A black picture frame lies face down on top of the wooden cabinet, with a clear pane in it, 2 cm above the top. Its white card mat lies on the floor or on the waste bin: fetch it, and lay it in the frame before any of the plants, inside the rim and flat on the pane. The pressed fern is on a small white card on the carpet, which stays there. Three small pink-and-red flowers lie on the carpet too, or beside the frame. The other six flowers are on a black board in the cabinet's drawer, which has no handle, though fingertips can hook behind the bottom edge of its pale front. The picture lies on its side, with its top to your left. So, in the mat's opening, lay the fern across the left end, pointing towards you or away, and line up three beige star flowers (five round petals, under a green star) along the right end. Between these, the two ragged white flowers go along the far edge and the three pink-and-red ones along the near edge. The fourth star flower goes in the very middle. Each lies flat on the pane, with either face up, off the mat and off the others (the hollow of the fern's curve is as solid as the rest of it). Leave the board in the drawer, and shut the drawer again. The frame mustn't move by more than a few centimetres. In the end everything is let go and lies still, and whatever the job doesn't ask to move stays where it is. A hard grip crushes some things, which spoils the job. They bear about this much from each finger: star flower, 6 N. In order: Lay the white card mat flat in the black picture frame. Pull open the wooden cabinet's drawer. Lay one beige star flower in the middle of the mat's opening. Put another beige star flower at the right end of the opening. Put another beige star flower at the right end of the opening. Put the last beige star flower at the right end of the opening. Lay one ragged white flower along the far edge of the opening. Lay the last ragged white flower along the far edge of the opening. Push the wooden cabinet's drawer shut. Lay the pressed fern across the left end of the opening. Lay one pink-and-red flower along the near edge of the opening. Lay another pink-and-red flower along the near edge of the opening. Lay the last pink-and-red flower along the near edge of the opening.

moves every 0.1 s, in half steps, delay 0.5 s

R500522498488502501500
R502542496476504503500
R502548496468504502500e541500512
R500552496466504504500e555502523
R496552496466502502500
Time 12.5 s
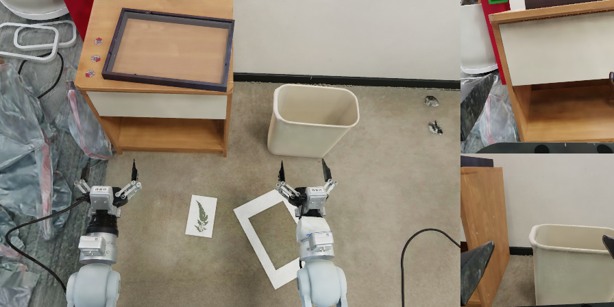C565 R557694338496505600600492504101e566685173 L439692334496504600600508504101e448686168

R496556496464504502500
R502554498464504502500e524514547
R500554498464504504500e541514556
R502556498464504502500
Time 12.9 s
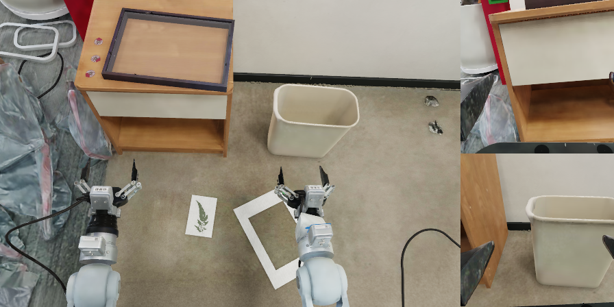C565 R559704336499524597600494503101e569686174 L439692334496504600600508504101e448686168

R500558498464504502500
R508572490460502498500e676440634
R511578486456504498500e624446630
R517574481464512496500e552474589
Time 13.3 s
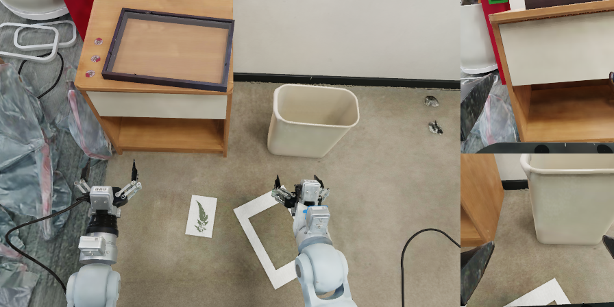C565 R558717334501551586600498501101e576687183 L439692334496504600600508504101e448686168

R515564479472516499500
R505548480482512501500
R511538476490520500500
R516546459492530500500e498502498
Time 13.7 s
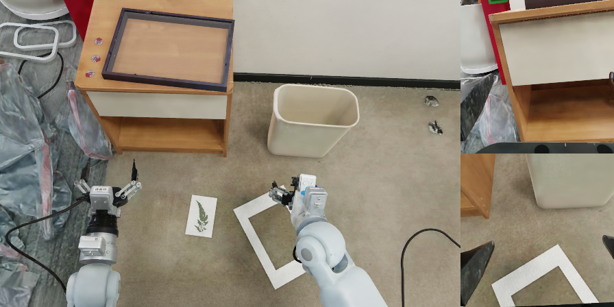C565 R558730332501572570600502497101e602682202 L439692334496504600600508504101e448686168

R508540462494522502500e520486507
R518532461500522498500
R520530453506534498500
R513542433504536498500
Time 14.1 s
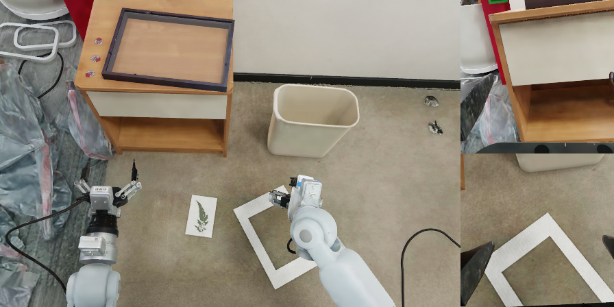C565 R561741328508583556599499486101e605680212 L439692334496504600600508504101e448686168

R509540432504534498500e462518450
R506528456502522498500
R504528456502520498493
R512532449504528498493
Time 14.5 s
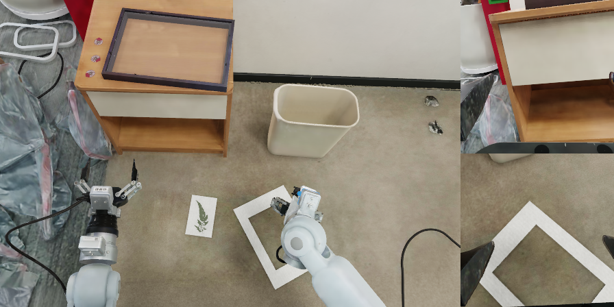C565 R565748321519583552594499466101e604681210 L439692334496504600600508504101e448686168

R505536446500522500494
R504534450500522498490e446514453
R507534444504528496491e434516449
R503540438500526498494
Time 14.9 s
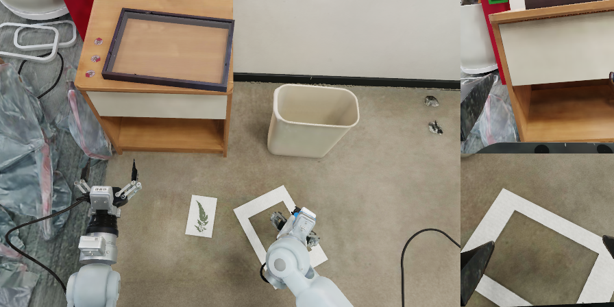C565 R566754310532581550585500447101e597684201 L439692334496504600600508504101e448686168

R505540440500524498487
R503536446502524498489
R501536446498520498492
R502526460498514498500
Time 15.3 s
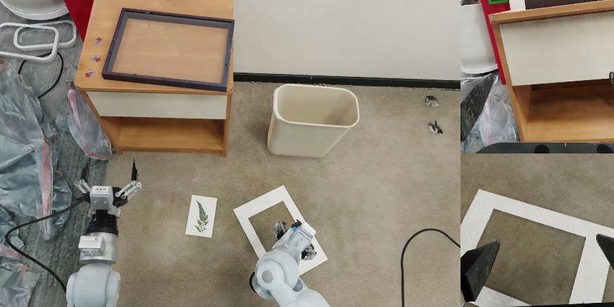C565 R568760301541579546574501432090e589687194 L439692334496504600600508504101e448686168

R501520470500512498490e473500481
R501518472500510500491e477500483
R499518476500510500493
R503514482500508498500
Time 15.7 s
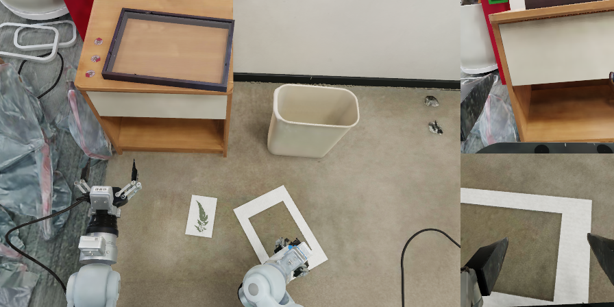C565 R569767290550577539560501420077e581688187 L439692334496504600600508504101e448686168

R501512484500506500500
R501510484500506500500
R501508486
R501508486500506500500
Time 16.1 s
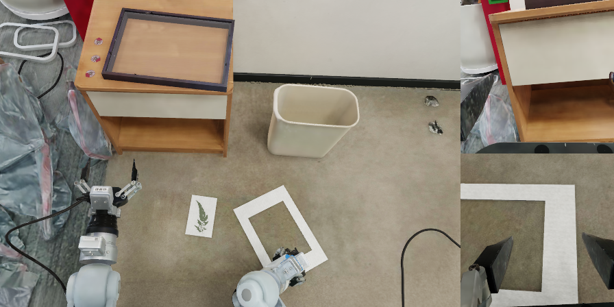C565 R569771284554577534554500416068e576688184 L439692334496504600600508504101e448686168

R503508488
R500506494e504500504
Re506500506
hold
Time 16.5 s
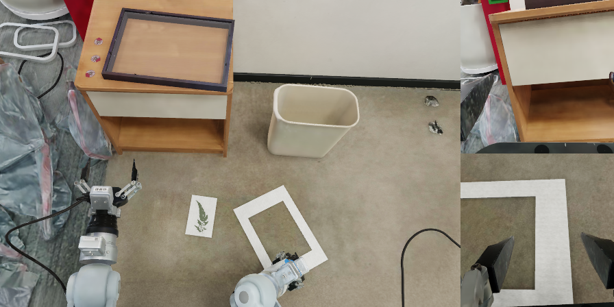C565 R569773281555577532550501413067e574688183 L439692334496504600600508504101e448686168

hold
hold
R510520504500502498500
R520540509
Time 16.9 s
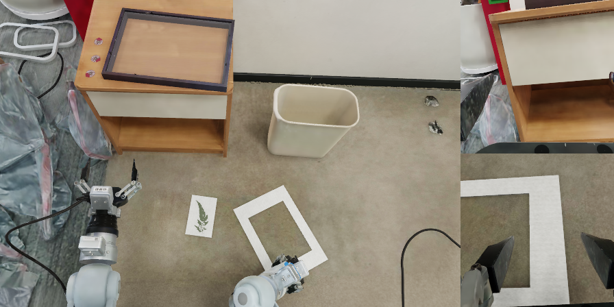C565 R569774279556577531548501412067e574688183 L439692334496504600600508504101e448686168

R522558509
R524564507500502500500
R516556503
R506544500e509508530
R498528500e515504529
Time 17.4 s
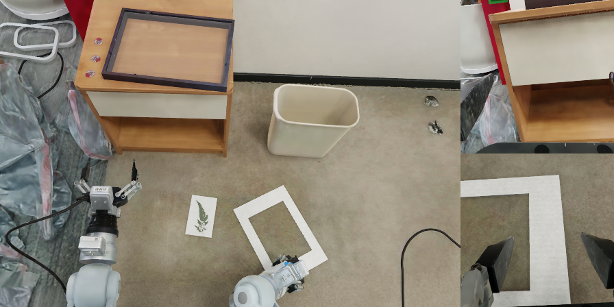C565 R570777280557576531547501412067e574689184 L439692334496504600600508504101e448686168

R502514502
R500506502500500500460
R500502502500500500460
R498502502500500500460
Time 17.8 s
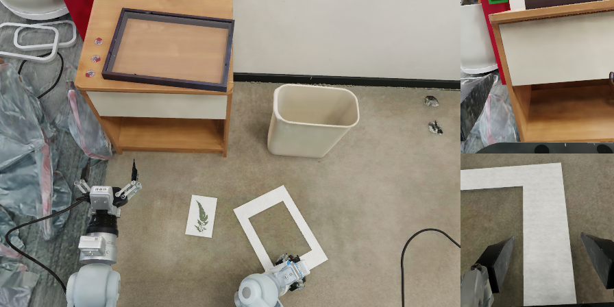C565 R574788281557576530546501411067e573690188 L439692334496504600600508504101e448686168

R496502500500500500460
R496502498500500500460
R496502498498500500460
R498498498
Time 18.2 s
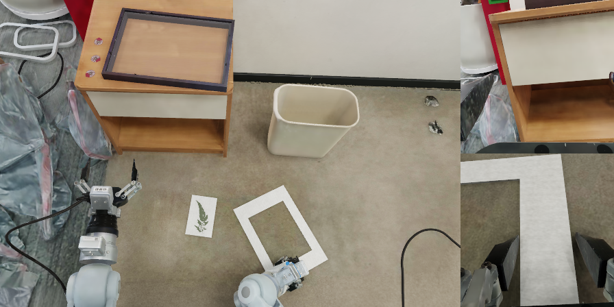C565 R574790281557576530546501411053e575691191 L439692334496504600600508504101e448686168

R498492498
R498470498e524494499
R500450500e530490493
R500440508
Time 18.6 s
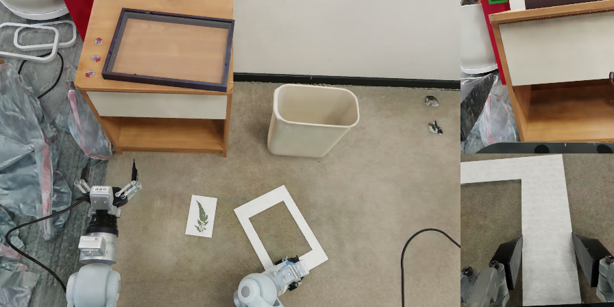C565 R574790282558576530546501411049e575691191 L439692334496504600600508504101e448686168

R498440506
R500462504
R500482506
R504494502
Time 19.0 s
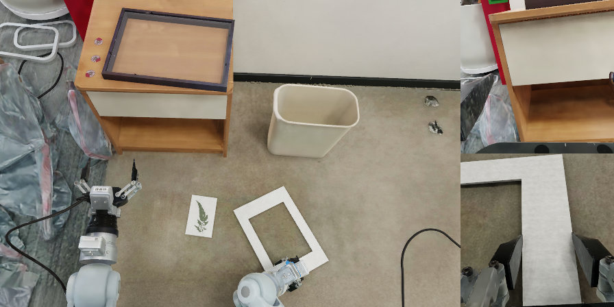C565 R574787281558577529546499411049e577690191 L439692334496504600600508504101e448686168

R504496502
R504496502
R504496502
R502496502
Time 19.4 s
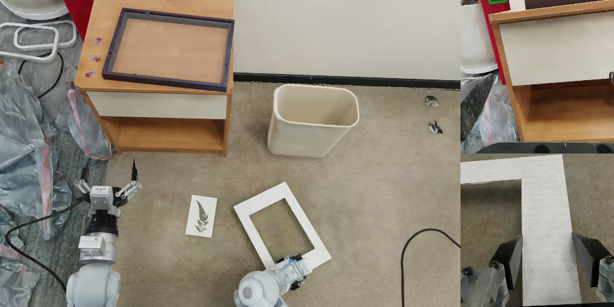C565 R573779281557577529546500411049e580689189 L439692334496504600600508504101e448686168

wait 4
R503478516500488500490
R504458532500474500490
R502442546502466502490
R498436548502464502490e547476482
R500430552502462502490e545474482
R504428550502462502490
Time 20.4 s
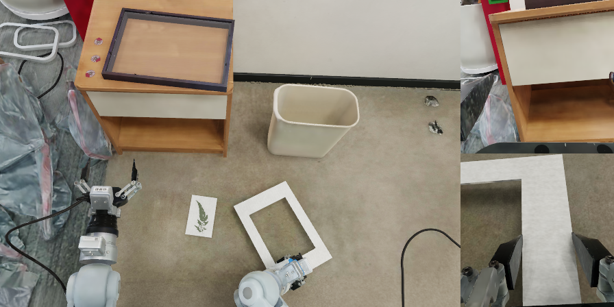C565 R574778282557576530547499412049e581688189 L439692334496504600600508504101e448686168

R503416554502464502490
R497410554502464502490
R491400558504464502490e552468508
R491394556502466500490e543472512
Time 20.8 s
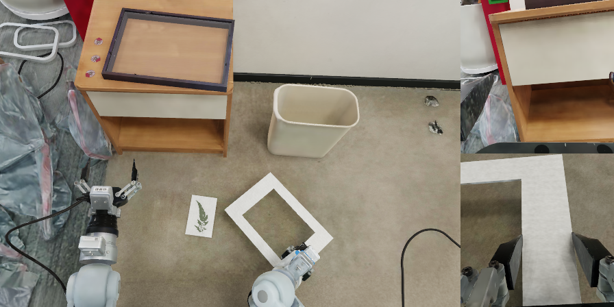C565 R575766290548577543568499426049e592684188 L439692334496504600600508504101e448686168

R488390549502472502490
R486386551504476502490
R482384547504480500490
R480384543502482500490
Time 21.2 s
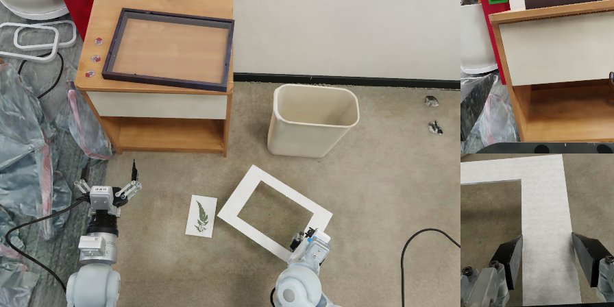C565 R575750300534577554585499448049e605677189 L439692334496504600600508504101e448686168

R476384541502486502490e537482572
R478380541504490500490e538478584
R476380539504488500490
R470384535504488500490
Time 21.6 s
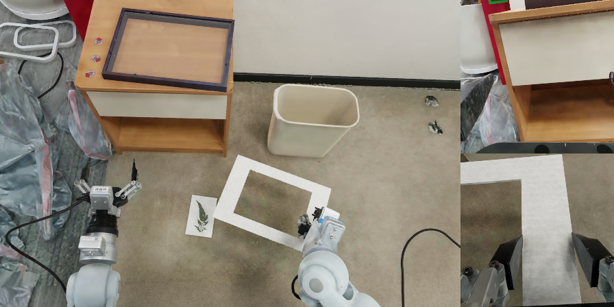C565 R573729309522577559594500466049e613672195 L439692334496504600600508504101e448686168

R474384539504492500490e599348649
R472384541504490498490e597304655
R476388547504490496490
R462394548502490498490
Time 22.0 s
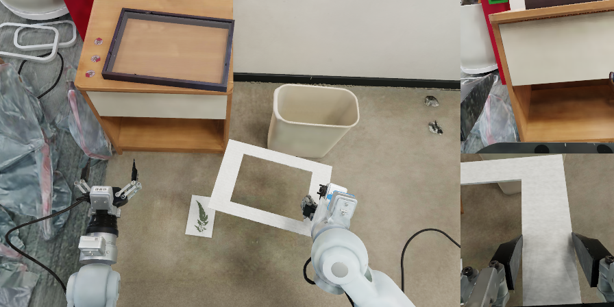C565 R569707315516578560597500475049e620666210 L439692334496504600600508504101e448686168

R453402556502492498490e495366608
R451404564502494496490e479372603
R439414571502494498490e459392602
R434426575
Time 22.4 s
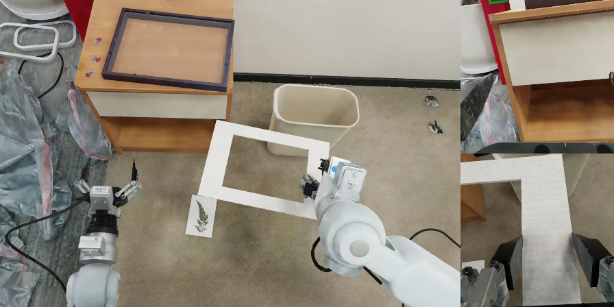C565 R563685322511578562598501482049e633642235 L439692334496504600600508504101e448686168

R441452565502498498490
R447466556
R450476548498498500490
R468484533
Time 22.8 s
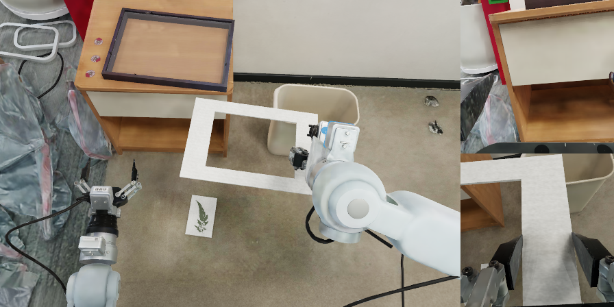C565 R552667332507578562599500488049e631618256 L439692334496504600600508504101e448686168

R468490535e469456529
R452490542e454446538
R446486549
R468492533
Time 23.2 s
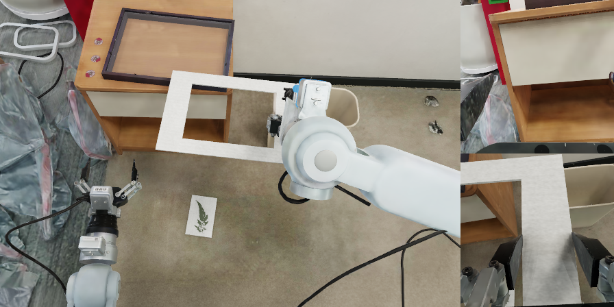C565 R539658344507578563600499490049e621607271 L439692334496504600600508504101e448686168

R464496532
R452496542e449456530
R442496547e438448533
R470492537500500498490
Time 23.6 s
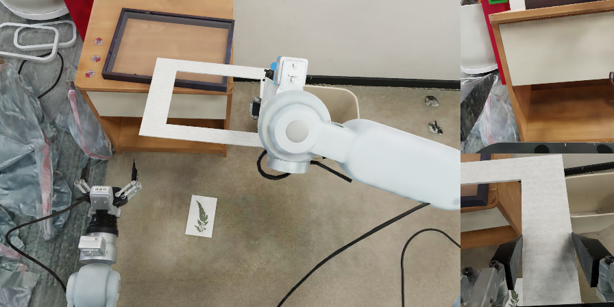C565 R531655351506578562600499491049e613600278 L439692334496504600600508504101e448686168

R466496534
R454496542
R440496547e433476529
R464498532e455474516
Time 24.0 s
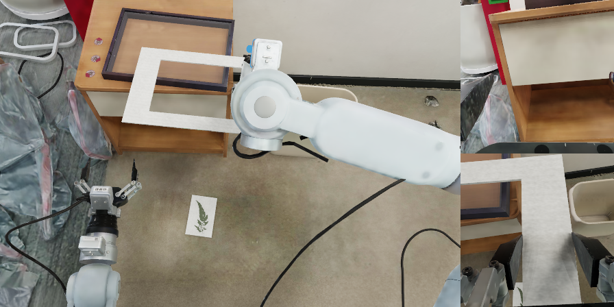C565 R521655358506578562600500491049e604596285 L439692334496504600600508504101e448686168

R468494537
R456496542
R448498540
R462498534
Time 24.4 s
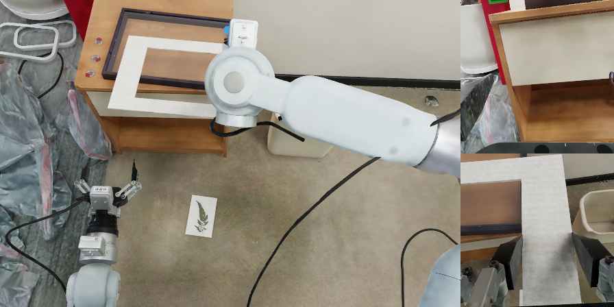C565 R513654366506578562600499492049e594592290 L439692334496504600600508504101e448686168

R471498529500500500490
R475498523
R479498519
R483498515
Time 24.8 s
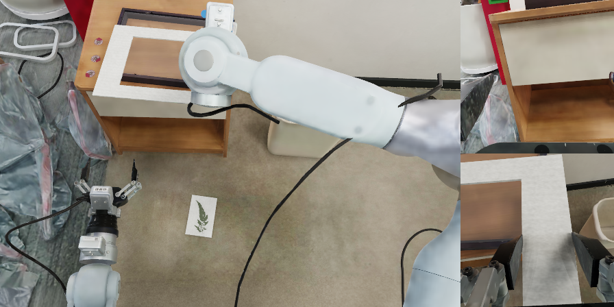C565 R504653373506578562600499492049e584589293 L439692334496504600600508504101e448686168

R485498513
R485500511
R485500511
R485500511
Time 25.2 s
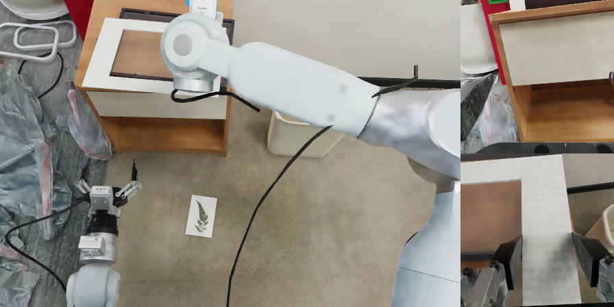C565 R498653378506578562600498492049e577589296 L439692334496504600600508504101e448686168

R486498509
R492498506
R496500502
R496500502
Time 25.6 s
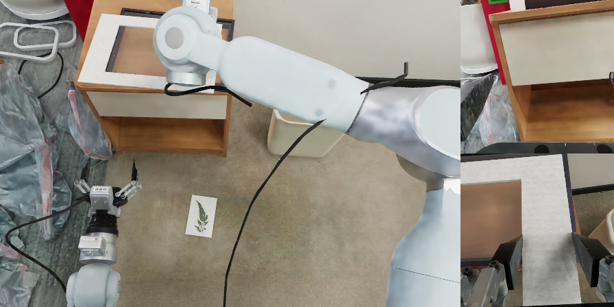C565 R496653380506578562600498492049e573589297 L439692334496504600600508504101e448686168

R496500502
hold
R496500500
hold
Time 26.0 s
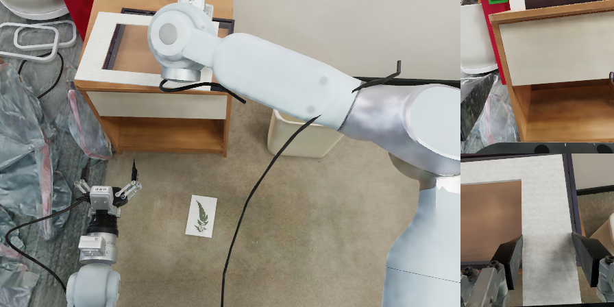C565 R494652382506578562600498492049e571589297 L439692334496504600600508504101e448686168

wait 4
R511508525496500498490
R522516547494500498490
R533522562494504498490
R537524566494504498490
R529518555496504498490e480528507
R532526552496506498490e480532507
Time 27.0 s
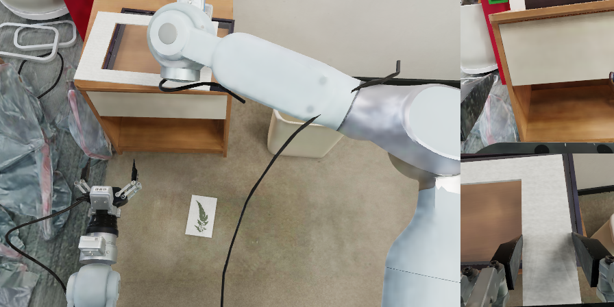C565 R494653383506578562600498493049e571590297 L439692334496504600600508504101e448686168

R524538545494504500490
R519528531
R515528515
R504534506
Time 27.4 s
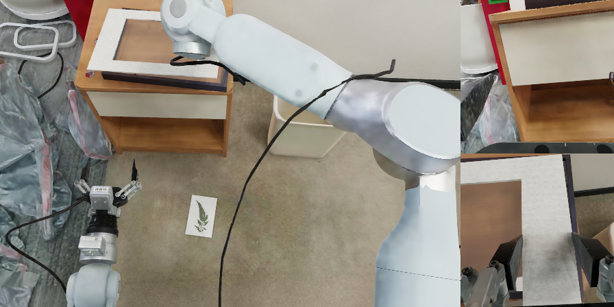C565 R499657394507581558600496493049e567593298 L439692334496504600600508504101e448686168

R502528502
R502518502
R502514502
R498512504
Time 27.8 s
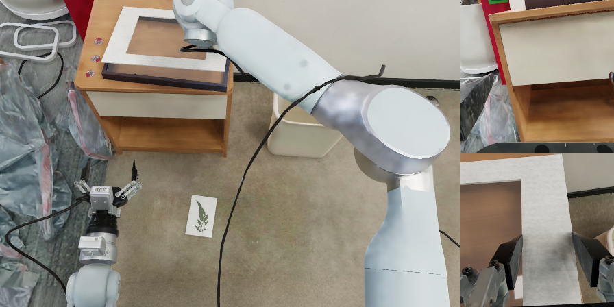C565 R503662401509582556599495491049e563597299 L439692334496504600600508504101e448686168

R494506508
R492500510
R495500512
R500504508
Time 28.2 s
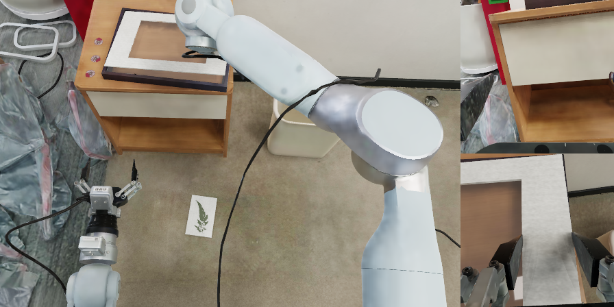C565 R503667402509582556599495491049e562600300 L439692334496504600600508504101e448686168

R502510502502500502490
R502514500502500504490
R502514498502500504490
R504512498504500504490
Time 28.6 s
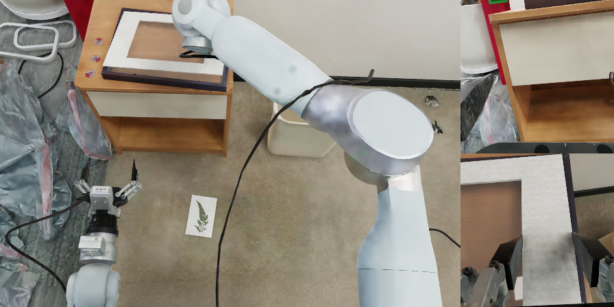C565 R501668404509582556599495491049e560600300 L439692334496504600600508504101e448686168

R504512498
R502508498
hold
hold
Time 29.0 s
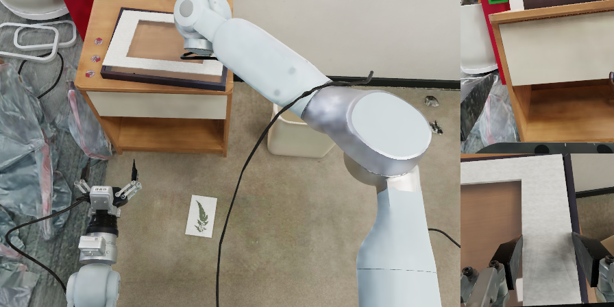C565 R501670404507582557600498491049e561601300 L439692334496504600600508504101e448686168

hold
hold
hold
R502502498500500500514
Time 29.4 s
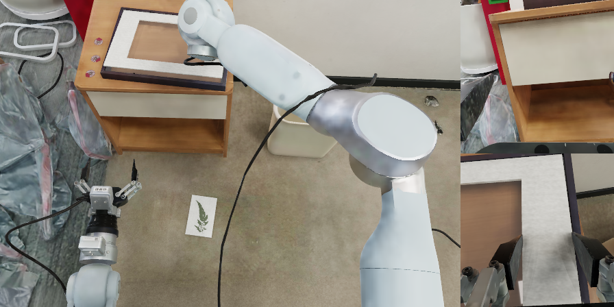C565 R501671404506581558600499491049e563602300 L439692334496504600600508504101e448686168

R502502498500500500510
R502502500500500500508
hold
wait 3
R498474494
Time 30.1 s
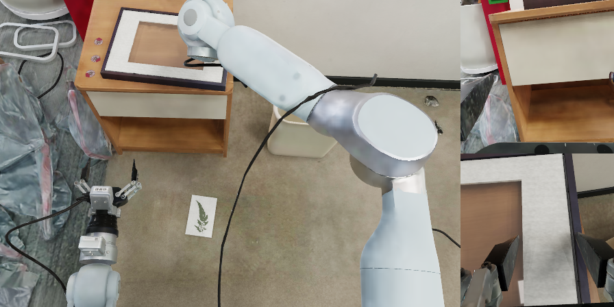C565 R501672404506581558600499491057e563602300 L439692334496504600600508504101e448686168

R497450488
R478430467510498500515
R463430444516498501515
R444436421518496499527
R438438415520496499520
R442444421520494499525
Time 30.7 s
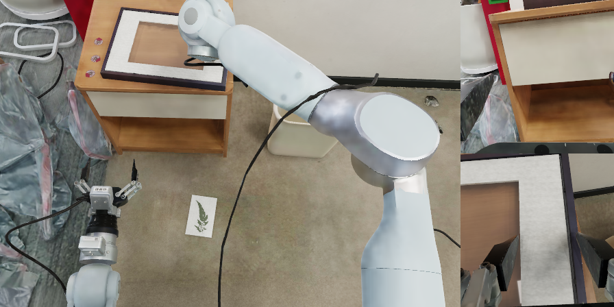C565 R502669403507581558600499490058e564601300 L439692334496504600600508504101e448686168

R451452430518494497516
R472472457508496498509
R485492483
hold
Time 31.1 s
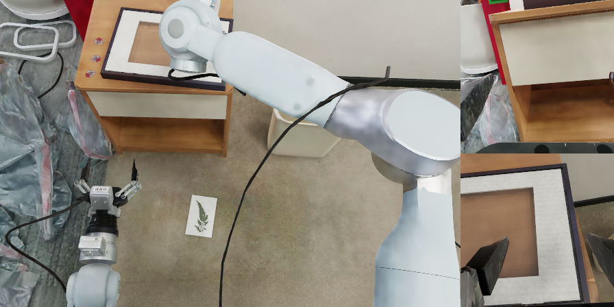C565 R496656393508574567599500489081e569595298 L439692334496504600600508504101e448686168

hold
hold
hold
R528504491500502500500 L502504508502502490500
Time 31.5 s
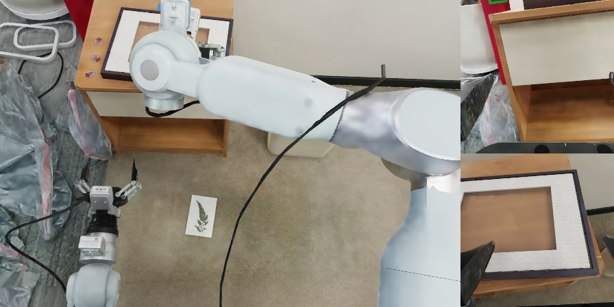C565 R488648382506567574600500491101e570592298 L439692334496504600600508504101e448686169

R557508485 L503510516505504480500
R553508486 L499510514505504484500e453504514
R549508486502500498500e545478484 L497512514505504484500e435500515
R559510483e551474478 L505512518505506482500
R575510484502502498500 L507516520505506480500
R543508486 L503510514503504488500e453500516
R539508486 L497510514503502486500e441496517
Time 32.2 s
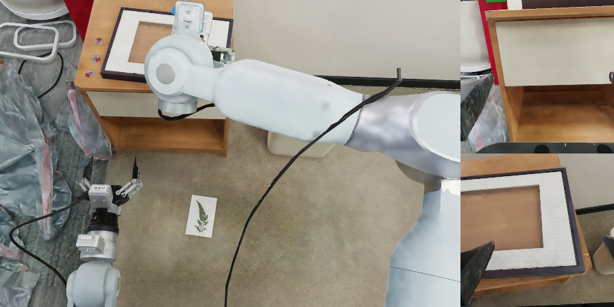C565 R495649381507567574599501490101e576591296 L440693336498502600600499502101e447687170

R555508485502500500500e549482474 L507508516507506480500
R573510483e558482469 L507516518505506478500
R543506486 L501514512503504488500e469500519
R543508488502500500500 L499508514505502488500e461498520
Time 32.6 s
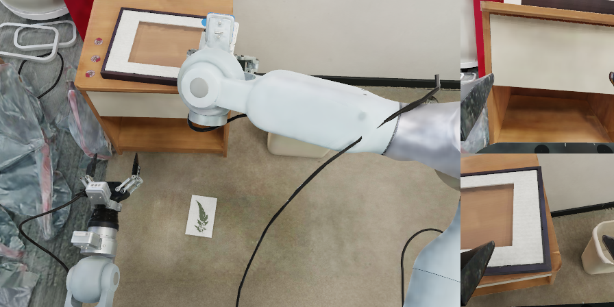C565 R507651378509566574599500488101e586588293 L440695339502498600599486498101e440688174

R555508485 L505512518505506482500
R573512481502502498500e554494464 L507516520505506478500
R541508488e529488477 L499510512503502486500
R541508488 L501510512503504486500e481502521
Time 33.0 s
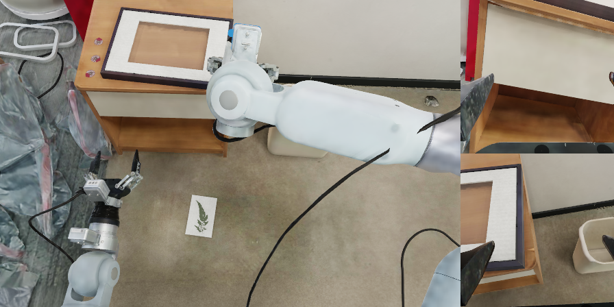C565 R518653375509566575599500488101e596587288 L441697342504494600596473494101e433688177

R557508485500502500500 L503510518507506480500e477502529
R573512481 L503516522507506480500
R541508488 L503514512503502488500
R543508488502500500500 L501512512503502486500
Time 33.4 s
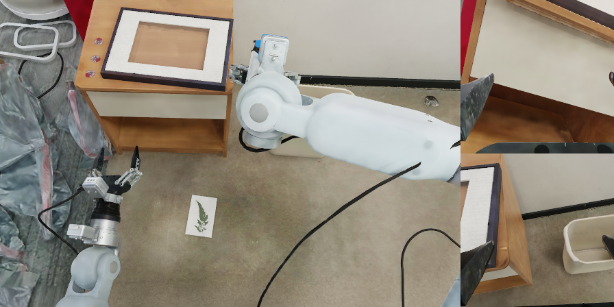C565 R529655373510565575599500487101e605587282 L441699346506490599592462490101e429689182

R555508485 L505510516505506480500e493504528
R571514479 L503514522505506478500e490504534
R541508486500502500500 L501510514503504488500
R541506488 L501512512503502488500
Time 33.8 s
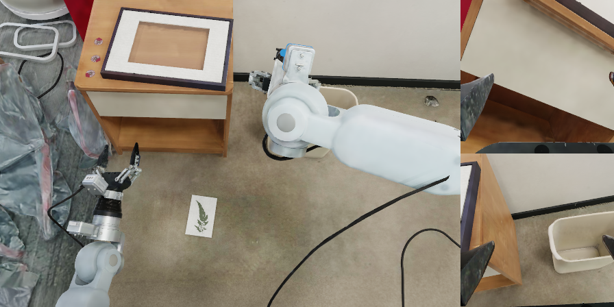C565 R540656370511565575599500485101e613587276 L442701349508485599586451486101e427690187

R555508485 L503510516505504480500
R573512481502502500500 L503514520505506476500e502506536
R543508486 L499512514503502486500e489500526
R541508486e528524463 L503514516505504486500
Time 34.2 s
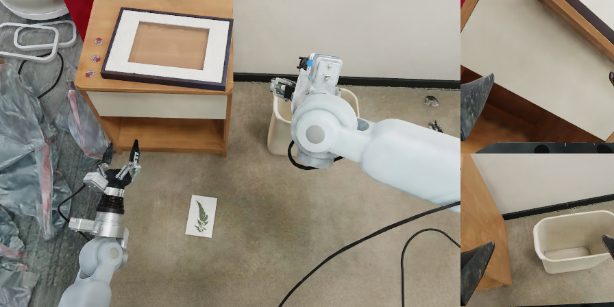C565 R552658368512564576599500485101e621589268 L442702352509481598578441481101e427691191

R555508487502500500500e534530450 L505514522507508476500
R551510486 L503516520505504480500
R516506491 L499518522505504476500
L501520528507508468500e512506553
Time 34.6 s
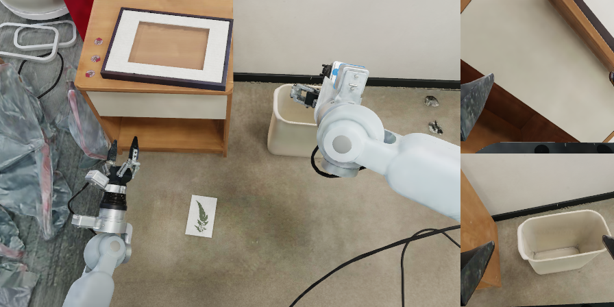C565 R563660365513564576599500483101e628592260 L443704355509477597569431477101e428692196

L498524534508508466500e511504565
L506526532507508468500
L506526532508508466500
L503526530508508466500
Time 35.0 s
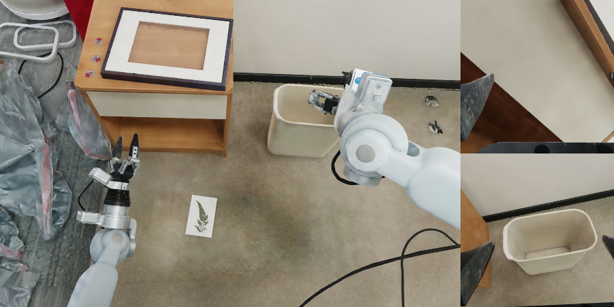C565 R572661363513563577598500483101e633596252 L444706358509470595557423471101e431693203

L495518520503502480500
L499518518501502484500e498494540
L499514518505504480500e496490548
L509512518505508484500
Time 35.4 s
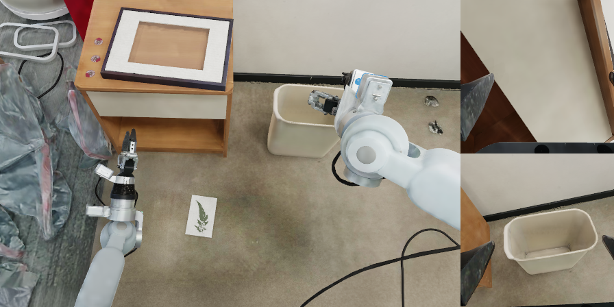C565 R572661363513563577599500483101e633596252 L445709364506462592534414462101e435694214

L505512514503504488500
L503512512503502488500
L501510514503504486500
L499510516503504486500
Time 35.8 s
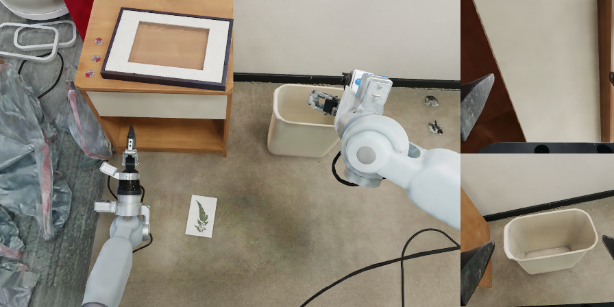C565 R572661363513563577599500483101e633596252 L445712368502457590517411458101e439694224

L497510512503502488500
L500508506500500494500
L498506502e492496506
Le488498501
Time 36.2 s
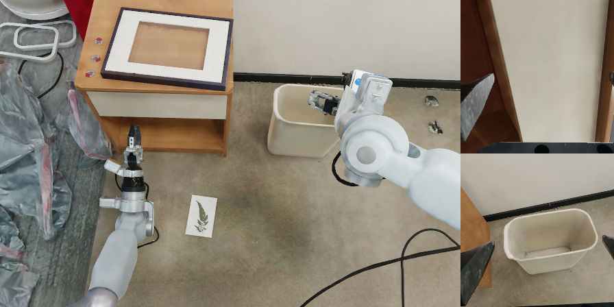C565 R572661363513563577599500483101e633596252 L446714371501454589507411454101e441692232

L506498502
hold
hold
hold
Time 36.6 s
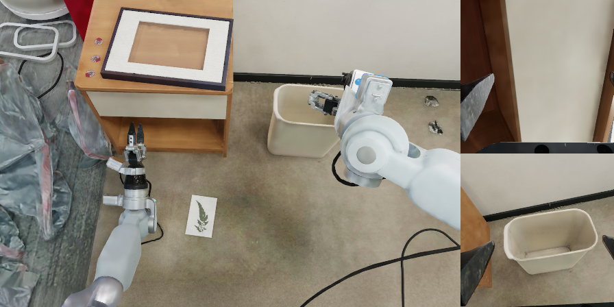C565 R572661363513563577599500483101e633596252 L446715373498453588500412453101e443690238

hold
hold
hold
hold
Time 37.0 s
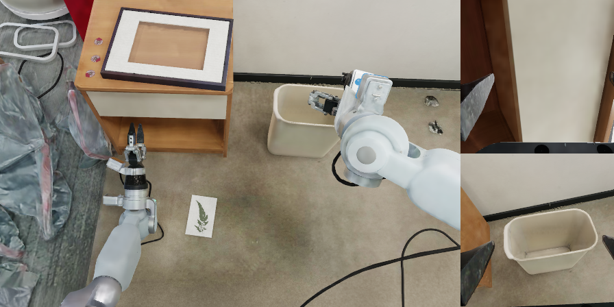C565 R572661363513563577599500483101e633596252 L446715373499453588501412453101e442690238

hold
L499488518
L498474538
L498468544
L500474538
L500484534
L502486532
L504490510
L505498486
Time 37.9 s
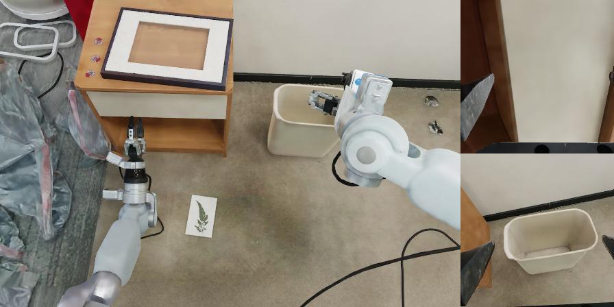C565 R572661363513563577599500483101e633596252 L446712378499453588501412453101e442689241

L504504466
L500504458e468516450
L501498442e461518436
L509496430
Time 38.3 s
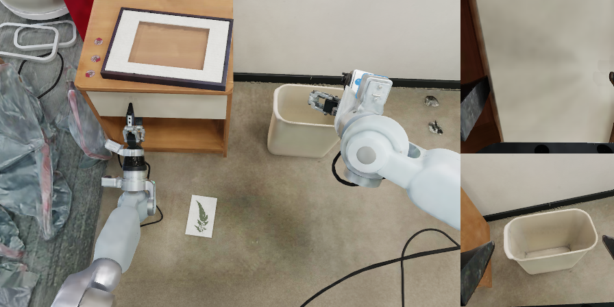C565 R572661363513563577599500483101e633596252 L445707385499453588501412453101e442687246

L509496432
L507496434
L505494428
L505494428
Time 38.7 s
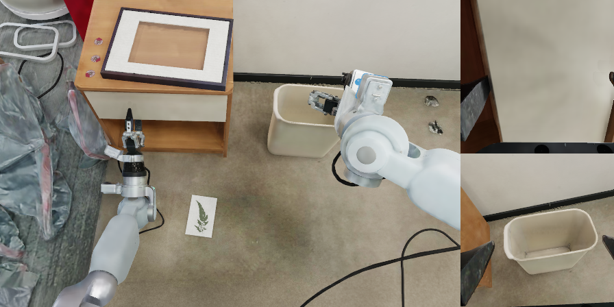C565 R572661363513563577599500483101e633596252 L445708378498454589501411454101e439690238

L505494428
L503494426e471498437
L503494428e471494441
L505494430
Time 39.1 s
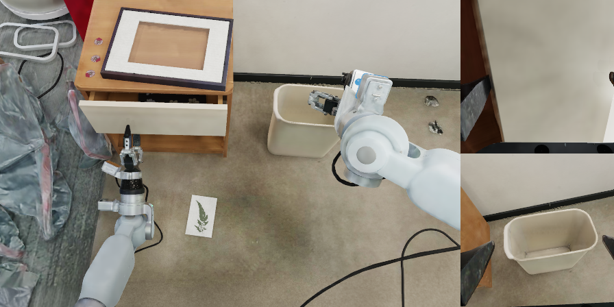C565 R572661363513563577599500483101e633596252 L445708365499454589501411454101e433693224

L505494426
L505494428
L505494434
L503494436
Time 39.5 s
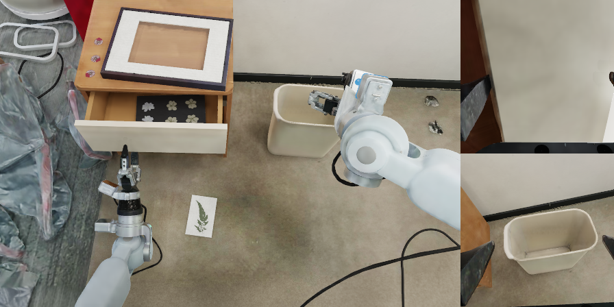C565 R572661363513563577599500483101e633596252 L446708351498454589501411454101e429693210

L503494440
L505494446
L504494468
L503494482
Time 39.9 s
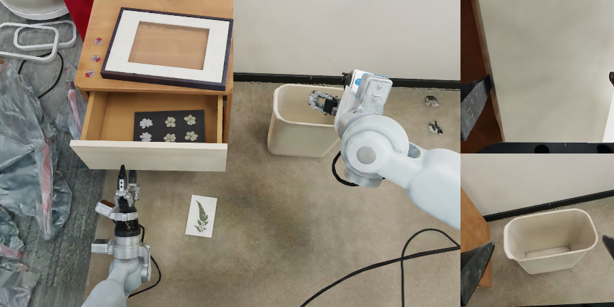C565 R572661363513563577599500483101e633596252 L446708337498454589501411454101e425691199

L503508484
L503524478
L501528472
L503524472
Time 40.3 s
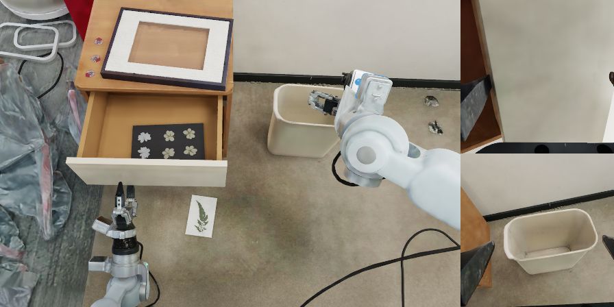C565 R572661363513563577599500483101e633596252 L446708327498454589501411454101e424689190

L503516474
L503514480
L503512482
L503510484
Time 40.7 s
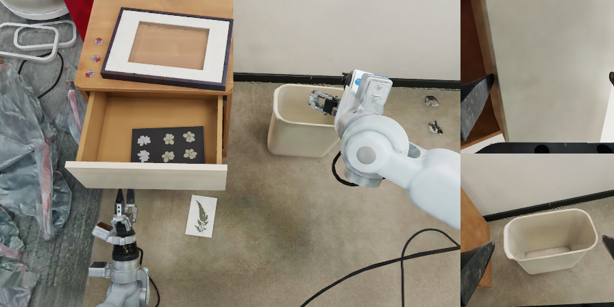C565 R572661363513563577599500483101e633596252 L446710323499452588501412452101e424689189

L503510484
L503510484
L503510484
L504508490
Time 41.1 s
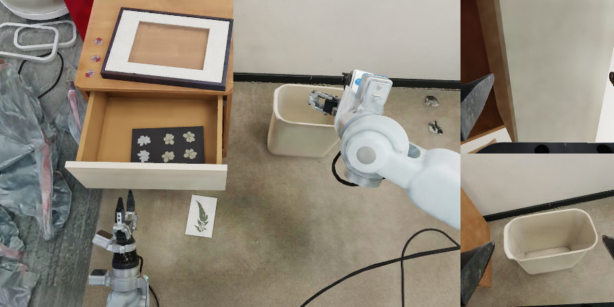C565 R572661363513563577599500483101e633596252 L446713319499453588501412453101e425689187

L504504496
L502502498
hold
hold
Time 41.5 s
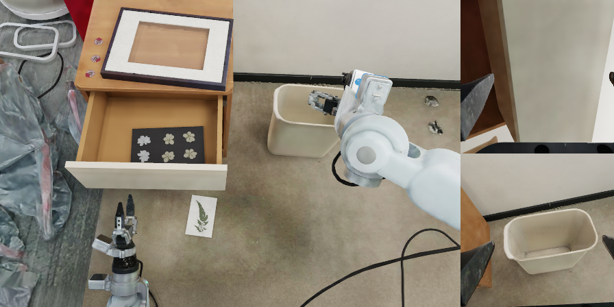C565 R572661363513563577599500483101e633596252 L446714316499453588501412453101e425689186

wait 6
L508504500492500508500
L514510501485502517500
L518508499481502525491
L520508501479502529491
L524504497479502527488
L524504499479502527493
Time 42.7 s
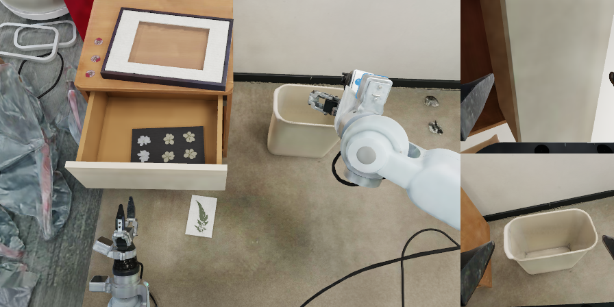C565 R572661363513563577599500483101e633596252 L447715316499454589502411454101e424688185

L526502499479502527491
L524502499479502527494e477476473
L526502499479502527491e487480469
L518504501479500527494
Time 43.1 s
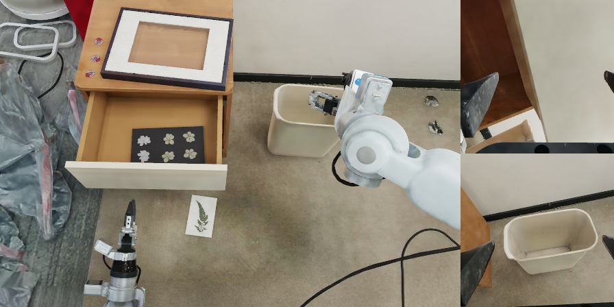C565 R572661363513563577599500483101e633596252 L450719316507469595519407468093e417684180

L518500503479502527491
L522500501479502527494e489484485
L526496499479504527491e499488480
L520494499477502525494
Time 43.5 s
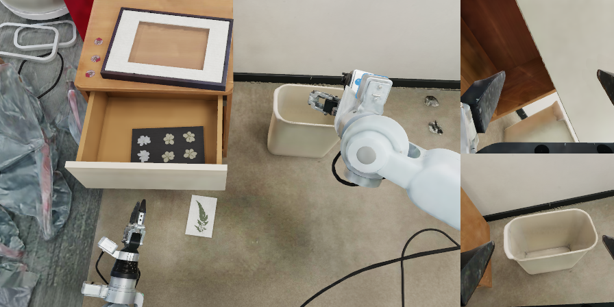C565 R572661363513563577599500483101e633596252 L455722315513489598538409484083e410678176

L520486501477504525492
L528482499477508523495
L530476499477508523493
L530470501477508523495
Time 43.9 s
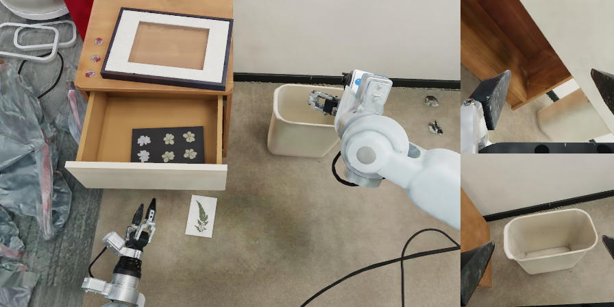C565 R572661363513563577599500483101e633596252 L459725315515509598557418499073e405674174

L534464500477510521493
L532460500475512519495
L530454499475512519494
L530448501475512519500e518532549
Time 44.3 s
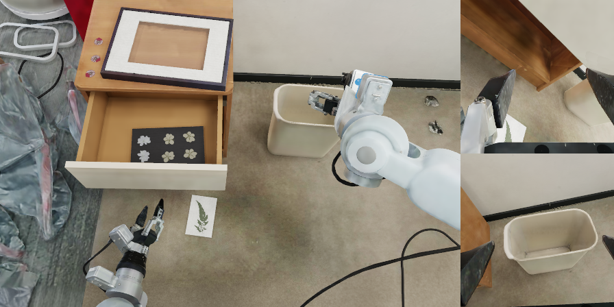C565 R572661363513563577599500483101e633596252 L463725314514531594572432512065e402672175

L534446500475512515495e533542560
L532440502475512513500
L528438503473514515495
L530434505475514515500
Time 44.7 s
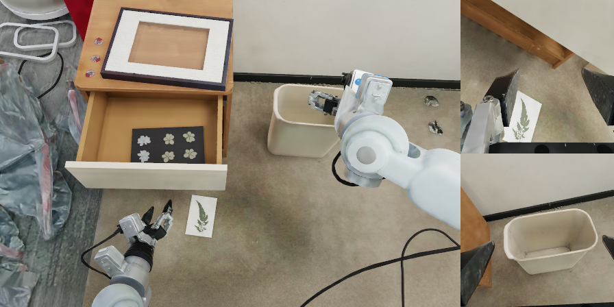C565 R572661363513563577599500483101e633596252 L468722312514553584584449519057e400674182

L528434507477512515500e429444723
L528438503475512513500e320276834
L492428510477516527495e347196823
L472418509474516535495e411160770
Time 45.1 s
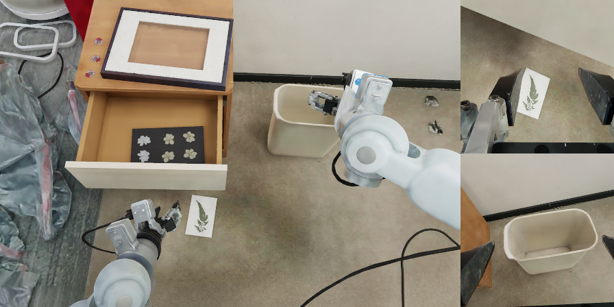C565 R572661363513563577599500483101e633596252 L474714309513573567591465521052e404680197

L428396531490512540500e438206671
L400378549506510538500e446256586
L395378571523508531500e449330512
L423402572529508517500
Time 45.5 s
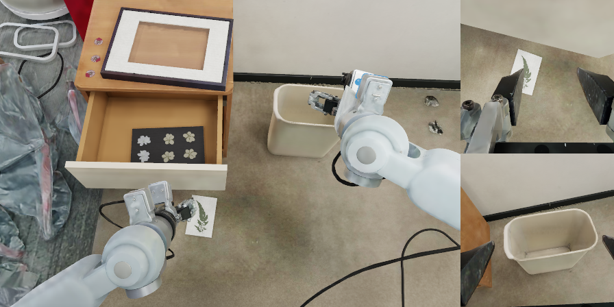C565 R572661363513563577599500483101e633596252 L484703309516583553595472515049e397669233

L459452562516502509500
L477474567508494506500e505462514
L487482573506494504500e513460525
L488490545504496502500
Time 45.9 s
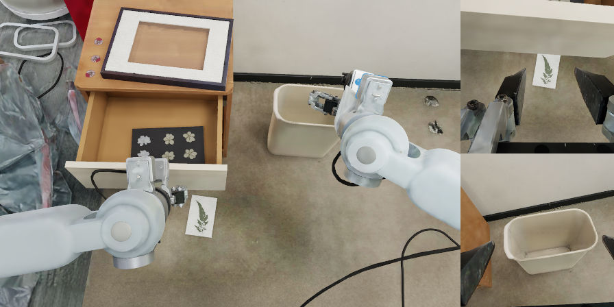C565 R572661363513563577599500483101e633596252 L475685314504587549599492506045e385628261

L496504544500492502500
L505512558496490502500e532476540
L505514572496486500500e538468546
L496506550498490500500
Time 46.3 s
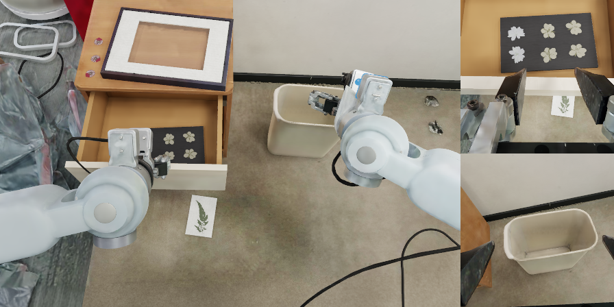C565 R572661363513563577599500483101e633596252 L467675328499581558600498504045e382617261

L498518544496492500500
L503530554494490500500e534484534
L505538562492488500500e544482540
L496520542498490502500
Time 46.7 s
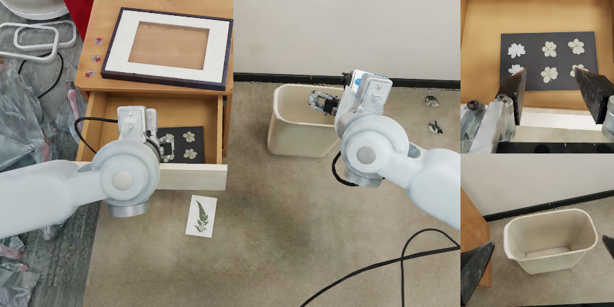C565 R572661363513563577599500483101e633596252 L468676338496582558600499509045e386613267

L497534528496492500495
L501552524492494500495e523500519
L497560522492494500500e523498519
L495542520496496500500
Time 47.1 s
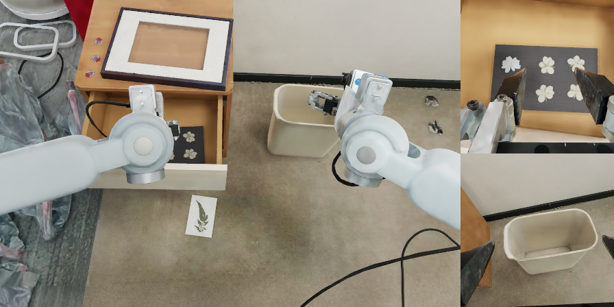C565 R572661363513563577599500483101e633596252 L469681349493584554599499515045e392610273

L496534510496498500500
L498532502
L496528498496498500500
L498522498
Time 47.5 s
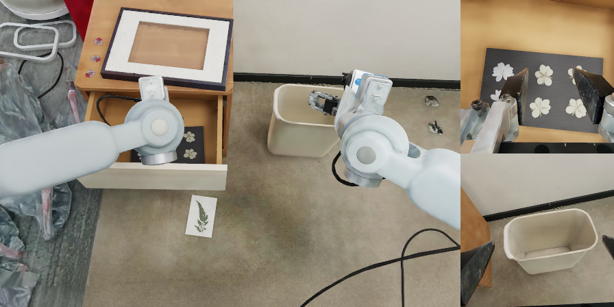C565 R572661363513563577599500483101e633596252 L470689355491586550598499519042e398610278

L498518500e506492504
L500518500498500500500e506488504
L496514500
L498512502498498500500
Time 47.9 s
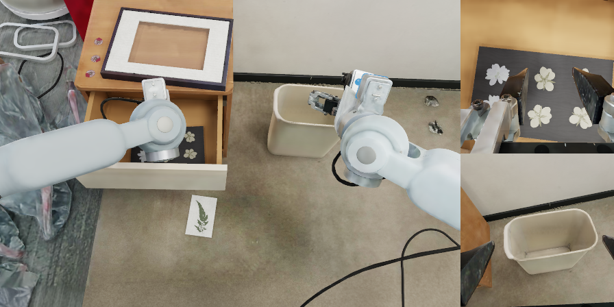C565 R572661363513563577599500483101e633596252 L470696357490587548598499521041e400611279

L498512500
L498508500
L498504498
hold
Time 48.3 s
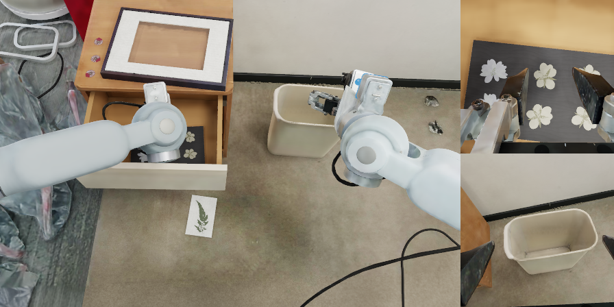C565 R572661363513563577599500483101e633596252 L470700356491588547598499521041e401611280

hold
L498514498500508500500
L498526498500516500500
L492534494498518502500
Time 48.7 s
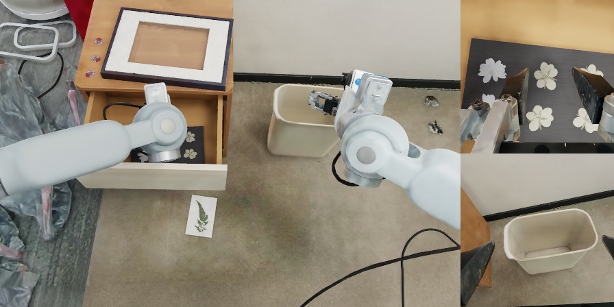C565 R572661363513563577599500483101e633596252 L470701356491588546598499521041e401612280

L494530494498518502500
L494518494498512500500
L494516496
L496516498500504500500
L496520498
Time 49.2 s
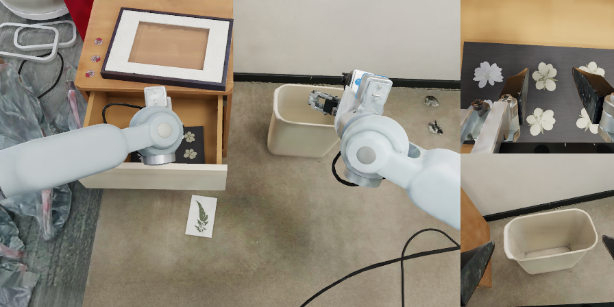C565 R572661363513563577599500483101e633596252 L470704357494588547599499514041e400612279

L494518498
L496514500500502500500
L498512500
L496514500
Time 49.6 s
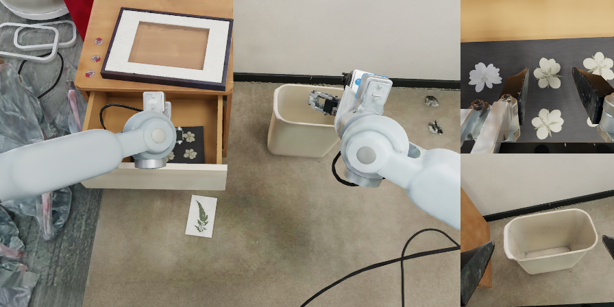C565 R572661363513563577599500483101e633596252 L470708356498588547600499506041e398613278

L494510500
L496504500
L496502498
L496502498
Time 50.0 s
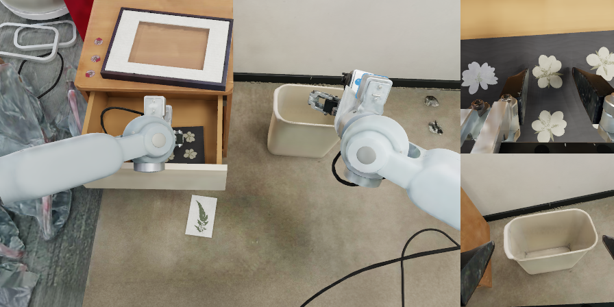C565 R572661363513563577599500483101e633596252 L470711356499588547600499504041e398614278

L496504498
L496502500
L498502498
L498502498
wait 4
L498504500
L498506500
L498504500
L498504498
L498504498
L498504498
L498504498
L498504498
L498504498
L498504498
L498504498
L498504498
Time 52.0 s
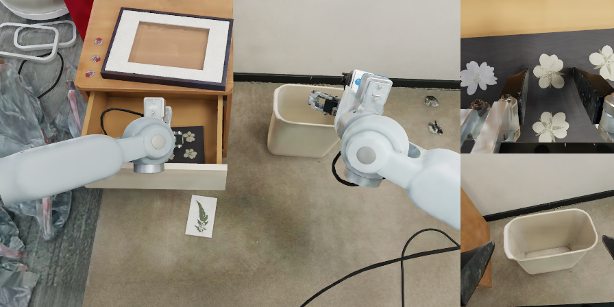C565 R572661363513563577599500483101e633596252 L470712356499588547600499504041e398615278

L498504498
L498504498
L498504498
L498502498
L498500498
L498500498500500502485
L498500500500500502484
L500502500500500500488
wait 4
L500498500
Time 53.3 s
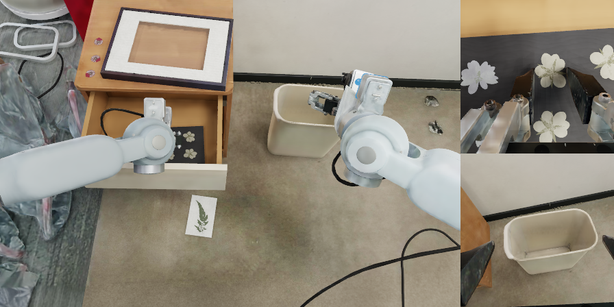C565 R572661363513563577599500483101e633596252 L470712356499588547600499504029e398615278

L500494500
L500476500
L500458500
L506444506
L512438511
L510458508
L510476508
L508488506
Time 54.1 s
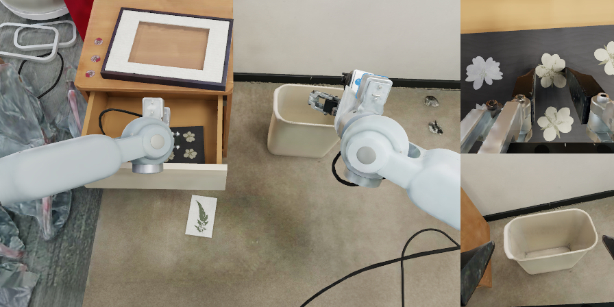C565 R572661363513563577599500483101e633596252 L468711355498589546600500504028e397614277

L508488506
L508488506
L508490504
L506494502
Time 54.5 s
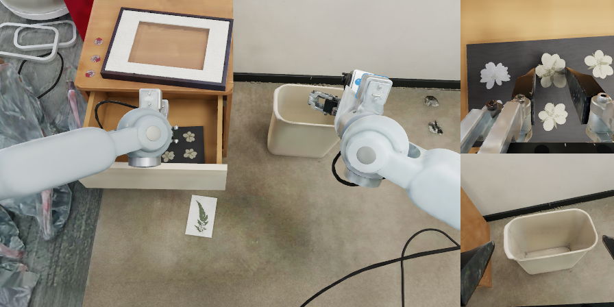C565 R572661363513563577599500483101e633596252 L468704355498589546600500504028e396611277

L504496502
L504498502
hold
hold
hold
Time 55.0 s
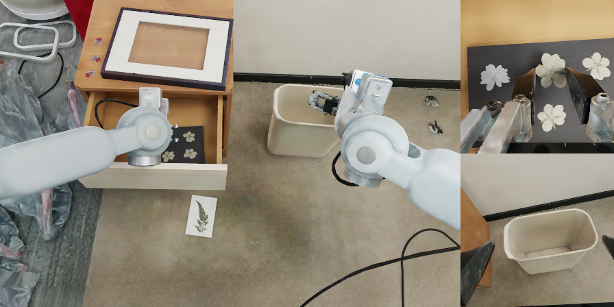C565 R572661363513563577599500483101e633596252 L469703356498588547600500504028e396611276

hold
L500462502504500500500
L500426504508500500500
L501394514510500500500
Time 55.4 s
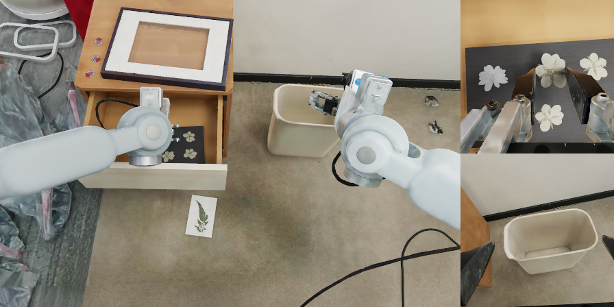C565 R572661363513563577599500483101e633596252 L469703356499588547600499504028e396610276

L501386516510500500500
L502388540506498500500e506474502
L501398556502494500500e521476515
L502416584500492500500
L499430600498492500500
L491460596500492500500
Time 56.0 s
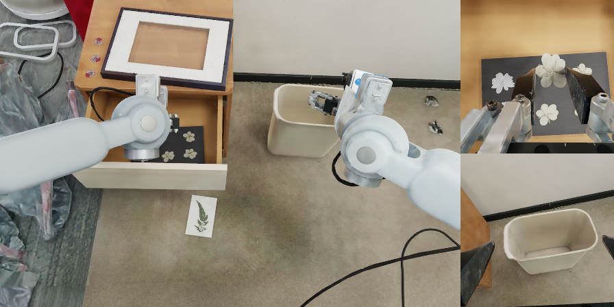C565 R572661363513563577599500483101e633596252 L469688357498586551600500504028e396605276

L488482586504492500500
L490496576502494500500
L494500550
L490500552
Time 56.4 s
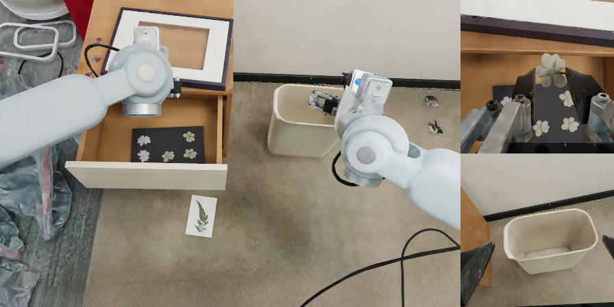C565 R572661363513563577599500483101e633596252 L471669369497586551600500506028e401599279

L493502562502496502500
L493504562
L492506550
L489504529
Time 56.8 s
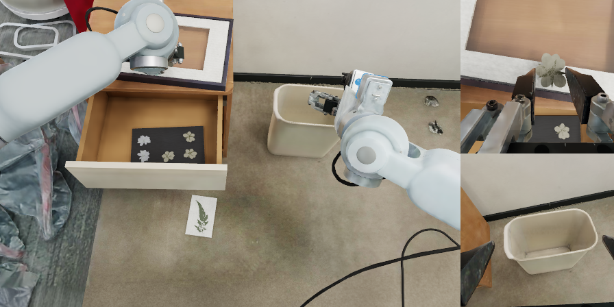C565 R572661363513563577599500483101e633596252 L471665385496585552600499509028e410598285

L489508524502496500500
L495512524
L497514522
L495510520e518490505
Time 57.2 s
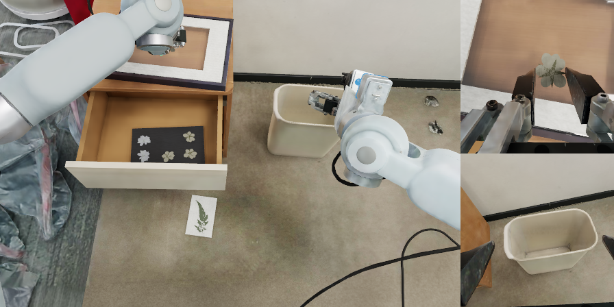C565 R572661363513563577599500483101e633596252 L471664397495585553599500511028e417598288

L493508516e516486505
L491504516
L493504516
L495506516
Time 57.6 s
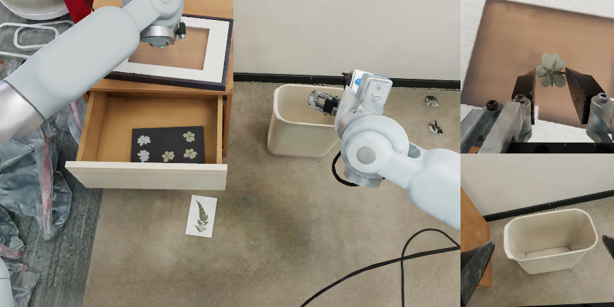C565 R572661363513563577599500483101e633596252 L471665402494584554599499512028e421599290

L495508512
L494506506
L494504502
L496504500
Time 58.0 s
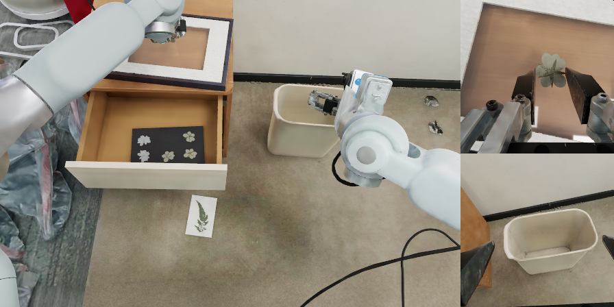C565 R572661363513563577599500483101e633596252 L471666405494584553599499512028e425598291

L498504500
L498504500
L498504498
hold
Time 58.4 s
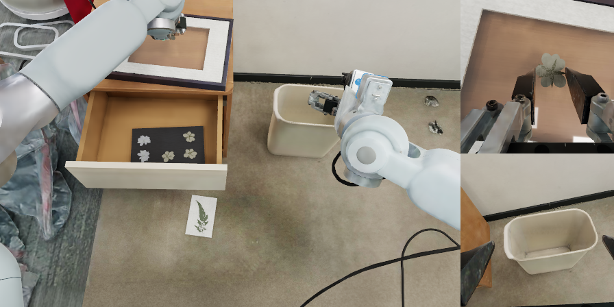C565 R572661363513563577599500483101e633596252 L470667407494584554599499512028e427598292

hold
hold
hold
hold
L498510498
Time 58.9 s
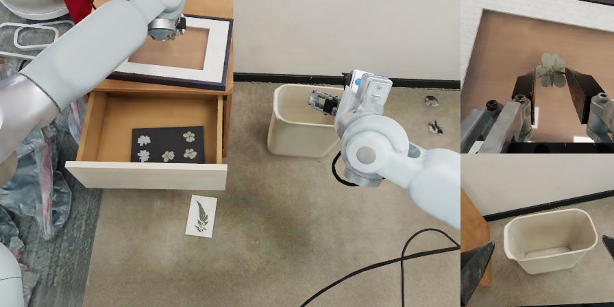C565 R572661363513563577599500483101e633596252 L470667407494584553599500512028e427598292

L496520496
L498524494502500500500
L500518494
L502510496
L502510498e504490500
L500512500e504488500
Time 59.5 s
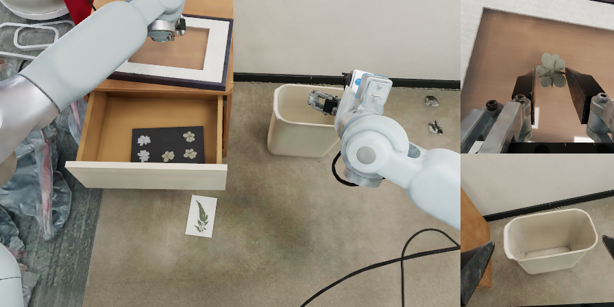C565 R572661363513563577599500483101e633596252 L470668407493584553599500512028e426599292

L500510500
L504510500
L506506500
L504504498
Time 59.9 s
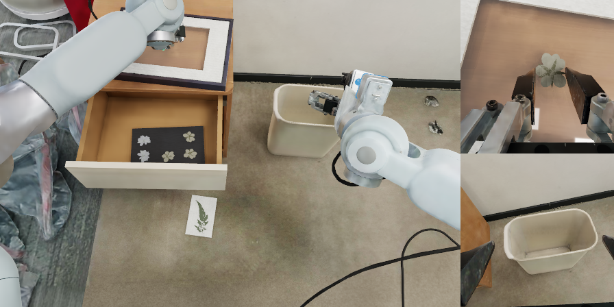C565 R572661363513563577599500483101e633596252 L469672406494584554599500512028e425600291

L506498500
L504498500
L504500500
L504498500
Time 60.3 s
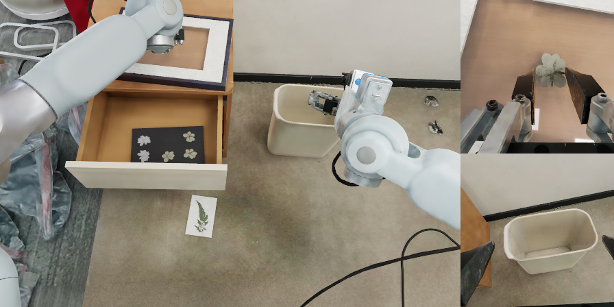C565 R572661363513563577599500483101e633596252 L469674406493584554599500513028e425599291

L504498500
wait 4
L500500500500500500507
L500500500500500500507
L500500500500500500505
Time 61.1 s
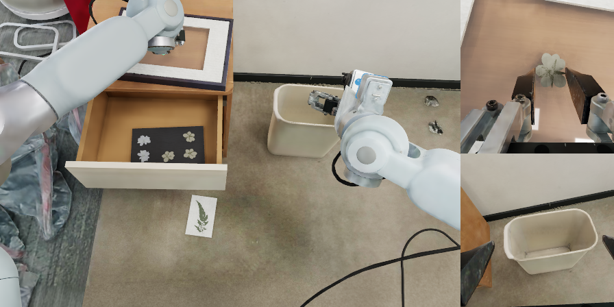C565 R572661363513563577599500483101e633596252 L469675406493584554599500512028e425599291

hold
hold
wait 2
L501472486
L501444472498500500500
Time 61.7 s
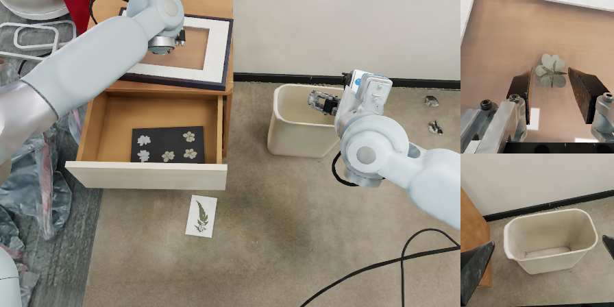C565 R572661363513563577599500483101e633596252 L469675406493584554599500512034e424599291

L502448454496502500500
L503474436494502500500
L503494430494504500500
L505494428494506498506e451506480
L503494426494504498506e453512480
L507500426492504498505
L509508426492504500500
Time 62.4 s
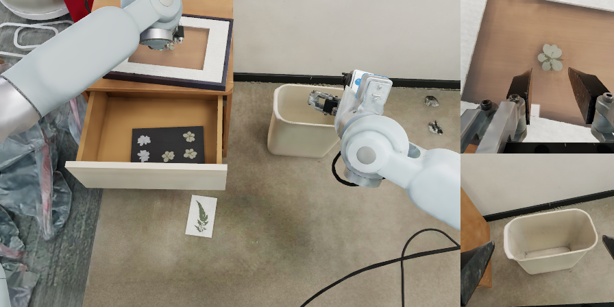C565 R572661363513563577599500483101e633596252 L469667399493585552599500513034e420595289

L503508428494504500500
L503510430494504500500
L501516432494504500500
L503522432496504500500
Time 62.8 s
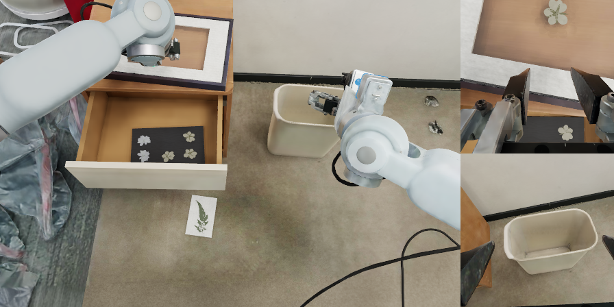C565 R572661363513563577599500483101e633596252 L469666384495588548599500511038e410595284

L499526432496504500500e469518481
L501536432492504500500e473520483
L503542436492504500500
L501542440494504500500
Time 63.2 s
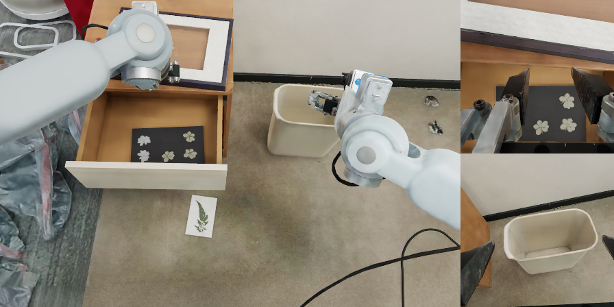C565 R572661363513563577599500483101e633596252 L470668370496590543600500508039e404595281

L499554446490502500500
L498562454486502499500
L498564460486502499500
L495568472484500501500
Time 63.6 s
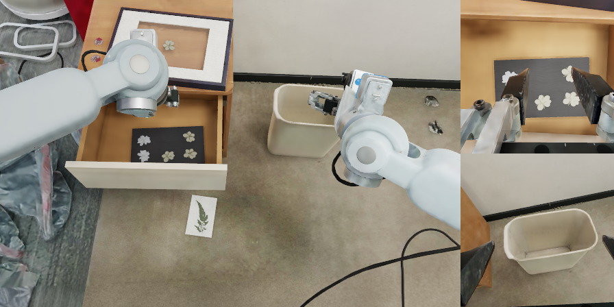C565 R572661363513563577599500483101e633596252 L470674357498592540600500506039e398597277

L497568482482500501500
L496560490484500499500
L494544494490500500500
L496536496492500502500
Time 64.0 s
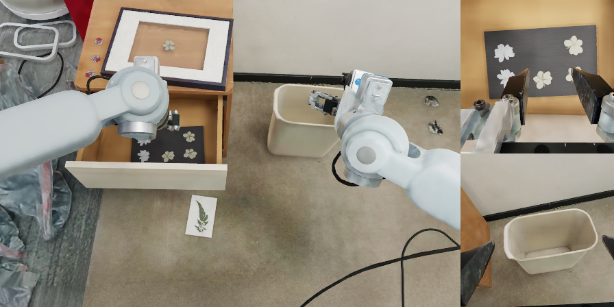C565 R572661363513563577599500483101e633596252 L471684347499594534600499504039e396601276

L500532498492500502500
L498528498492498500500
L496522498494498500500
L496520498496500500500
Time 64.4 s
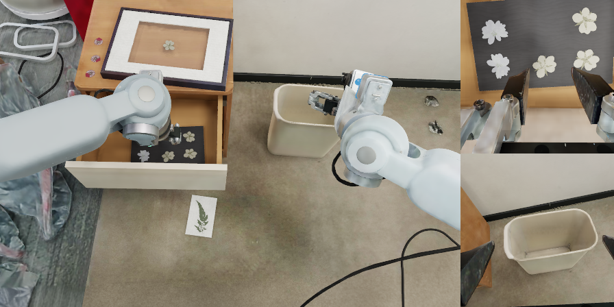C565 R572661363513563577599500483101e633596252 L470696344500597523600500504040e398605278

L500518498496500500500
L498518498494500500500
L498518498
L496514500
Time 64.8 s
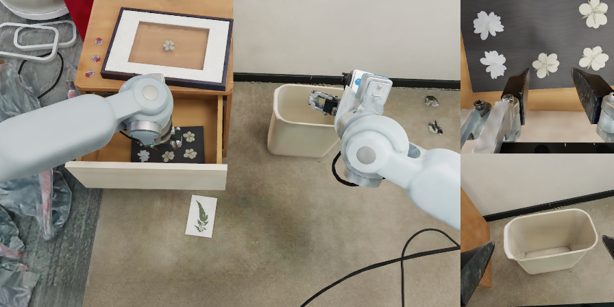C565 R572661363513563577599500483101e633596252 L470702343499598518600500504040e400607279

L498508498
hold
hold
hold
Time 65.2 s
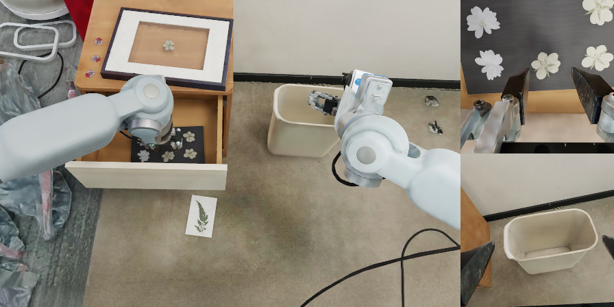C565 R572661363513563577599500483101e633596252 L471705343500599515600499504040e401609280

L498516498494500502500
L498530498490500502500
L496532500494500502500
L496526502
L498518500
L498514500e498518498
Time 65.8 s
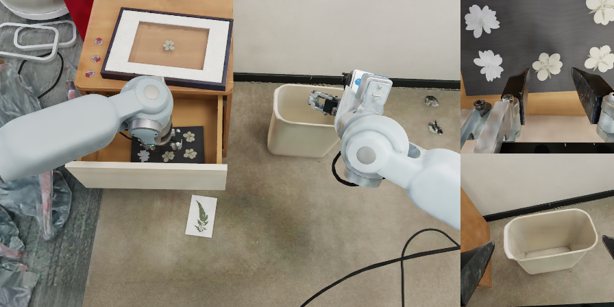C565 R572661363513563577599500483101e633596252 L470706343500599514600500504040e401609280

L498508500500500500491e498516498
L500504498498498498491
L498504498498498500494
L494504498
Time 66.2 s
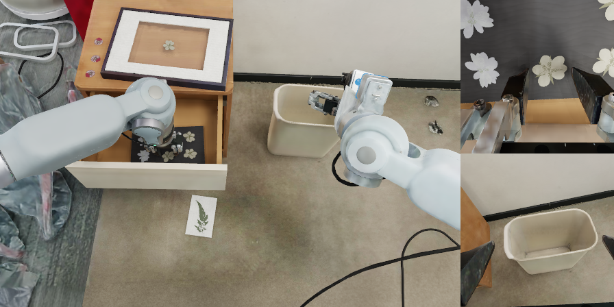C565 R572661363513563577599500483101e633596252 L470712343499599511600501504040e403612282

L494504498
L494504498
L496500498
L496496498
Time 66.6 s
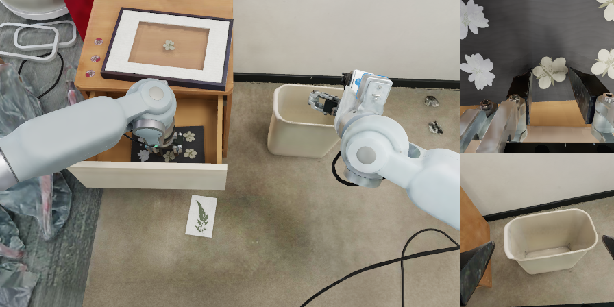C565 R572661363513563577599500483101e633596252 L471712343500599511600500504033e404614282

L498478498
L498460500
L504448506
L506446508
L506466506
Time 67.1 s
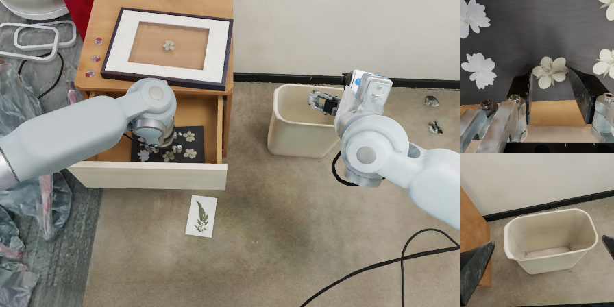C565 R572661363513563577599500483101e633596252 L470712343499599510600500504033e404613282

L504482506
L504492502
L504494502
L504494502
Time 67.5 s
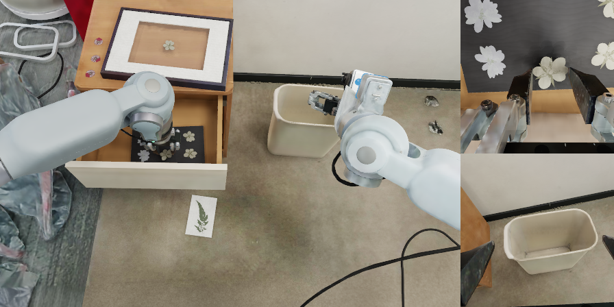C565 R572661363513563577599500483101e633596252 L469706342498600509600501505033e403611281

L504494502
L504494502
L502496502
hold
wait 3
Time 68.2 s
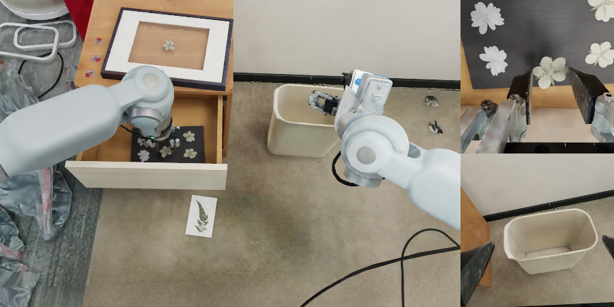C565 R572661363513563577599500483101e633596252 L470703343499600510600501504033e402609281

L500468502512500499500
L500438504522500499500
L507410512530502499500
L513400519532502502500
L516404539528502501500
L521414555524502501500
L525430573516500501500
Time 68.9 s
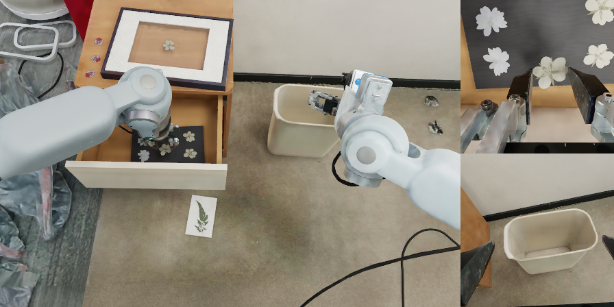C565 R572661363513563577599500483101e633596252 L469699344499599515600500505033e400607280

L528438583510500500500
L522454581508498500500
L521468573506498500500
L519476567506498500500
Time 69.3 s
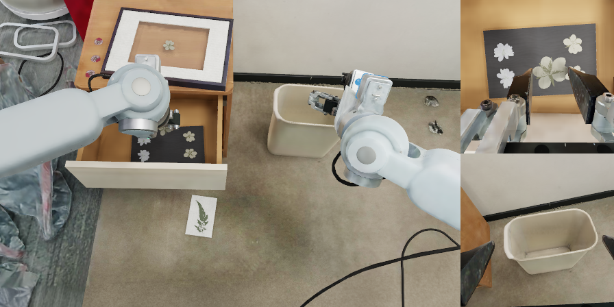C565 R572661363513563577599500483101e633596252 L472680350499594535600500504033e397601277

L521482569
L523490569504498500500
L523496567506498500500
L519506563
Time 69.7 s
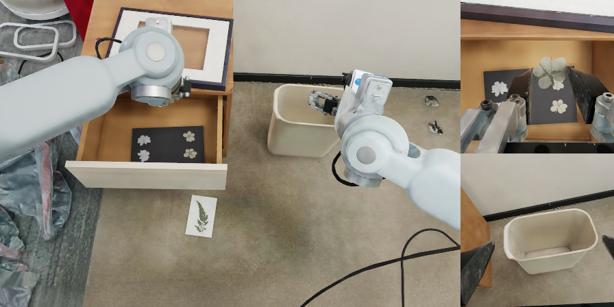C565 R572661363513563577599500483101e633596252 L477669365499591542600500503033e405597282

L517512555502500500500
L512514545
L506514534502498500500
L505510522
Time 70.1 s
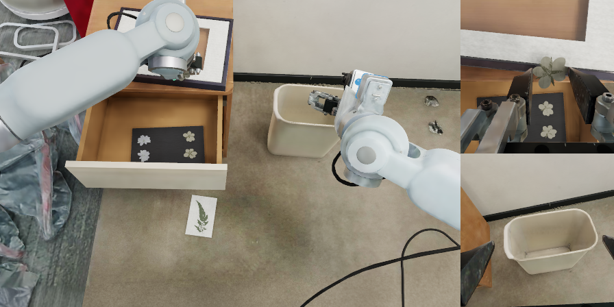C565 R572661363513563577599500483101e633596252 L482666378499589546600500503033e415596287

L501516512
L502520510
L500524506
L500522506
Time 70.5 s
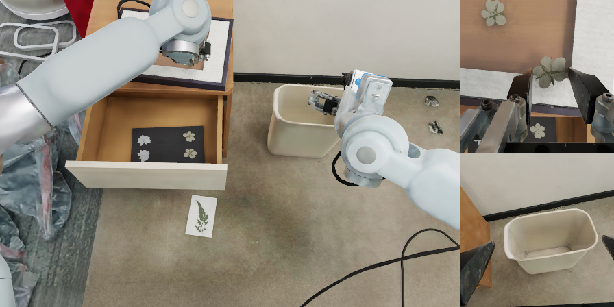C565 R572661363513563577599500483101e633596252 L486667389499588548600499503033e423598290

L500520506
L500518504
L502518504
L502514504
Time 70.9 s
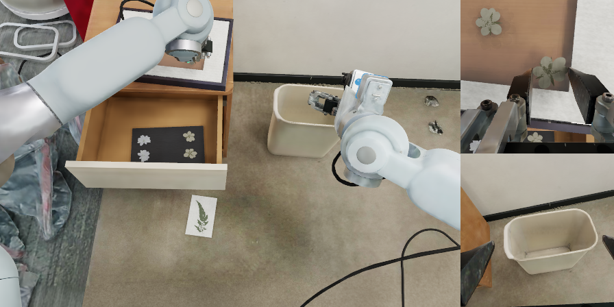C565 R572661363513563577599500483101e633596252 L487669392499588548600499504033e425599291

L500510502
L498504500
L500504500
L500504500
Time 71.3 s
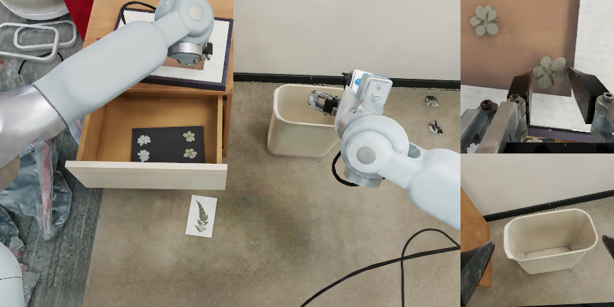C565 R572661363513563577599500483101e633596252 L487672393499588548600499504033e426601292

L500504498
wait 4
L500502500502500502507
L500502500502500502507
L500500500500500500505
hold
hold
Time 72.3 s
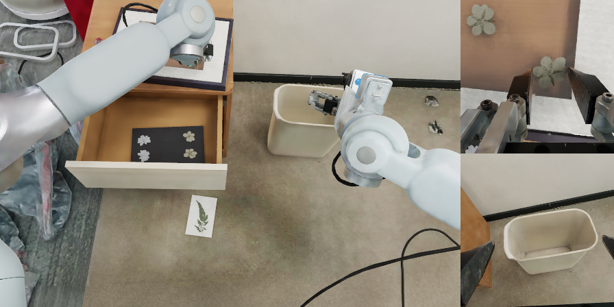C565 R572661363513563577599500483101e633596252 L487673393499588548600499504033e427601292

hold
hold
L501470480500504500500
L500444460498506500500
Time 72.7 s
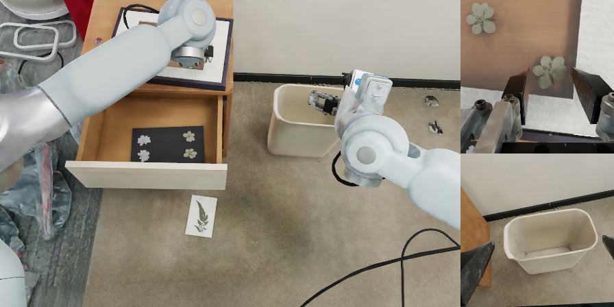C565 R572661363513563577599500483101e633596252 L487674393498588548600500504039e426601292

L501452444498512500500
L501482434496518500500
L500502424494520502500
L500498450498512500500
L502506450498512500500
L499516438496514502500
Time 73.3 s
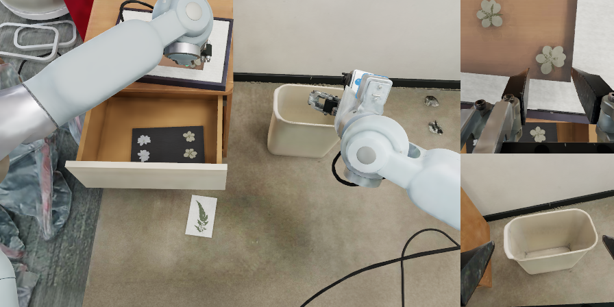C565 R572661363513563577599500483101e633596252 L487667388500588547600500501039e422598290

L499522428494516502500
L502516452496512502500
L500524456496510502500
L497538446494512502500
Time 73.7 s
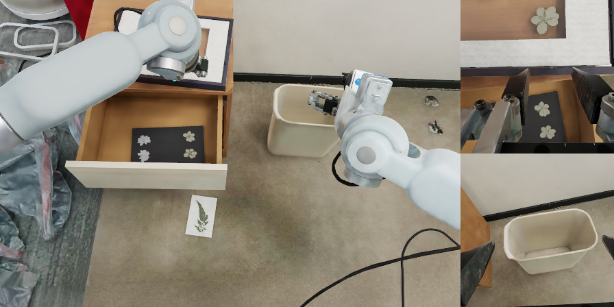C565 R572661363513563577599500483101e633596252 L486667376504589545600500490039e413597286

L495548436494512502500
L498532456496508500500e483490487
L500540464492508502500e494486494
L494550466492508504500
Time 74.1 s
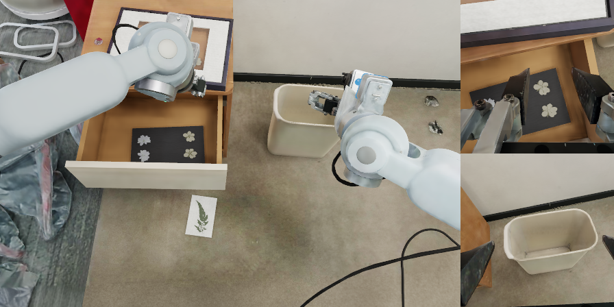C565 R572661363513563577599500483101e633596252 L486669365508591542598500482039e407597283

L494564458488508503500
L496546468492504504500
L497548484490502504500
L498560490488502503500e523496515
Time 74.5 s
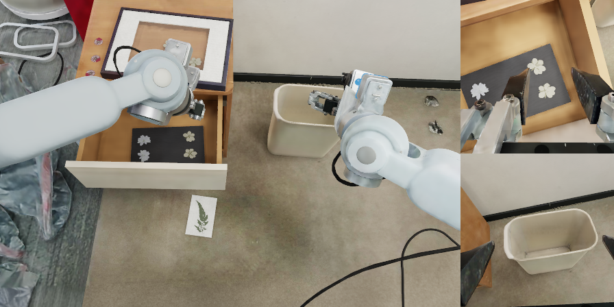C565 R572661363513563577599500483101e633596252 L486677355510592538597500474039e403598280

L496568490486500505500e527494517
L492550494490500506500
L496538498492500504500
L496538498494500504500
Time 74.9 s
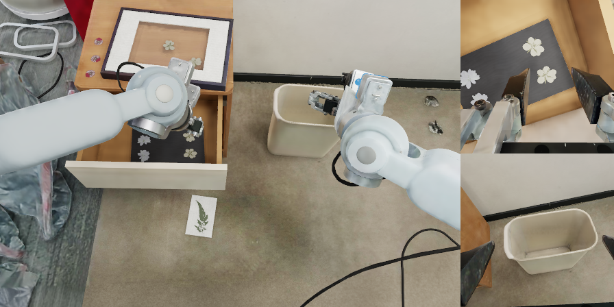C565 R572661363513563577599500483101e633596252 L486686349510594531596500470039e403599281

L498532498494500502500e520490511
L498526498e520480509
L494516504498500504500
L496514502496500504500
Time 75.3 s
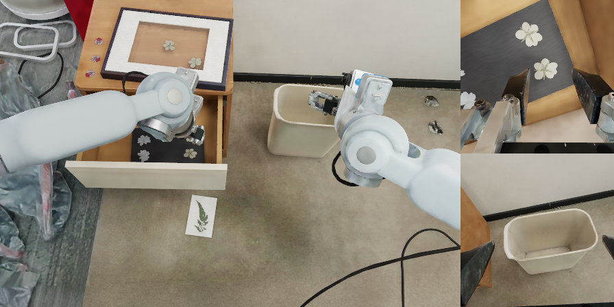C565 R572661363513563577599500483101e633596252 L486697347508597524595500469039e407600283

L498516500
L496518500496498502500
L498520496e518484507
L500512498e514480505
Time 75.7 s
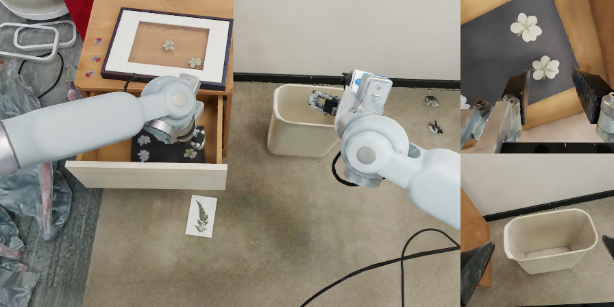C565 R572661363513563577599500483101e633596252 L486703347507598520595500469039e410599285

L494502502
hold
hold
hold
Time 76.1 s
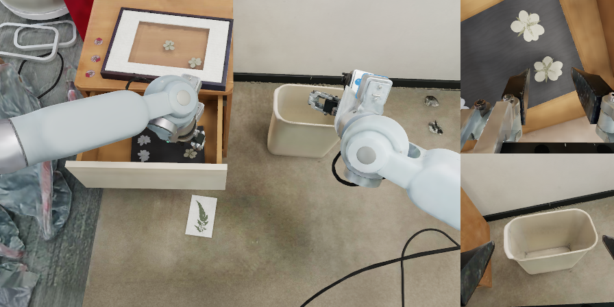C565 R572661363513563577599500483101e633596252 L486706347506598517595500470039e412599286

L498514502
L500526502
L498530498
L500528496
L500520500e514488505
L500516500e518482505
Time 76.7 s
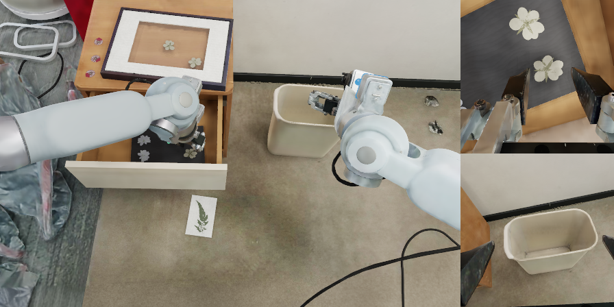C565 R572661363513563577599500483101e633596252 L485707347505598517595500470039e414597287

L496504502500502502491
L496504500500500500491
L496504500500500500493
L494504500
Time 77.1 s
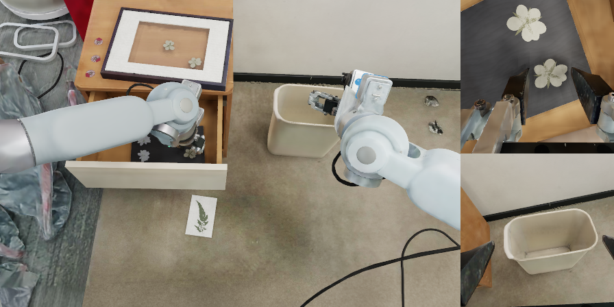C565 R572661363513563577599500483101e633596252 L485712347505598517595500470039e415599287

L496504500
L496504498
L496500498
L496496498
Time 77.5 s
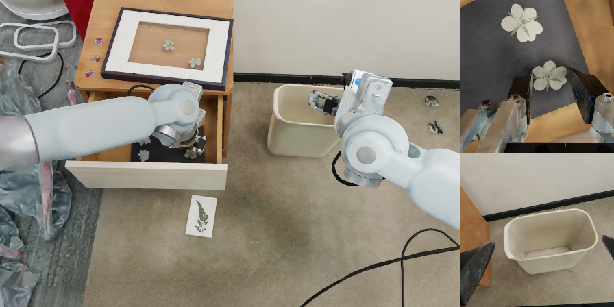C565 R572661363513563577599500483101e633596252 L486712347506598517595500469032e416597288

L496478500
L500460500e504462496
L504450504e506454494
L504450504
L504470500
L504488500
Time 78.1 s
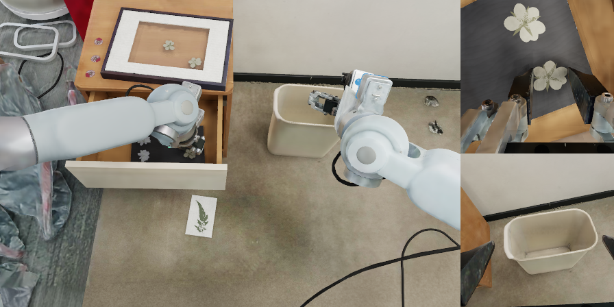C565 R572661363513563577599500483101e633596252 L485712347505598517595500470032e416596288

L504496498
L504496498
L504496500
L504496500
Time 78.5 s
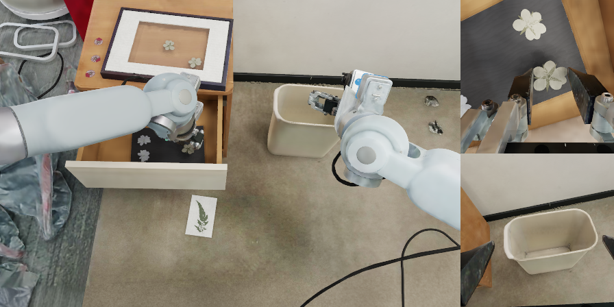C565 R572661363513563577599500483101e633596252 L485704347505598517595500470032e416590286

L502496500
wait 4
L500464502508500498500
L502430506518500495500
L505400518524498491500
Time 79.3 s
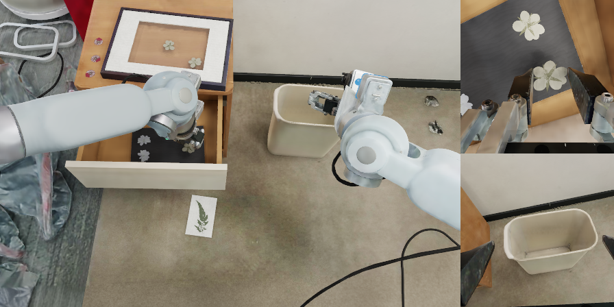C565 R572661363513563577599500483101e633596252 L485703347505598517595500469032e415588286

L505394522524498491500
L506400546522492495500
L509410566518486497500
L509434574512486497500
L505454572508486498500e521508515
L501466570506486500500e525518521
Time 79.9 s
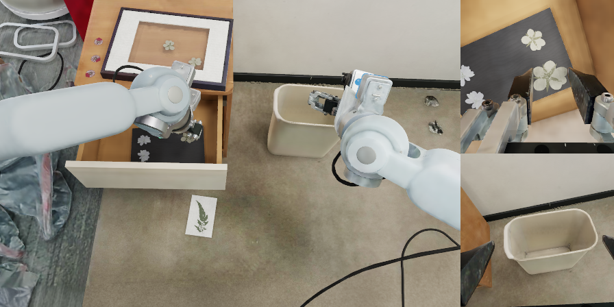C565 R572661363513563577599500483101e633596252 L485688349509595529596500471032e410583281

L508482542504492498500
L506486546504492498500
L503490562506488498500
L503486574508486498500
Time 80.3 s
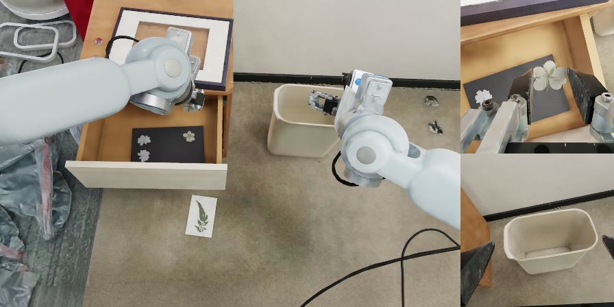C565 R572661363513563577599500483101e633596252 L486672362508591540598500479032e411577280

L500492550504492500500e517532519
L502498552504492500500e519542521
L505504562506490498500
L503504572508488498500
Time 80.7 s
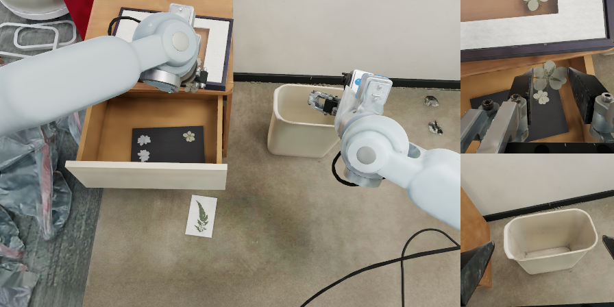C565 R572661363513563577599500483101e633596252 L487667372506590544599500486032e415580283

L502502550506492498500
L500506550504492500500e527538517
L501508556506492500500e533544520
L506514550504492498500
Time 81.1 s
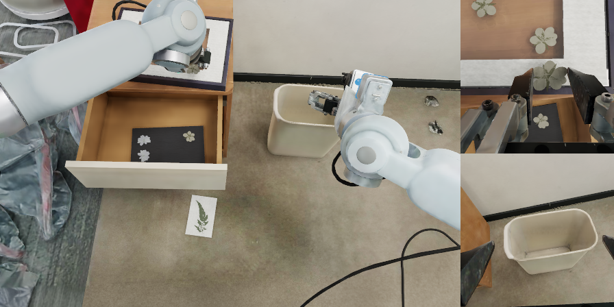C565 R572661363513563577599500483101e633596252 L488666384503588548600500493032e421585287

L500510542504492498500
L499504530502494500500
L497514518
L499520512
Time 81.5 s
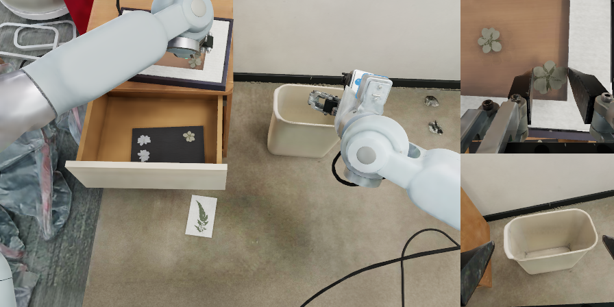C565 R572661363513563577599500483101e633596252 L488666396500585552600501499032e428590291

L500524508
L500520506e504520504
L500518506502498500500e502520502
L502518506
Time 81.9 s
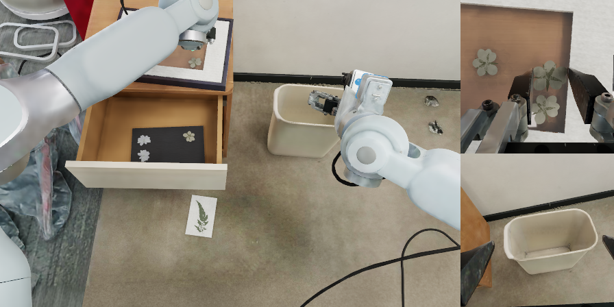C565 R572661363513563577599500483101e633596252 L488667403499584554600500503032e434594293

L502516506
L502512506
L502510502
L500506500
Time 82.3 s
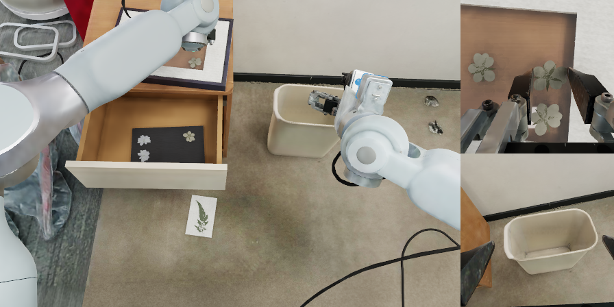C565 R572661363513563577599500483101e633596252 L488671405498584554600500503032e435597294

L500504500
hold
hold
hold
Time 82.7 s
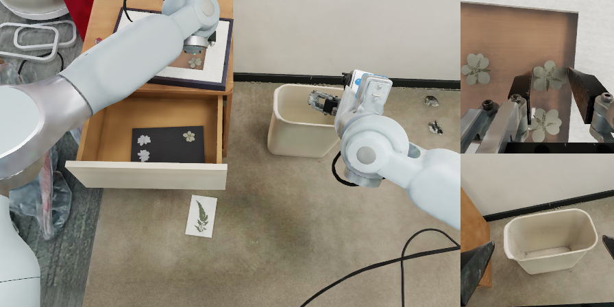C565 R572661363513563577599500483101e633596252 L488673406498584554600499504032e436598294

hold
L500502500500500500507
L500502500500500500507
L500500500500500500505
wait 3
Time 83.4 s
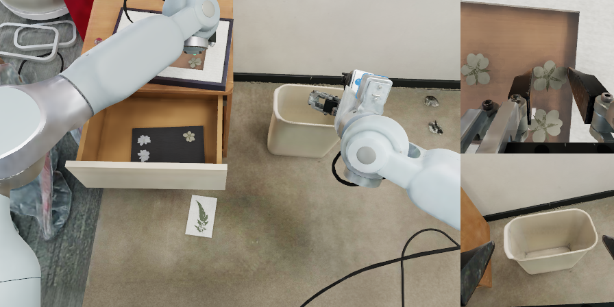C565 R572661363513563577599500483101e633596252 L488673406498584554600500504033e436599294

hold
L501474484500504500500
L500448466
L497454446498510500500
L501478432498516500500
L499496426496518500500
L502498424496518500506
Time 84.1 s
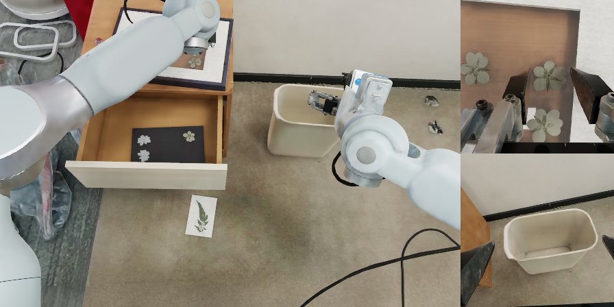C565 R572661363513563577599500483101e633596252 L488673405498584554600500504038e435598294

L500496424498518500506
L502498424498518500500
L500506424498522500500
L497516426498524500500
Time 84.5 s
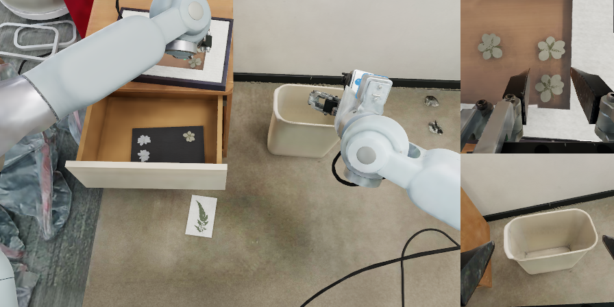C565 R572661363513563577599500483101e633596252 L487667395502585553600500497038e424593290

L493522430498522500500
L493536438500524500500
L491552443502526500500e453498468
L490558447500524500500e465492472
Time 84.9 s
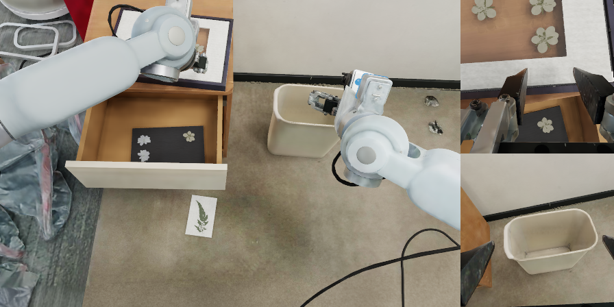C565 R572661363513563577599500483101e633596252 L486666380508585551599500484043e412591285

L490558461500518502500
L489562471498512500500
L491572470496512500500
L493576480494506502500e508500506
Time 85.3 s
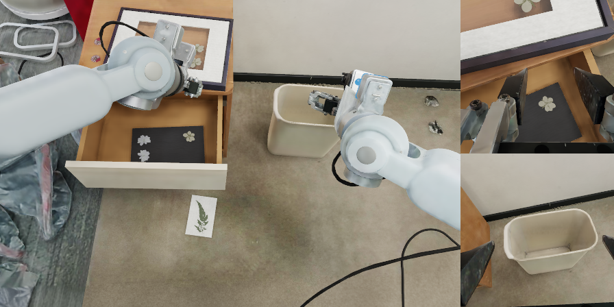C565 R572661363513563577599500483101e633596252 L485671368518585550595500467043e401593278

L497572488494502504500e523492517
L494558496496502506500
L494544500
L496538498496498502500
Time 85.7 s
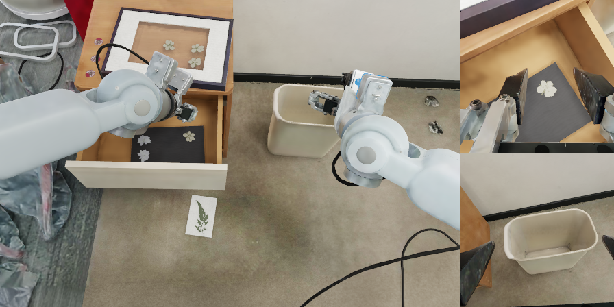C565 R572661363513563577599500483101e633596252 L484683362524585548589500455043e397594275

L498532498e520490511
L498526498e520482511
L494520500498500502500
L494518500
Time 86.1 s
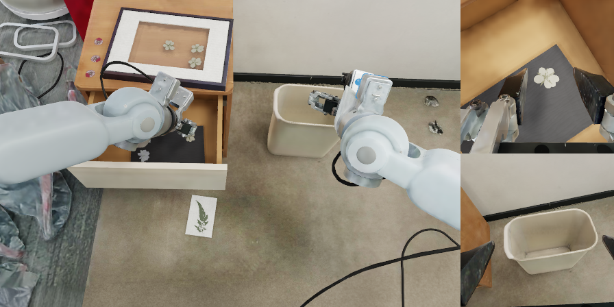C565 R572661363513563577599500483101e633596252 L484696359523587544588500453043e399595277

L498516500
L498518498e516488509
L500518498498500502500e520484509
L494512502
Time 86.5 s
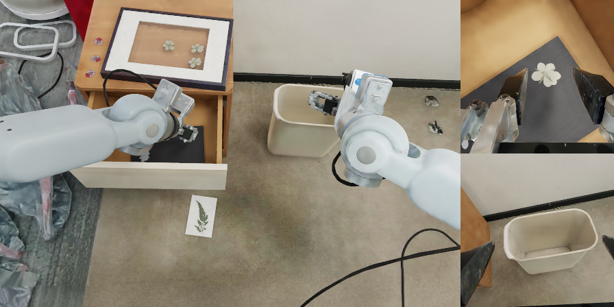C565 R572661363513563577599500483101e633596252 L484702359523587543588500453043e402594279

L496504502
hold
hold
hold
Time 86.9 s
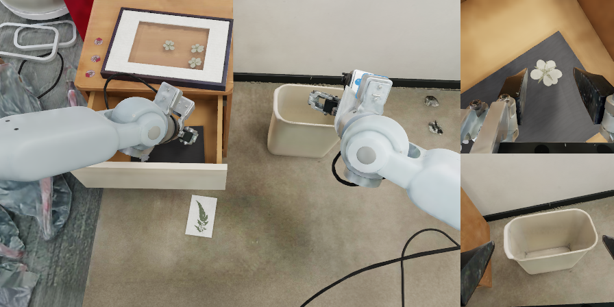C565 R572661363513563577599500483101e633596252 L484705359523588542588499453043e404594280

L498514498
L498526496
L498532496
L498528498
L498520500
L498514498e510494504
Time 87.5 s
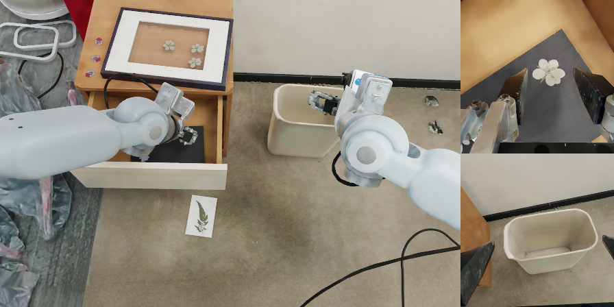C565 R572661363513563577599500483101e633596252 L483706359522588542589500454043e405593281

L500506500498500500490e510490504
L498504498498500500490
L496504500500500500493
L496504500
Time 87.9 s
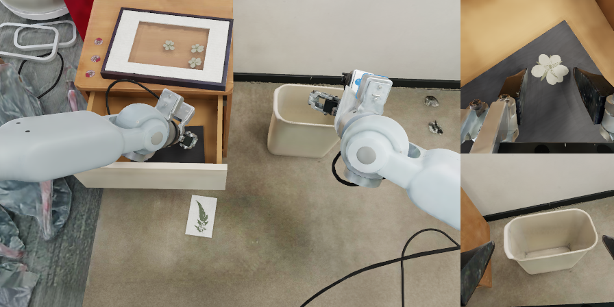C565 R572661363513563577599500483101e633596252 L483712359522588542589500454043e406595282

L496504498
L496504498
L496500498
L496496498
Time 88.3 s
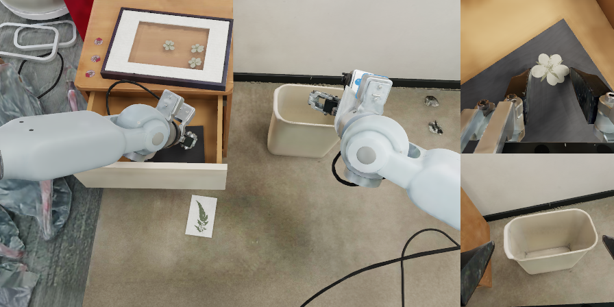C565 R572661363513563577599500483101e633596252 L484712359523588541588499453036e407595283

L498478498
L500460500
L504448504
L506444506
L508464504e504472496
L508482504e508482500
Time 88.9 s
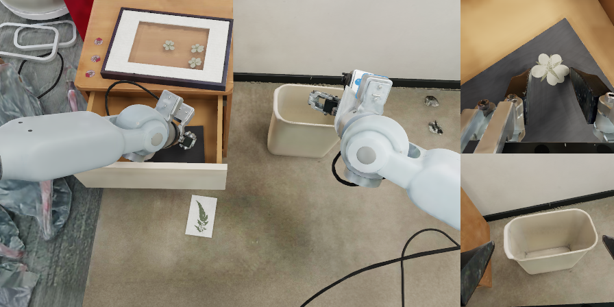C565 R572661363513563577599500483101e633596252 L483712358522588541589499454036e407594282

L506494500
L506496500
L508492502
L508492502
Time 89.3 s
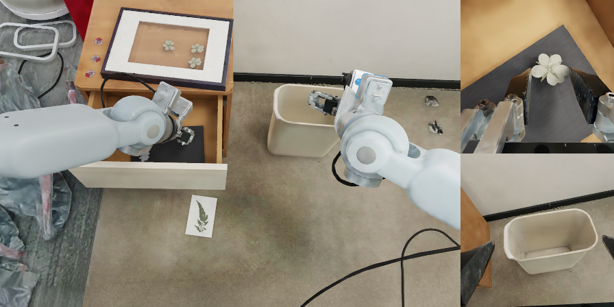C565 R572661363513563577599500483101e633596252 L482704358522589541589500454036e405590281

L506494502
L504498500
hold
hold
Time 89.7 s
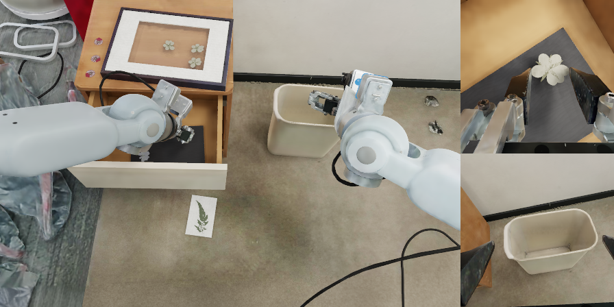C565 R572661363513563577599500483101e633596252 L482704358522589541589500454036e406588281

hold
hold
L500466502502500498500
L500434504506500498500
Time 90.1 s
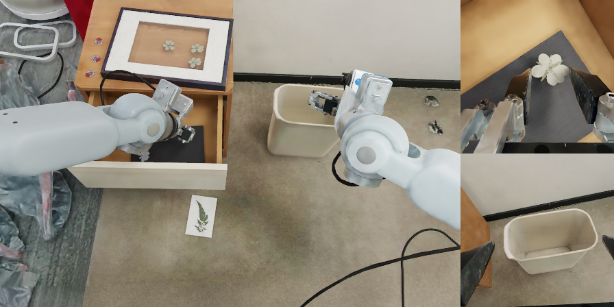C565 R572661363513563577599500483101e633596252 L483703358522588541589500454036e406588280

L499404512510500496500
L502398510510500494500
L505398524508498496500
L508402538506496498500
L513412563506494498500
L514422579506494498500
L508454582506494498500e547478520
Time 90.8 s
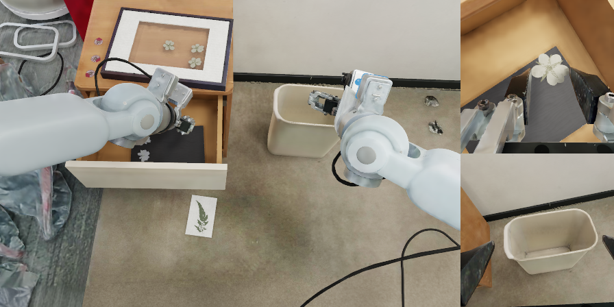C565 R572661363513563577599500483101e633596252 L483689360524586545588500453036e403582277

L502476582506494498500e547486522
L495492574504496500500
L495498574504496498500
L494504576504496498500
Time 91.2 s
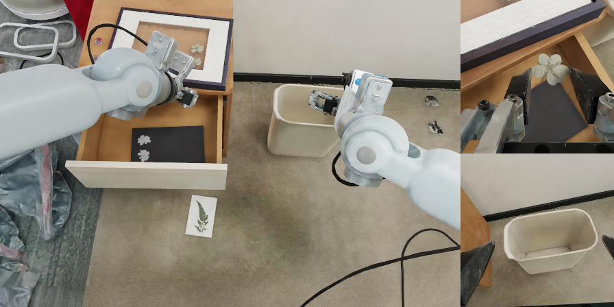C565 R572661363513563577599500483101e633596252 L486671368525583549590500456036e405576275

L497506574504496498500e545512526
L496502576504496498500e549512526
L492502578504494500500
L488506576504494500500
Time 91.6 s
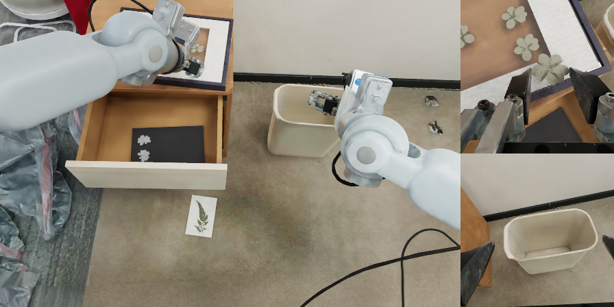C565 R572661363513563577599500483101e633596252 L489665383525581553590500457036e414574280

L493512568
L489518558504496500500
L490518548
L492516538
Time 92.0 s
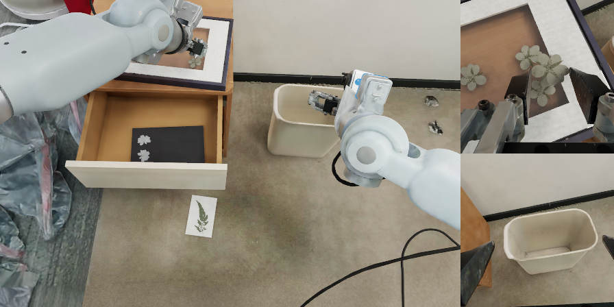C565 R572661363513563577599500483101e633596252 L490665398526579555591499459036e423577285

L493510524
L491514514
L492520508
L494522506
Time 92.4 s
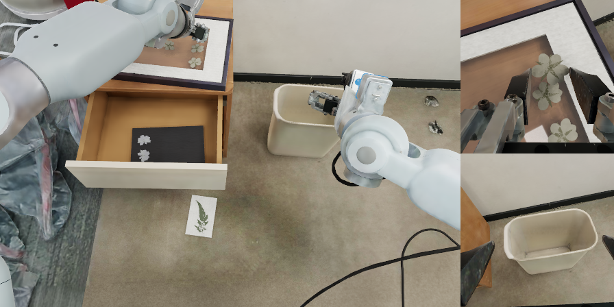C565 R572661363513563577599500483101e633596252 L490667410526577558592499460036e430583290

L494520506502498500500
L494518506
L496522502
L494520504
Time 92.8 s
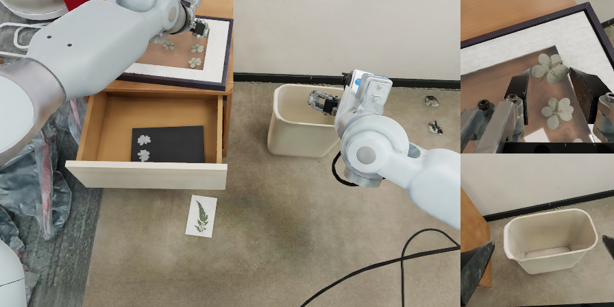C565 R572661363513563577599500483101e633596252 L490669415525577559592500461036e434587291

L496512504
L496506502
L496502502
L496504500
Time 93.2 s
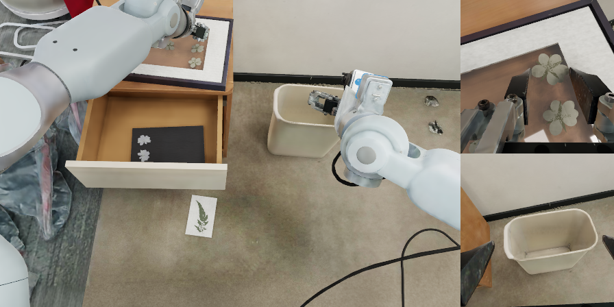C565 R572661363513563577599500483101e633596252 L490672416525576559592500461036e435589292

L496504500
L496504500
L496502500
hold
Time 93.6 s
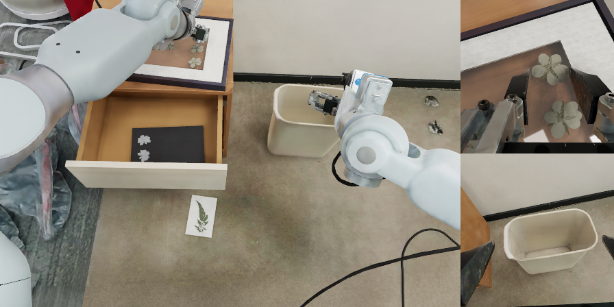C565 R572661363513563577599500483101e633596252 L490674416525576559592500461036e435590292

hold
L498502500500500500507
L498502500500500500507
L500500500500500500505
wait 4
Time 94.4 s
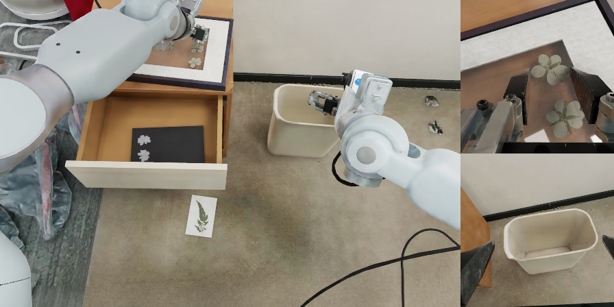C565 R572661363513563577599500483101e633596252 L490674416525577559592500461039e435590292

L497470486498500500500
L491442470496498500500
L484446453494494502500
L483474437492492502500
L484496425490494504500
L494498454494498502500
L494496454492498502500
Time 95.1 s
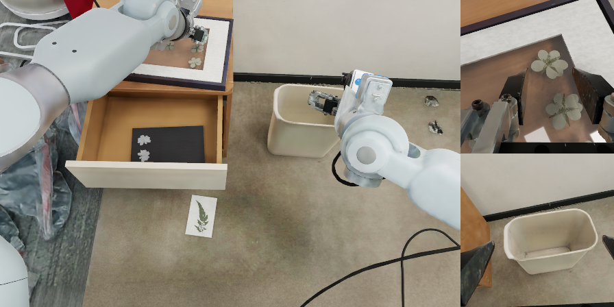C565 R572661363513563577599500483101e633596252 L488672414524578558592500462041e433588291

L481500439490492502500
L475496431490492504500
L490498455494496502500e493466482
L490500455494496502500e495466482
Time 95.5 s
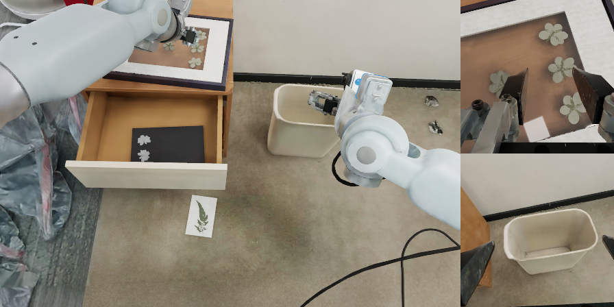C565 R572661363513563577599500483101e633596252 L483666403519581556595500468041e425579286

L475500443492492504500
L473500431490492504500
L484500457494496502500
L484506459494496502500
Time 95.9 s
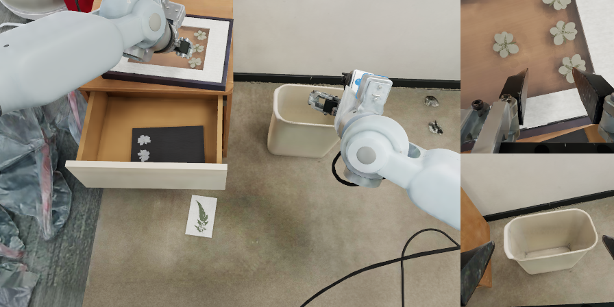C565 R572661363513563577599500483101e633596252 L479666392516584551596499473041e419574282

L473510445492490502500
L467512434492490502500
L482508459496496502500
L480514461496494502500
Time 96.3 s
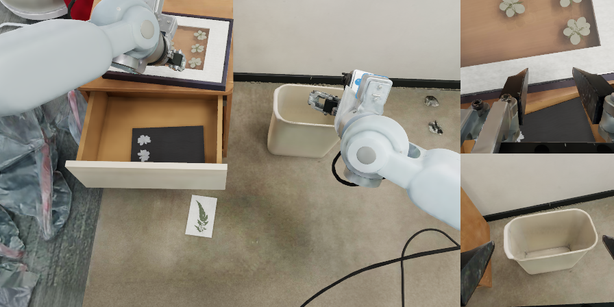C565 R572661363513563577599500483101e633596252 L475666381512587547597499478041e416568278

L472518449494488502500
L463524438494488502500e453516478
L480514461496494502500e461522486
L486522463496494498500
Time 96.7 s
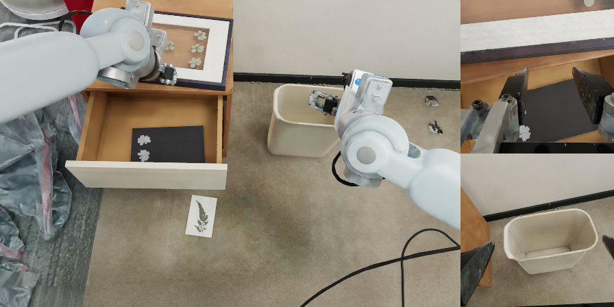C565 R572661363513563577599500483101e633596252 L470668371508590544599499483041e411566274

L478530455494492498500
L465540444492488500500
L480524465496494502500e472524491
L485532471494496502500e474536499
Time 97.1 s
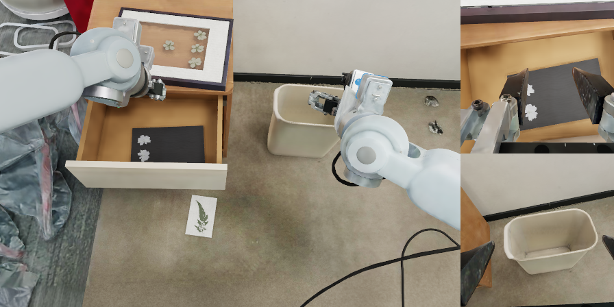C565 R572661363513563577599500483101e633596252 L463671362503591541600500491041e405567270

L486550467490494500500
L480562461488492499500
L485538475492494500500
L491544484490498500500e488542509
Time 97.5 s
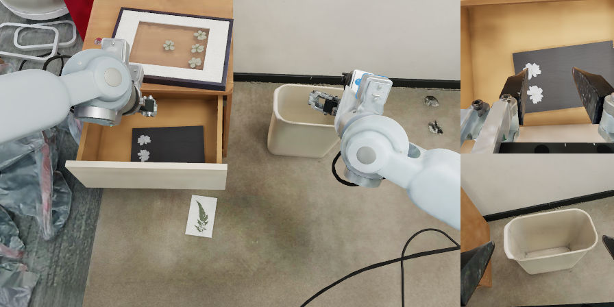C565 R572661363513563577599500483101e633596252 L458677354501592538600500498041e400570267

L495556488488498499500e491554518
L495564486486496499500
L496546492490498500500
L500534496492500500500
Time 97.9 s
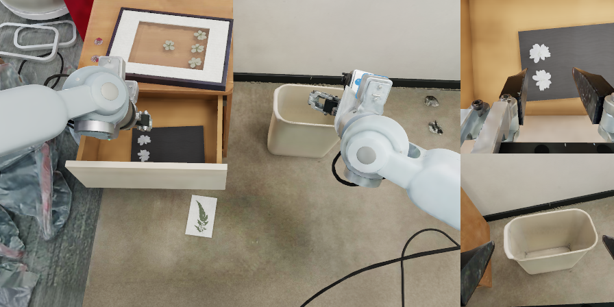C565 R572661363513563577599500483101e633596252 L454686348499594533600500502041e396576268

L500532496492500500500e499534512
L500528498494500500500e498536510
L502522500494500500500
L502516500
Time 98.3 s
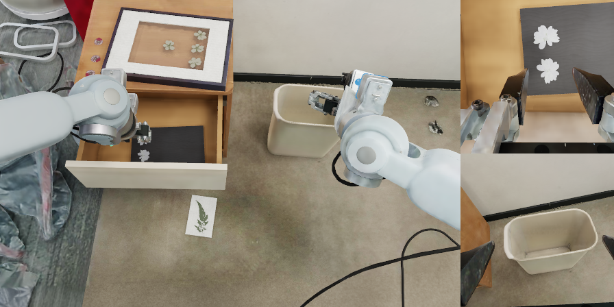C565 R572661363513563577599500483101e633596252 L453696345499597526600500504041e395584271

L504514502496500500500
L502514500e498522504
L502514500496500500500e496526504
L502514498
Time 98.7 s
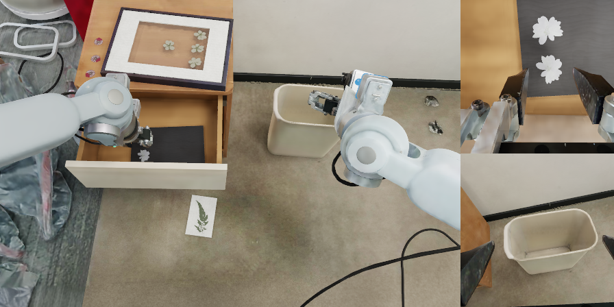C565 R572661363513563577599500483101e633596252 L453702344499598521600500504041e395589273

L502506500
hold
hold
hold
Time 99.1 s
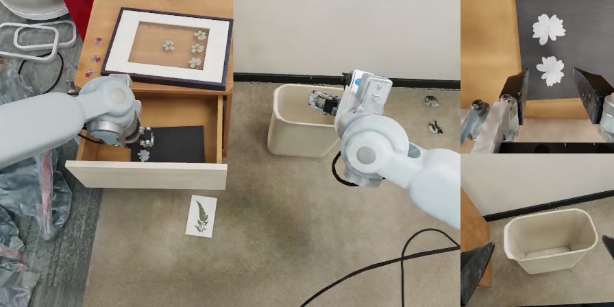C565 R572661363513563577599500483101e633596252 L453705344499598518600501504041e396591274

L504512500496500500500
L504526498492500498500
L502530498
L498526500
L500520500
L500516498e496522502
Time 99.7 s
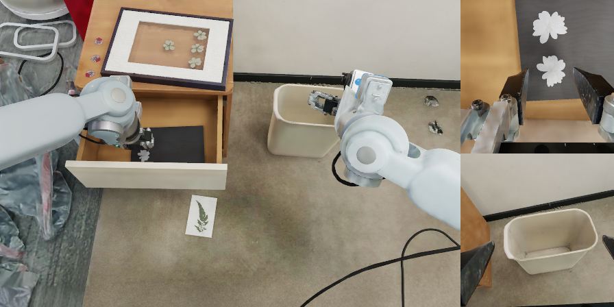C565 R572661363513563577599500483101e633596252 L453706344499599517600500504041e396593275

L500508500500500502485e496520500
L500502500500500500485
L498502500500500500489
L496502498500500500495
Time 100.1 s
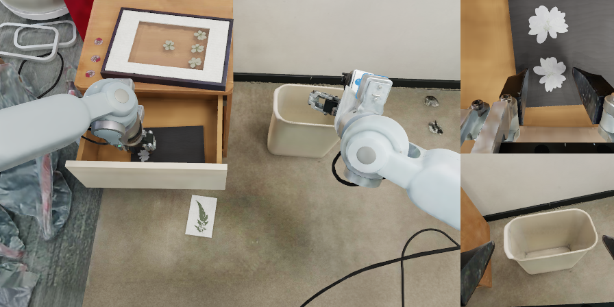C565 R572661363513563577599500483101e633596252 L453711344500599514600499504041e397596276

hold
hold
L500498498498500500506
L500494498
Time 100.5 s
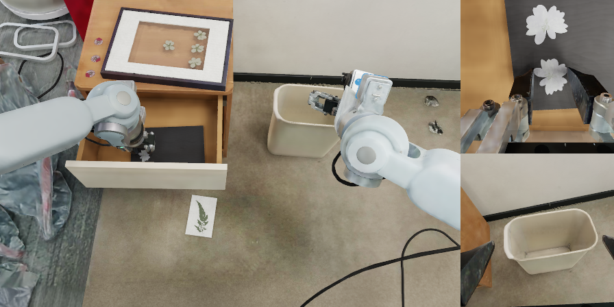C565 R572661363513563577599500483101e633596252 L454712344500599514600500504031e397599276

L500476500
L500460502
L502450506
L502450504
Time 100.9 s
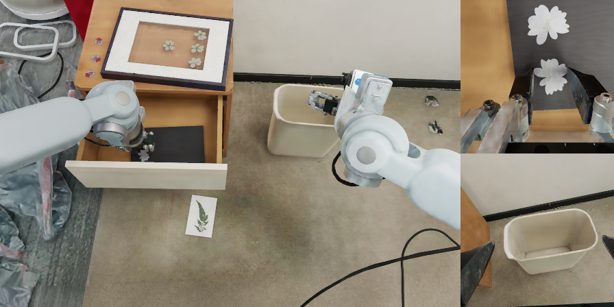C565 R572661363513563577599500483101e633596252 L453712344500599514600500504031e397598276

L502468502e490500492
L502488502e492510494
hold
hold
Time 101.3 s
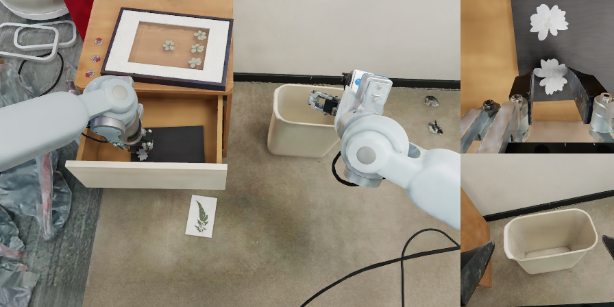C565 R572661363513563577599500483101e633596252 L453708344500599513600500504031e396597275

hold
hold
L500464504512500501500
L500432506522500501500
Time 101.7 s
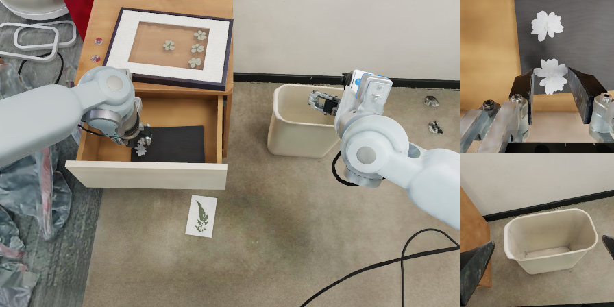C565 R572661363513563577599500483101e633596252 L453703344500599513600500504031e395596274

L511406515526502499500
L517398521528502501500
L524402541526500501500e491492488
L531412556522502499500e506502506
L533438560514500499500
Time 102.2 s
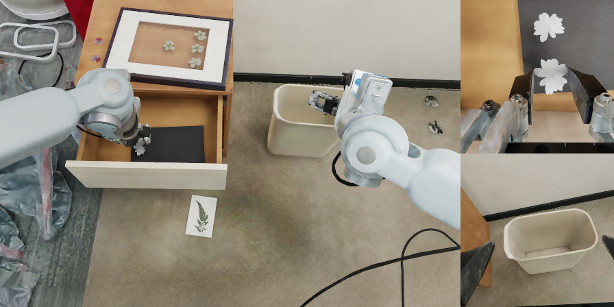C565 R572661363513563577599500483101e633596252 L452699345499598519600500504031e393594272

L531456560508500500500
L529462559
L525466563506498498500e533508530
L525470567508498498500e533516532
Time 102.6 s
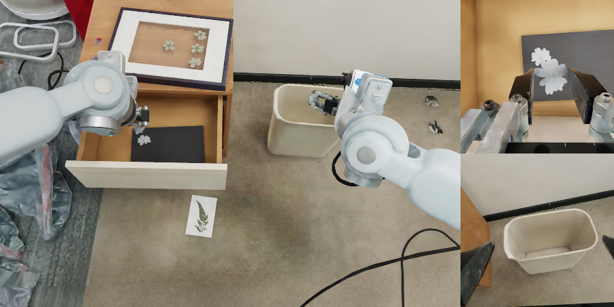C565 R572661363513563577599500483101e633596252 L456680351498593536600501504031e390590268

L525480563506500498500
L525486567506500500500
L521488571508498500500
L521492569508498500500
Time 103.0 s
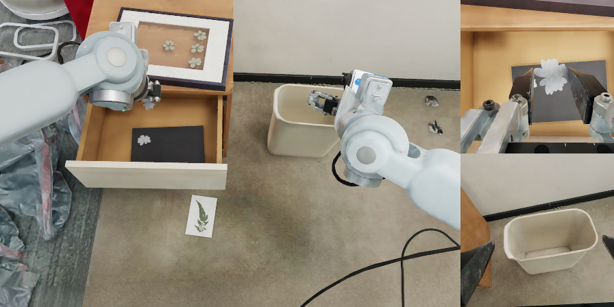C565 R572661363513563577599500483101e633596252 L462670363498591542600500503031e396589273

L517496569508498500500e539522528
L519500571508500498500e541526528
L519504569508500498500
L515502571508498500500
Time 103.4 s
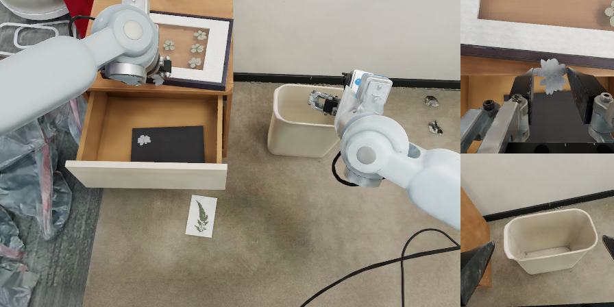C565 R572661363513563577599500483101e633596252 L467666376498588547600500503031e404591280

L517502571508498498500
L515504571508498498500
L511506567508498500500
L509506559508498500500
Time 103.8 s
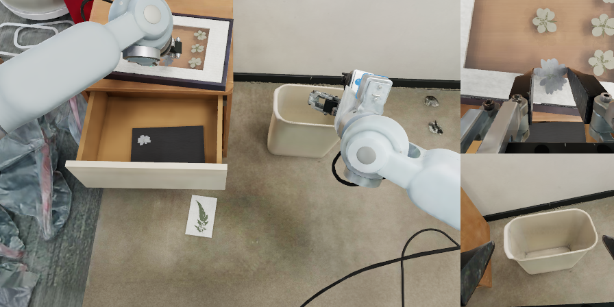C565 R572661363513563577599500483101e633596252 L471665391498585552600500503031e412594285

L506508550
L504506540504498500500e543496512
L503504528e530490507
L497508520
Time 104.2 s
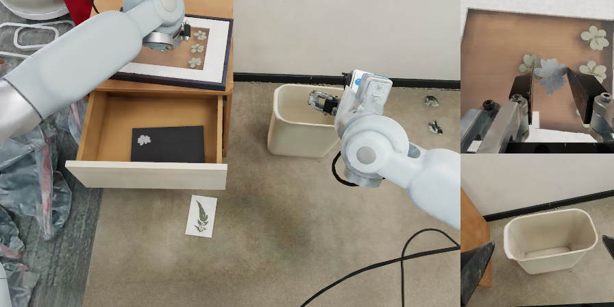C565 R572661363513563577599500483101e633596252 L475665405499582558600499503031e422596290

L497512514
L500516510
L502516508
L502514508502500502500
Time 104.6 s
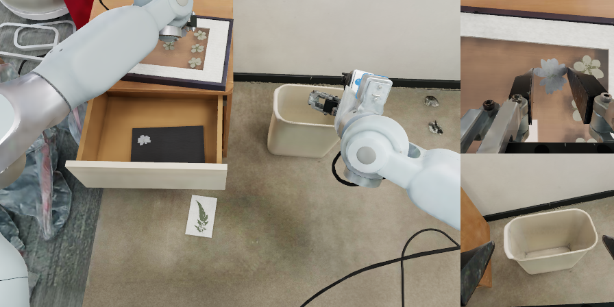C565 R572661363513563577599500483101e633596252 L477667414499580560600499503031e430598293

L502516508
L504516506
L502510506e510494500
L500504504e506490500
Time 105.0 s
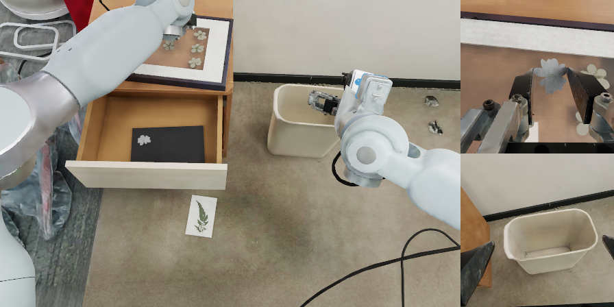C565 R572661363513563577599500483101e633596252 L477669417498579561600499504031e434598294

hold
hold
hold
hold
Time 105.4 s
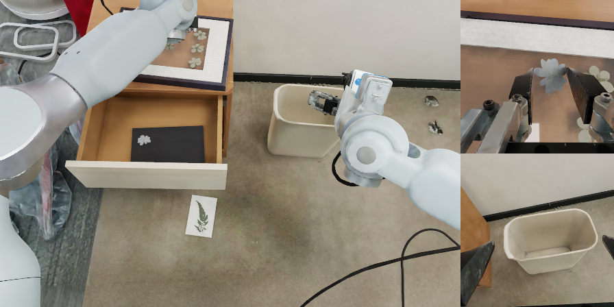C565 R572661363513563577599500483101e633596252 L478672418498579561600500504031e435600294

L502498500500500498514
L502498500500500498507
hold
hold
hold
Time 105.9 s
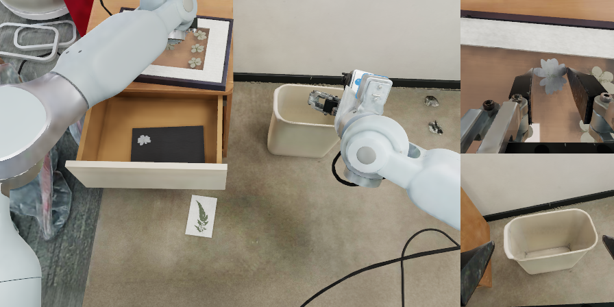C565 R572661363513563577599500483101e633596252 L477672418497579561600500504031e436599294

hold
L495476480
L492452458498498500500
L491460441498496500500
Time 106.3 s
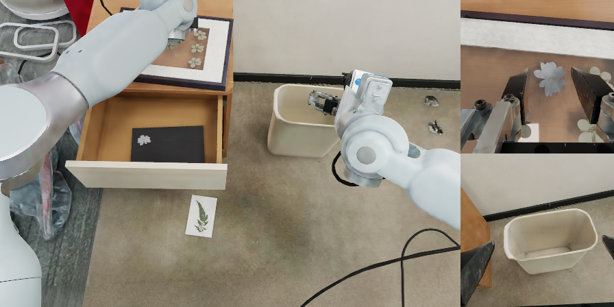C565 R572661363513563577599500483101e633596252 L478672418498579561600500504039e436598294

L495486432498498500500
L494506422496498500500
L500502450
L500498452496500500500
L489498437496496500500
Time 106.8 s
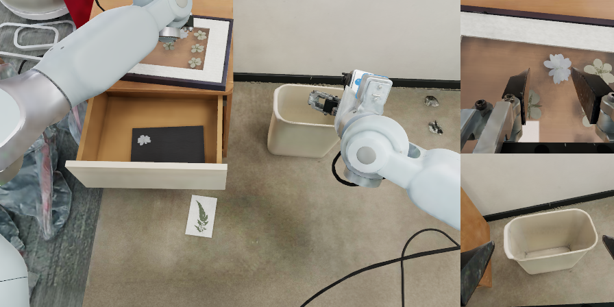C565 R572661363513563577599500483101e633596252 L475666413496579561600500506038e430595292

L483498429496496500500
L498500452e465512486
L496500452498500500500e465520486
L489504437496496498500
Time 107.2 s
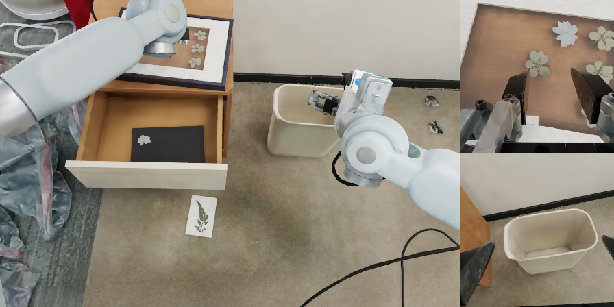C565 R572661363513563577599500483101e633596252 L473666401495581559600499509038e419592288

L487506425496496500500
L496500452
L492508456498498500500e473522487
L477516445498492500500e463528480
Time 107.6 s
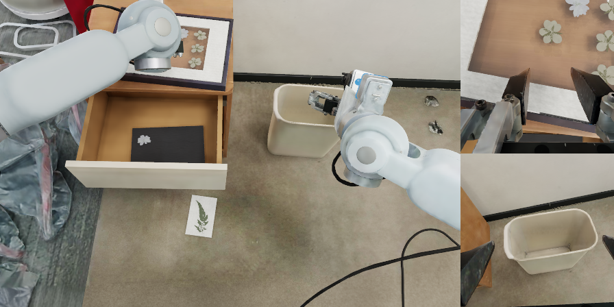C565 R572661363513563577599500483101e633596252 L470665390493582557599500512038e411591284

L475526433496492498500
L490518457
L484524465498496500504
L470538459500492500500
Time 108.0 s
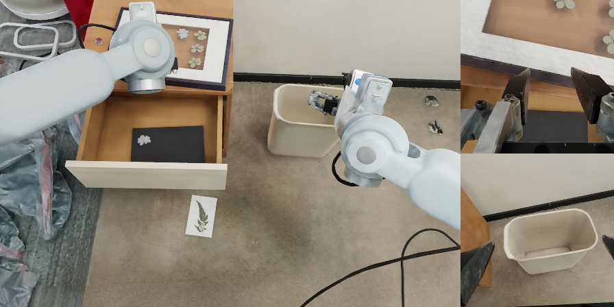C565 R572661363513563577599500483101e633596252 L467666378492583556599500515038e404592280

L462550450498490502500
L478536465498494502500
L485542475498498500500
L479556475496496500500
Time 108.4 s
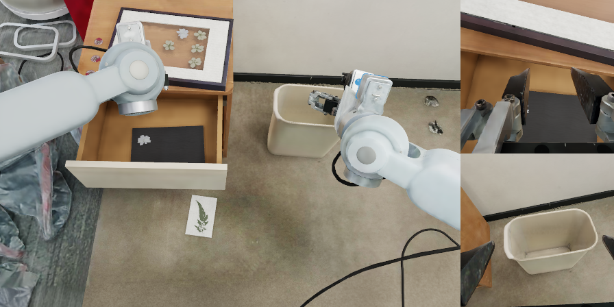C565 R572661363513563577599500483101e633596252 L462669369490584554598499520039e397596276

L474574467494494500500
L487546479
L493550488494498500500
L498558494
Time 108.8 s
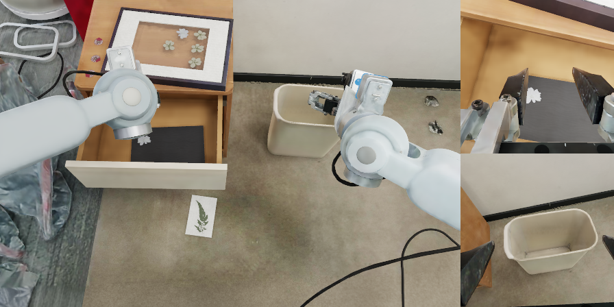C565 R572661363513563577599500483101e633596252 L457676362487584553597499526041e393599273

L496568492494498500500
L498556492494500500500
L498540498496500500500
L498536498
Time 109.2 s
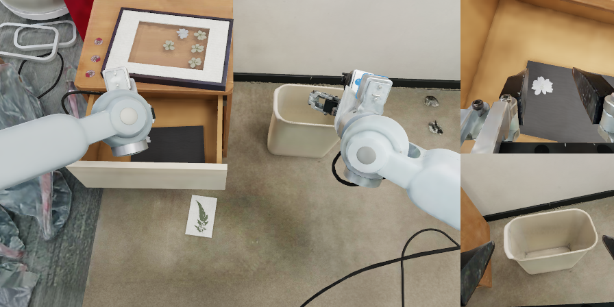C565 R572661363513563577599500483101e633596252 L453686357486585551596499529041e391603271

L500530498496500500500
L500526496
L500520498
L500520498
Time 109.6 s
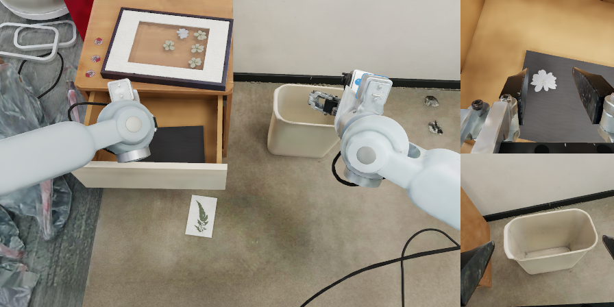C565 R572661363513563577599500483101e633596252 L453697356486587548596499529041e392607272

L500520498498500500500
L500520498
L500518498
L500512498
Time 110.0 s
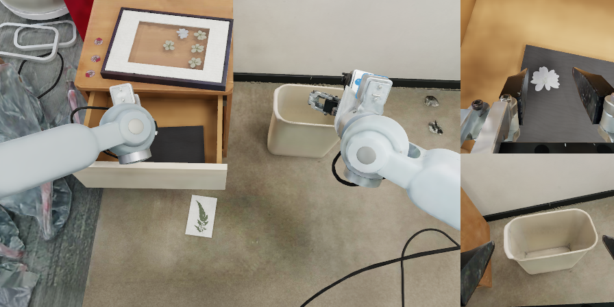C565 R572661363513563577599500483101e633596252 L453702356486587547595499530041e392609273

L500506498
hold
hold
hold
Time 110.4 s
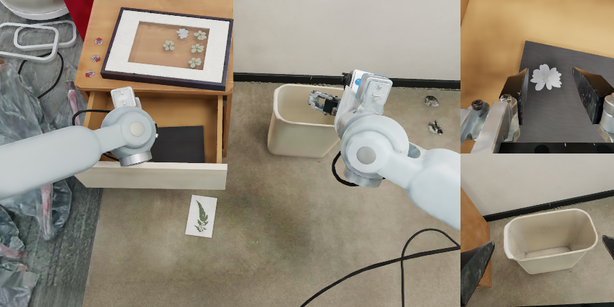C565 R572661363513563577599500483101e633596252 L452705356487588546595499530041e393610273

hold
hold
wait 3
L502514500498500500500
L502528500
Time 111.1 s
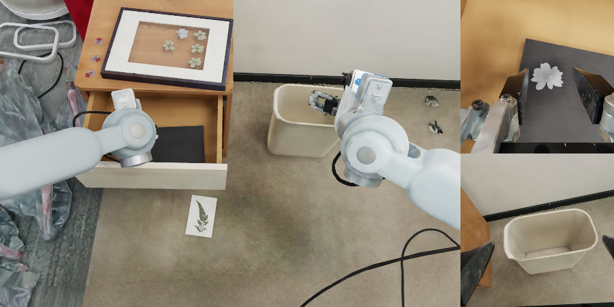C565 R572661363513563577599500483101e633596252 L452706356486588546595499530041e393610273

L498530498
L498526498
L500518500
L500514498
L498506500500500500485
L498502498498500500485
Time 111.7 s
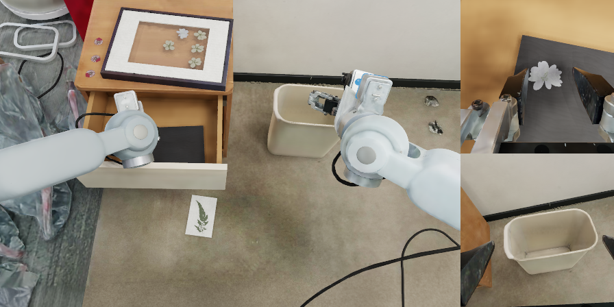C565 R572661363513563577599500483101e633596252 L453709356487588545596499530041e394612274

L498502498498500502489
L496502498498500502495
L496502498500500500495
L496504498
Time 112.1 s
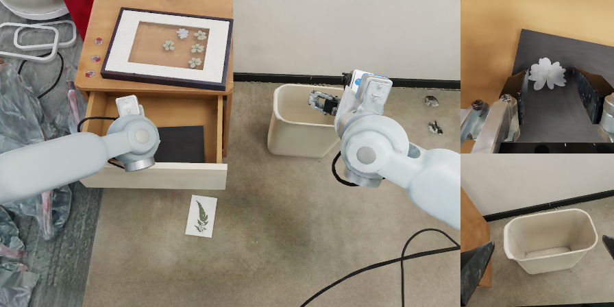C565 R572661363513563577599500483101e633596252 L453713356487588545596499530040e394613275

L496500498500500500506
L498494498
L498476498
L500460500
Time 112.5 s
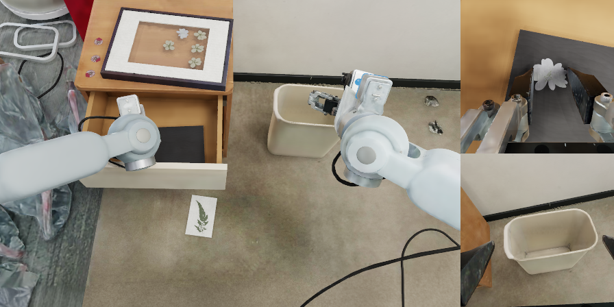C565 R572661363513563577599500483101e633596252 L453713356487588545596499529031e394613275

L502448506
L504448506e492492494
L504466504e494500496
L506486504
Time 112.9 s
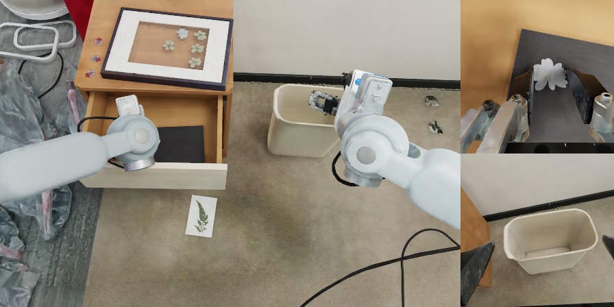C565 R572661363513563577599500483101e633596252 L453712355486588545596500530031e394613274

L502496500
L502496502
L502496502
L502496502
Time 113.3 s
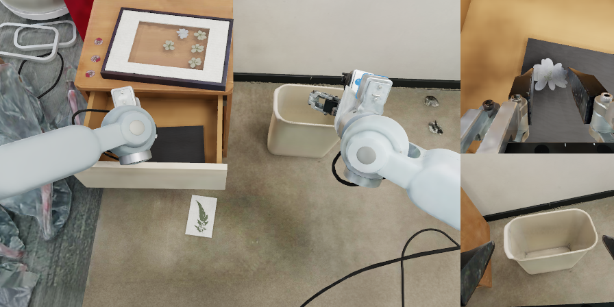C565 R572661363513563577599500483101e633596252 L452704355486588545596500530031e393610273

L502496502
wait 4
L500464502504500502500
L500428504506500502500
L507396512510500502500
L507388518512502503500
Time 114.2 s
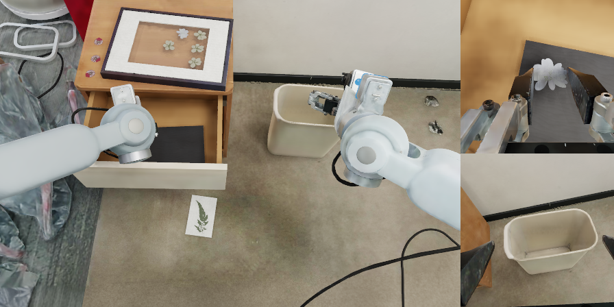C565 R572661363513563577599500483101e633596252 L453703355487588545596499529031e392610273

L520392535508504500500
L526400551504504500500
L534416576504504500500
L532430590504504500500
L522460587
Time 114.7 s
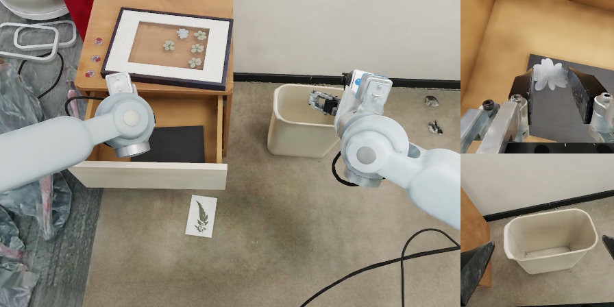C565 R572661363513563577599500483101e633596252 L453688357485586549596500529031e392605272

L512480581504500500500
L509492574e541514530
L504498544e527514519
L504502546502500500500
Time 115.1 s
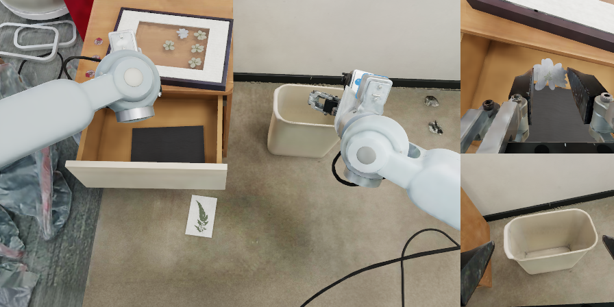C565 R572661363513563577599500483101e633596252 L459670368486584552597500525031e397598276

L507502562
L509506572502500500500
L500504548
L498506546502498500500
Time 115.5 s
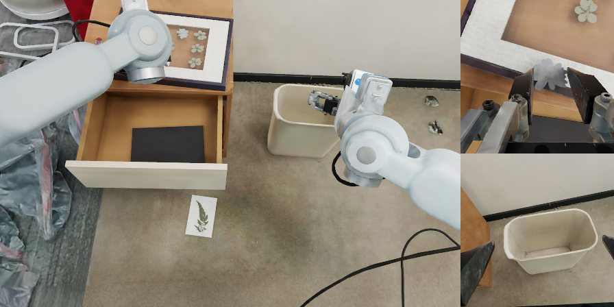C565 R572661363513563577599500483101e633596252 L462665383487583554597500524031e406598283

L505504562
L507506572502500502500
L498504548
L494512542502498500500
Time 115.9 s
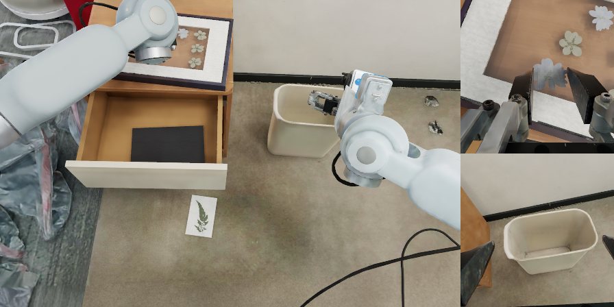C565 R572661363513563577599500483101e633596252 L464665395488582556597500522031e414599287

L502516550
L502518546502500502500
L498512538
L495508524
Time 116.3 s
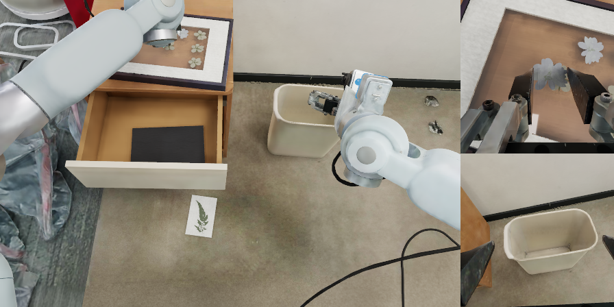C565 R572661363513563577599500483101e633596252 L466665406488581557598500521031e423600291

L497514514
L496520510
L500524506
L500518504
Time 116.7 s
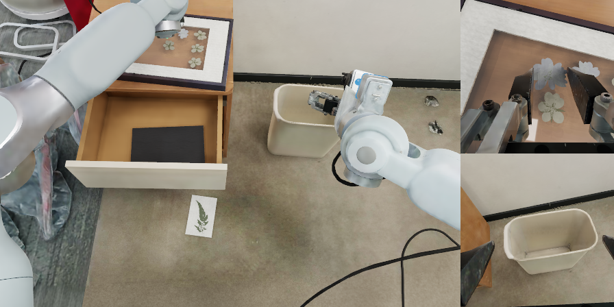C565 R572661363513563577599500483101e633596252 L467668415488580559598500521031e431602293

L502516504
L500516504
L502518504e510496502
L502514504e510492500
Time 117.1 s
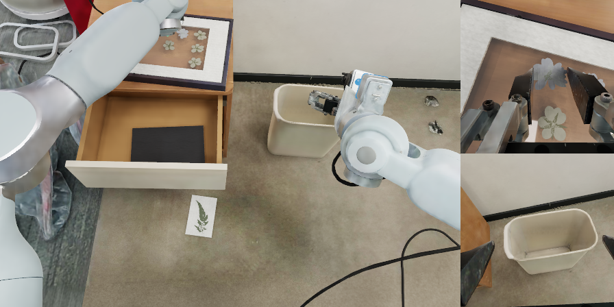C565 R572661363513563577599500483101e633596252 L466670418487580559598500521031e435603294

L498502504
hold
hold
hold
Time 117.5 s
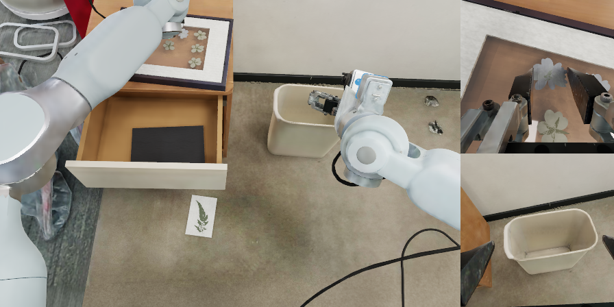C565 R572661363513563577599500483101e633596252 L466674419488580558598499521031e437605295

L500500500500500500514
L500500500500500500507
hold
hold
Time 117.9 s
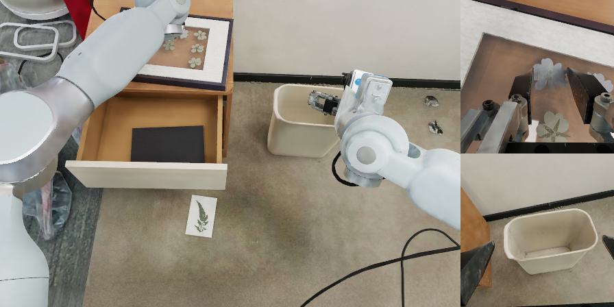C565 R572661363513563577599500483101e633596252 L466675419487580558598500521031e438604295

hold
hold
L501466488
L499434474
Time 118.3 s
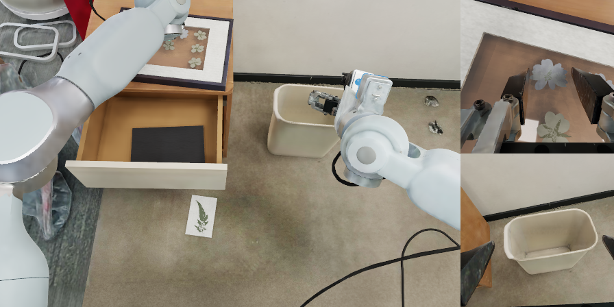C565 R572661363513563577599500483101e633596252 L466675419487580558598500521039e437604295

L498440454502504498500
L501472436500506498500
L504494422496508500500
L512494451498508500500
L506496452500506500500
L497504436498504500500
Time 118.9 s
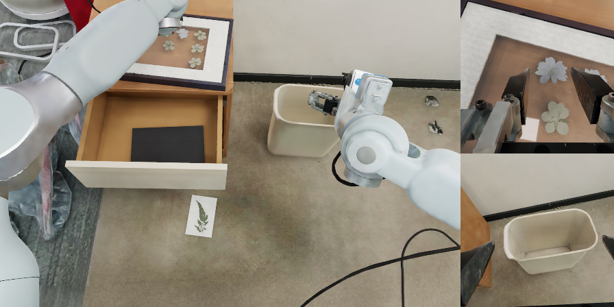C565 R572661363513563577599500483101e633596252 L465667416487580559598500522039e433600293

L495504426498506500500
L504500450
L504502448498506500500
L499502436
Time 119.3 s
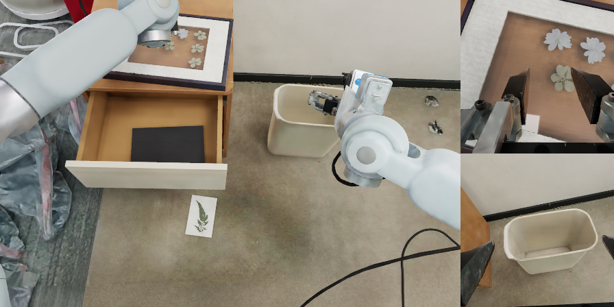C565 R572661363513563577599500483101e633596252 L465665404489581558598500518039e419596289

L493502426498506500500e447514469
L502502448498506500500e465514478
L502504448498506498500
L499504436
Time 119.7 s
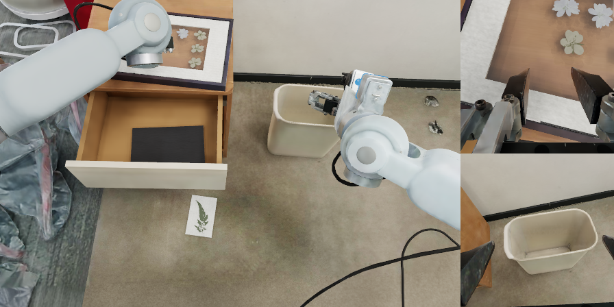C565 R572661363513563577599500483101e633596252 L464666392491581557599500516039e409595284

L493504426498504500500
L502502448498506500500
L498502450
L495502436498504500500
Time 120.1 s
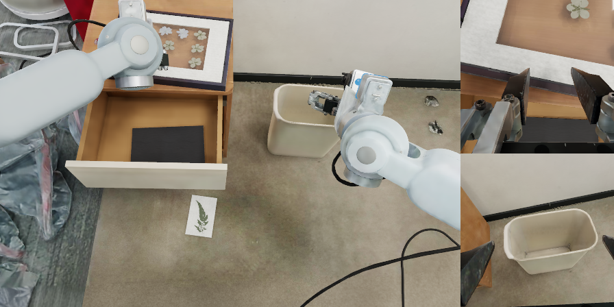C565 R572661363513563577599500483101e633596252 L462666381492582557599500513039e401596279

L496504424498508500500
L498502450
L496502450
L495502438498504500500
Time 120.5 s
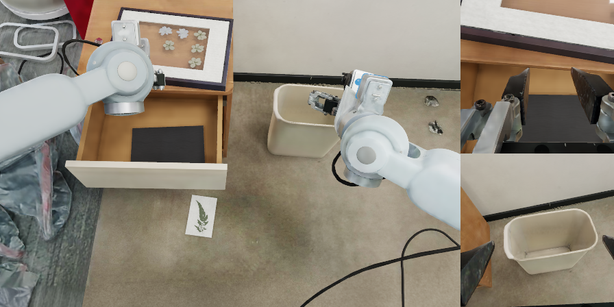C565 R572661363513563577599500483101e633596252 L461667369494583556599500511039e394596274

L493504426496506500500
L496502450
L496504448500504500500
L493504436500504500500
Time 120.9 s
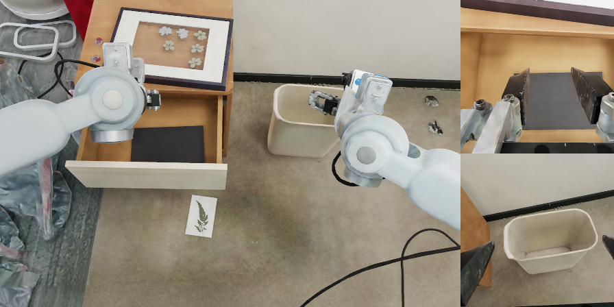C565 R572661363513563577599500483101e633596252 L460668357496583555600500508039e388597268

L494506424498506502500
L498502450
L500510450
L497520440
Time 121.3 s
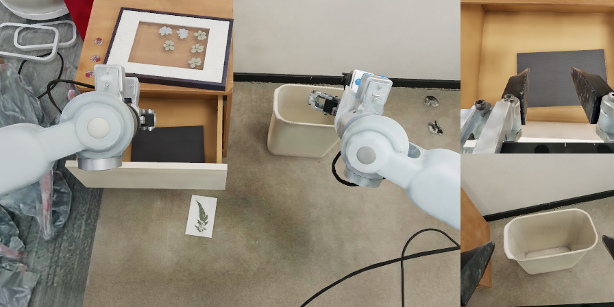C565 R572661363513563577599500483101e633596252 L459668345498584554600499505039e383597262

L497526426498504500500
L498520450
L502532464
L500552462
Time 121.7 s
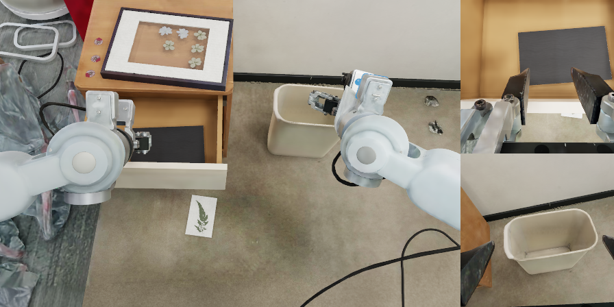C565 R572661363513563577599500483101e633596252 L458669333498584554600500503039e379598256

L500566450e494512494
L502542466e498500496
L501544488
L500558504
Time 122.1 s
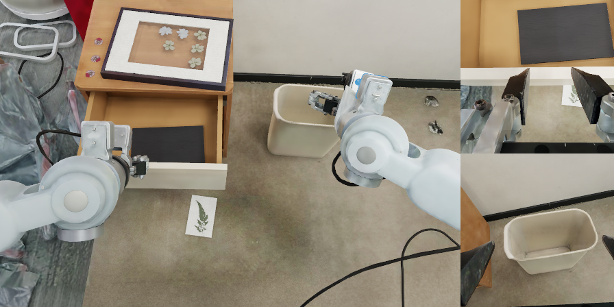C565 R572661363513563577599500483101e633596252 L458673323499585553600500502039e375600251

L498580498
L498550496
L497526514
L500514538504500500500
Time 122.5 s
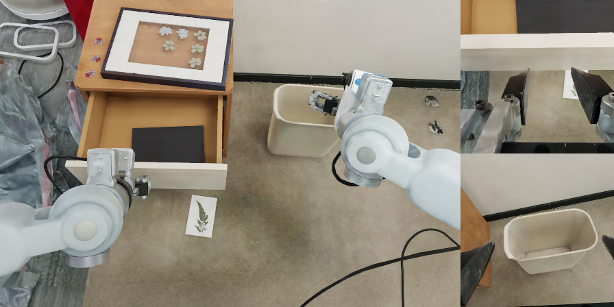C565 R572661363513563577599500483101e633596252 L458683317499585553600500502039e375602251

L497510558508500500500
L497506564510500500500
L494500578516498501500
L492498580518498501500
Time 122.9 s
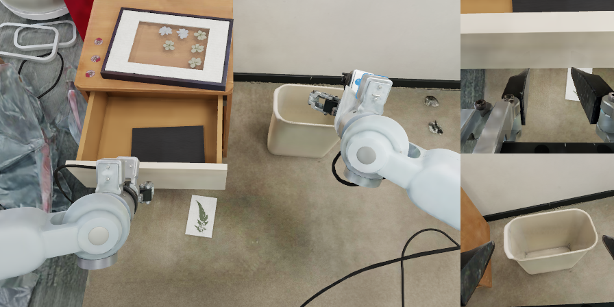C565 R572661363513563577599500483101e633596252 L458694318499585553600500502039e376605253

L493500566514498501500
L493500566514498501500e509522512
L495500572516498501500e509528514
L495500564514498501500
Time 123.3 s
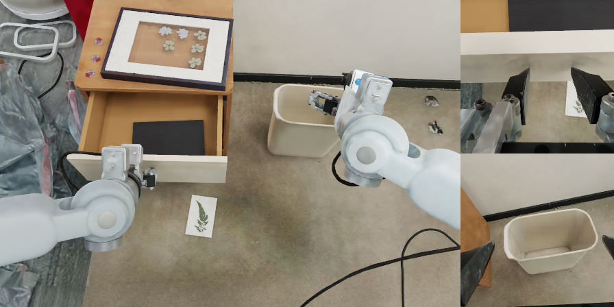C565 R572661363513563577599500483101e633596252 L459695329500582558600499501039e378607256

L495498566514498501500
L495498572516500501500
L495498566514500501500
L493500564510498500500
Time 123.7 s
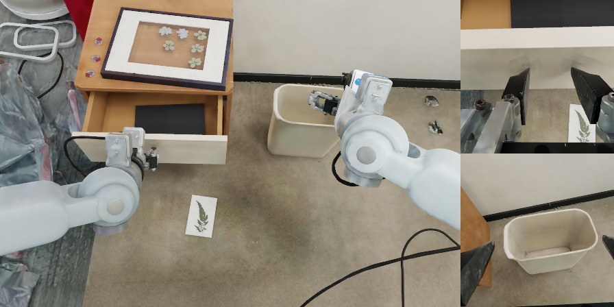C565 R572661363513563577599500483101e633596252 L458695343500575567600500501039e381609260

L495498566510498500500e515522517
L493498554508498500500e512522511
L494498544
L496498542
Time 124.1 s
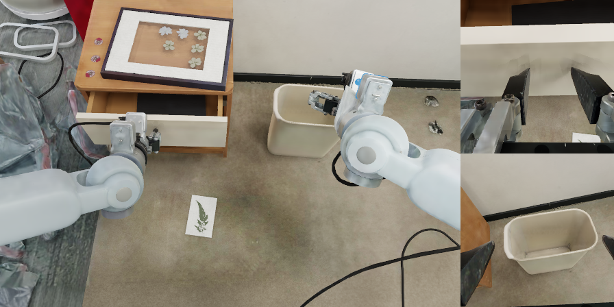C565 R572661363513563577599500483101e633596252 L458695356500567574600500501039e383612263

L496496540504498500500
L496496532
L497496520
L497496518
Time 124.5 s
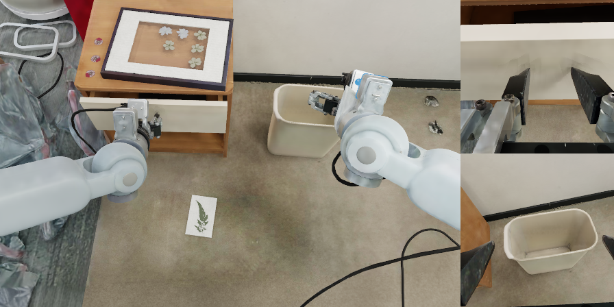C565 R572661363513563577599500483101e633596252 L458695367499563577600500501039e386615266

L497498518
L497498518
L497498514
L497498514e500510500
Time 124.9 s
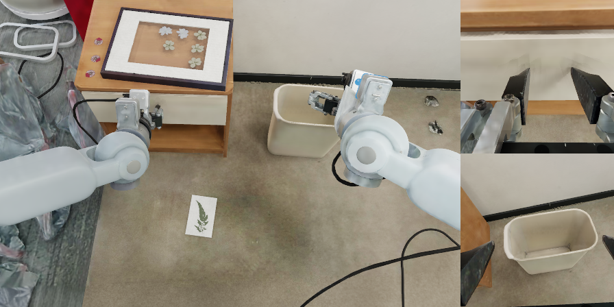C565 R572661363513563577599500483101e633596252 L458695373499562578600500502039e388616269

L497498516e502512500
L497498516
L498498510
L498496506
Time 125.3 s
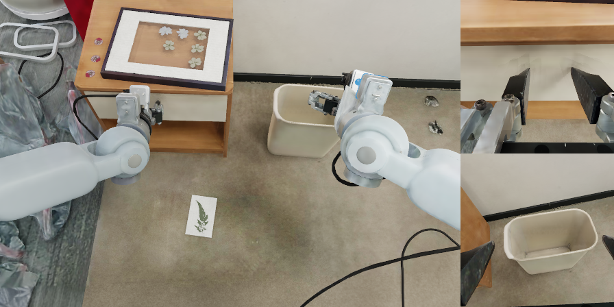C565 R572661363513563577599500483101e633596252 L458695376499562578600500502039e389616270

L498494506
L498494506
L498494506
L498494506
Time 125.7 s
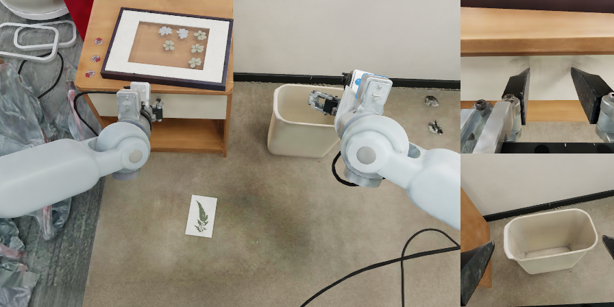C565 R572661363513563577599500483101e633596252 L458696378499563578600500502039e390617270

L498494506
L498494506
L498494506
L498494506
L498494506
L498494506
L498494506
L499506478
L500516450
L503524444
L511534444
L515540445
L517552437494502500500
L510536456e495526488
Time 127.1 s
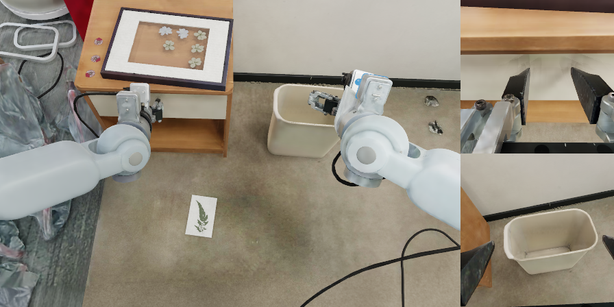C565 R572661363513563577599500483101e633596252 L457696376498561579600500502039e389618269

L513534469496500500500e502532494
L522548467496498500500
L530560459494500500500
L519542471
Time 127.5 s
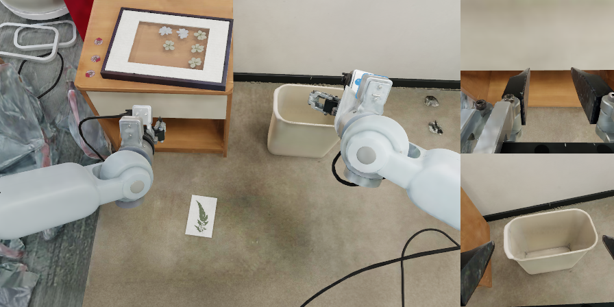C565 R572661363513563577599500483101e633596252 L460702365499562578600500502039e388621267

L515542475494500500500
L521550473
L528562463494500502500
L517546471494500502500
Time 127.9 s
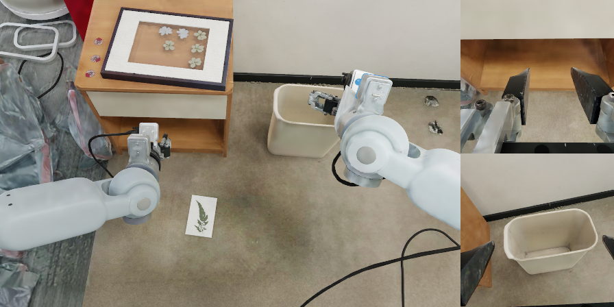C565 R572661363513563577599500483101e633596252 L463711358499564576600499502039e389626267

L517542477494500500500e512536497
L521550473e516544495
L530564461492500500500
L519542475
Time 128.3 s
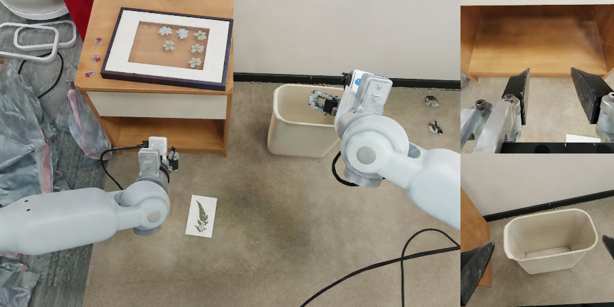C565 R572661363513563577599500483101e633596252 L468720352499567574600499502039e392631268

L513540477496498500500
L519552471496498500500
L528566459492500502500
L515542475
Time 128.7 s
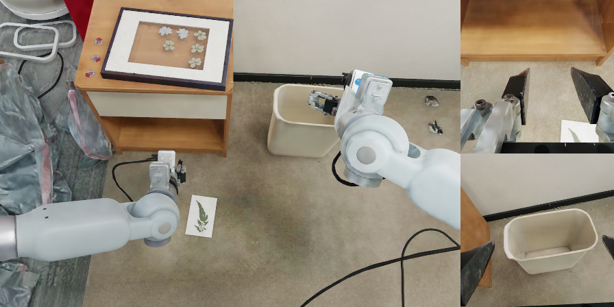C565 R572661363513563577599500483101e633596252 L472730346499570572600499502039e396638269

L515540479496500500500e516536491
L519552473496498500500e521544487
L528564459492498500500
L519540475
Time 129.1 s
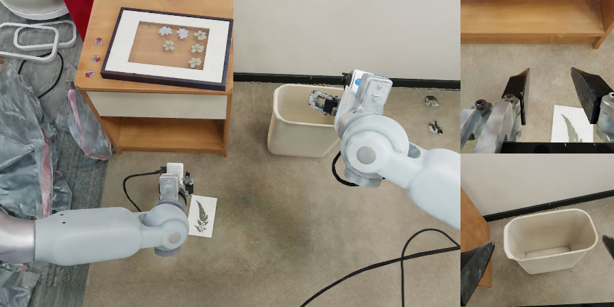C565 R572661363513563577599500483101e633596252 L477740340499572569600499503039e400644270

L515540479496500502500
L519552471494500502500
L528564461492500500500
L515544475e519532485
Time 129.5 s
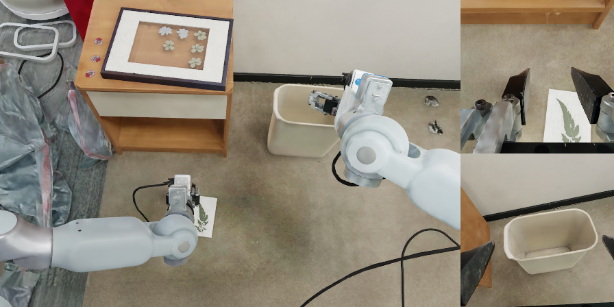C565 R572661363513563577599500483101e633596252 L481750335498575566600499503039e405651269

L515542477496500500500e519534483
L519548473496498500500
L523552469494500502500
L517542475
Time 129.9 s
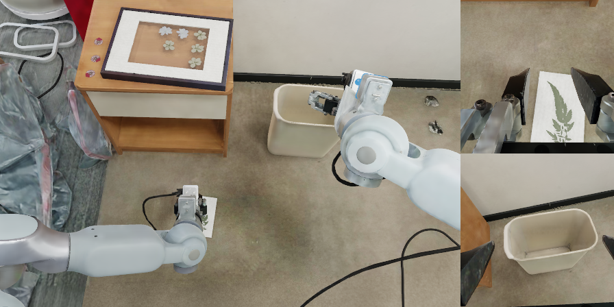C565 R572661363513563577599500483101e633596252 L486759330498577564600499503039e410657269

L509536484498500500517
L505534488498498500517
L502528492498498502512
L504522494
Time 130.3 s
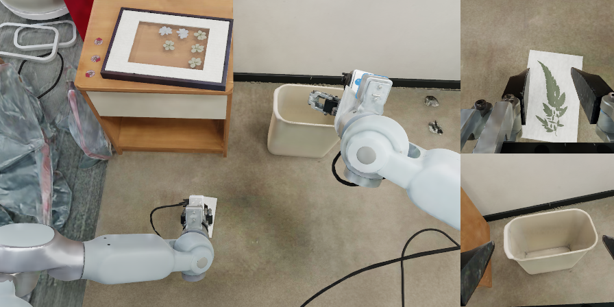C565 R572661363513563577599500483101e633596252 L490768324498579561600499504039e415663266

L502518494e503514486
L500518494e501514484
L502518494
L502514496
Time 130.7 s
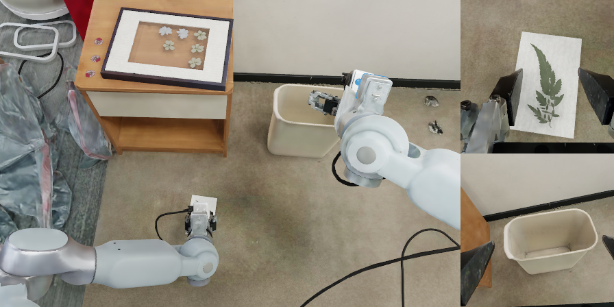C565 R572661363513563577599500483101e633596252 L492775321498580560600500504053e419667265

L502512496
L502508498
hold
hold
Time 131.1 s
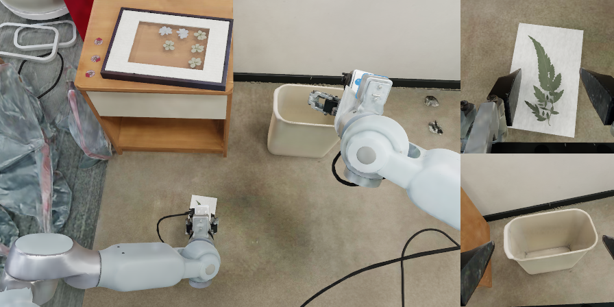C565 R572661363513563577599500483101e633596252 L493779320497580559600500504054e420669263

hold
hold
hold
hold
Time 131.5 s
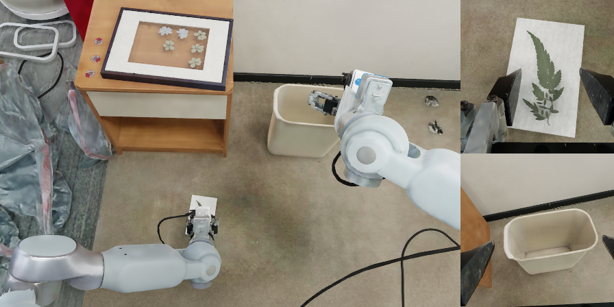C565 R572661363513563577599500483101e633596252 L493781320497581559600500504054e421670262

hold
L496516496498504498500
L494528492498506498500
L482532489498506502500
L486522491
L490518496
L494518498
L496518496
L496516496
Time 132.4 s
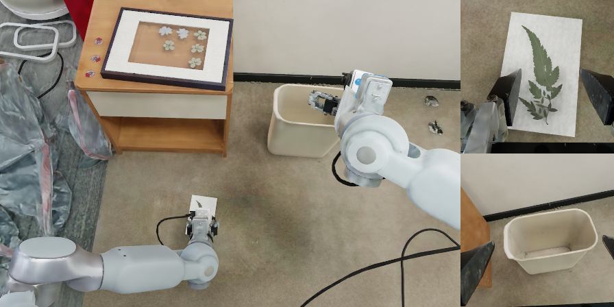C565 R572661363513563577599500483101e633596252 L494784319501581559600498501054e421671262

L496514496500502502500e501510486
L496514498e501510486
L498514498
L498508500
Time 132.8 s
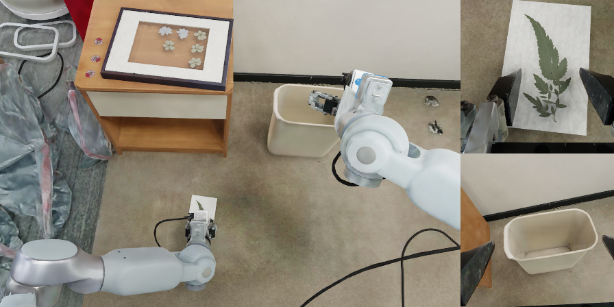C565 R572661363513563577599500483101e633596252 L493787318501581558600499500054e422672261

L496506498
L496506496
L496506496
L496504496
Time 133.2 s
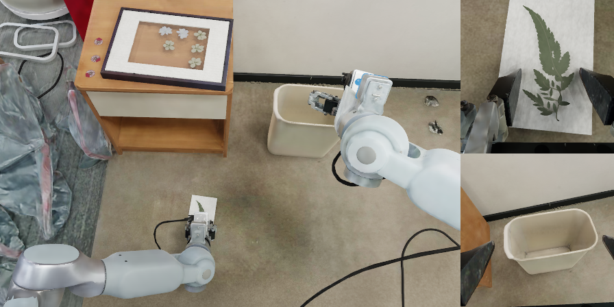C565 R572661363513563577599500483101e633596252 L493790318501581559600500499055e422674259

L496504496
L496506496
L496506496
L496504496
L496504496
L496506496
L496506496
L496504496
L496504496
L496502496
L496502496500500500487
L496502496500500500487
L494504496498500500490
L492504496498500502495
L492502496498500502495
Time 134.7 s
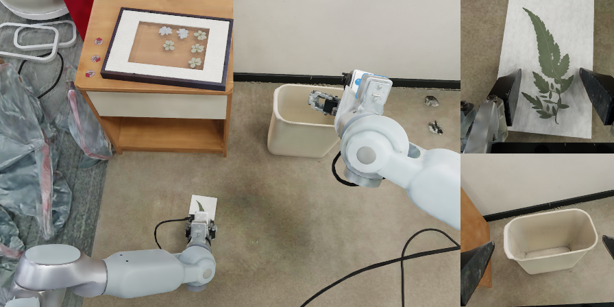C565 R572661363513563577599500483101e633596252 L493790319501581559600500499055e423674259

L494502496500500500495
L496498498500500500505
L496494498
L500478500
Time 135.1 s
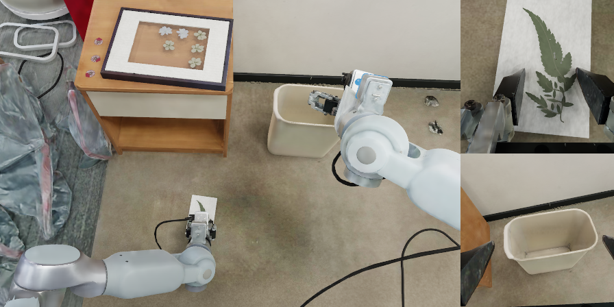C565 R572661363513563577599500483101e633596252 L493790318501581559600499499048e423674259

L502460502
L510448506
L512446507
L512464507
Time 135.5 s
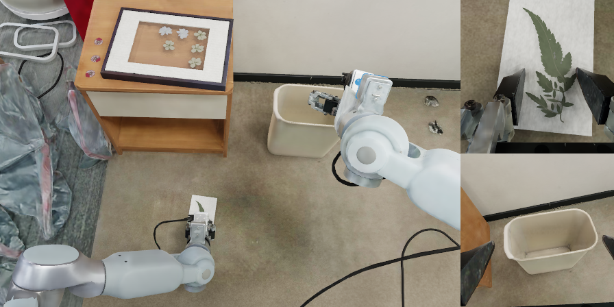C565 R572661363513563577599500483101e633596252 L492790318501581559600499499048e422674259

L510482508e494502494
L506494506e498506492
L506496504
L506494504
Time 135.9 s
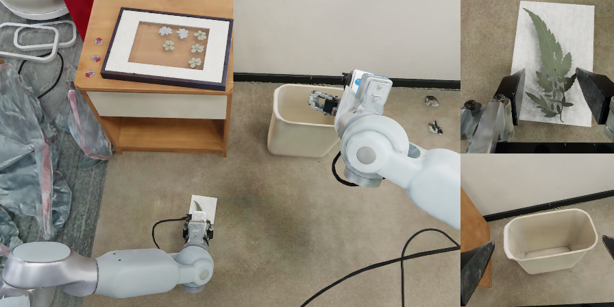C565 R572661363513563577599500483101e633596252 L491784317500581558600501499048e419671260

L506494506
L506494504
L504496504
L504498502
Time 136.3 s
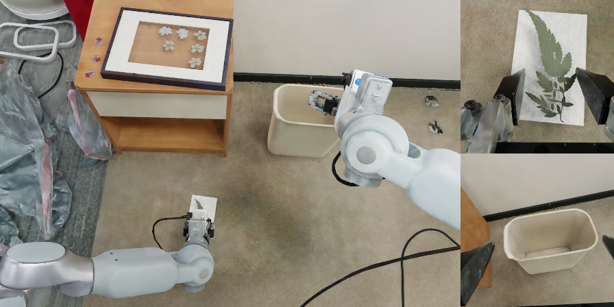C565 R572661363513563577599500483101e633596252 L492781317501581558600500499048e417671259

hold
hold
hold
hold
L492464508
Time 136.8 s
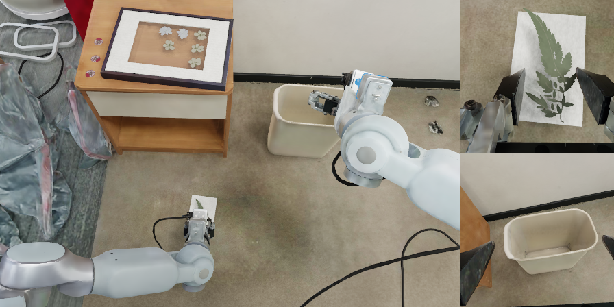C565 R572661363513563577599500483101e633596252 L492781318501581559600500499048e416670259

L483430515
L477400525500502500500
L479390523
L479384523e442458493
L481386521500504498500e445464487
L479386521
L477384525
L479384525502504498500
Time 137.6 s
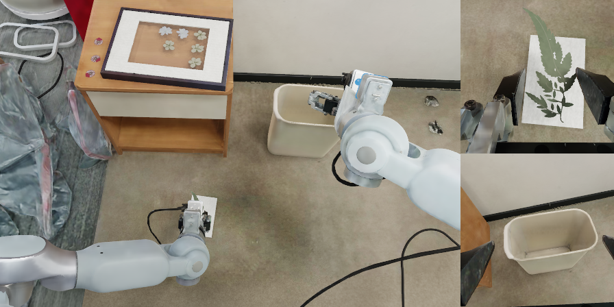C565 R572661363513563577599500483101e633596252 L488766321500581558600500499048e409664261

L477384525
L475384525e462460490
L477382527502504498500e467462488
L477386525
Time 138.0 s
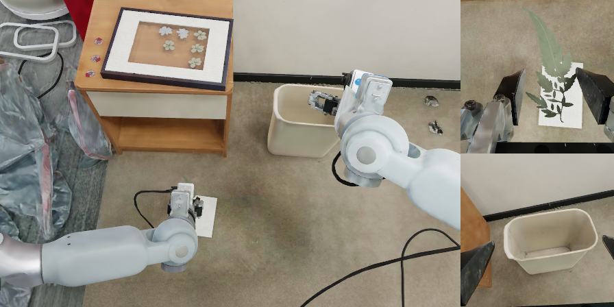C565 R572661363513563577599500483101e633596252 L482744326501582558600500497048e399655261

L473384527
L475384525
L473384527502502500500
L472386535
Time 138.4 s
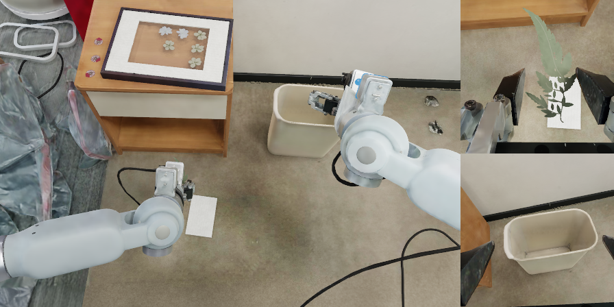C565 R572661363513563577599500483101e633596252 L477721330503581558600500495048e391645260

L468386543504502500500
L467398559
L465408572502502502500e493430512
L468434575e497432516
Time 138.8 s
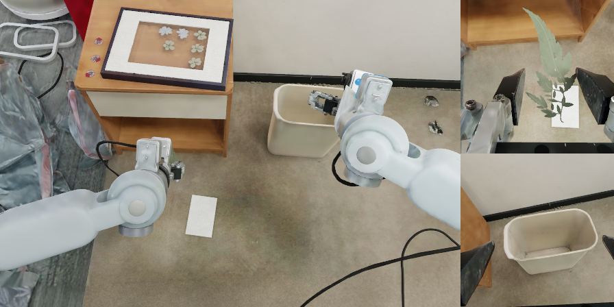C565 R572661363513563577599500483101e633596252 L472698335504582557600499494048e386636260

L469456573
L475476565500500500500
L484484541
L482488547e505462512
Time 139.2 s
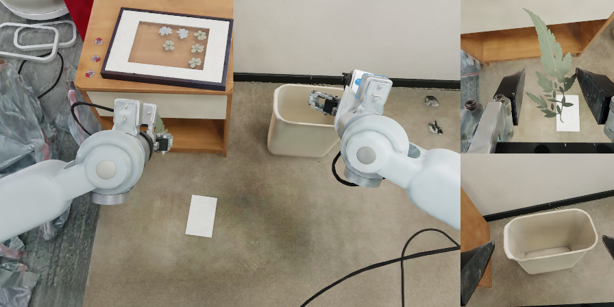C565 R572661363513563577599500483101e633596252 L467677344506581558600499491048e383626261

L487494561e513456521
L477494573500500502500
L482498549
L482502549
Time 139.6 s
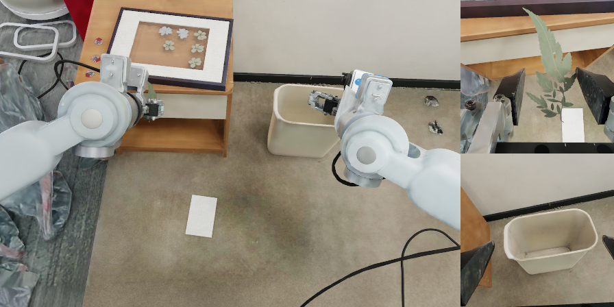C565 R572661363513563577599500483101e633596252 L463668357506581559600499490048e384617264

L485502561e521470523
L481504571498500502500e527462527
L478500551
L480502549
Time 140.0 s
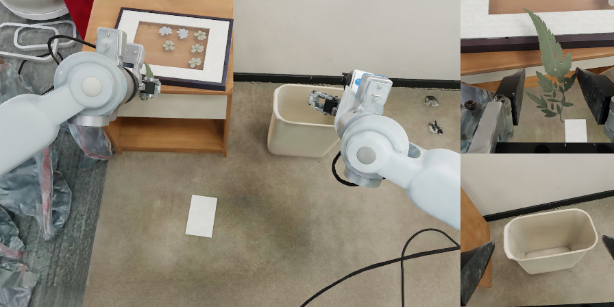C565 R572661363513563577599500483101e633596252 L460666369507581559599499489048e387611268

L483504561e529466523
L481504571500500500500e537444528
L475500553
L474506549
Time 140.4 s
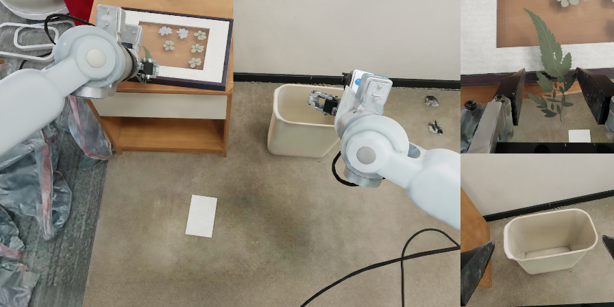C565 R572661363513563577599500483101e633596252 L459666381507581559599499488048e391607272

L486516549
L484518547498500500500e537472522
L480516539e533468518
L479502527
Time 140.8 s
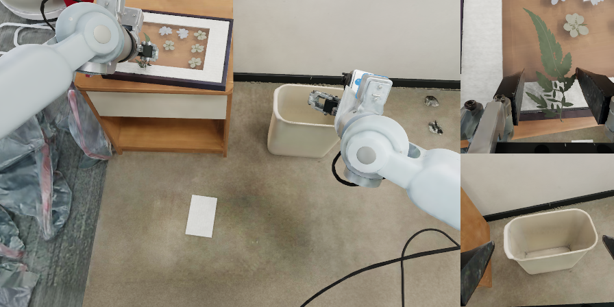C565 R572661363513563577599500483101e633596252 L457666392508581558599499487048e397601277

L487512513
L496520508
L496524506e516478507
L496524504e518470505
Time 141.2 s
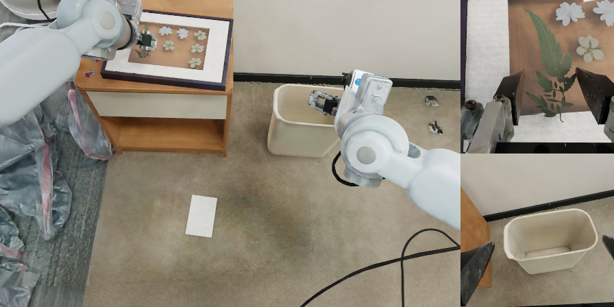C565 R572661363513563577599500483101e633596252 L456668401509581558599498486048e403598280

L490514506
L492514504
L496516504
L496518502e516482505
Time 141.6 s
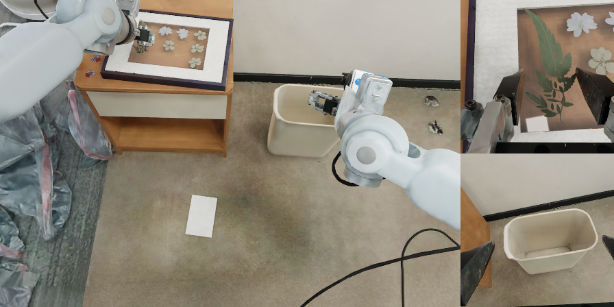C565 R572661363513563577599500483101e633596252 L454670405509581558599498487048e406596282

L496512500e514478503
L492502502
L494502500
L498502500
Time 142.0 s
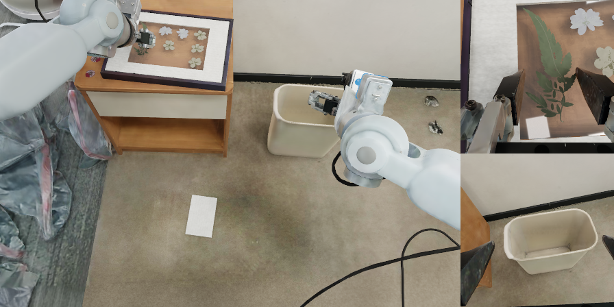C565 R572661363513563577599500483101e633596252 L454673406508581559599499487048e408592283

hold
hold
hold
hold
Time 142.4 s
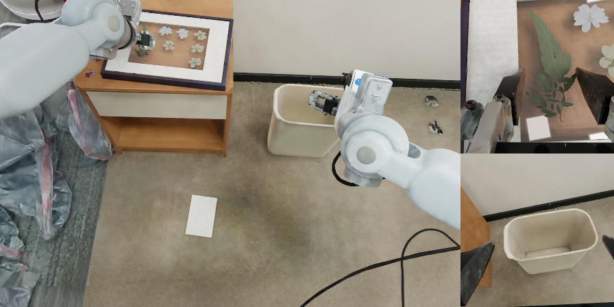C565 R572661363513563577599500483101e633596252 L453675406508581558599499487048e410590283

hold
L500500500500500500514
L500500498500500500507
L500500498
L500500500
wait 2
L484480491498508502500
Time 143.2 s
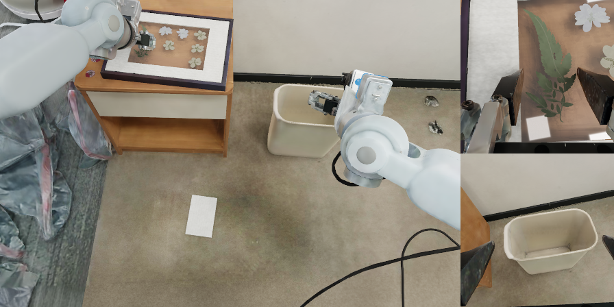C565 R572661363513563577599500483101e633596252 L453675406508581558599499487053e410590283

L469458481496514502500
L445464473496518502490
L439486467496524504490e470460467
L444506463494522504493e481462473
L437500467494522504492
L436498465494526504493
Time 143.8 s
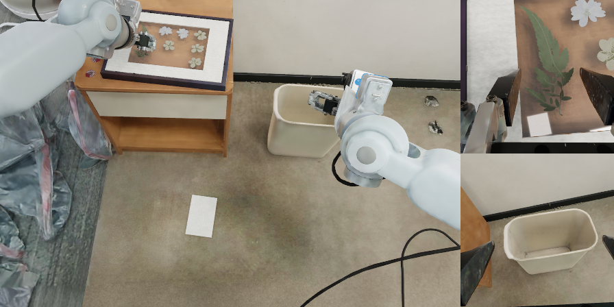C565 R572661363513563577599500483101e633596252 L452673404510582557599500483055e409589282

L435500469494520504495
L443498471494520502492e499470486
L449498474496520502493e506468490
L443498477498516506495
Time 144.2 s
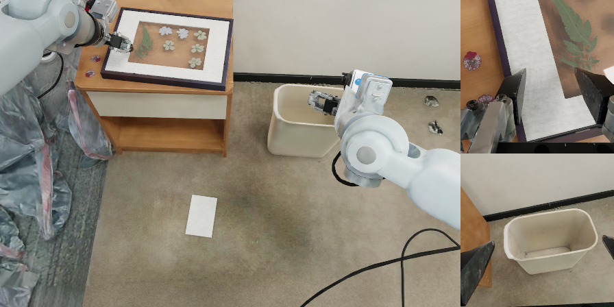C565 R572661363513563577599500483101e633596252 L442670398518584551594500466045e403582276

L459500480496514504500
L471508487498510502500
L478512493e510490504
L486516491498504500500e516490507
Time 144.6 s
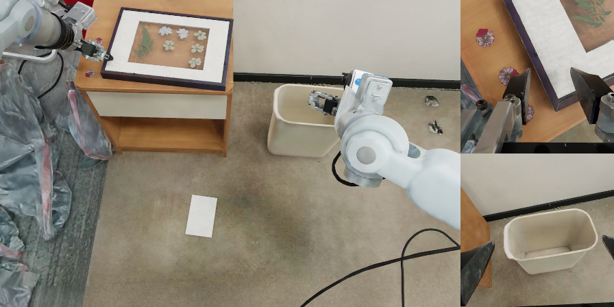C565 R572661363513563577599500483101e633596252 L431670391526586543587499450036e400578273

L486516491496506502500
L488512497
L488514495500504502500
L492514494
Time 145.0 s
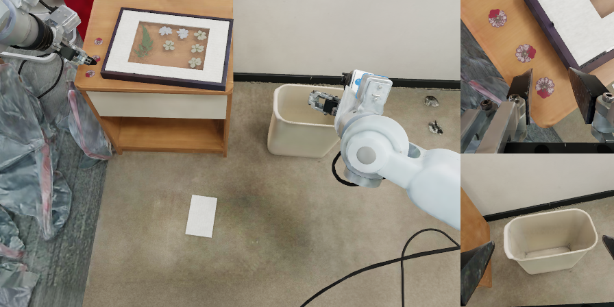C565 R572661363513563577599500483101e633596252 L424670388528587540582500443033e400576272

L490514494498502500500e512494507
L494510496e514494507
L494504498
hold
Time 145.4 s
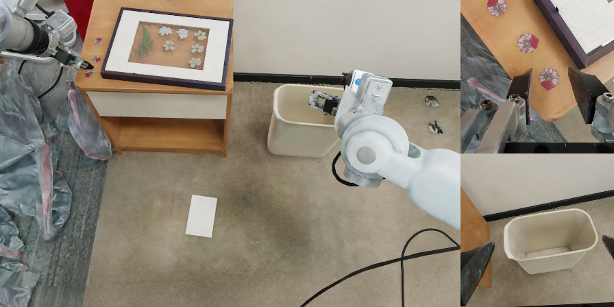C565 R572661363513563577599500483101e633596252 L422673387529588538580500440033e402575273

hold
hold
hold
L500504498500508500500
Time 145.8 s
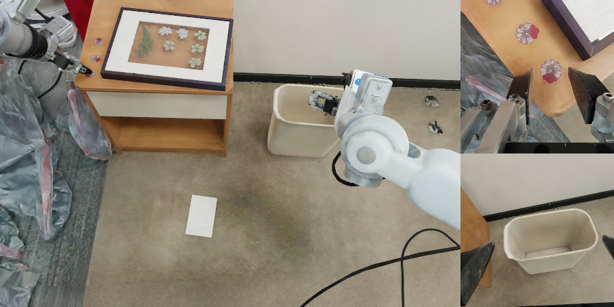C565 R572661363513563577599500483101e633596252 L420675385529588537579499439033e403575273

L502510496500516500500
L498522498500512502500
L498532498500508502500
L500526498
L500518498
L502506500500500500484
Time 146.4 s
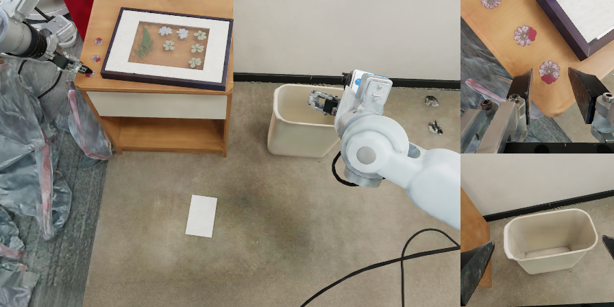C565 R572661363513563577599500483101e633596252 L421675385531588536577499436033e403576274

L502506500500500500484
L502504498500500500488
L502504498500500500495
L502504498498500500495
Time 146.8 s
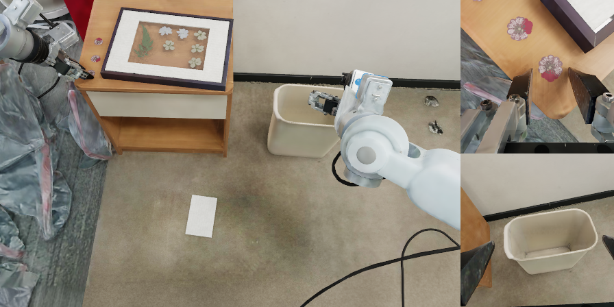C565 R572661363513563577599500483101e633596252 L420679385532588534573500432033e403578275

L502504498498500500495
L500500498500500500505
L502496498
L502478498
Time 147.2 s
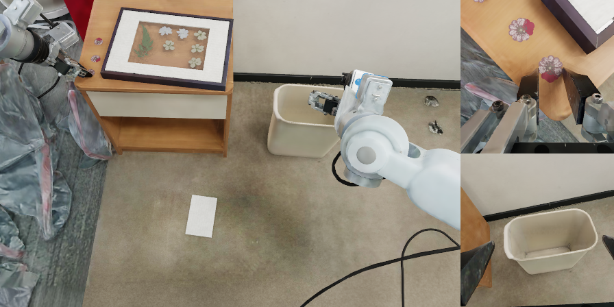C565 R572661363513563577599500483101e633596252 L420680385532588535573501432022e403578275

L500460500
L496448504
L496450504
L498470504
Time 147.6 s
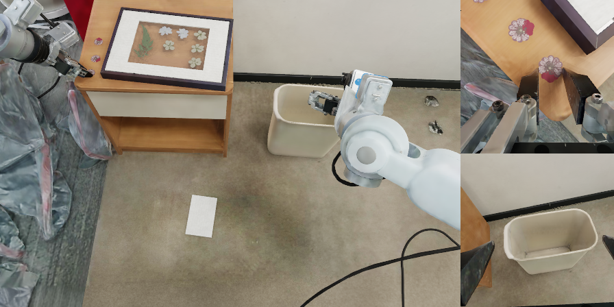C565 R572661363513563577599500483101e633596252 L421680385532588535573500432022e403578275

L500486504
L498496500
hold
hold
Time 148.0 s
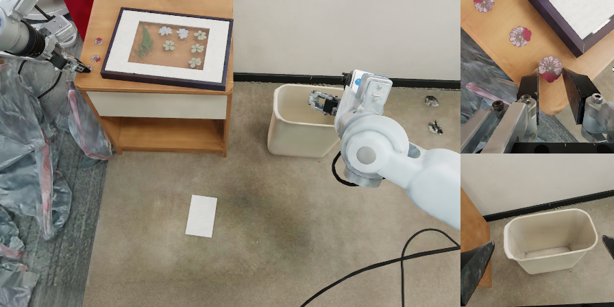C565 R572661363513563577599500483101e633596252 L421673385532588534573500432022e403575274

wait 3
L528496507500492500500
L555492515502484498500
L583492514502482496500
L582498512502482498500
L578500510500484498500
L576500510500484496500
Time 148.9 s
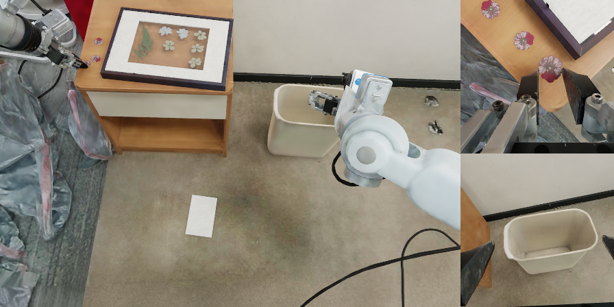C565 R572661363513563577599500483101e633596252 L421670385531588535575500433022e404574273

L573500513502482498500e539480512
L574502509502482498500e547476514
L566502509502484500500
L554502509502486500500
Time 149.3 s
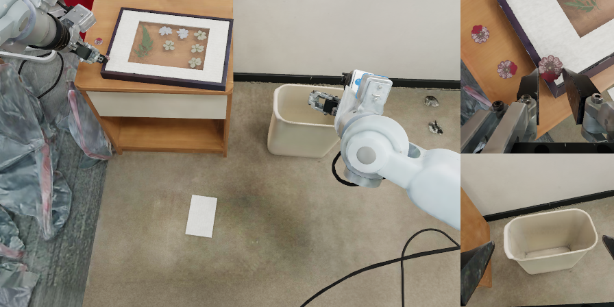C565 R572661363513563577599500483101e633596252 L434669389526588541583501445022e407571274

L554502509502488498500
L546504506500490498500e537490512
L530504503500494500500e536488510
L514508505500496502500
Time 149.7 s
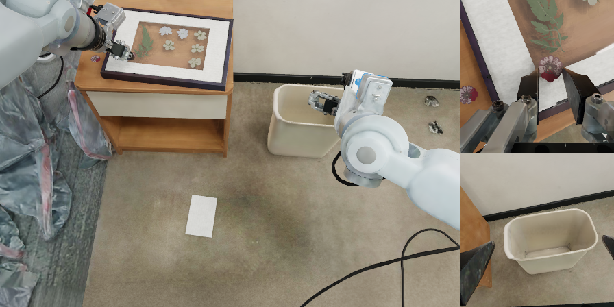C565 R572661363513563577599500483101e633596252 L448669391521586545590500457022e414568276

L508512504500496500500
L510516502500496500500
L510516502
L512514503502498498500
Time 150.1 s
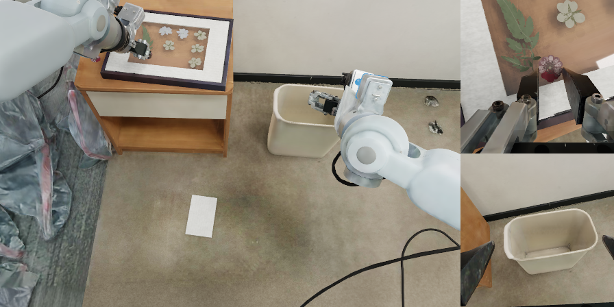C565 R572661363513563577599500483101e633596252 L458670393518586547594499465022e420566279

L512514503
L512514499500498498500e516500507
L510510500e516498505
L502506500
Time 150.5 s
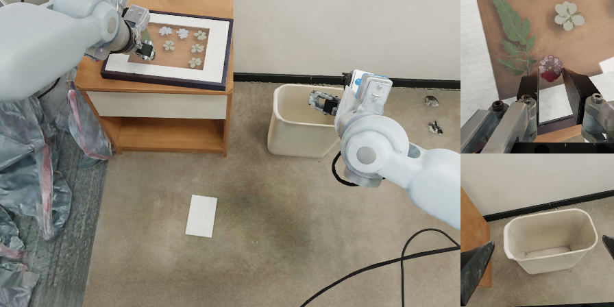C565 R572661363513563577599500483101e633596252 L460671394516586548595500468022e423566280

hold
hold
hold
L500500500500500500514
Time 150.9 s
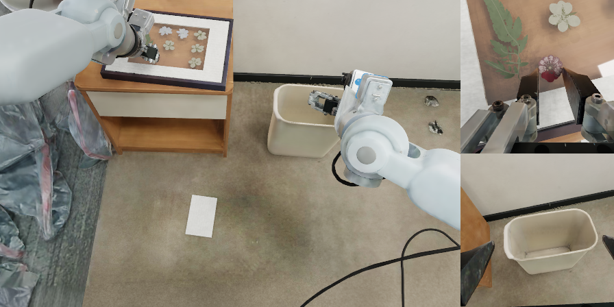C565 R572661363513563577599500483101e633596252 L462674394516586549595500469022e424567281

L500500500500500500507
hold
hold
hold
hold
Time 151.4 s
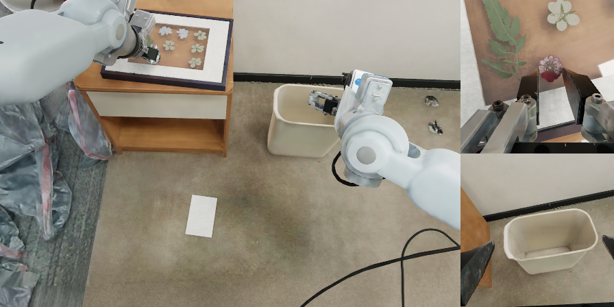C565 R572661363513563577599500483101e633596252 L462674394516586549595500469023e425567281

L482480509500494500500
L461460518502490500500
L441466529506486500500
L428486531506484500500
L427502529502484500500
L455502518502490500500
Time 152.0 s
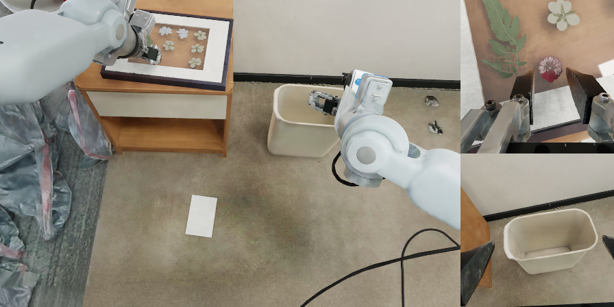C565 R572661363513563577599500483101e633596252 L461674394516586549595499470029e425567281

L455500520502488500500
L443500523502486498500
L427502529504484500500e474528503
L449502518502488500500e480520501
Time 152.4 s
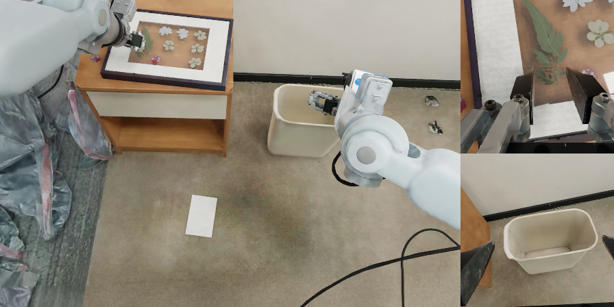C565 R572661363513563577599500483101e633596252 L450669399511584553598500479029e423567280

L461502518502490498500
L455498524504488498500
L445500523504486500500
L453502518502488500500
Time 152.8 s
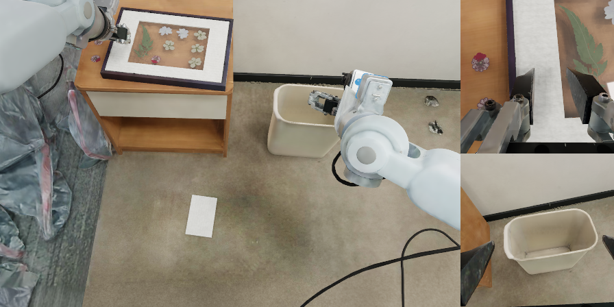C565 R572661363513563577599500483101e633596252 L440669404507583555599500488029e421570281

L471502511500494500500
L480510507500496500500
L482516505
L484520503500496500500
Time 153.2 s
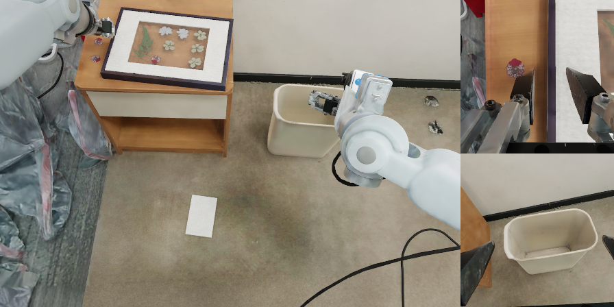C565 R572661363513563577599500483101e633596252 L430669408502582557600500496029e418573282

L484516503
L486512503e488516501
L486512503502498500500e488516501
L490512504
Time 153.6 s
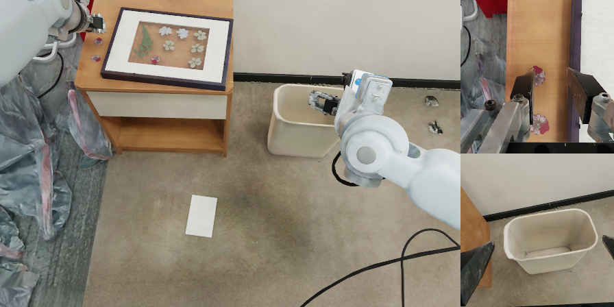C565 R572661363513563577599500483101e633596252 L425670411500581558600500501029e418576283

L494512504500498500500
L494508502
hold
hold
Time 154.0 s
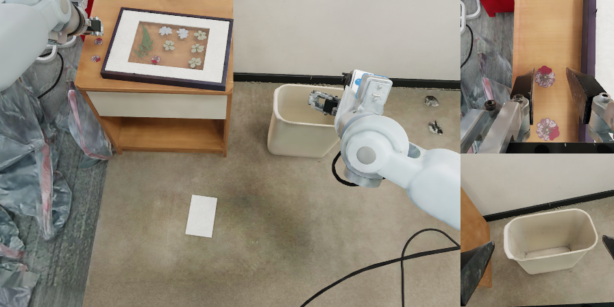C565 R572661363513563577599500483101e633596252 L422673411499581559600500502029e417579283

hold
L506520496
L510540494
L510540492
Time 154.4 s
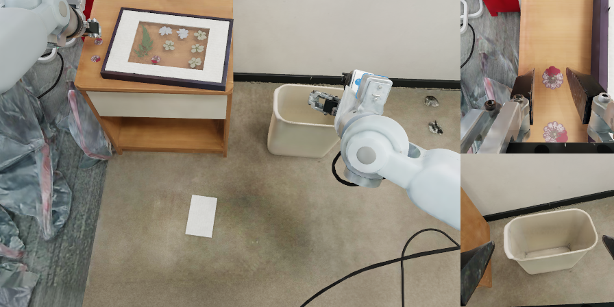C565 R572661363513563577599500483101e633596252 L420675412498581559600500504029e417580284

L504522494
L502506498500500500487
L502504498498500500488
L502504498498500500491
L502504498500500500495
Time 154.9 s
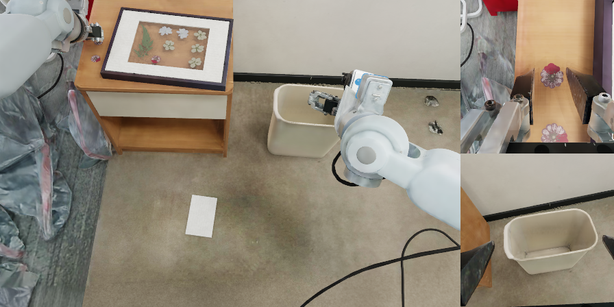C565 R572661363513563577599500483101e633596252 L421679412498581559600500504029e417582284

L502504498500500500495
L500504496498500500495
L500500496498500500505
L500496498
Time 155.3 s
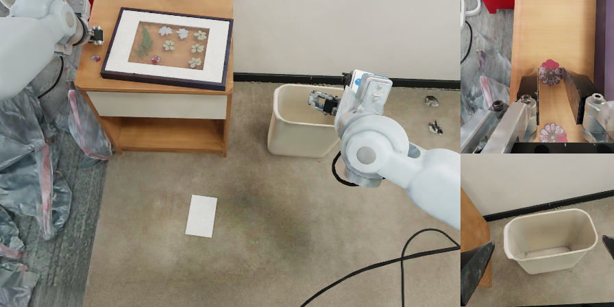C565 R572661363513563577599500483101e633596252 L421680412498581559600500504022e417582285

L500478498
L500460500e486488489
L498448504e487484487
L500446506
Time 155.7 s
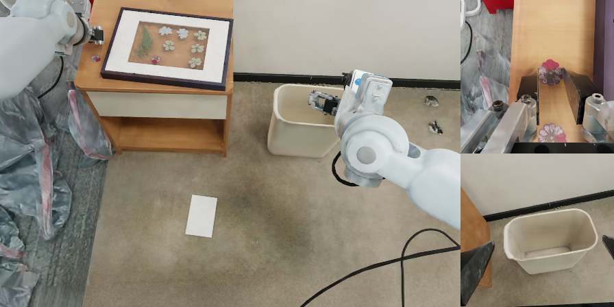C565 R572661363513563577599500483101e633596252 L422680412498581559600500504022e417582284

L500466504
L498482504
L498494502
L498496502
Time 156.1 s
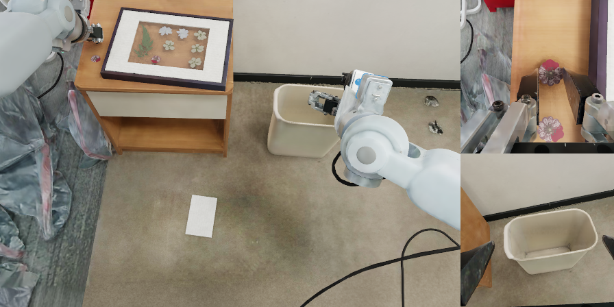C565 R572661363513563577599500483101e633596252 L422676411498582558600500504022e416581284

L498496502
L498494504
L498496502
L498496502
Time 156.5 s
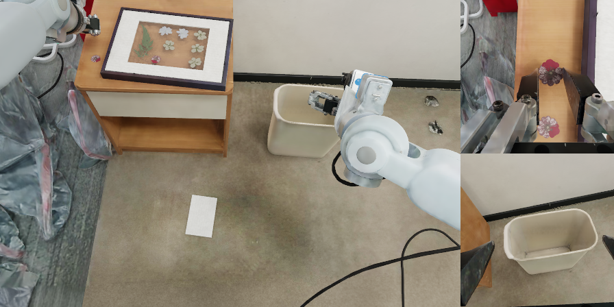C565 R572661363513563577599500483101e633596252 L422671411498581558600500504022e415578282

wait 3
L524494491
L551490482
L575492478
L579500474
L573504473e494498496
L571504473e490506498
L575504476
L573506473
L571504475
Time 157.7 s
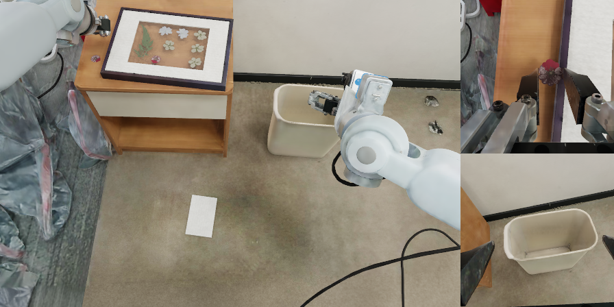C565 R572661363513563577599500483101e633596252 L431669408497581559600500505022e416575281

L573500475e496514504
L571502475e492524506
L571506475
L561506477
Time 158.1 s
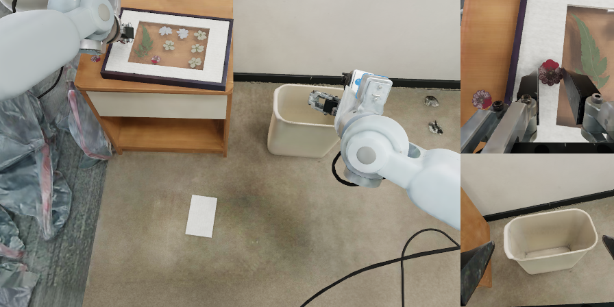C565 R572661363513563577599500483101e633596252 L444669403497581559600500505022e416575281

L555504481e500520508
L543504484e492528508
L531508487
L520514491
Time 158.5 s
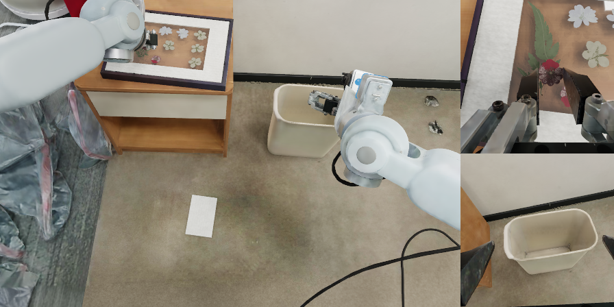C565 R572661363513563577599500483101e633596252 L457668399497581559600500505022e416576282

L514516495
L514520495e492530508
L512520495e490534508
L512520493
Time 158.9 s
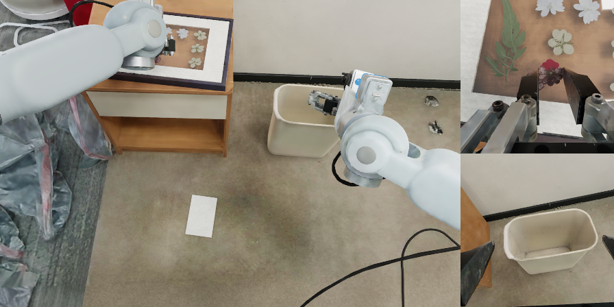C565 R572661363513563577599500483101e633596252 L467669395497581559600500504022e417579283

L510516494
L510514496
L508512496e494520504
L506508496e494518502
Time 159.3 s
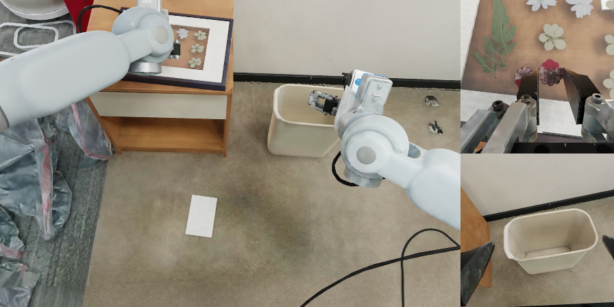C565 R572661363513563577599500483101e633596252 L469671395497581559600500504022e417582284

L504506496
L500504498
L500504498
L500504498
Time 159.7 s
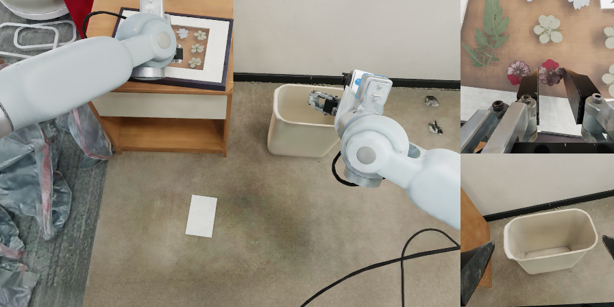C565 R572661363513563577599500483101e633596252 L470673394497581559600500504022e416585285

hold
hold
hold
hold
L500500500500500498514
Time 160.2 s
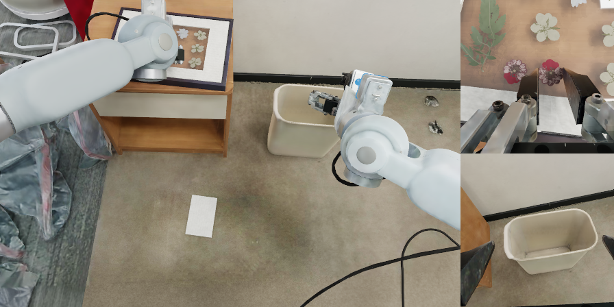C565 R572661363513563577599500483101e633596252 L471674394498581559600500504022e416587285

L500500500500500498507
hold
hold
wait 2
L482480501498494500500
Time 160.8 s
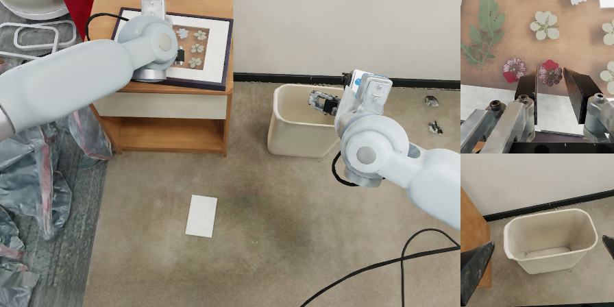C565 R572661363513563577599500483101e633596252 L471674394498581558600500504027e415587285

L464462502496486500500
L441464511496478498500
L429482513494476496500e478526497
L430498507494478498500e476538499
L436502507494476496500
L436500505492476496500
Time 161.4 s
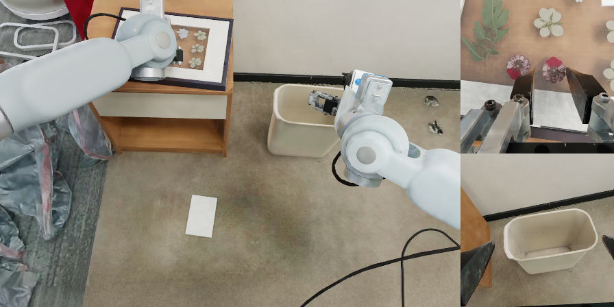C565 R572661363513563577599500483101e633596252 L469673393497582557600500507029e415587285

L434496509494478498500e490532502
L432498509492478498500e490542504
L434506505490474494500
L436500507494476496500
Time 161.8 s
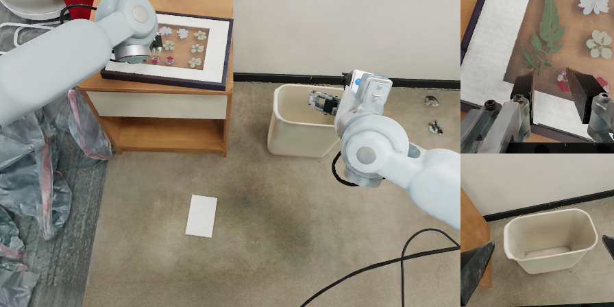C565 R572661363513563577599500483101e633596252 L456669395489584552597499523029e411590284

L438498509494478498500
L444500505494480498500e506532508
L448498506494482498500e504538506
L462504502494484494500
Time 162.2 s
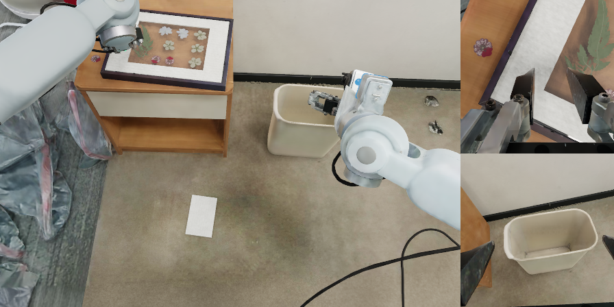C565 R572661363513563577599500483101e633596252 L442670395483588545592499538029e410595285

L478500505498490498500
L488508503
L490516502498496500500
L486518499e504524504
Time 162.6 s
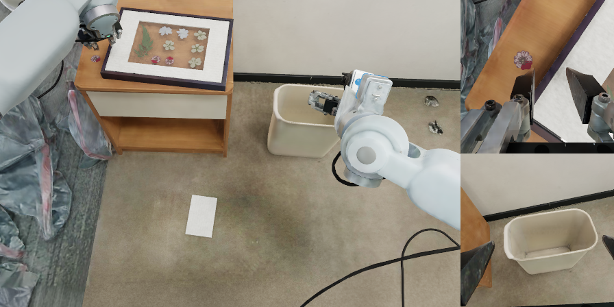C565 R572661363513563577599500483101e633596252 L430669396477590538586500552029e411598286

L488514499498496500500e502524502
L494514500498496496500
L490512500
L492512502500496500500
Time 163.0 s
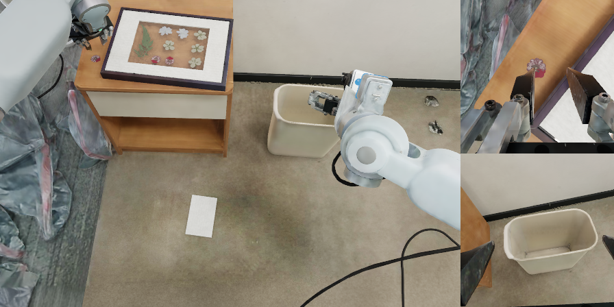C565 R572661363513563577599500483101e633596252 L426670397477591535582499557029e412601286

L492510500
L496504500
hold
hold
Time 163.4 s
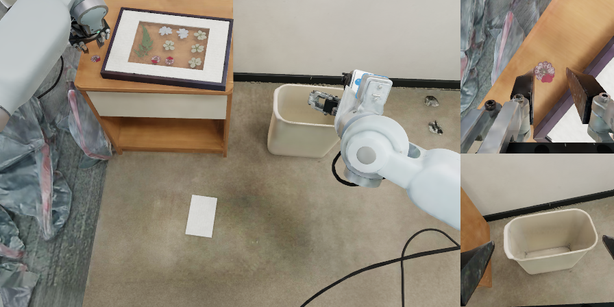C565 R572661363513563577599500483101e633596252 L423673397476591534581499559029e413605287

hold
L498506498494492496500
L500512496490486494500
L500522498492486494500
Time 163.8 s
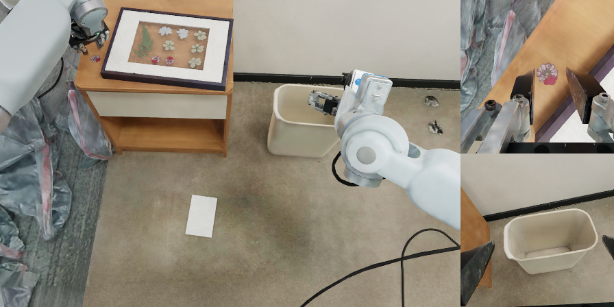C565 R572661363513563577599500483101e633596252 L422675397476591533580499560029e413606287

L498530498494490496500
L496526496496494498500e514528505
L500516498e506526502
L508508500500500496488
L506506498498502498488
L504506498498502500492
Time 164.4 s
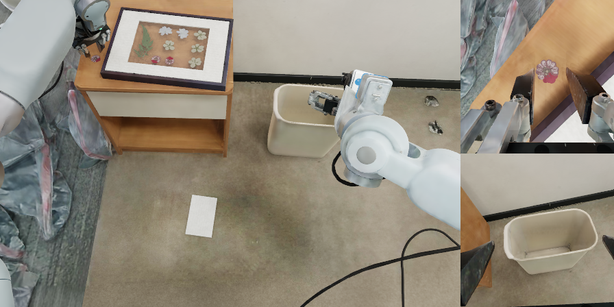C565 R572661363513563577599500483101e633596252 L422678396477593527575500566029e418607289

L502506498498500500495
L502506496500500500495
L502506496500500500495
L502502498498500500505
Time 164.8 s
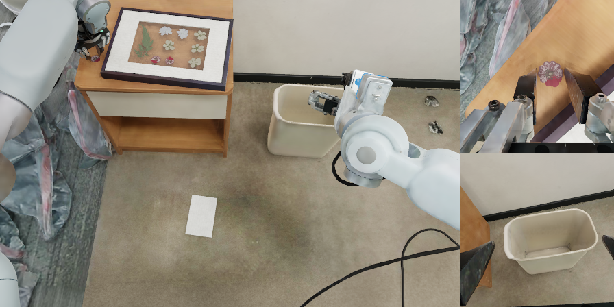C565 R572661363513563577599500483101e633596252 L422680396477594526574499568024e419610290

L502496498
L500480498
L500462500
L502448504
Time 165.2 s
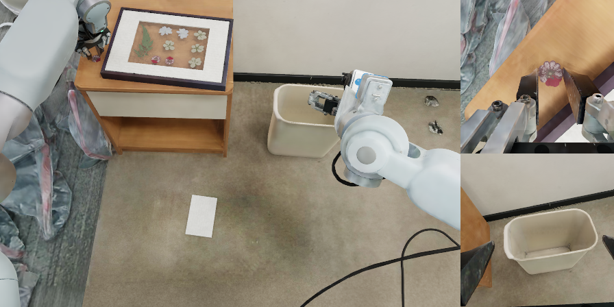C565 R572661363513563577599500483101e633596252 L422680396477594526574499568023e420610290

L504444504
L502466504
L502484504e498504500
L502494502e496508500
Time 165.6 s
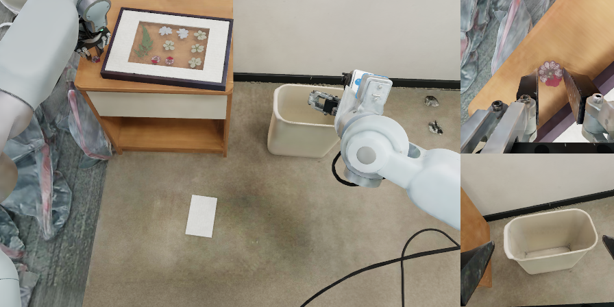C565 R572661363513563577599500483101e633596252 L422678395477594524574501568023e420609290

L506498500
L502496500
L502496500
L498496500
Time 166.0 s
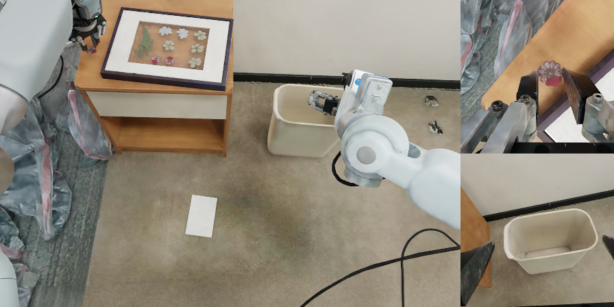C565 R572661363513563577599500483101e633596252 L422671396476594525574501568023e421606290

L498496500
hold
hold
hold
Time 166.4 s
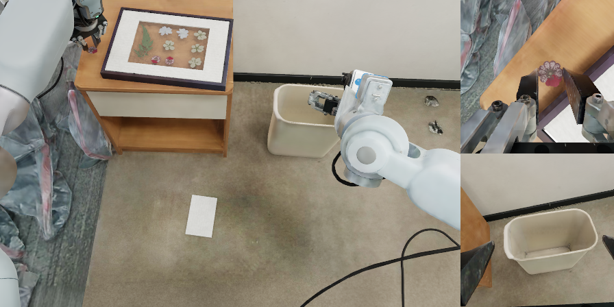C565 R572661363513563577599500483101e633596252 L423671396477594525574500567023e421607290

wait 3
L528496499502510500500
L558492497504520500500
L550494498504514500500
L552500498502516502500
L562504495502520502500
L578506494504524502500
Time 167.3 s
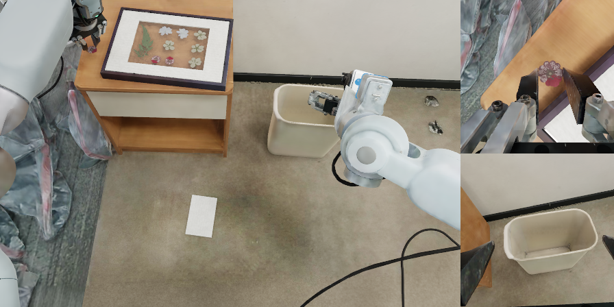C565 R572661363513563577599500483101e633596252 L423670396477594525574500567023e420607290

L576506494504524502500
L574506493504524502500
L574504493504524502500
L576506492502524502500
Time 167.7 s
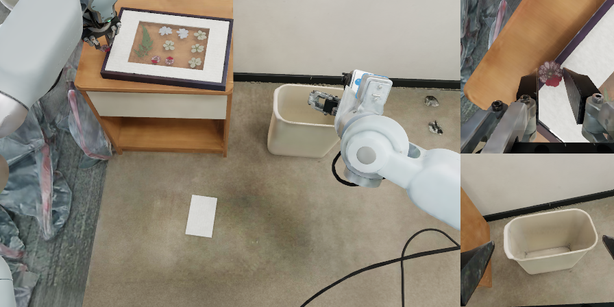C565 R572661363513563577599500483101e633596252 L433669396480593530581499558023e418607289

L578506492502524502500e512486505
L580506492504524502500e514484505
L572502493504522504500
L566502495504520504500
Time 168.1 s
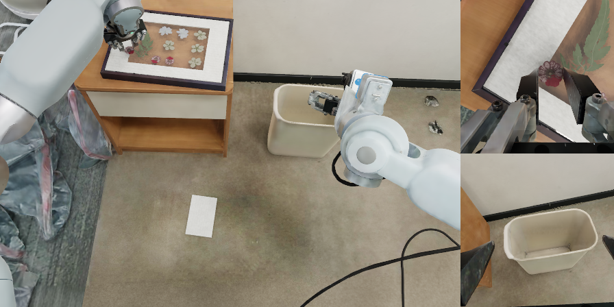C565 R572661363513563577599500483101e633596252 L448669395484592537590498544023e418608289

L556502495502518502500
L546502494502514500500
L532502498502510502500e508482502
L524512497500508502500e508482502
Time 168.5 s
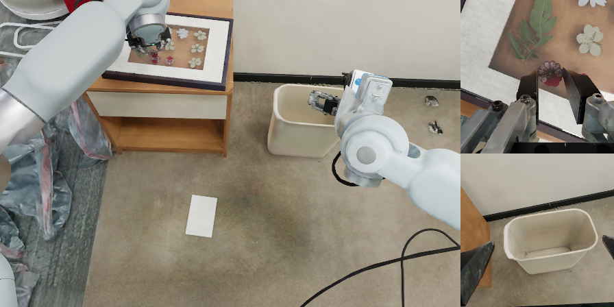C565 R572661363513563577599500483101e633596252 L463669394489590541596498529023e420606290

L516516499
L512518497500504500500
L514518497
L510518496500504500500
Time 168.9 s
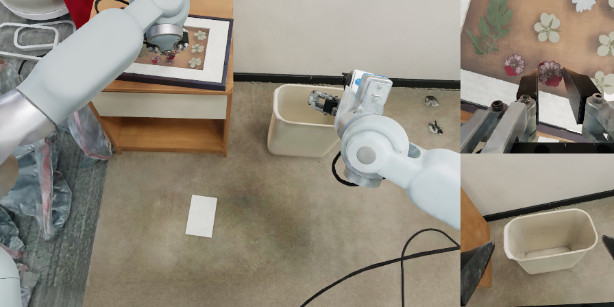C565 R572661363513563577599500483101e633596252 L473669394493589544598499519023e422606291

L510518496
L512518497500504502500e506492502
L508514498e506490502
L504506498
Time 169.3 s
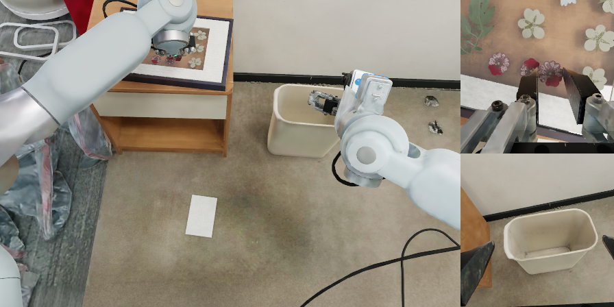C565 R572661363513563577599500483101e633596252 L476671394494589545599499515023e423604291

L504502498
L504502498
L504502498
L504504498
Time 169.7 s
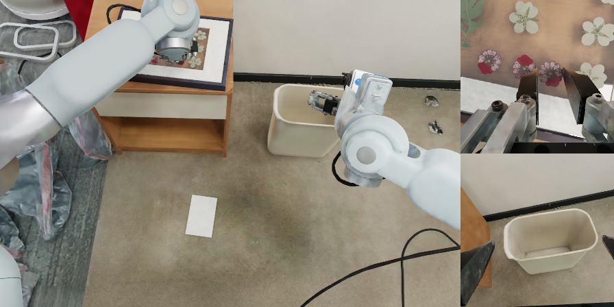C565 R572661363513563577599500483101e633596252 L478674393494589546599500513023e423605291

L504502498
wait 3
L500502500498500500514
L500500500500500500507
hold
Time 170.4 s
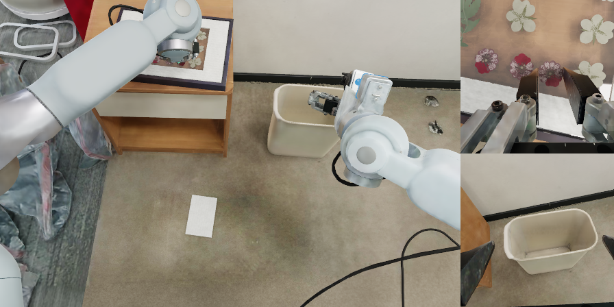C565 R572661363513563577599500483101e633596252 L478674393494589546599500513023e424604291

hold
L496500502
hold
L496470494
L495442488502502500500
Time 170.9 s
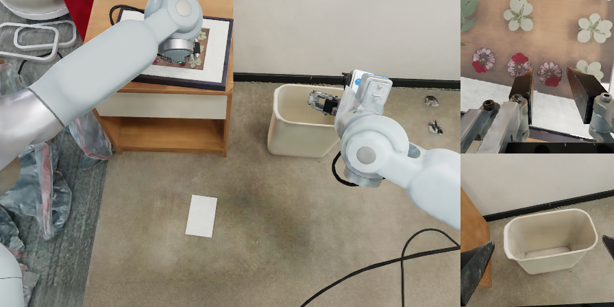C565 R572661363513563577599500483101e633596252 L479674393494589545599500513031e424604292

L488418489512512499525
L481418487520518499525
L473434487524522499540
L479446485526524499531
L479458483522522501540
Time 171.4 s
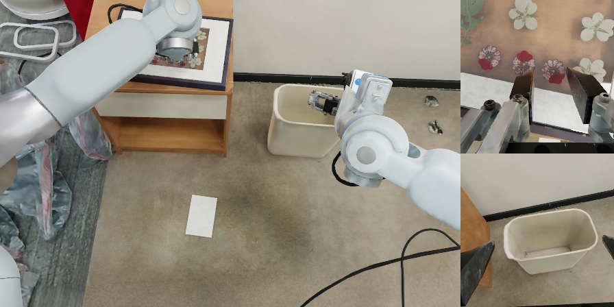C565 R572661363513563577599500483101e633596252 L477671392494589545599500513030e422603291

L485462485518520499526e444474457
L496476490510512498515e471474475
L496492496
L506502496
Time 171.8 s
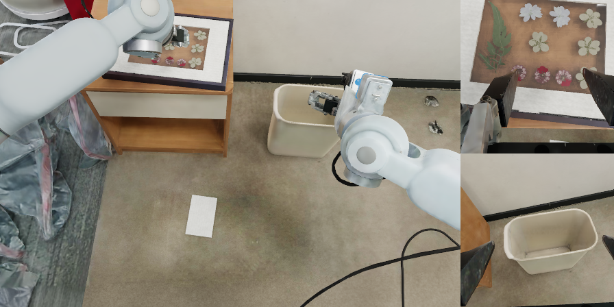C565 R572661363513563577599500483101e633596252 L471656391500581559600499501067e409598284

L504502500
L504500500
L504500500
L504500500
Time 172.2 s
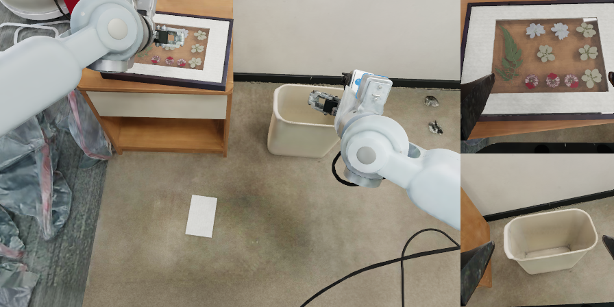C565 R572661363513563577599500483101e633596252 L468650390507574566600499491100e398595277

hold
hold
hold
hold
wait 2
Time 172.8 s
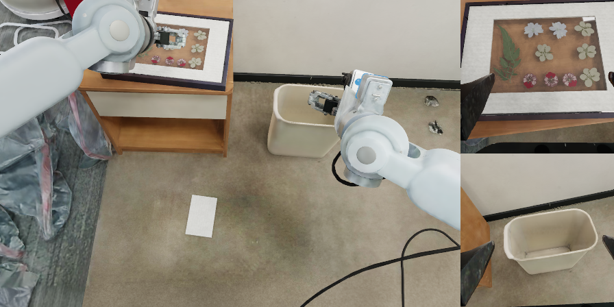C565 R572661363513563577599500483101e633596252 L468650389507574566600499490100e399595277

hold
hold
hold
hold
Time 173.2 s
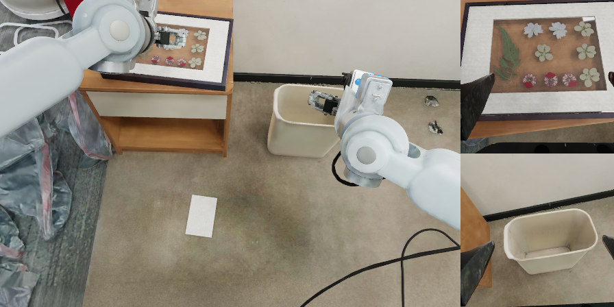C565 R572661363513563577599500483101e633596252 L468650389507574566600499490100e399595277

hold
hold
hold
hold
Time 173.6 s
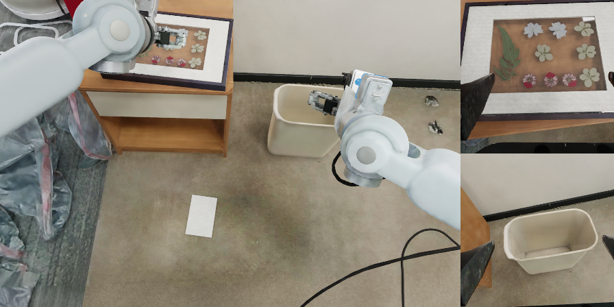C565 R572661363513563577599500483101e633596252 L468650389507574566600499490100e399595277

done
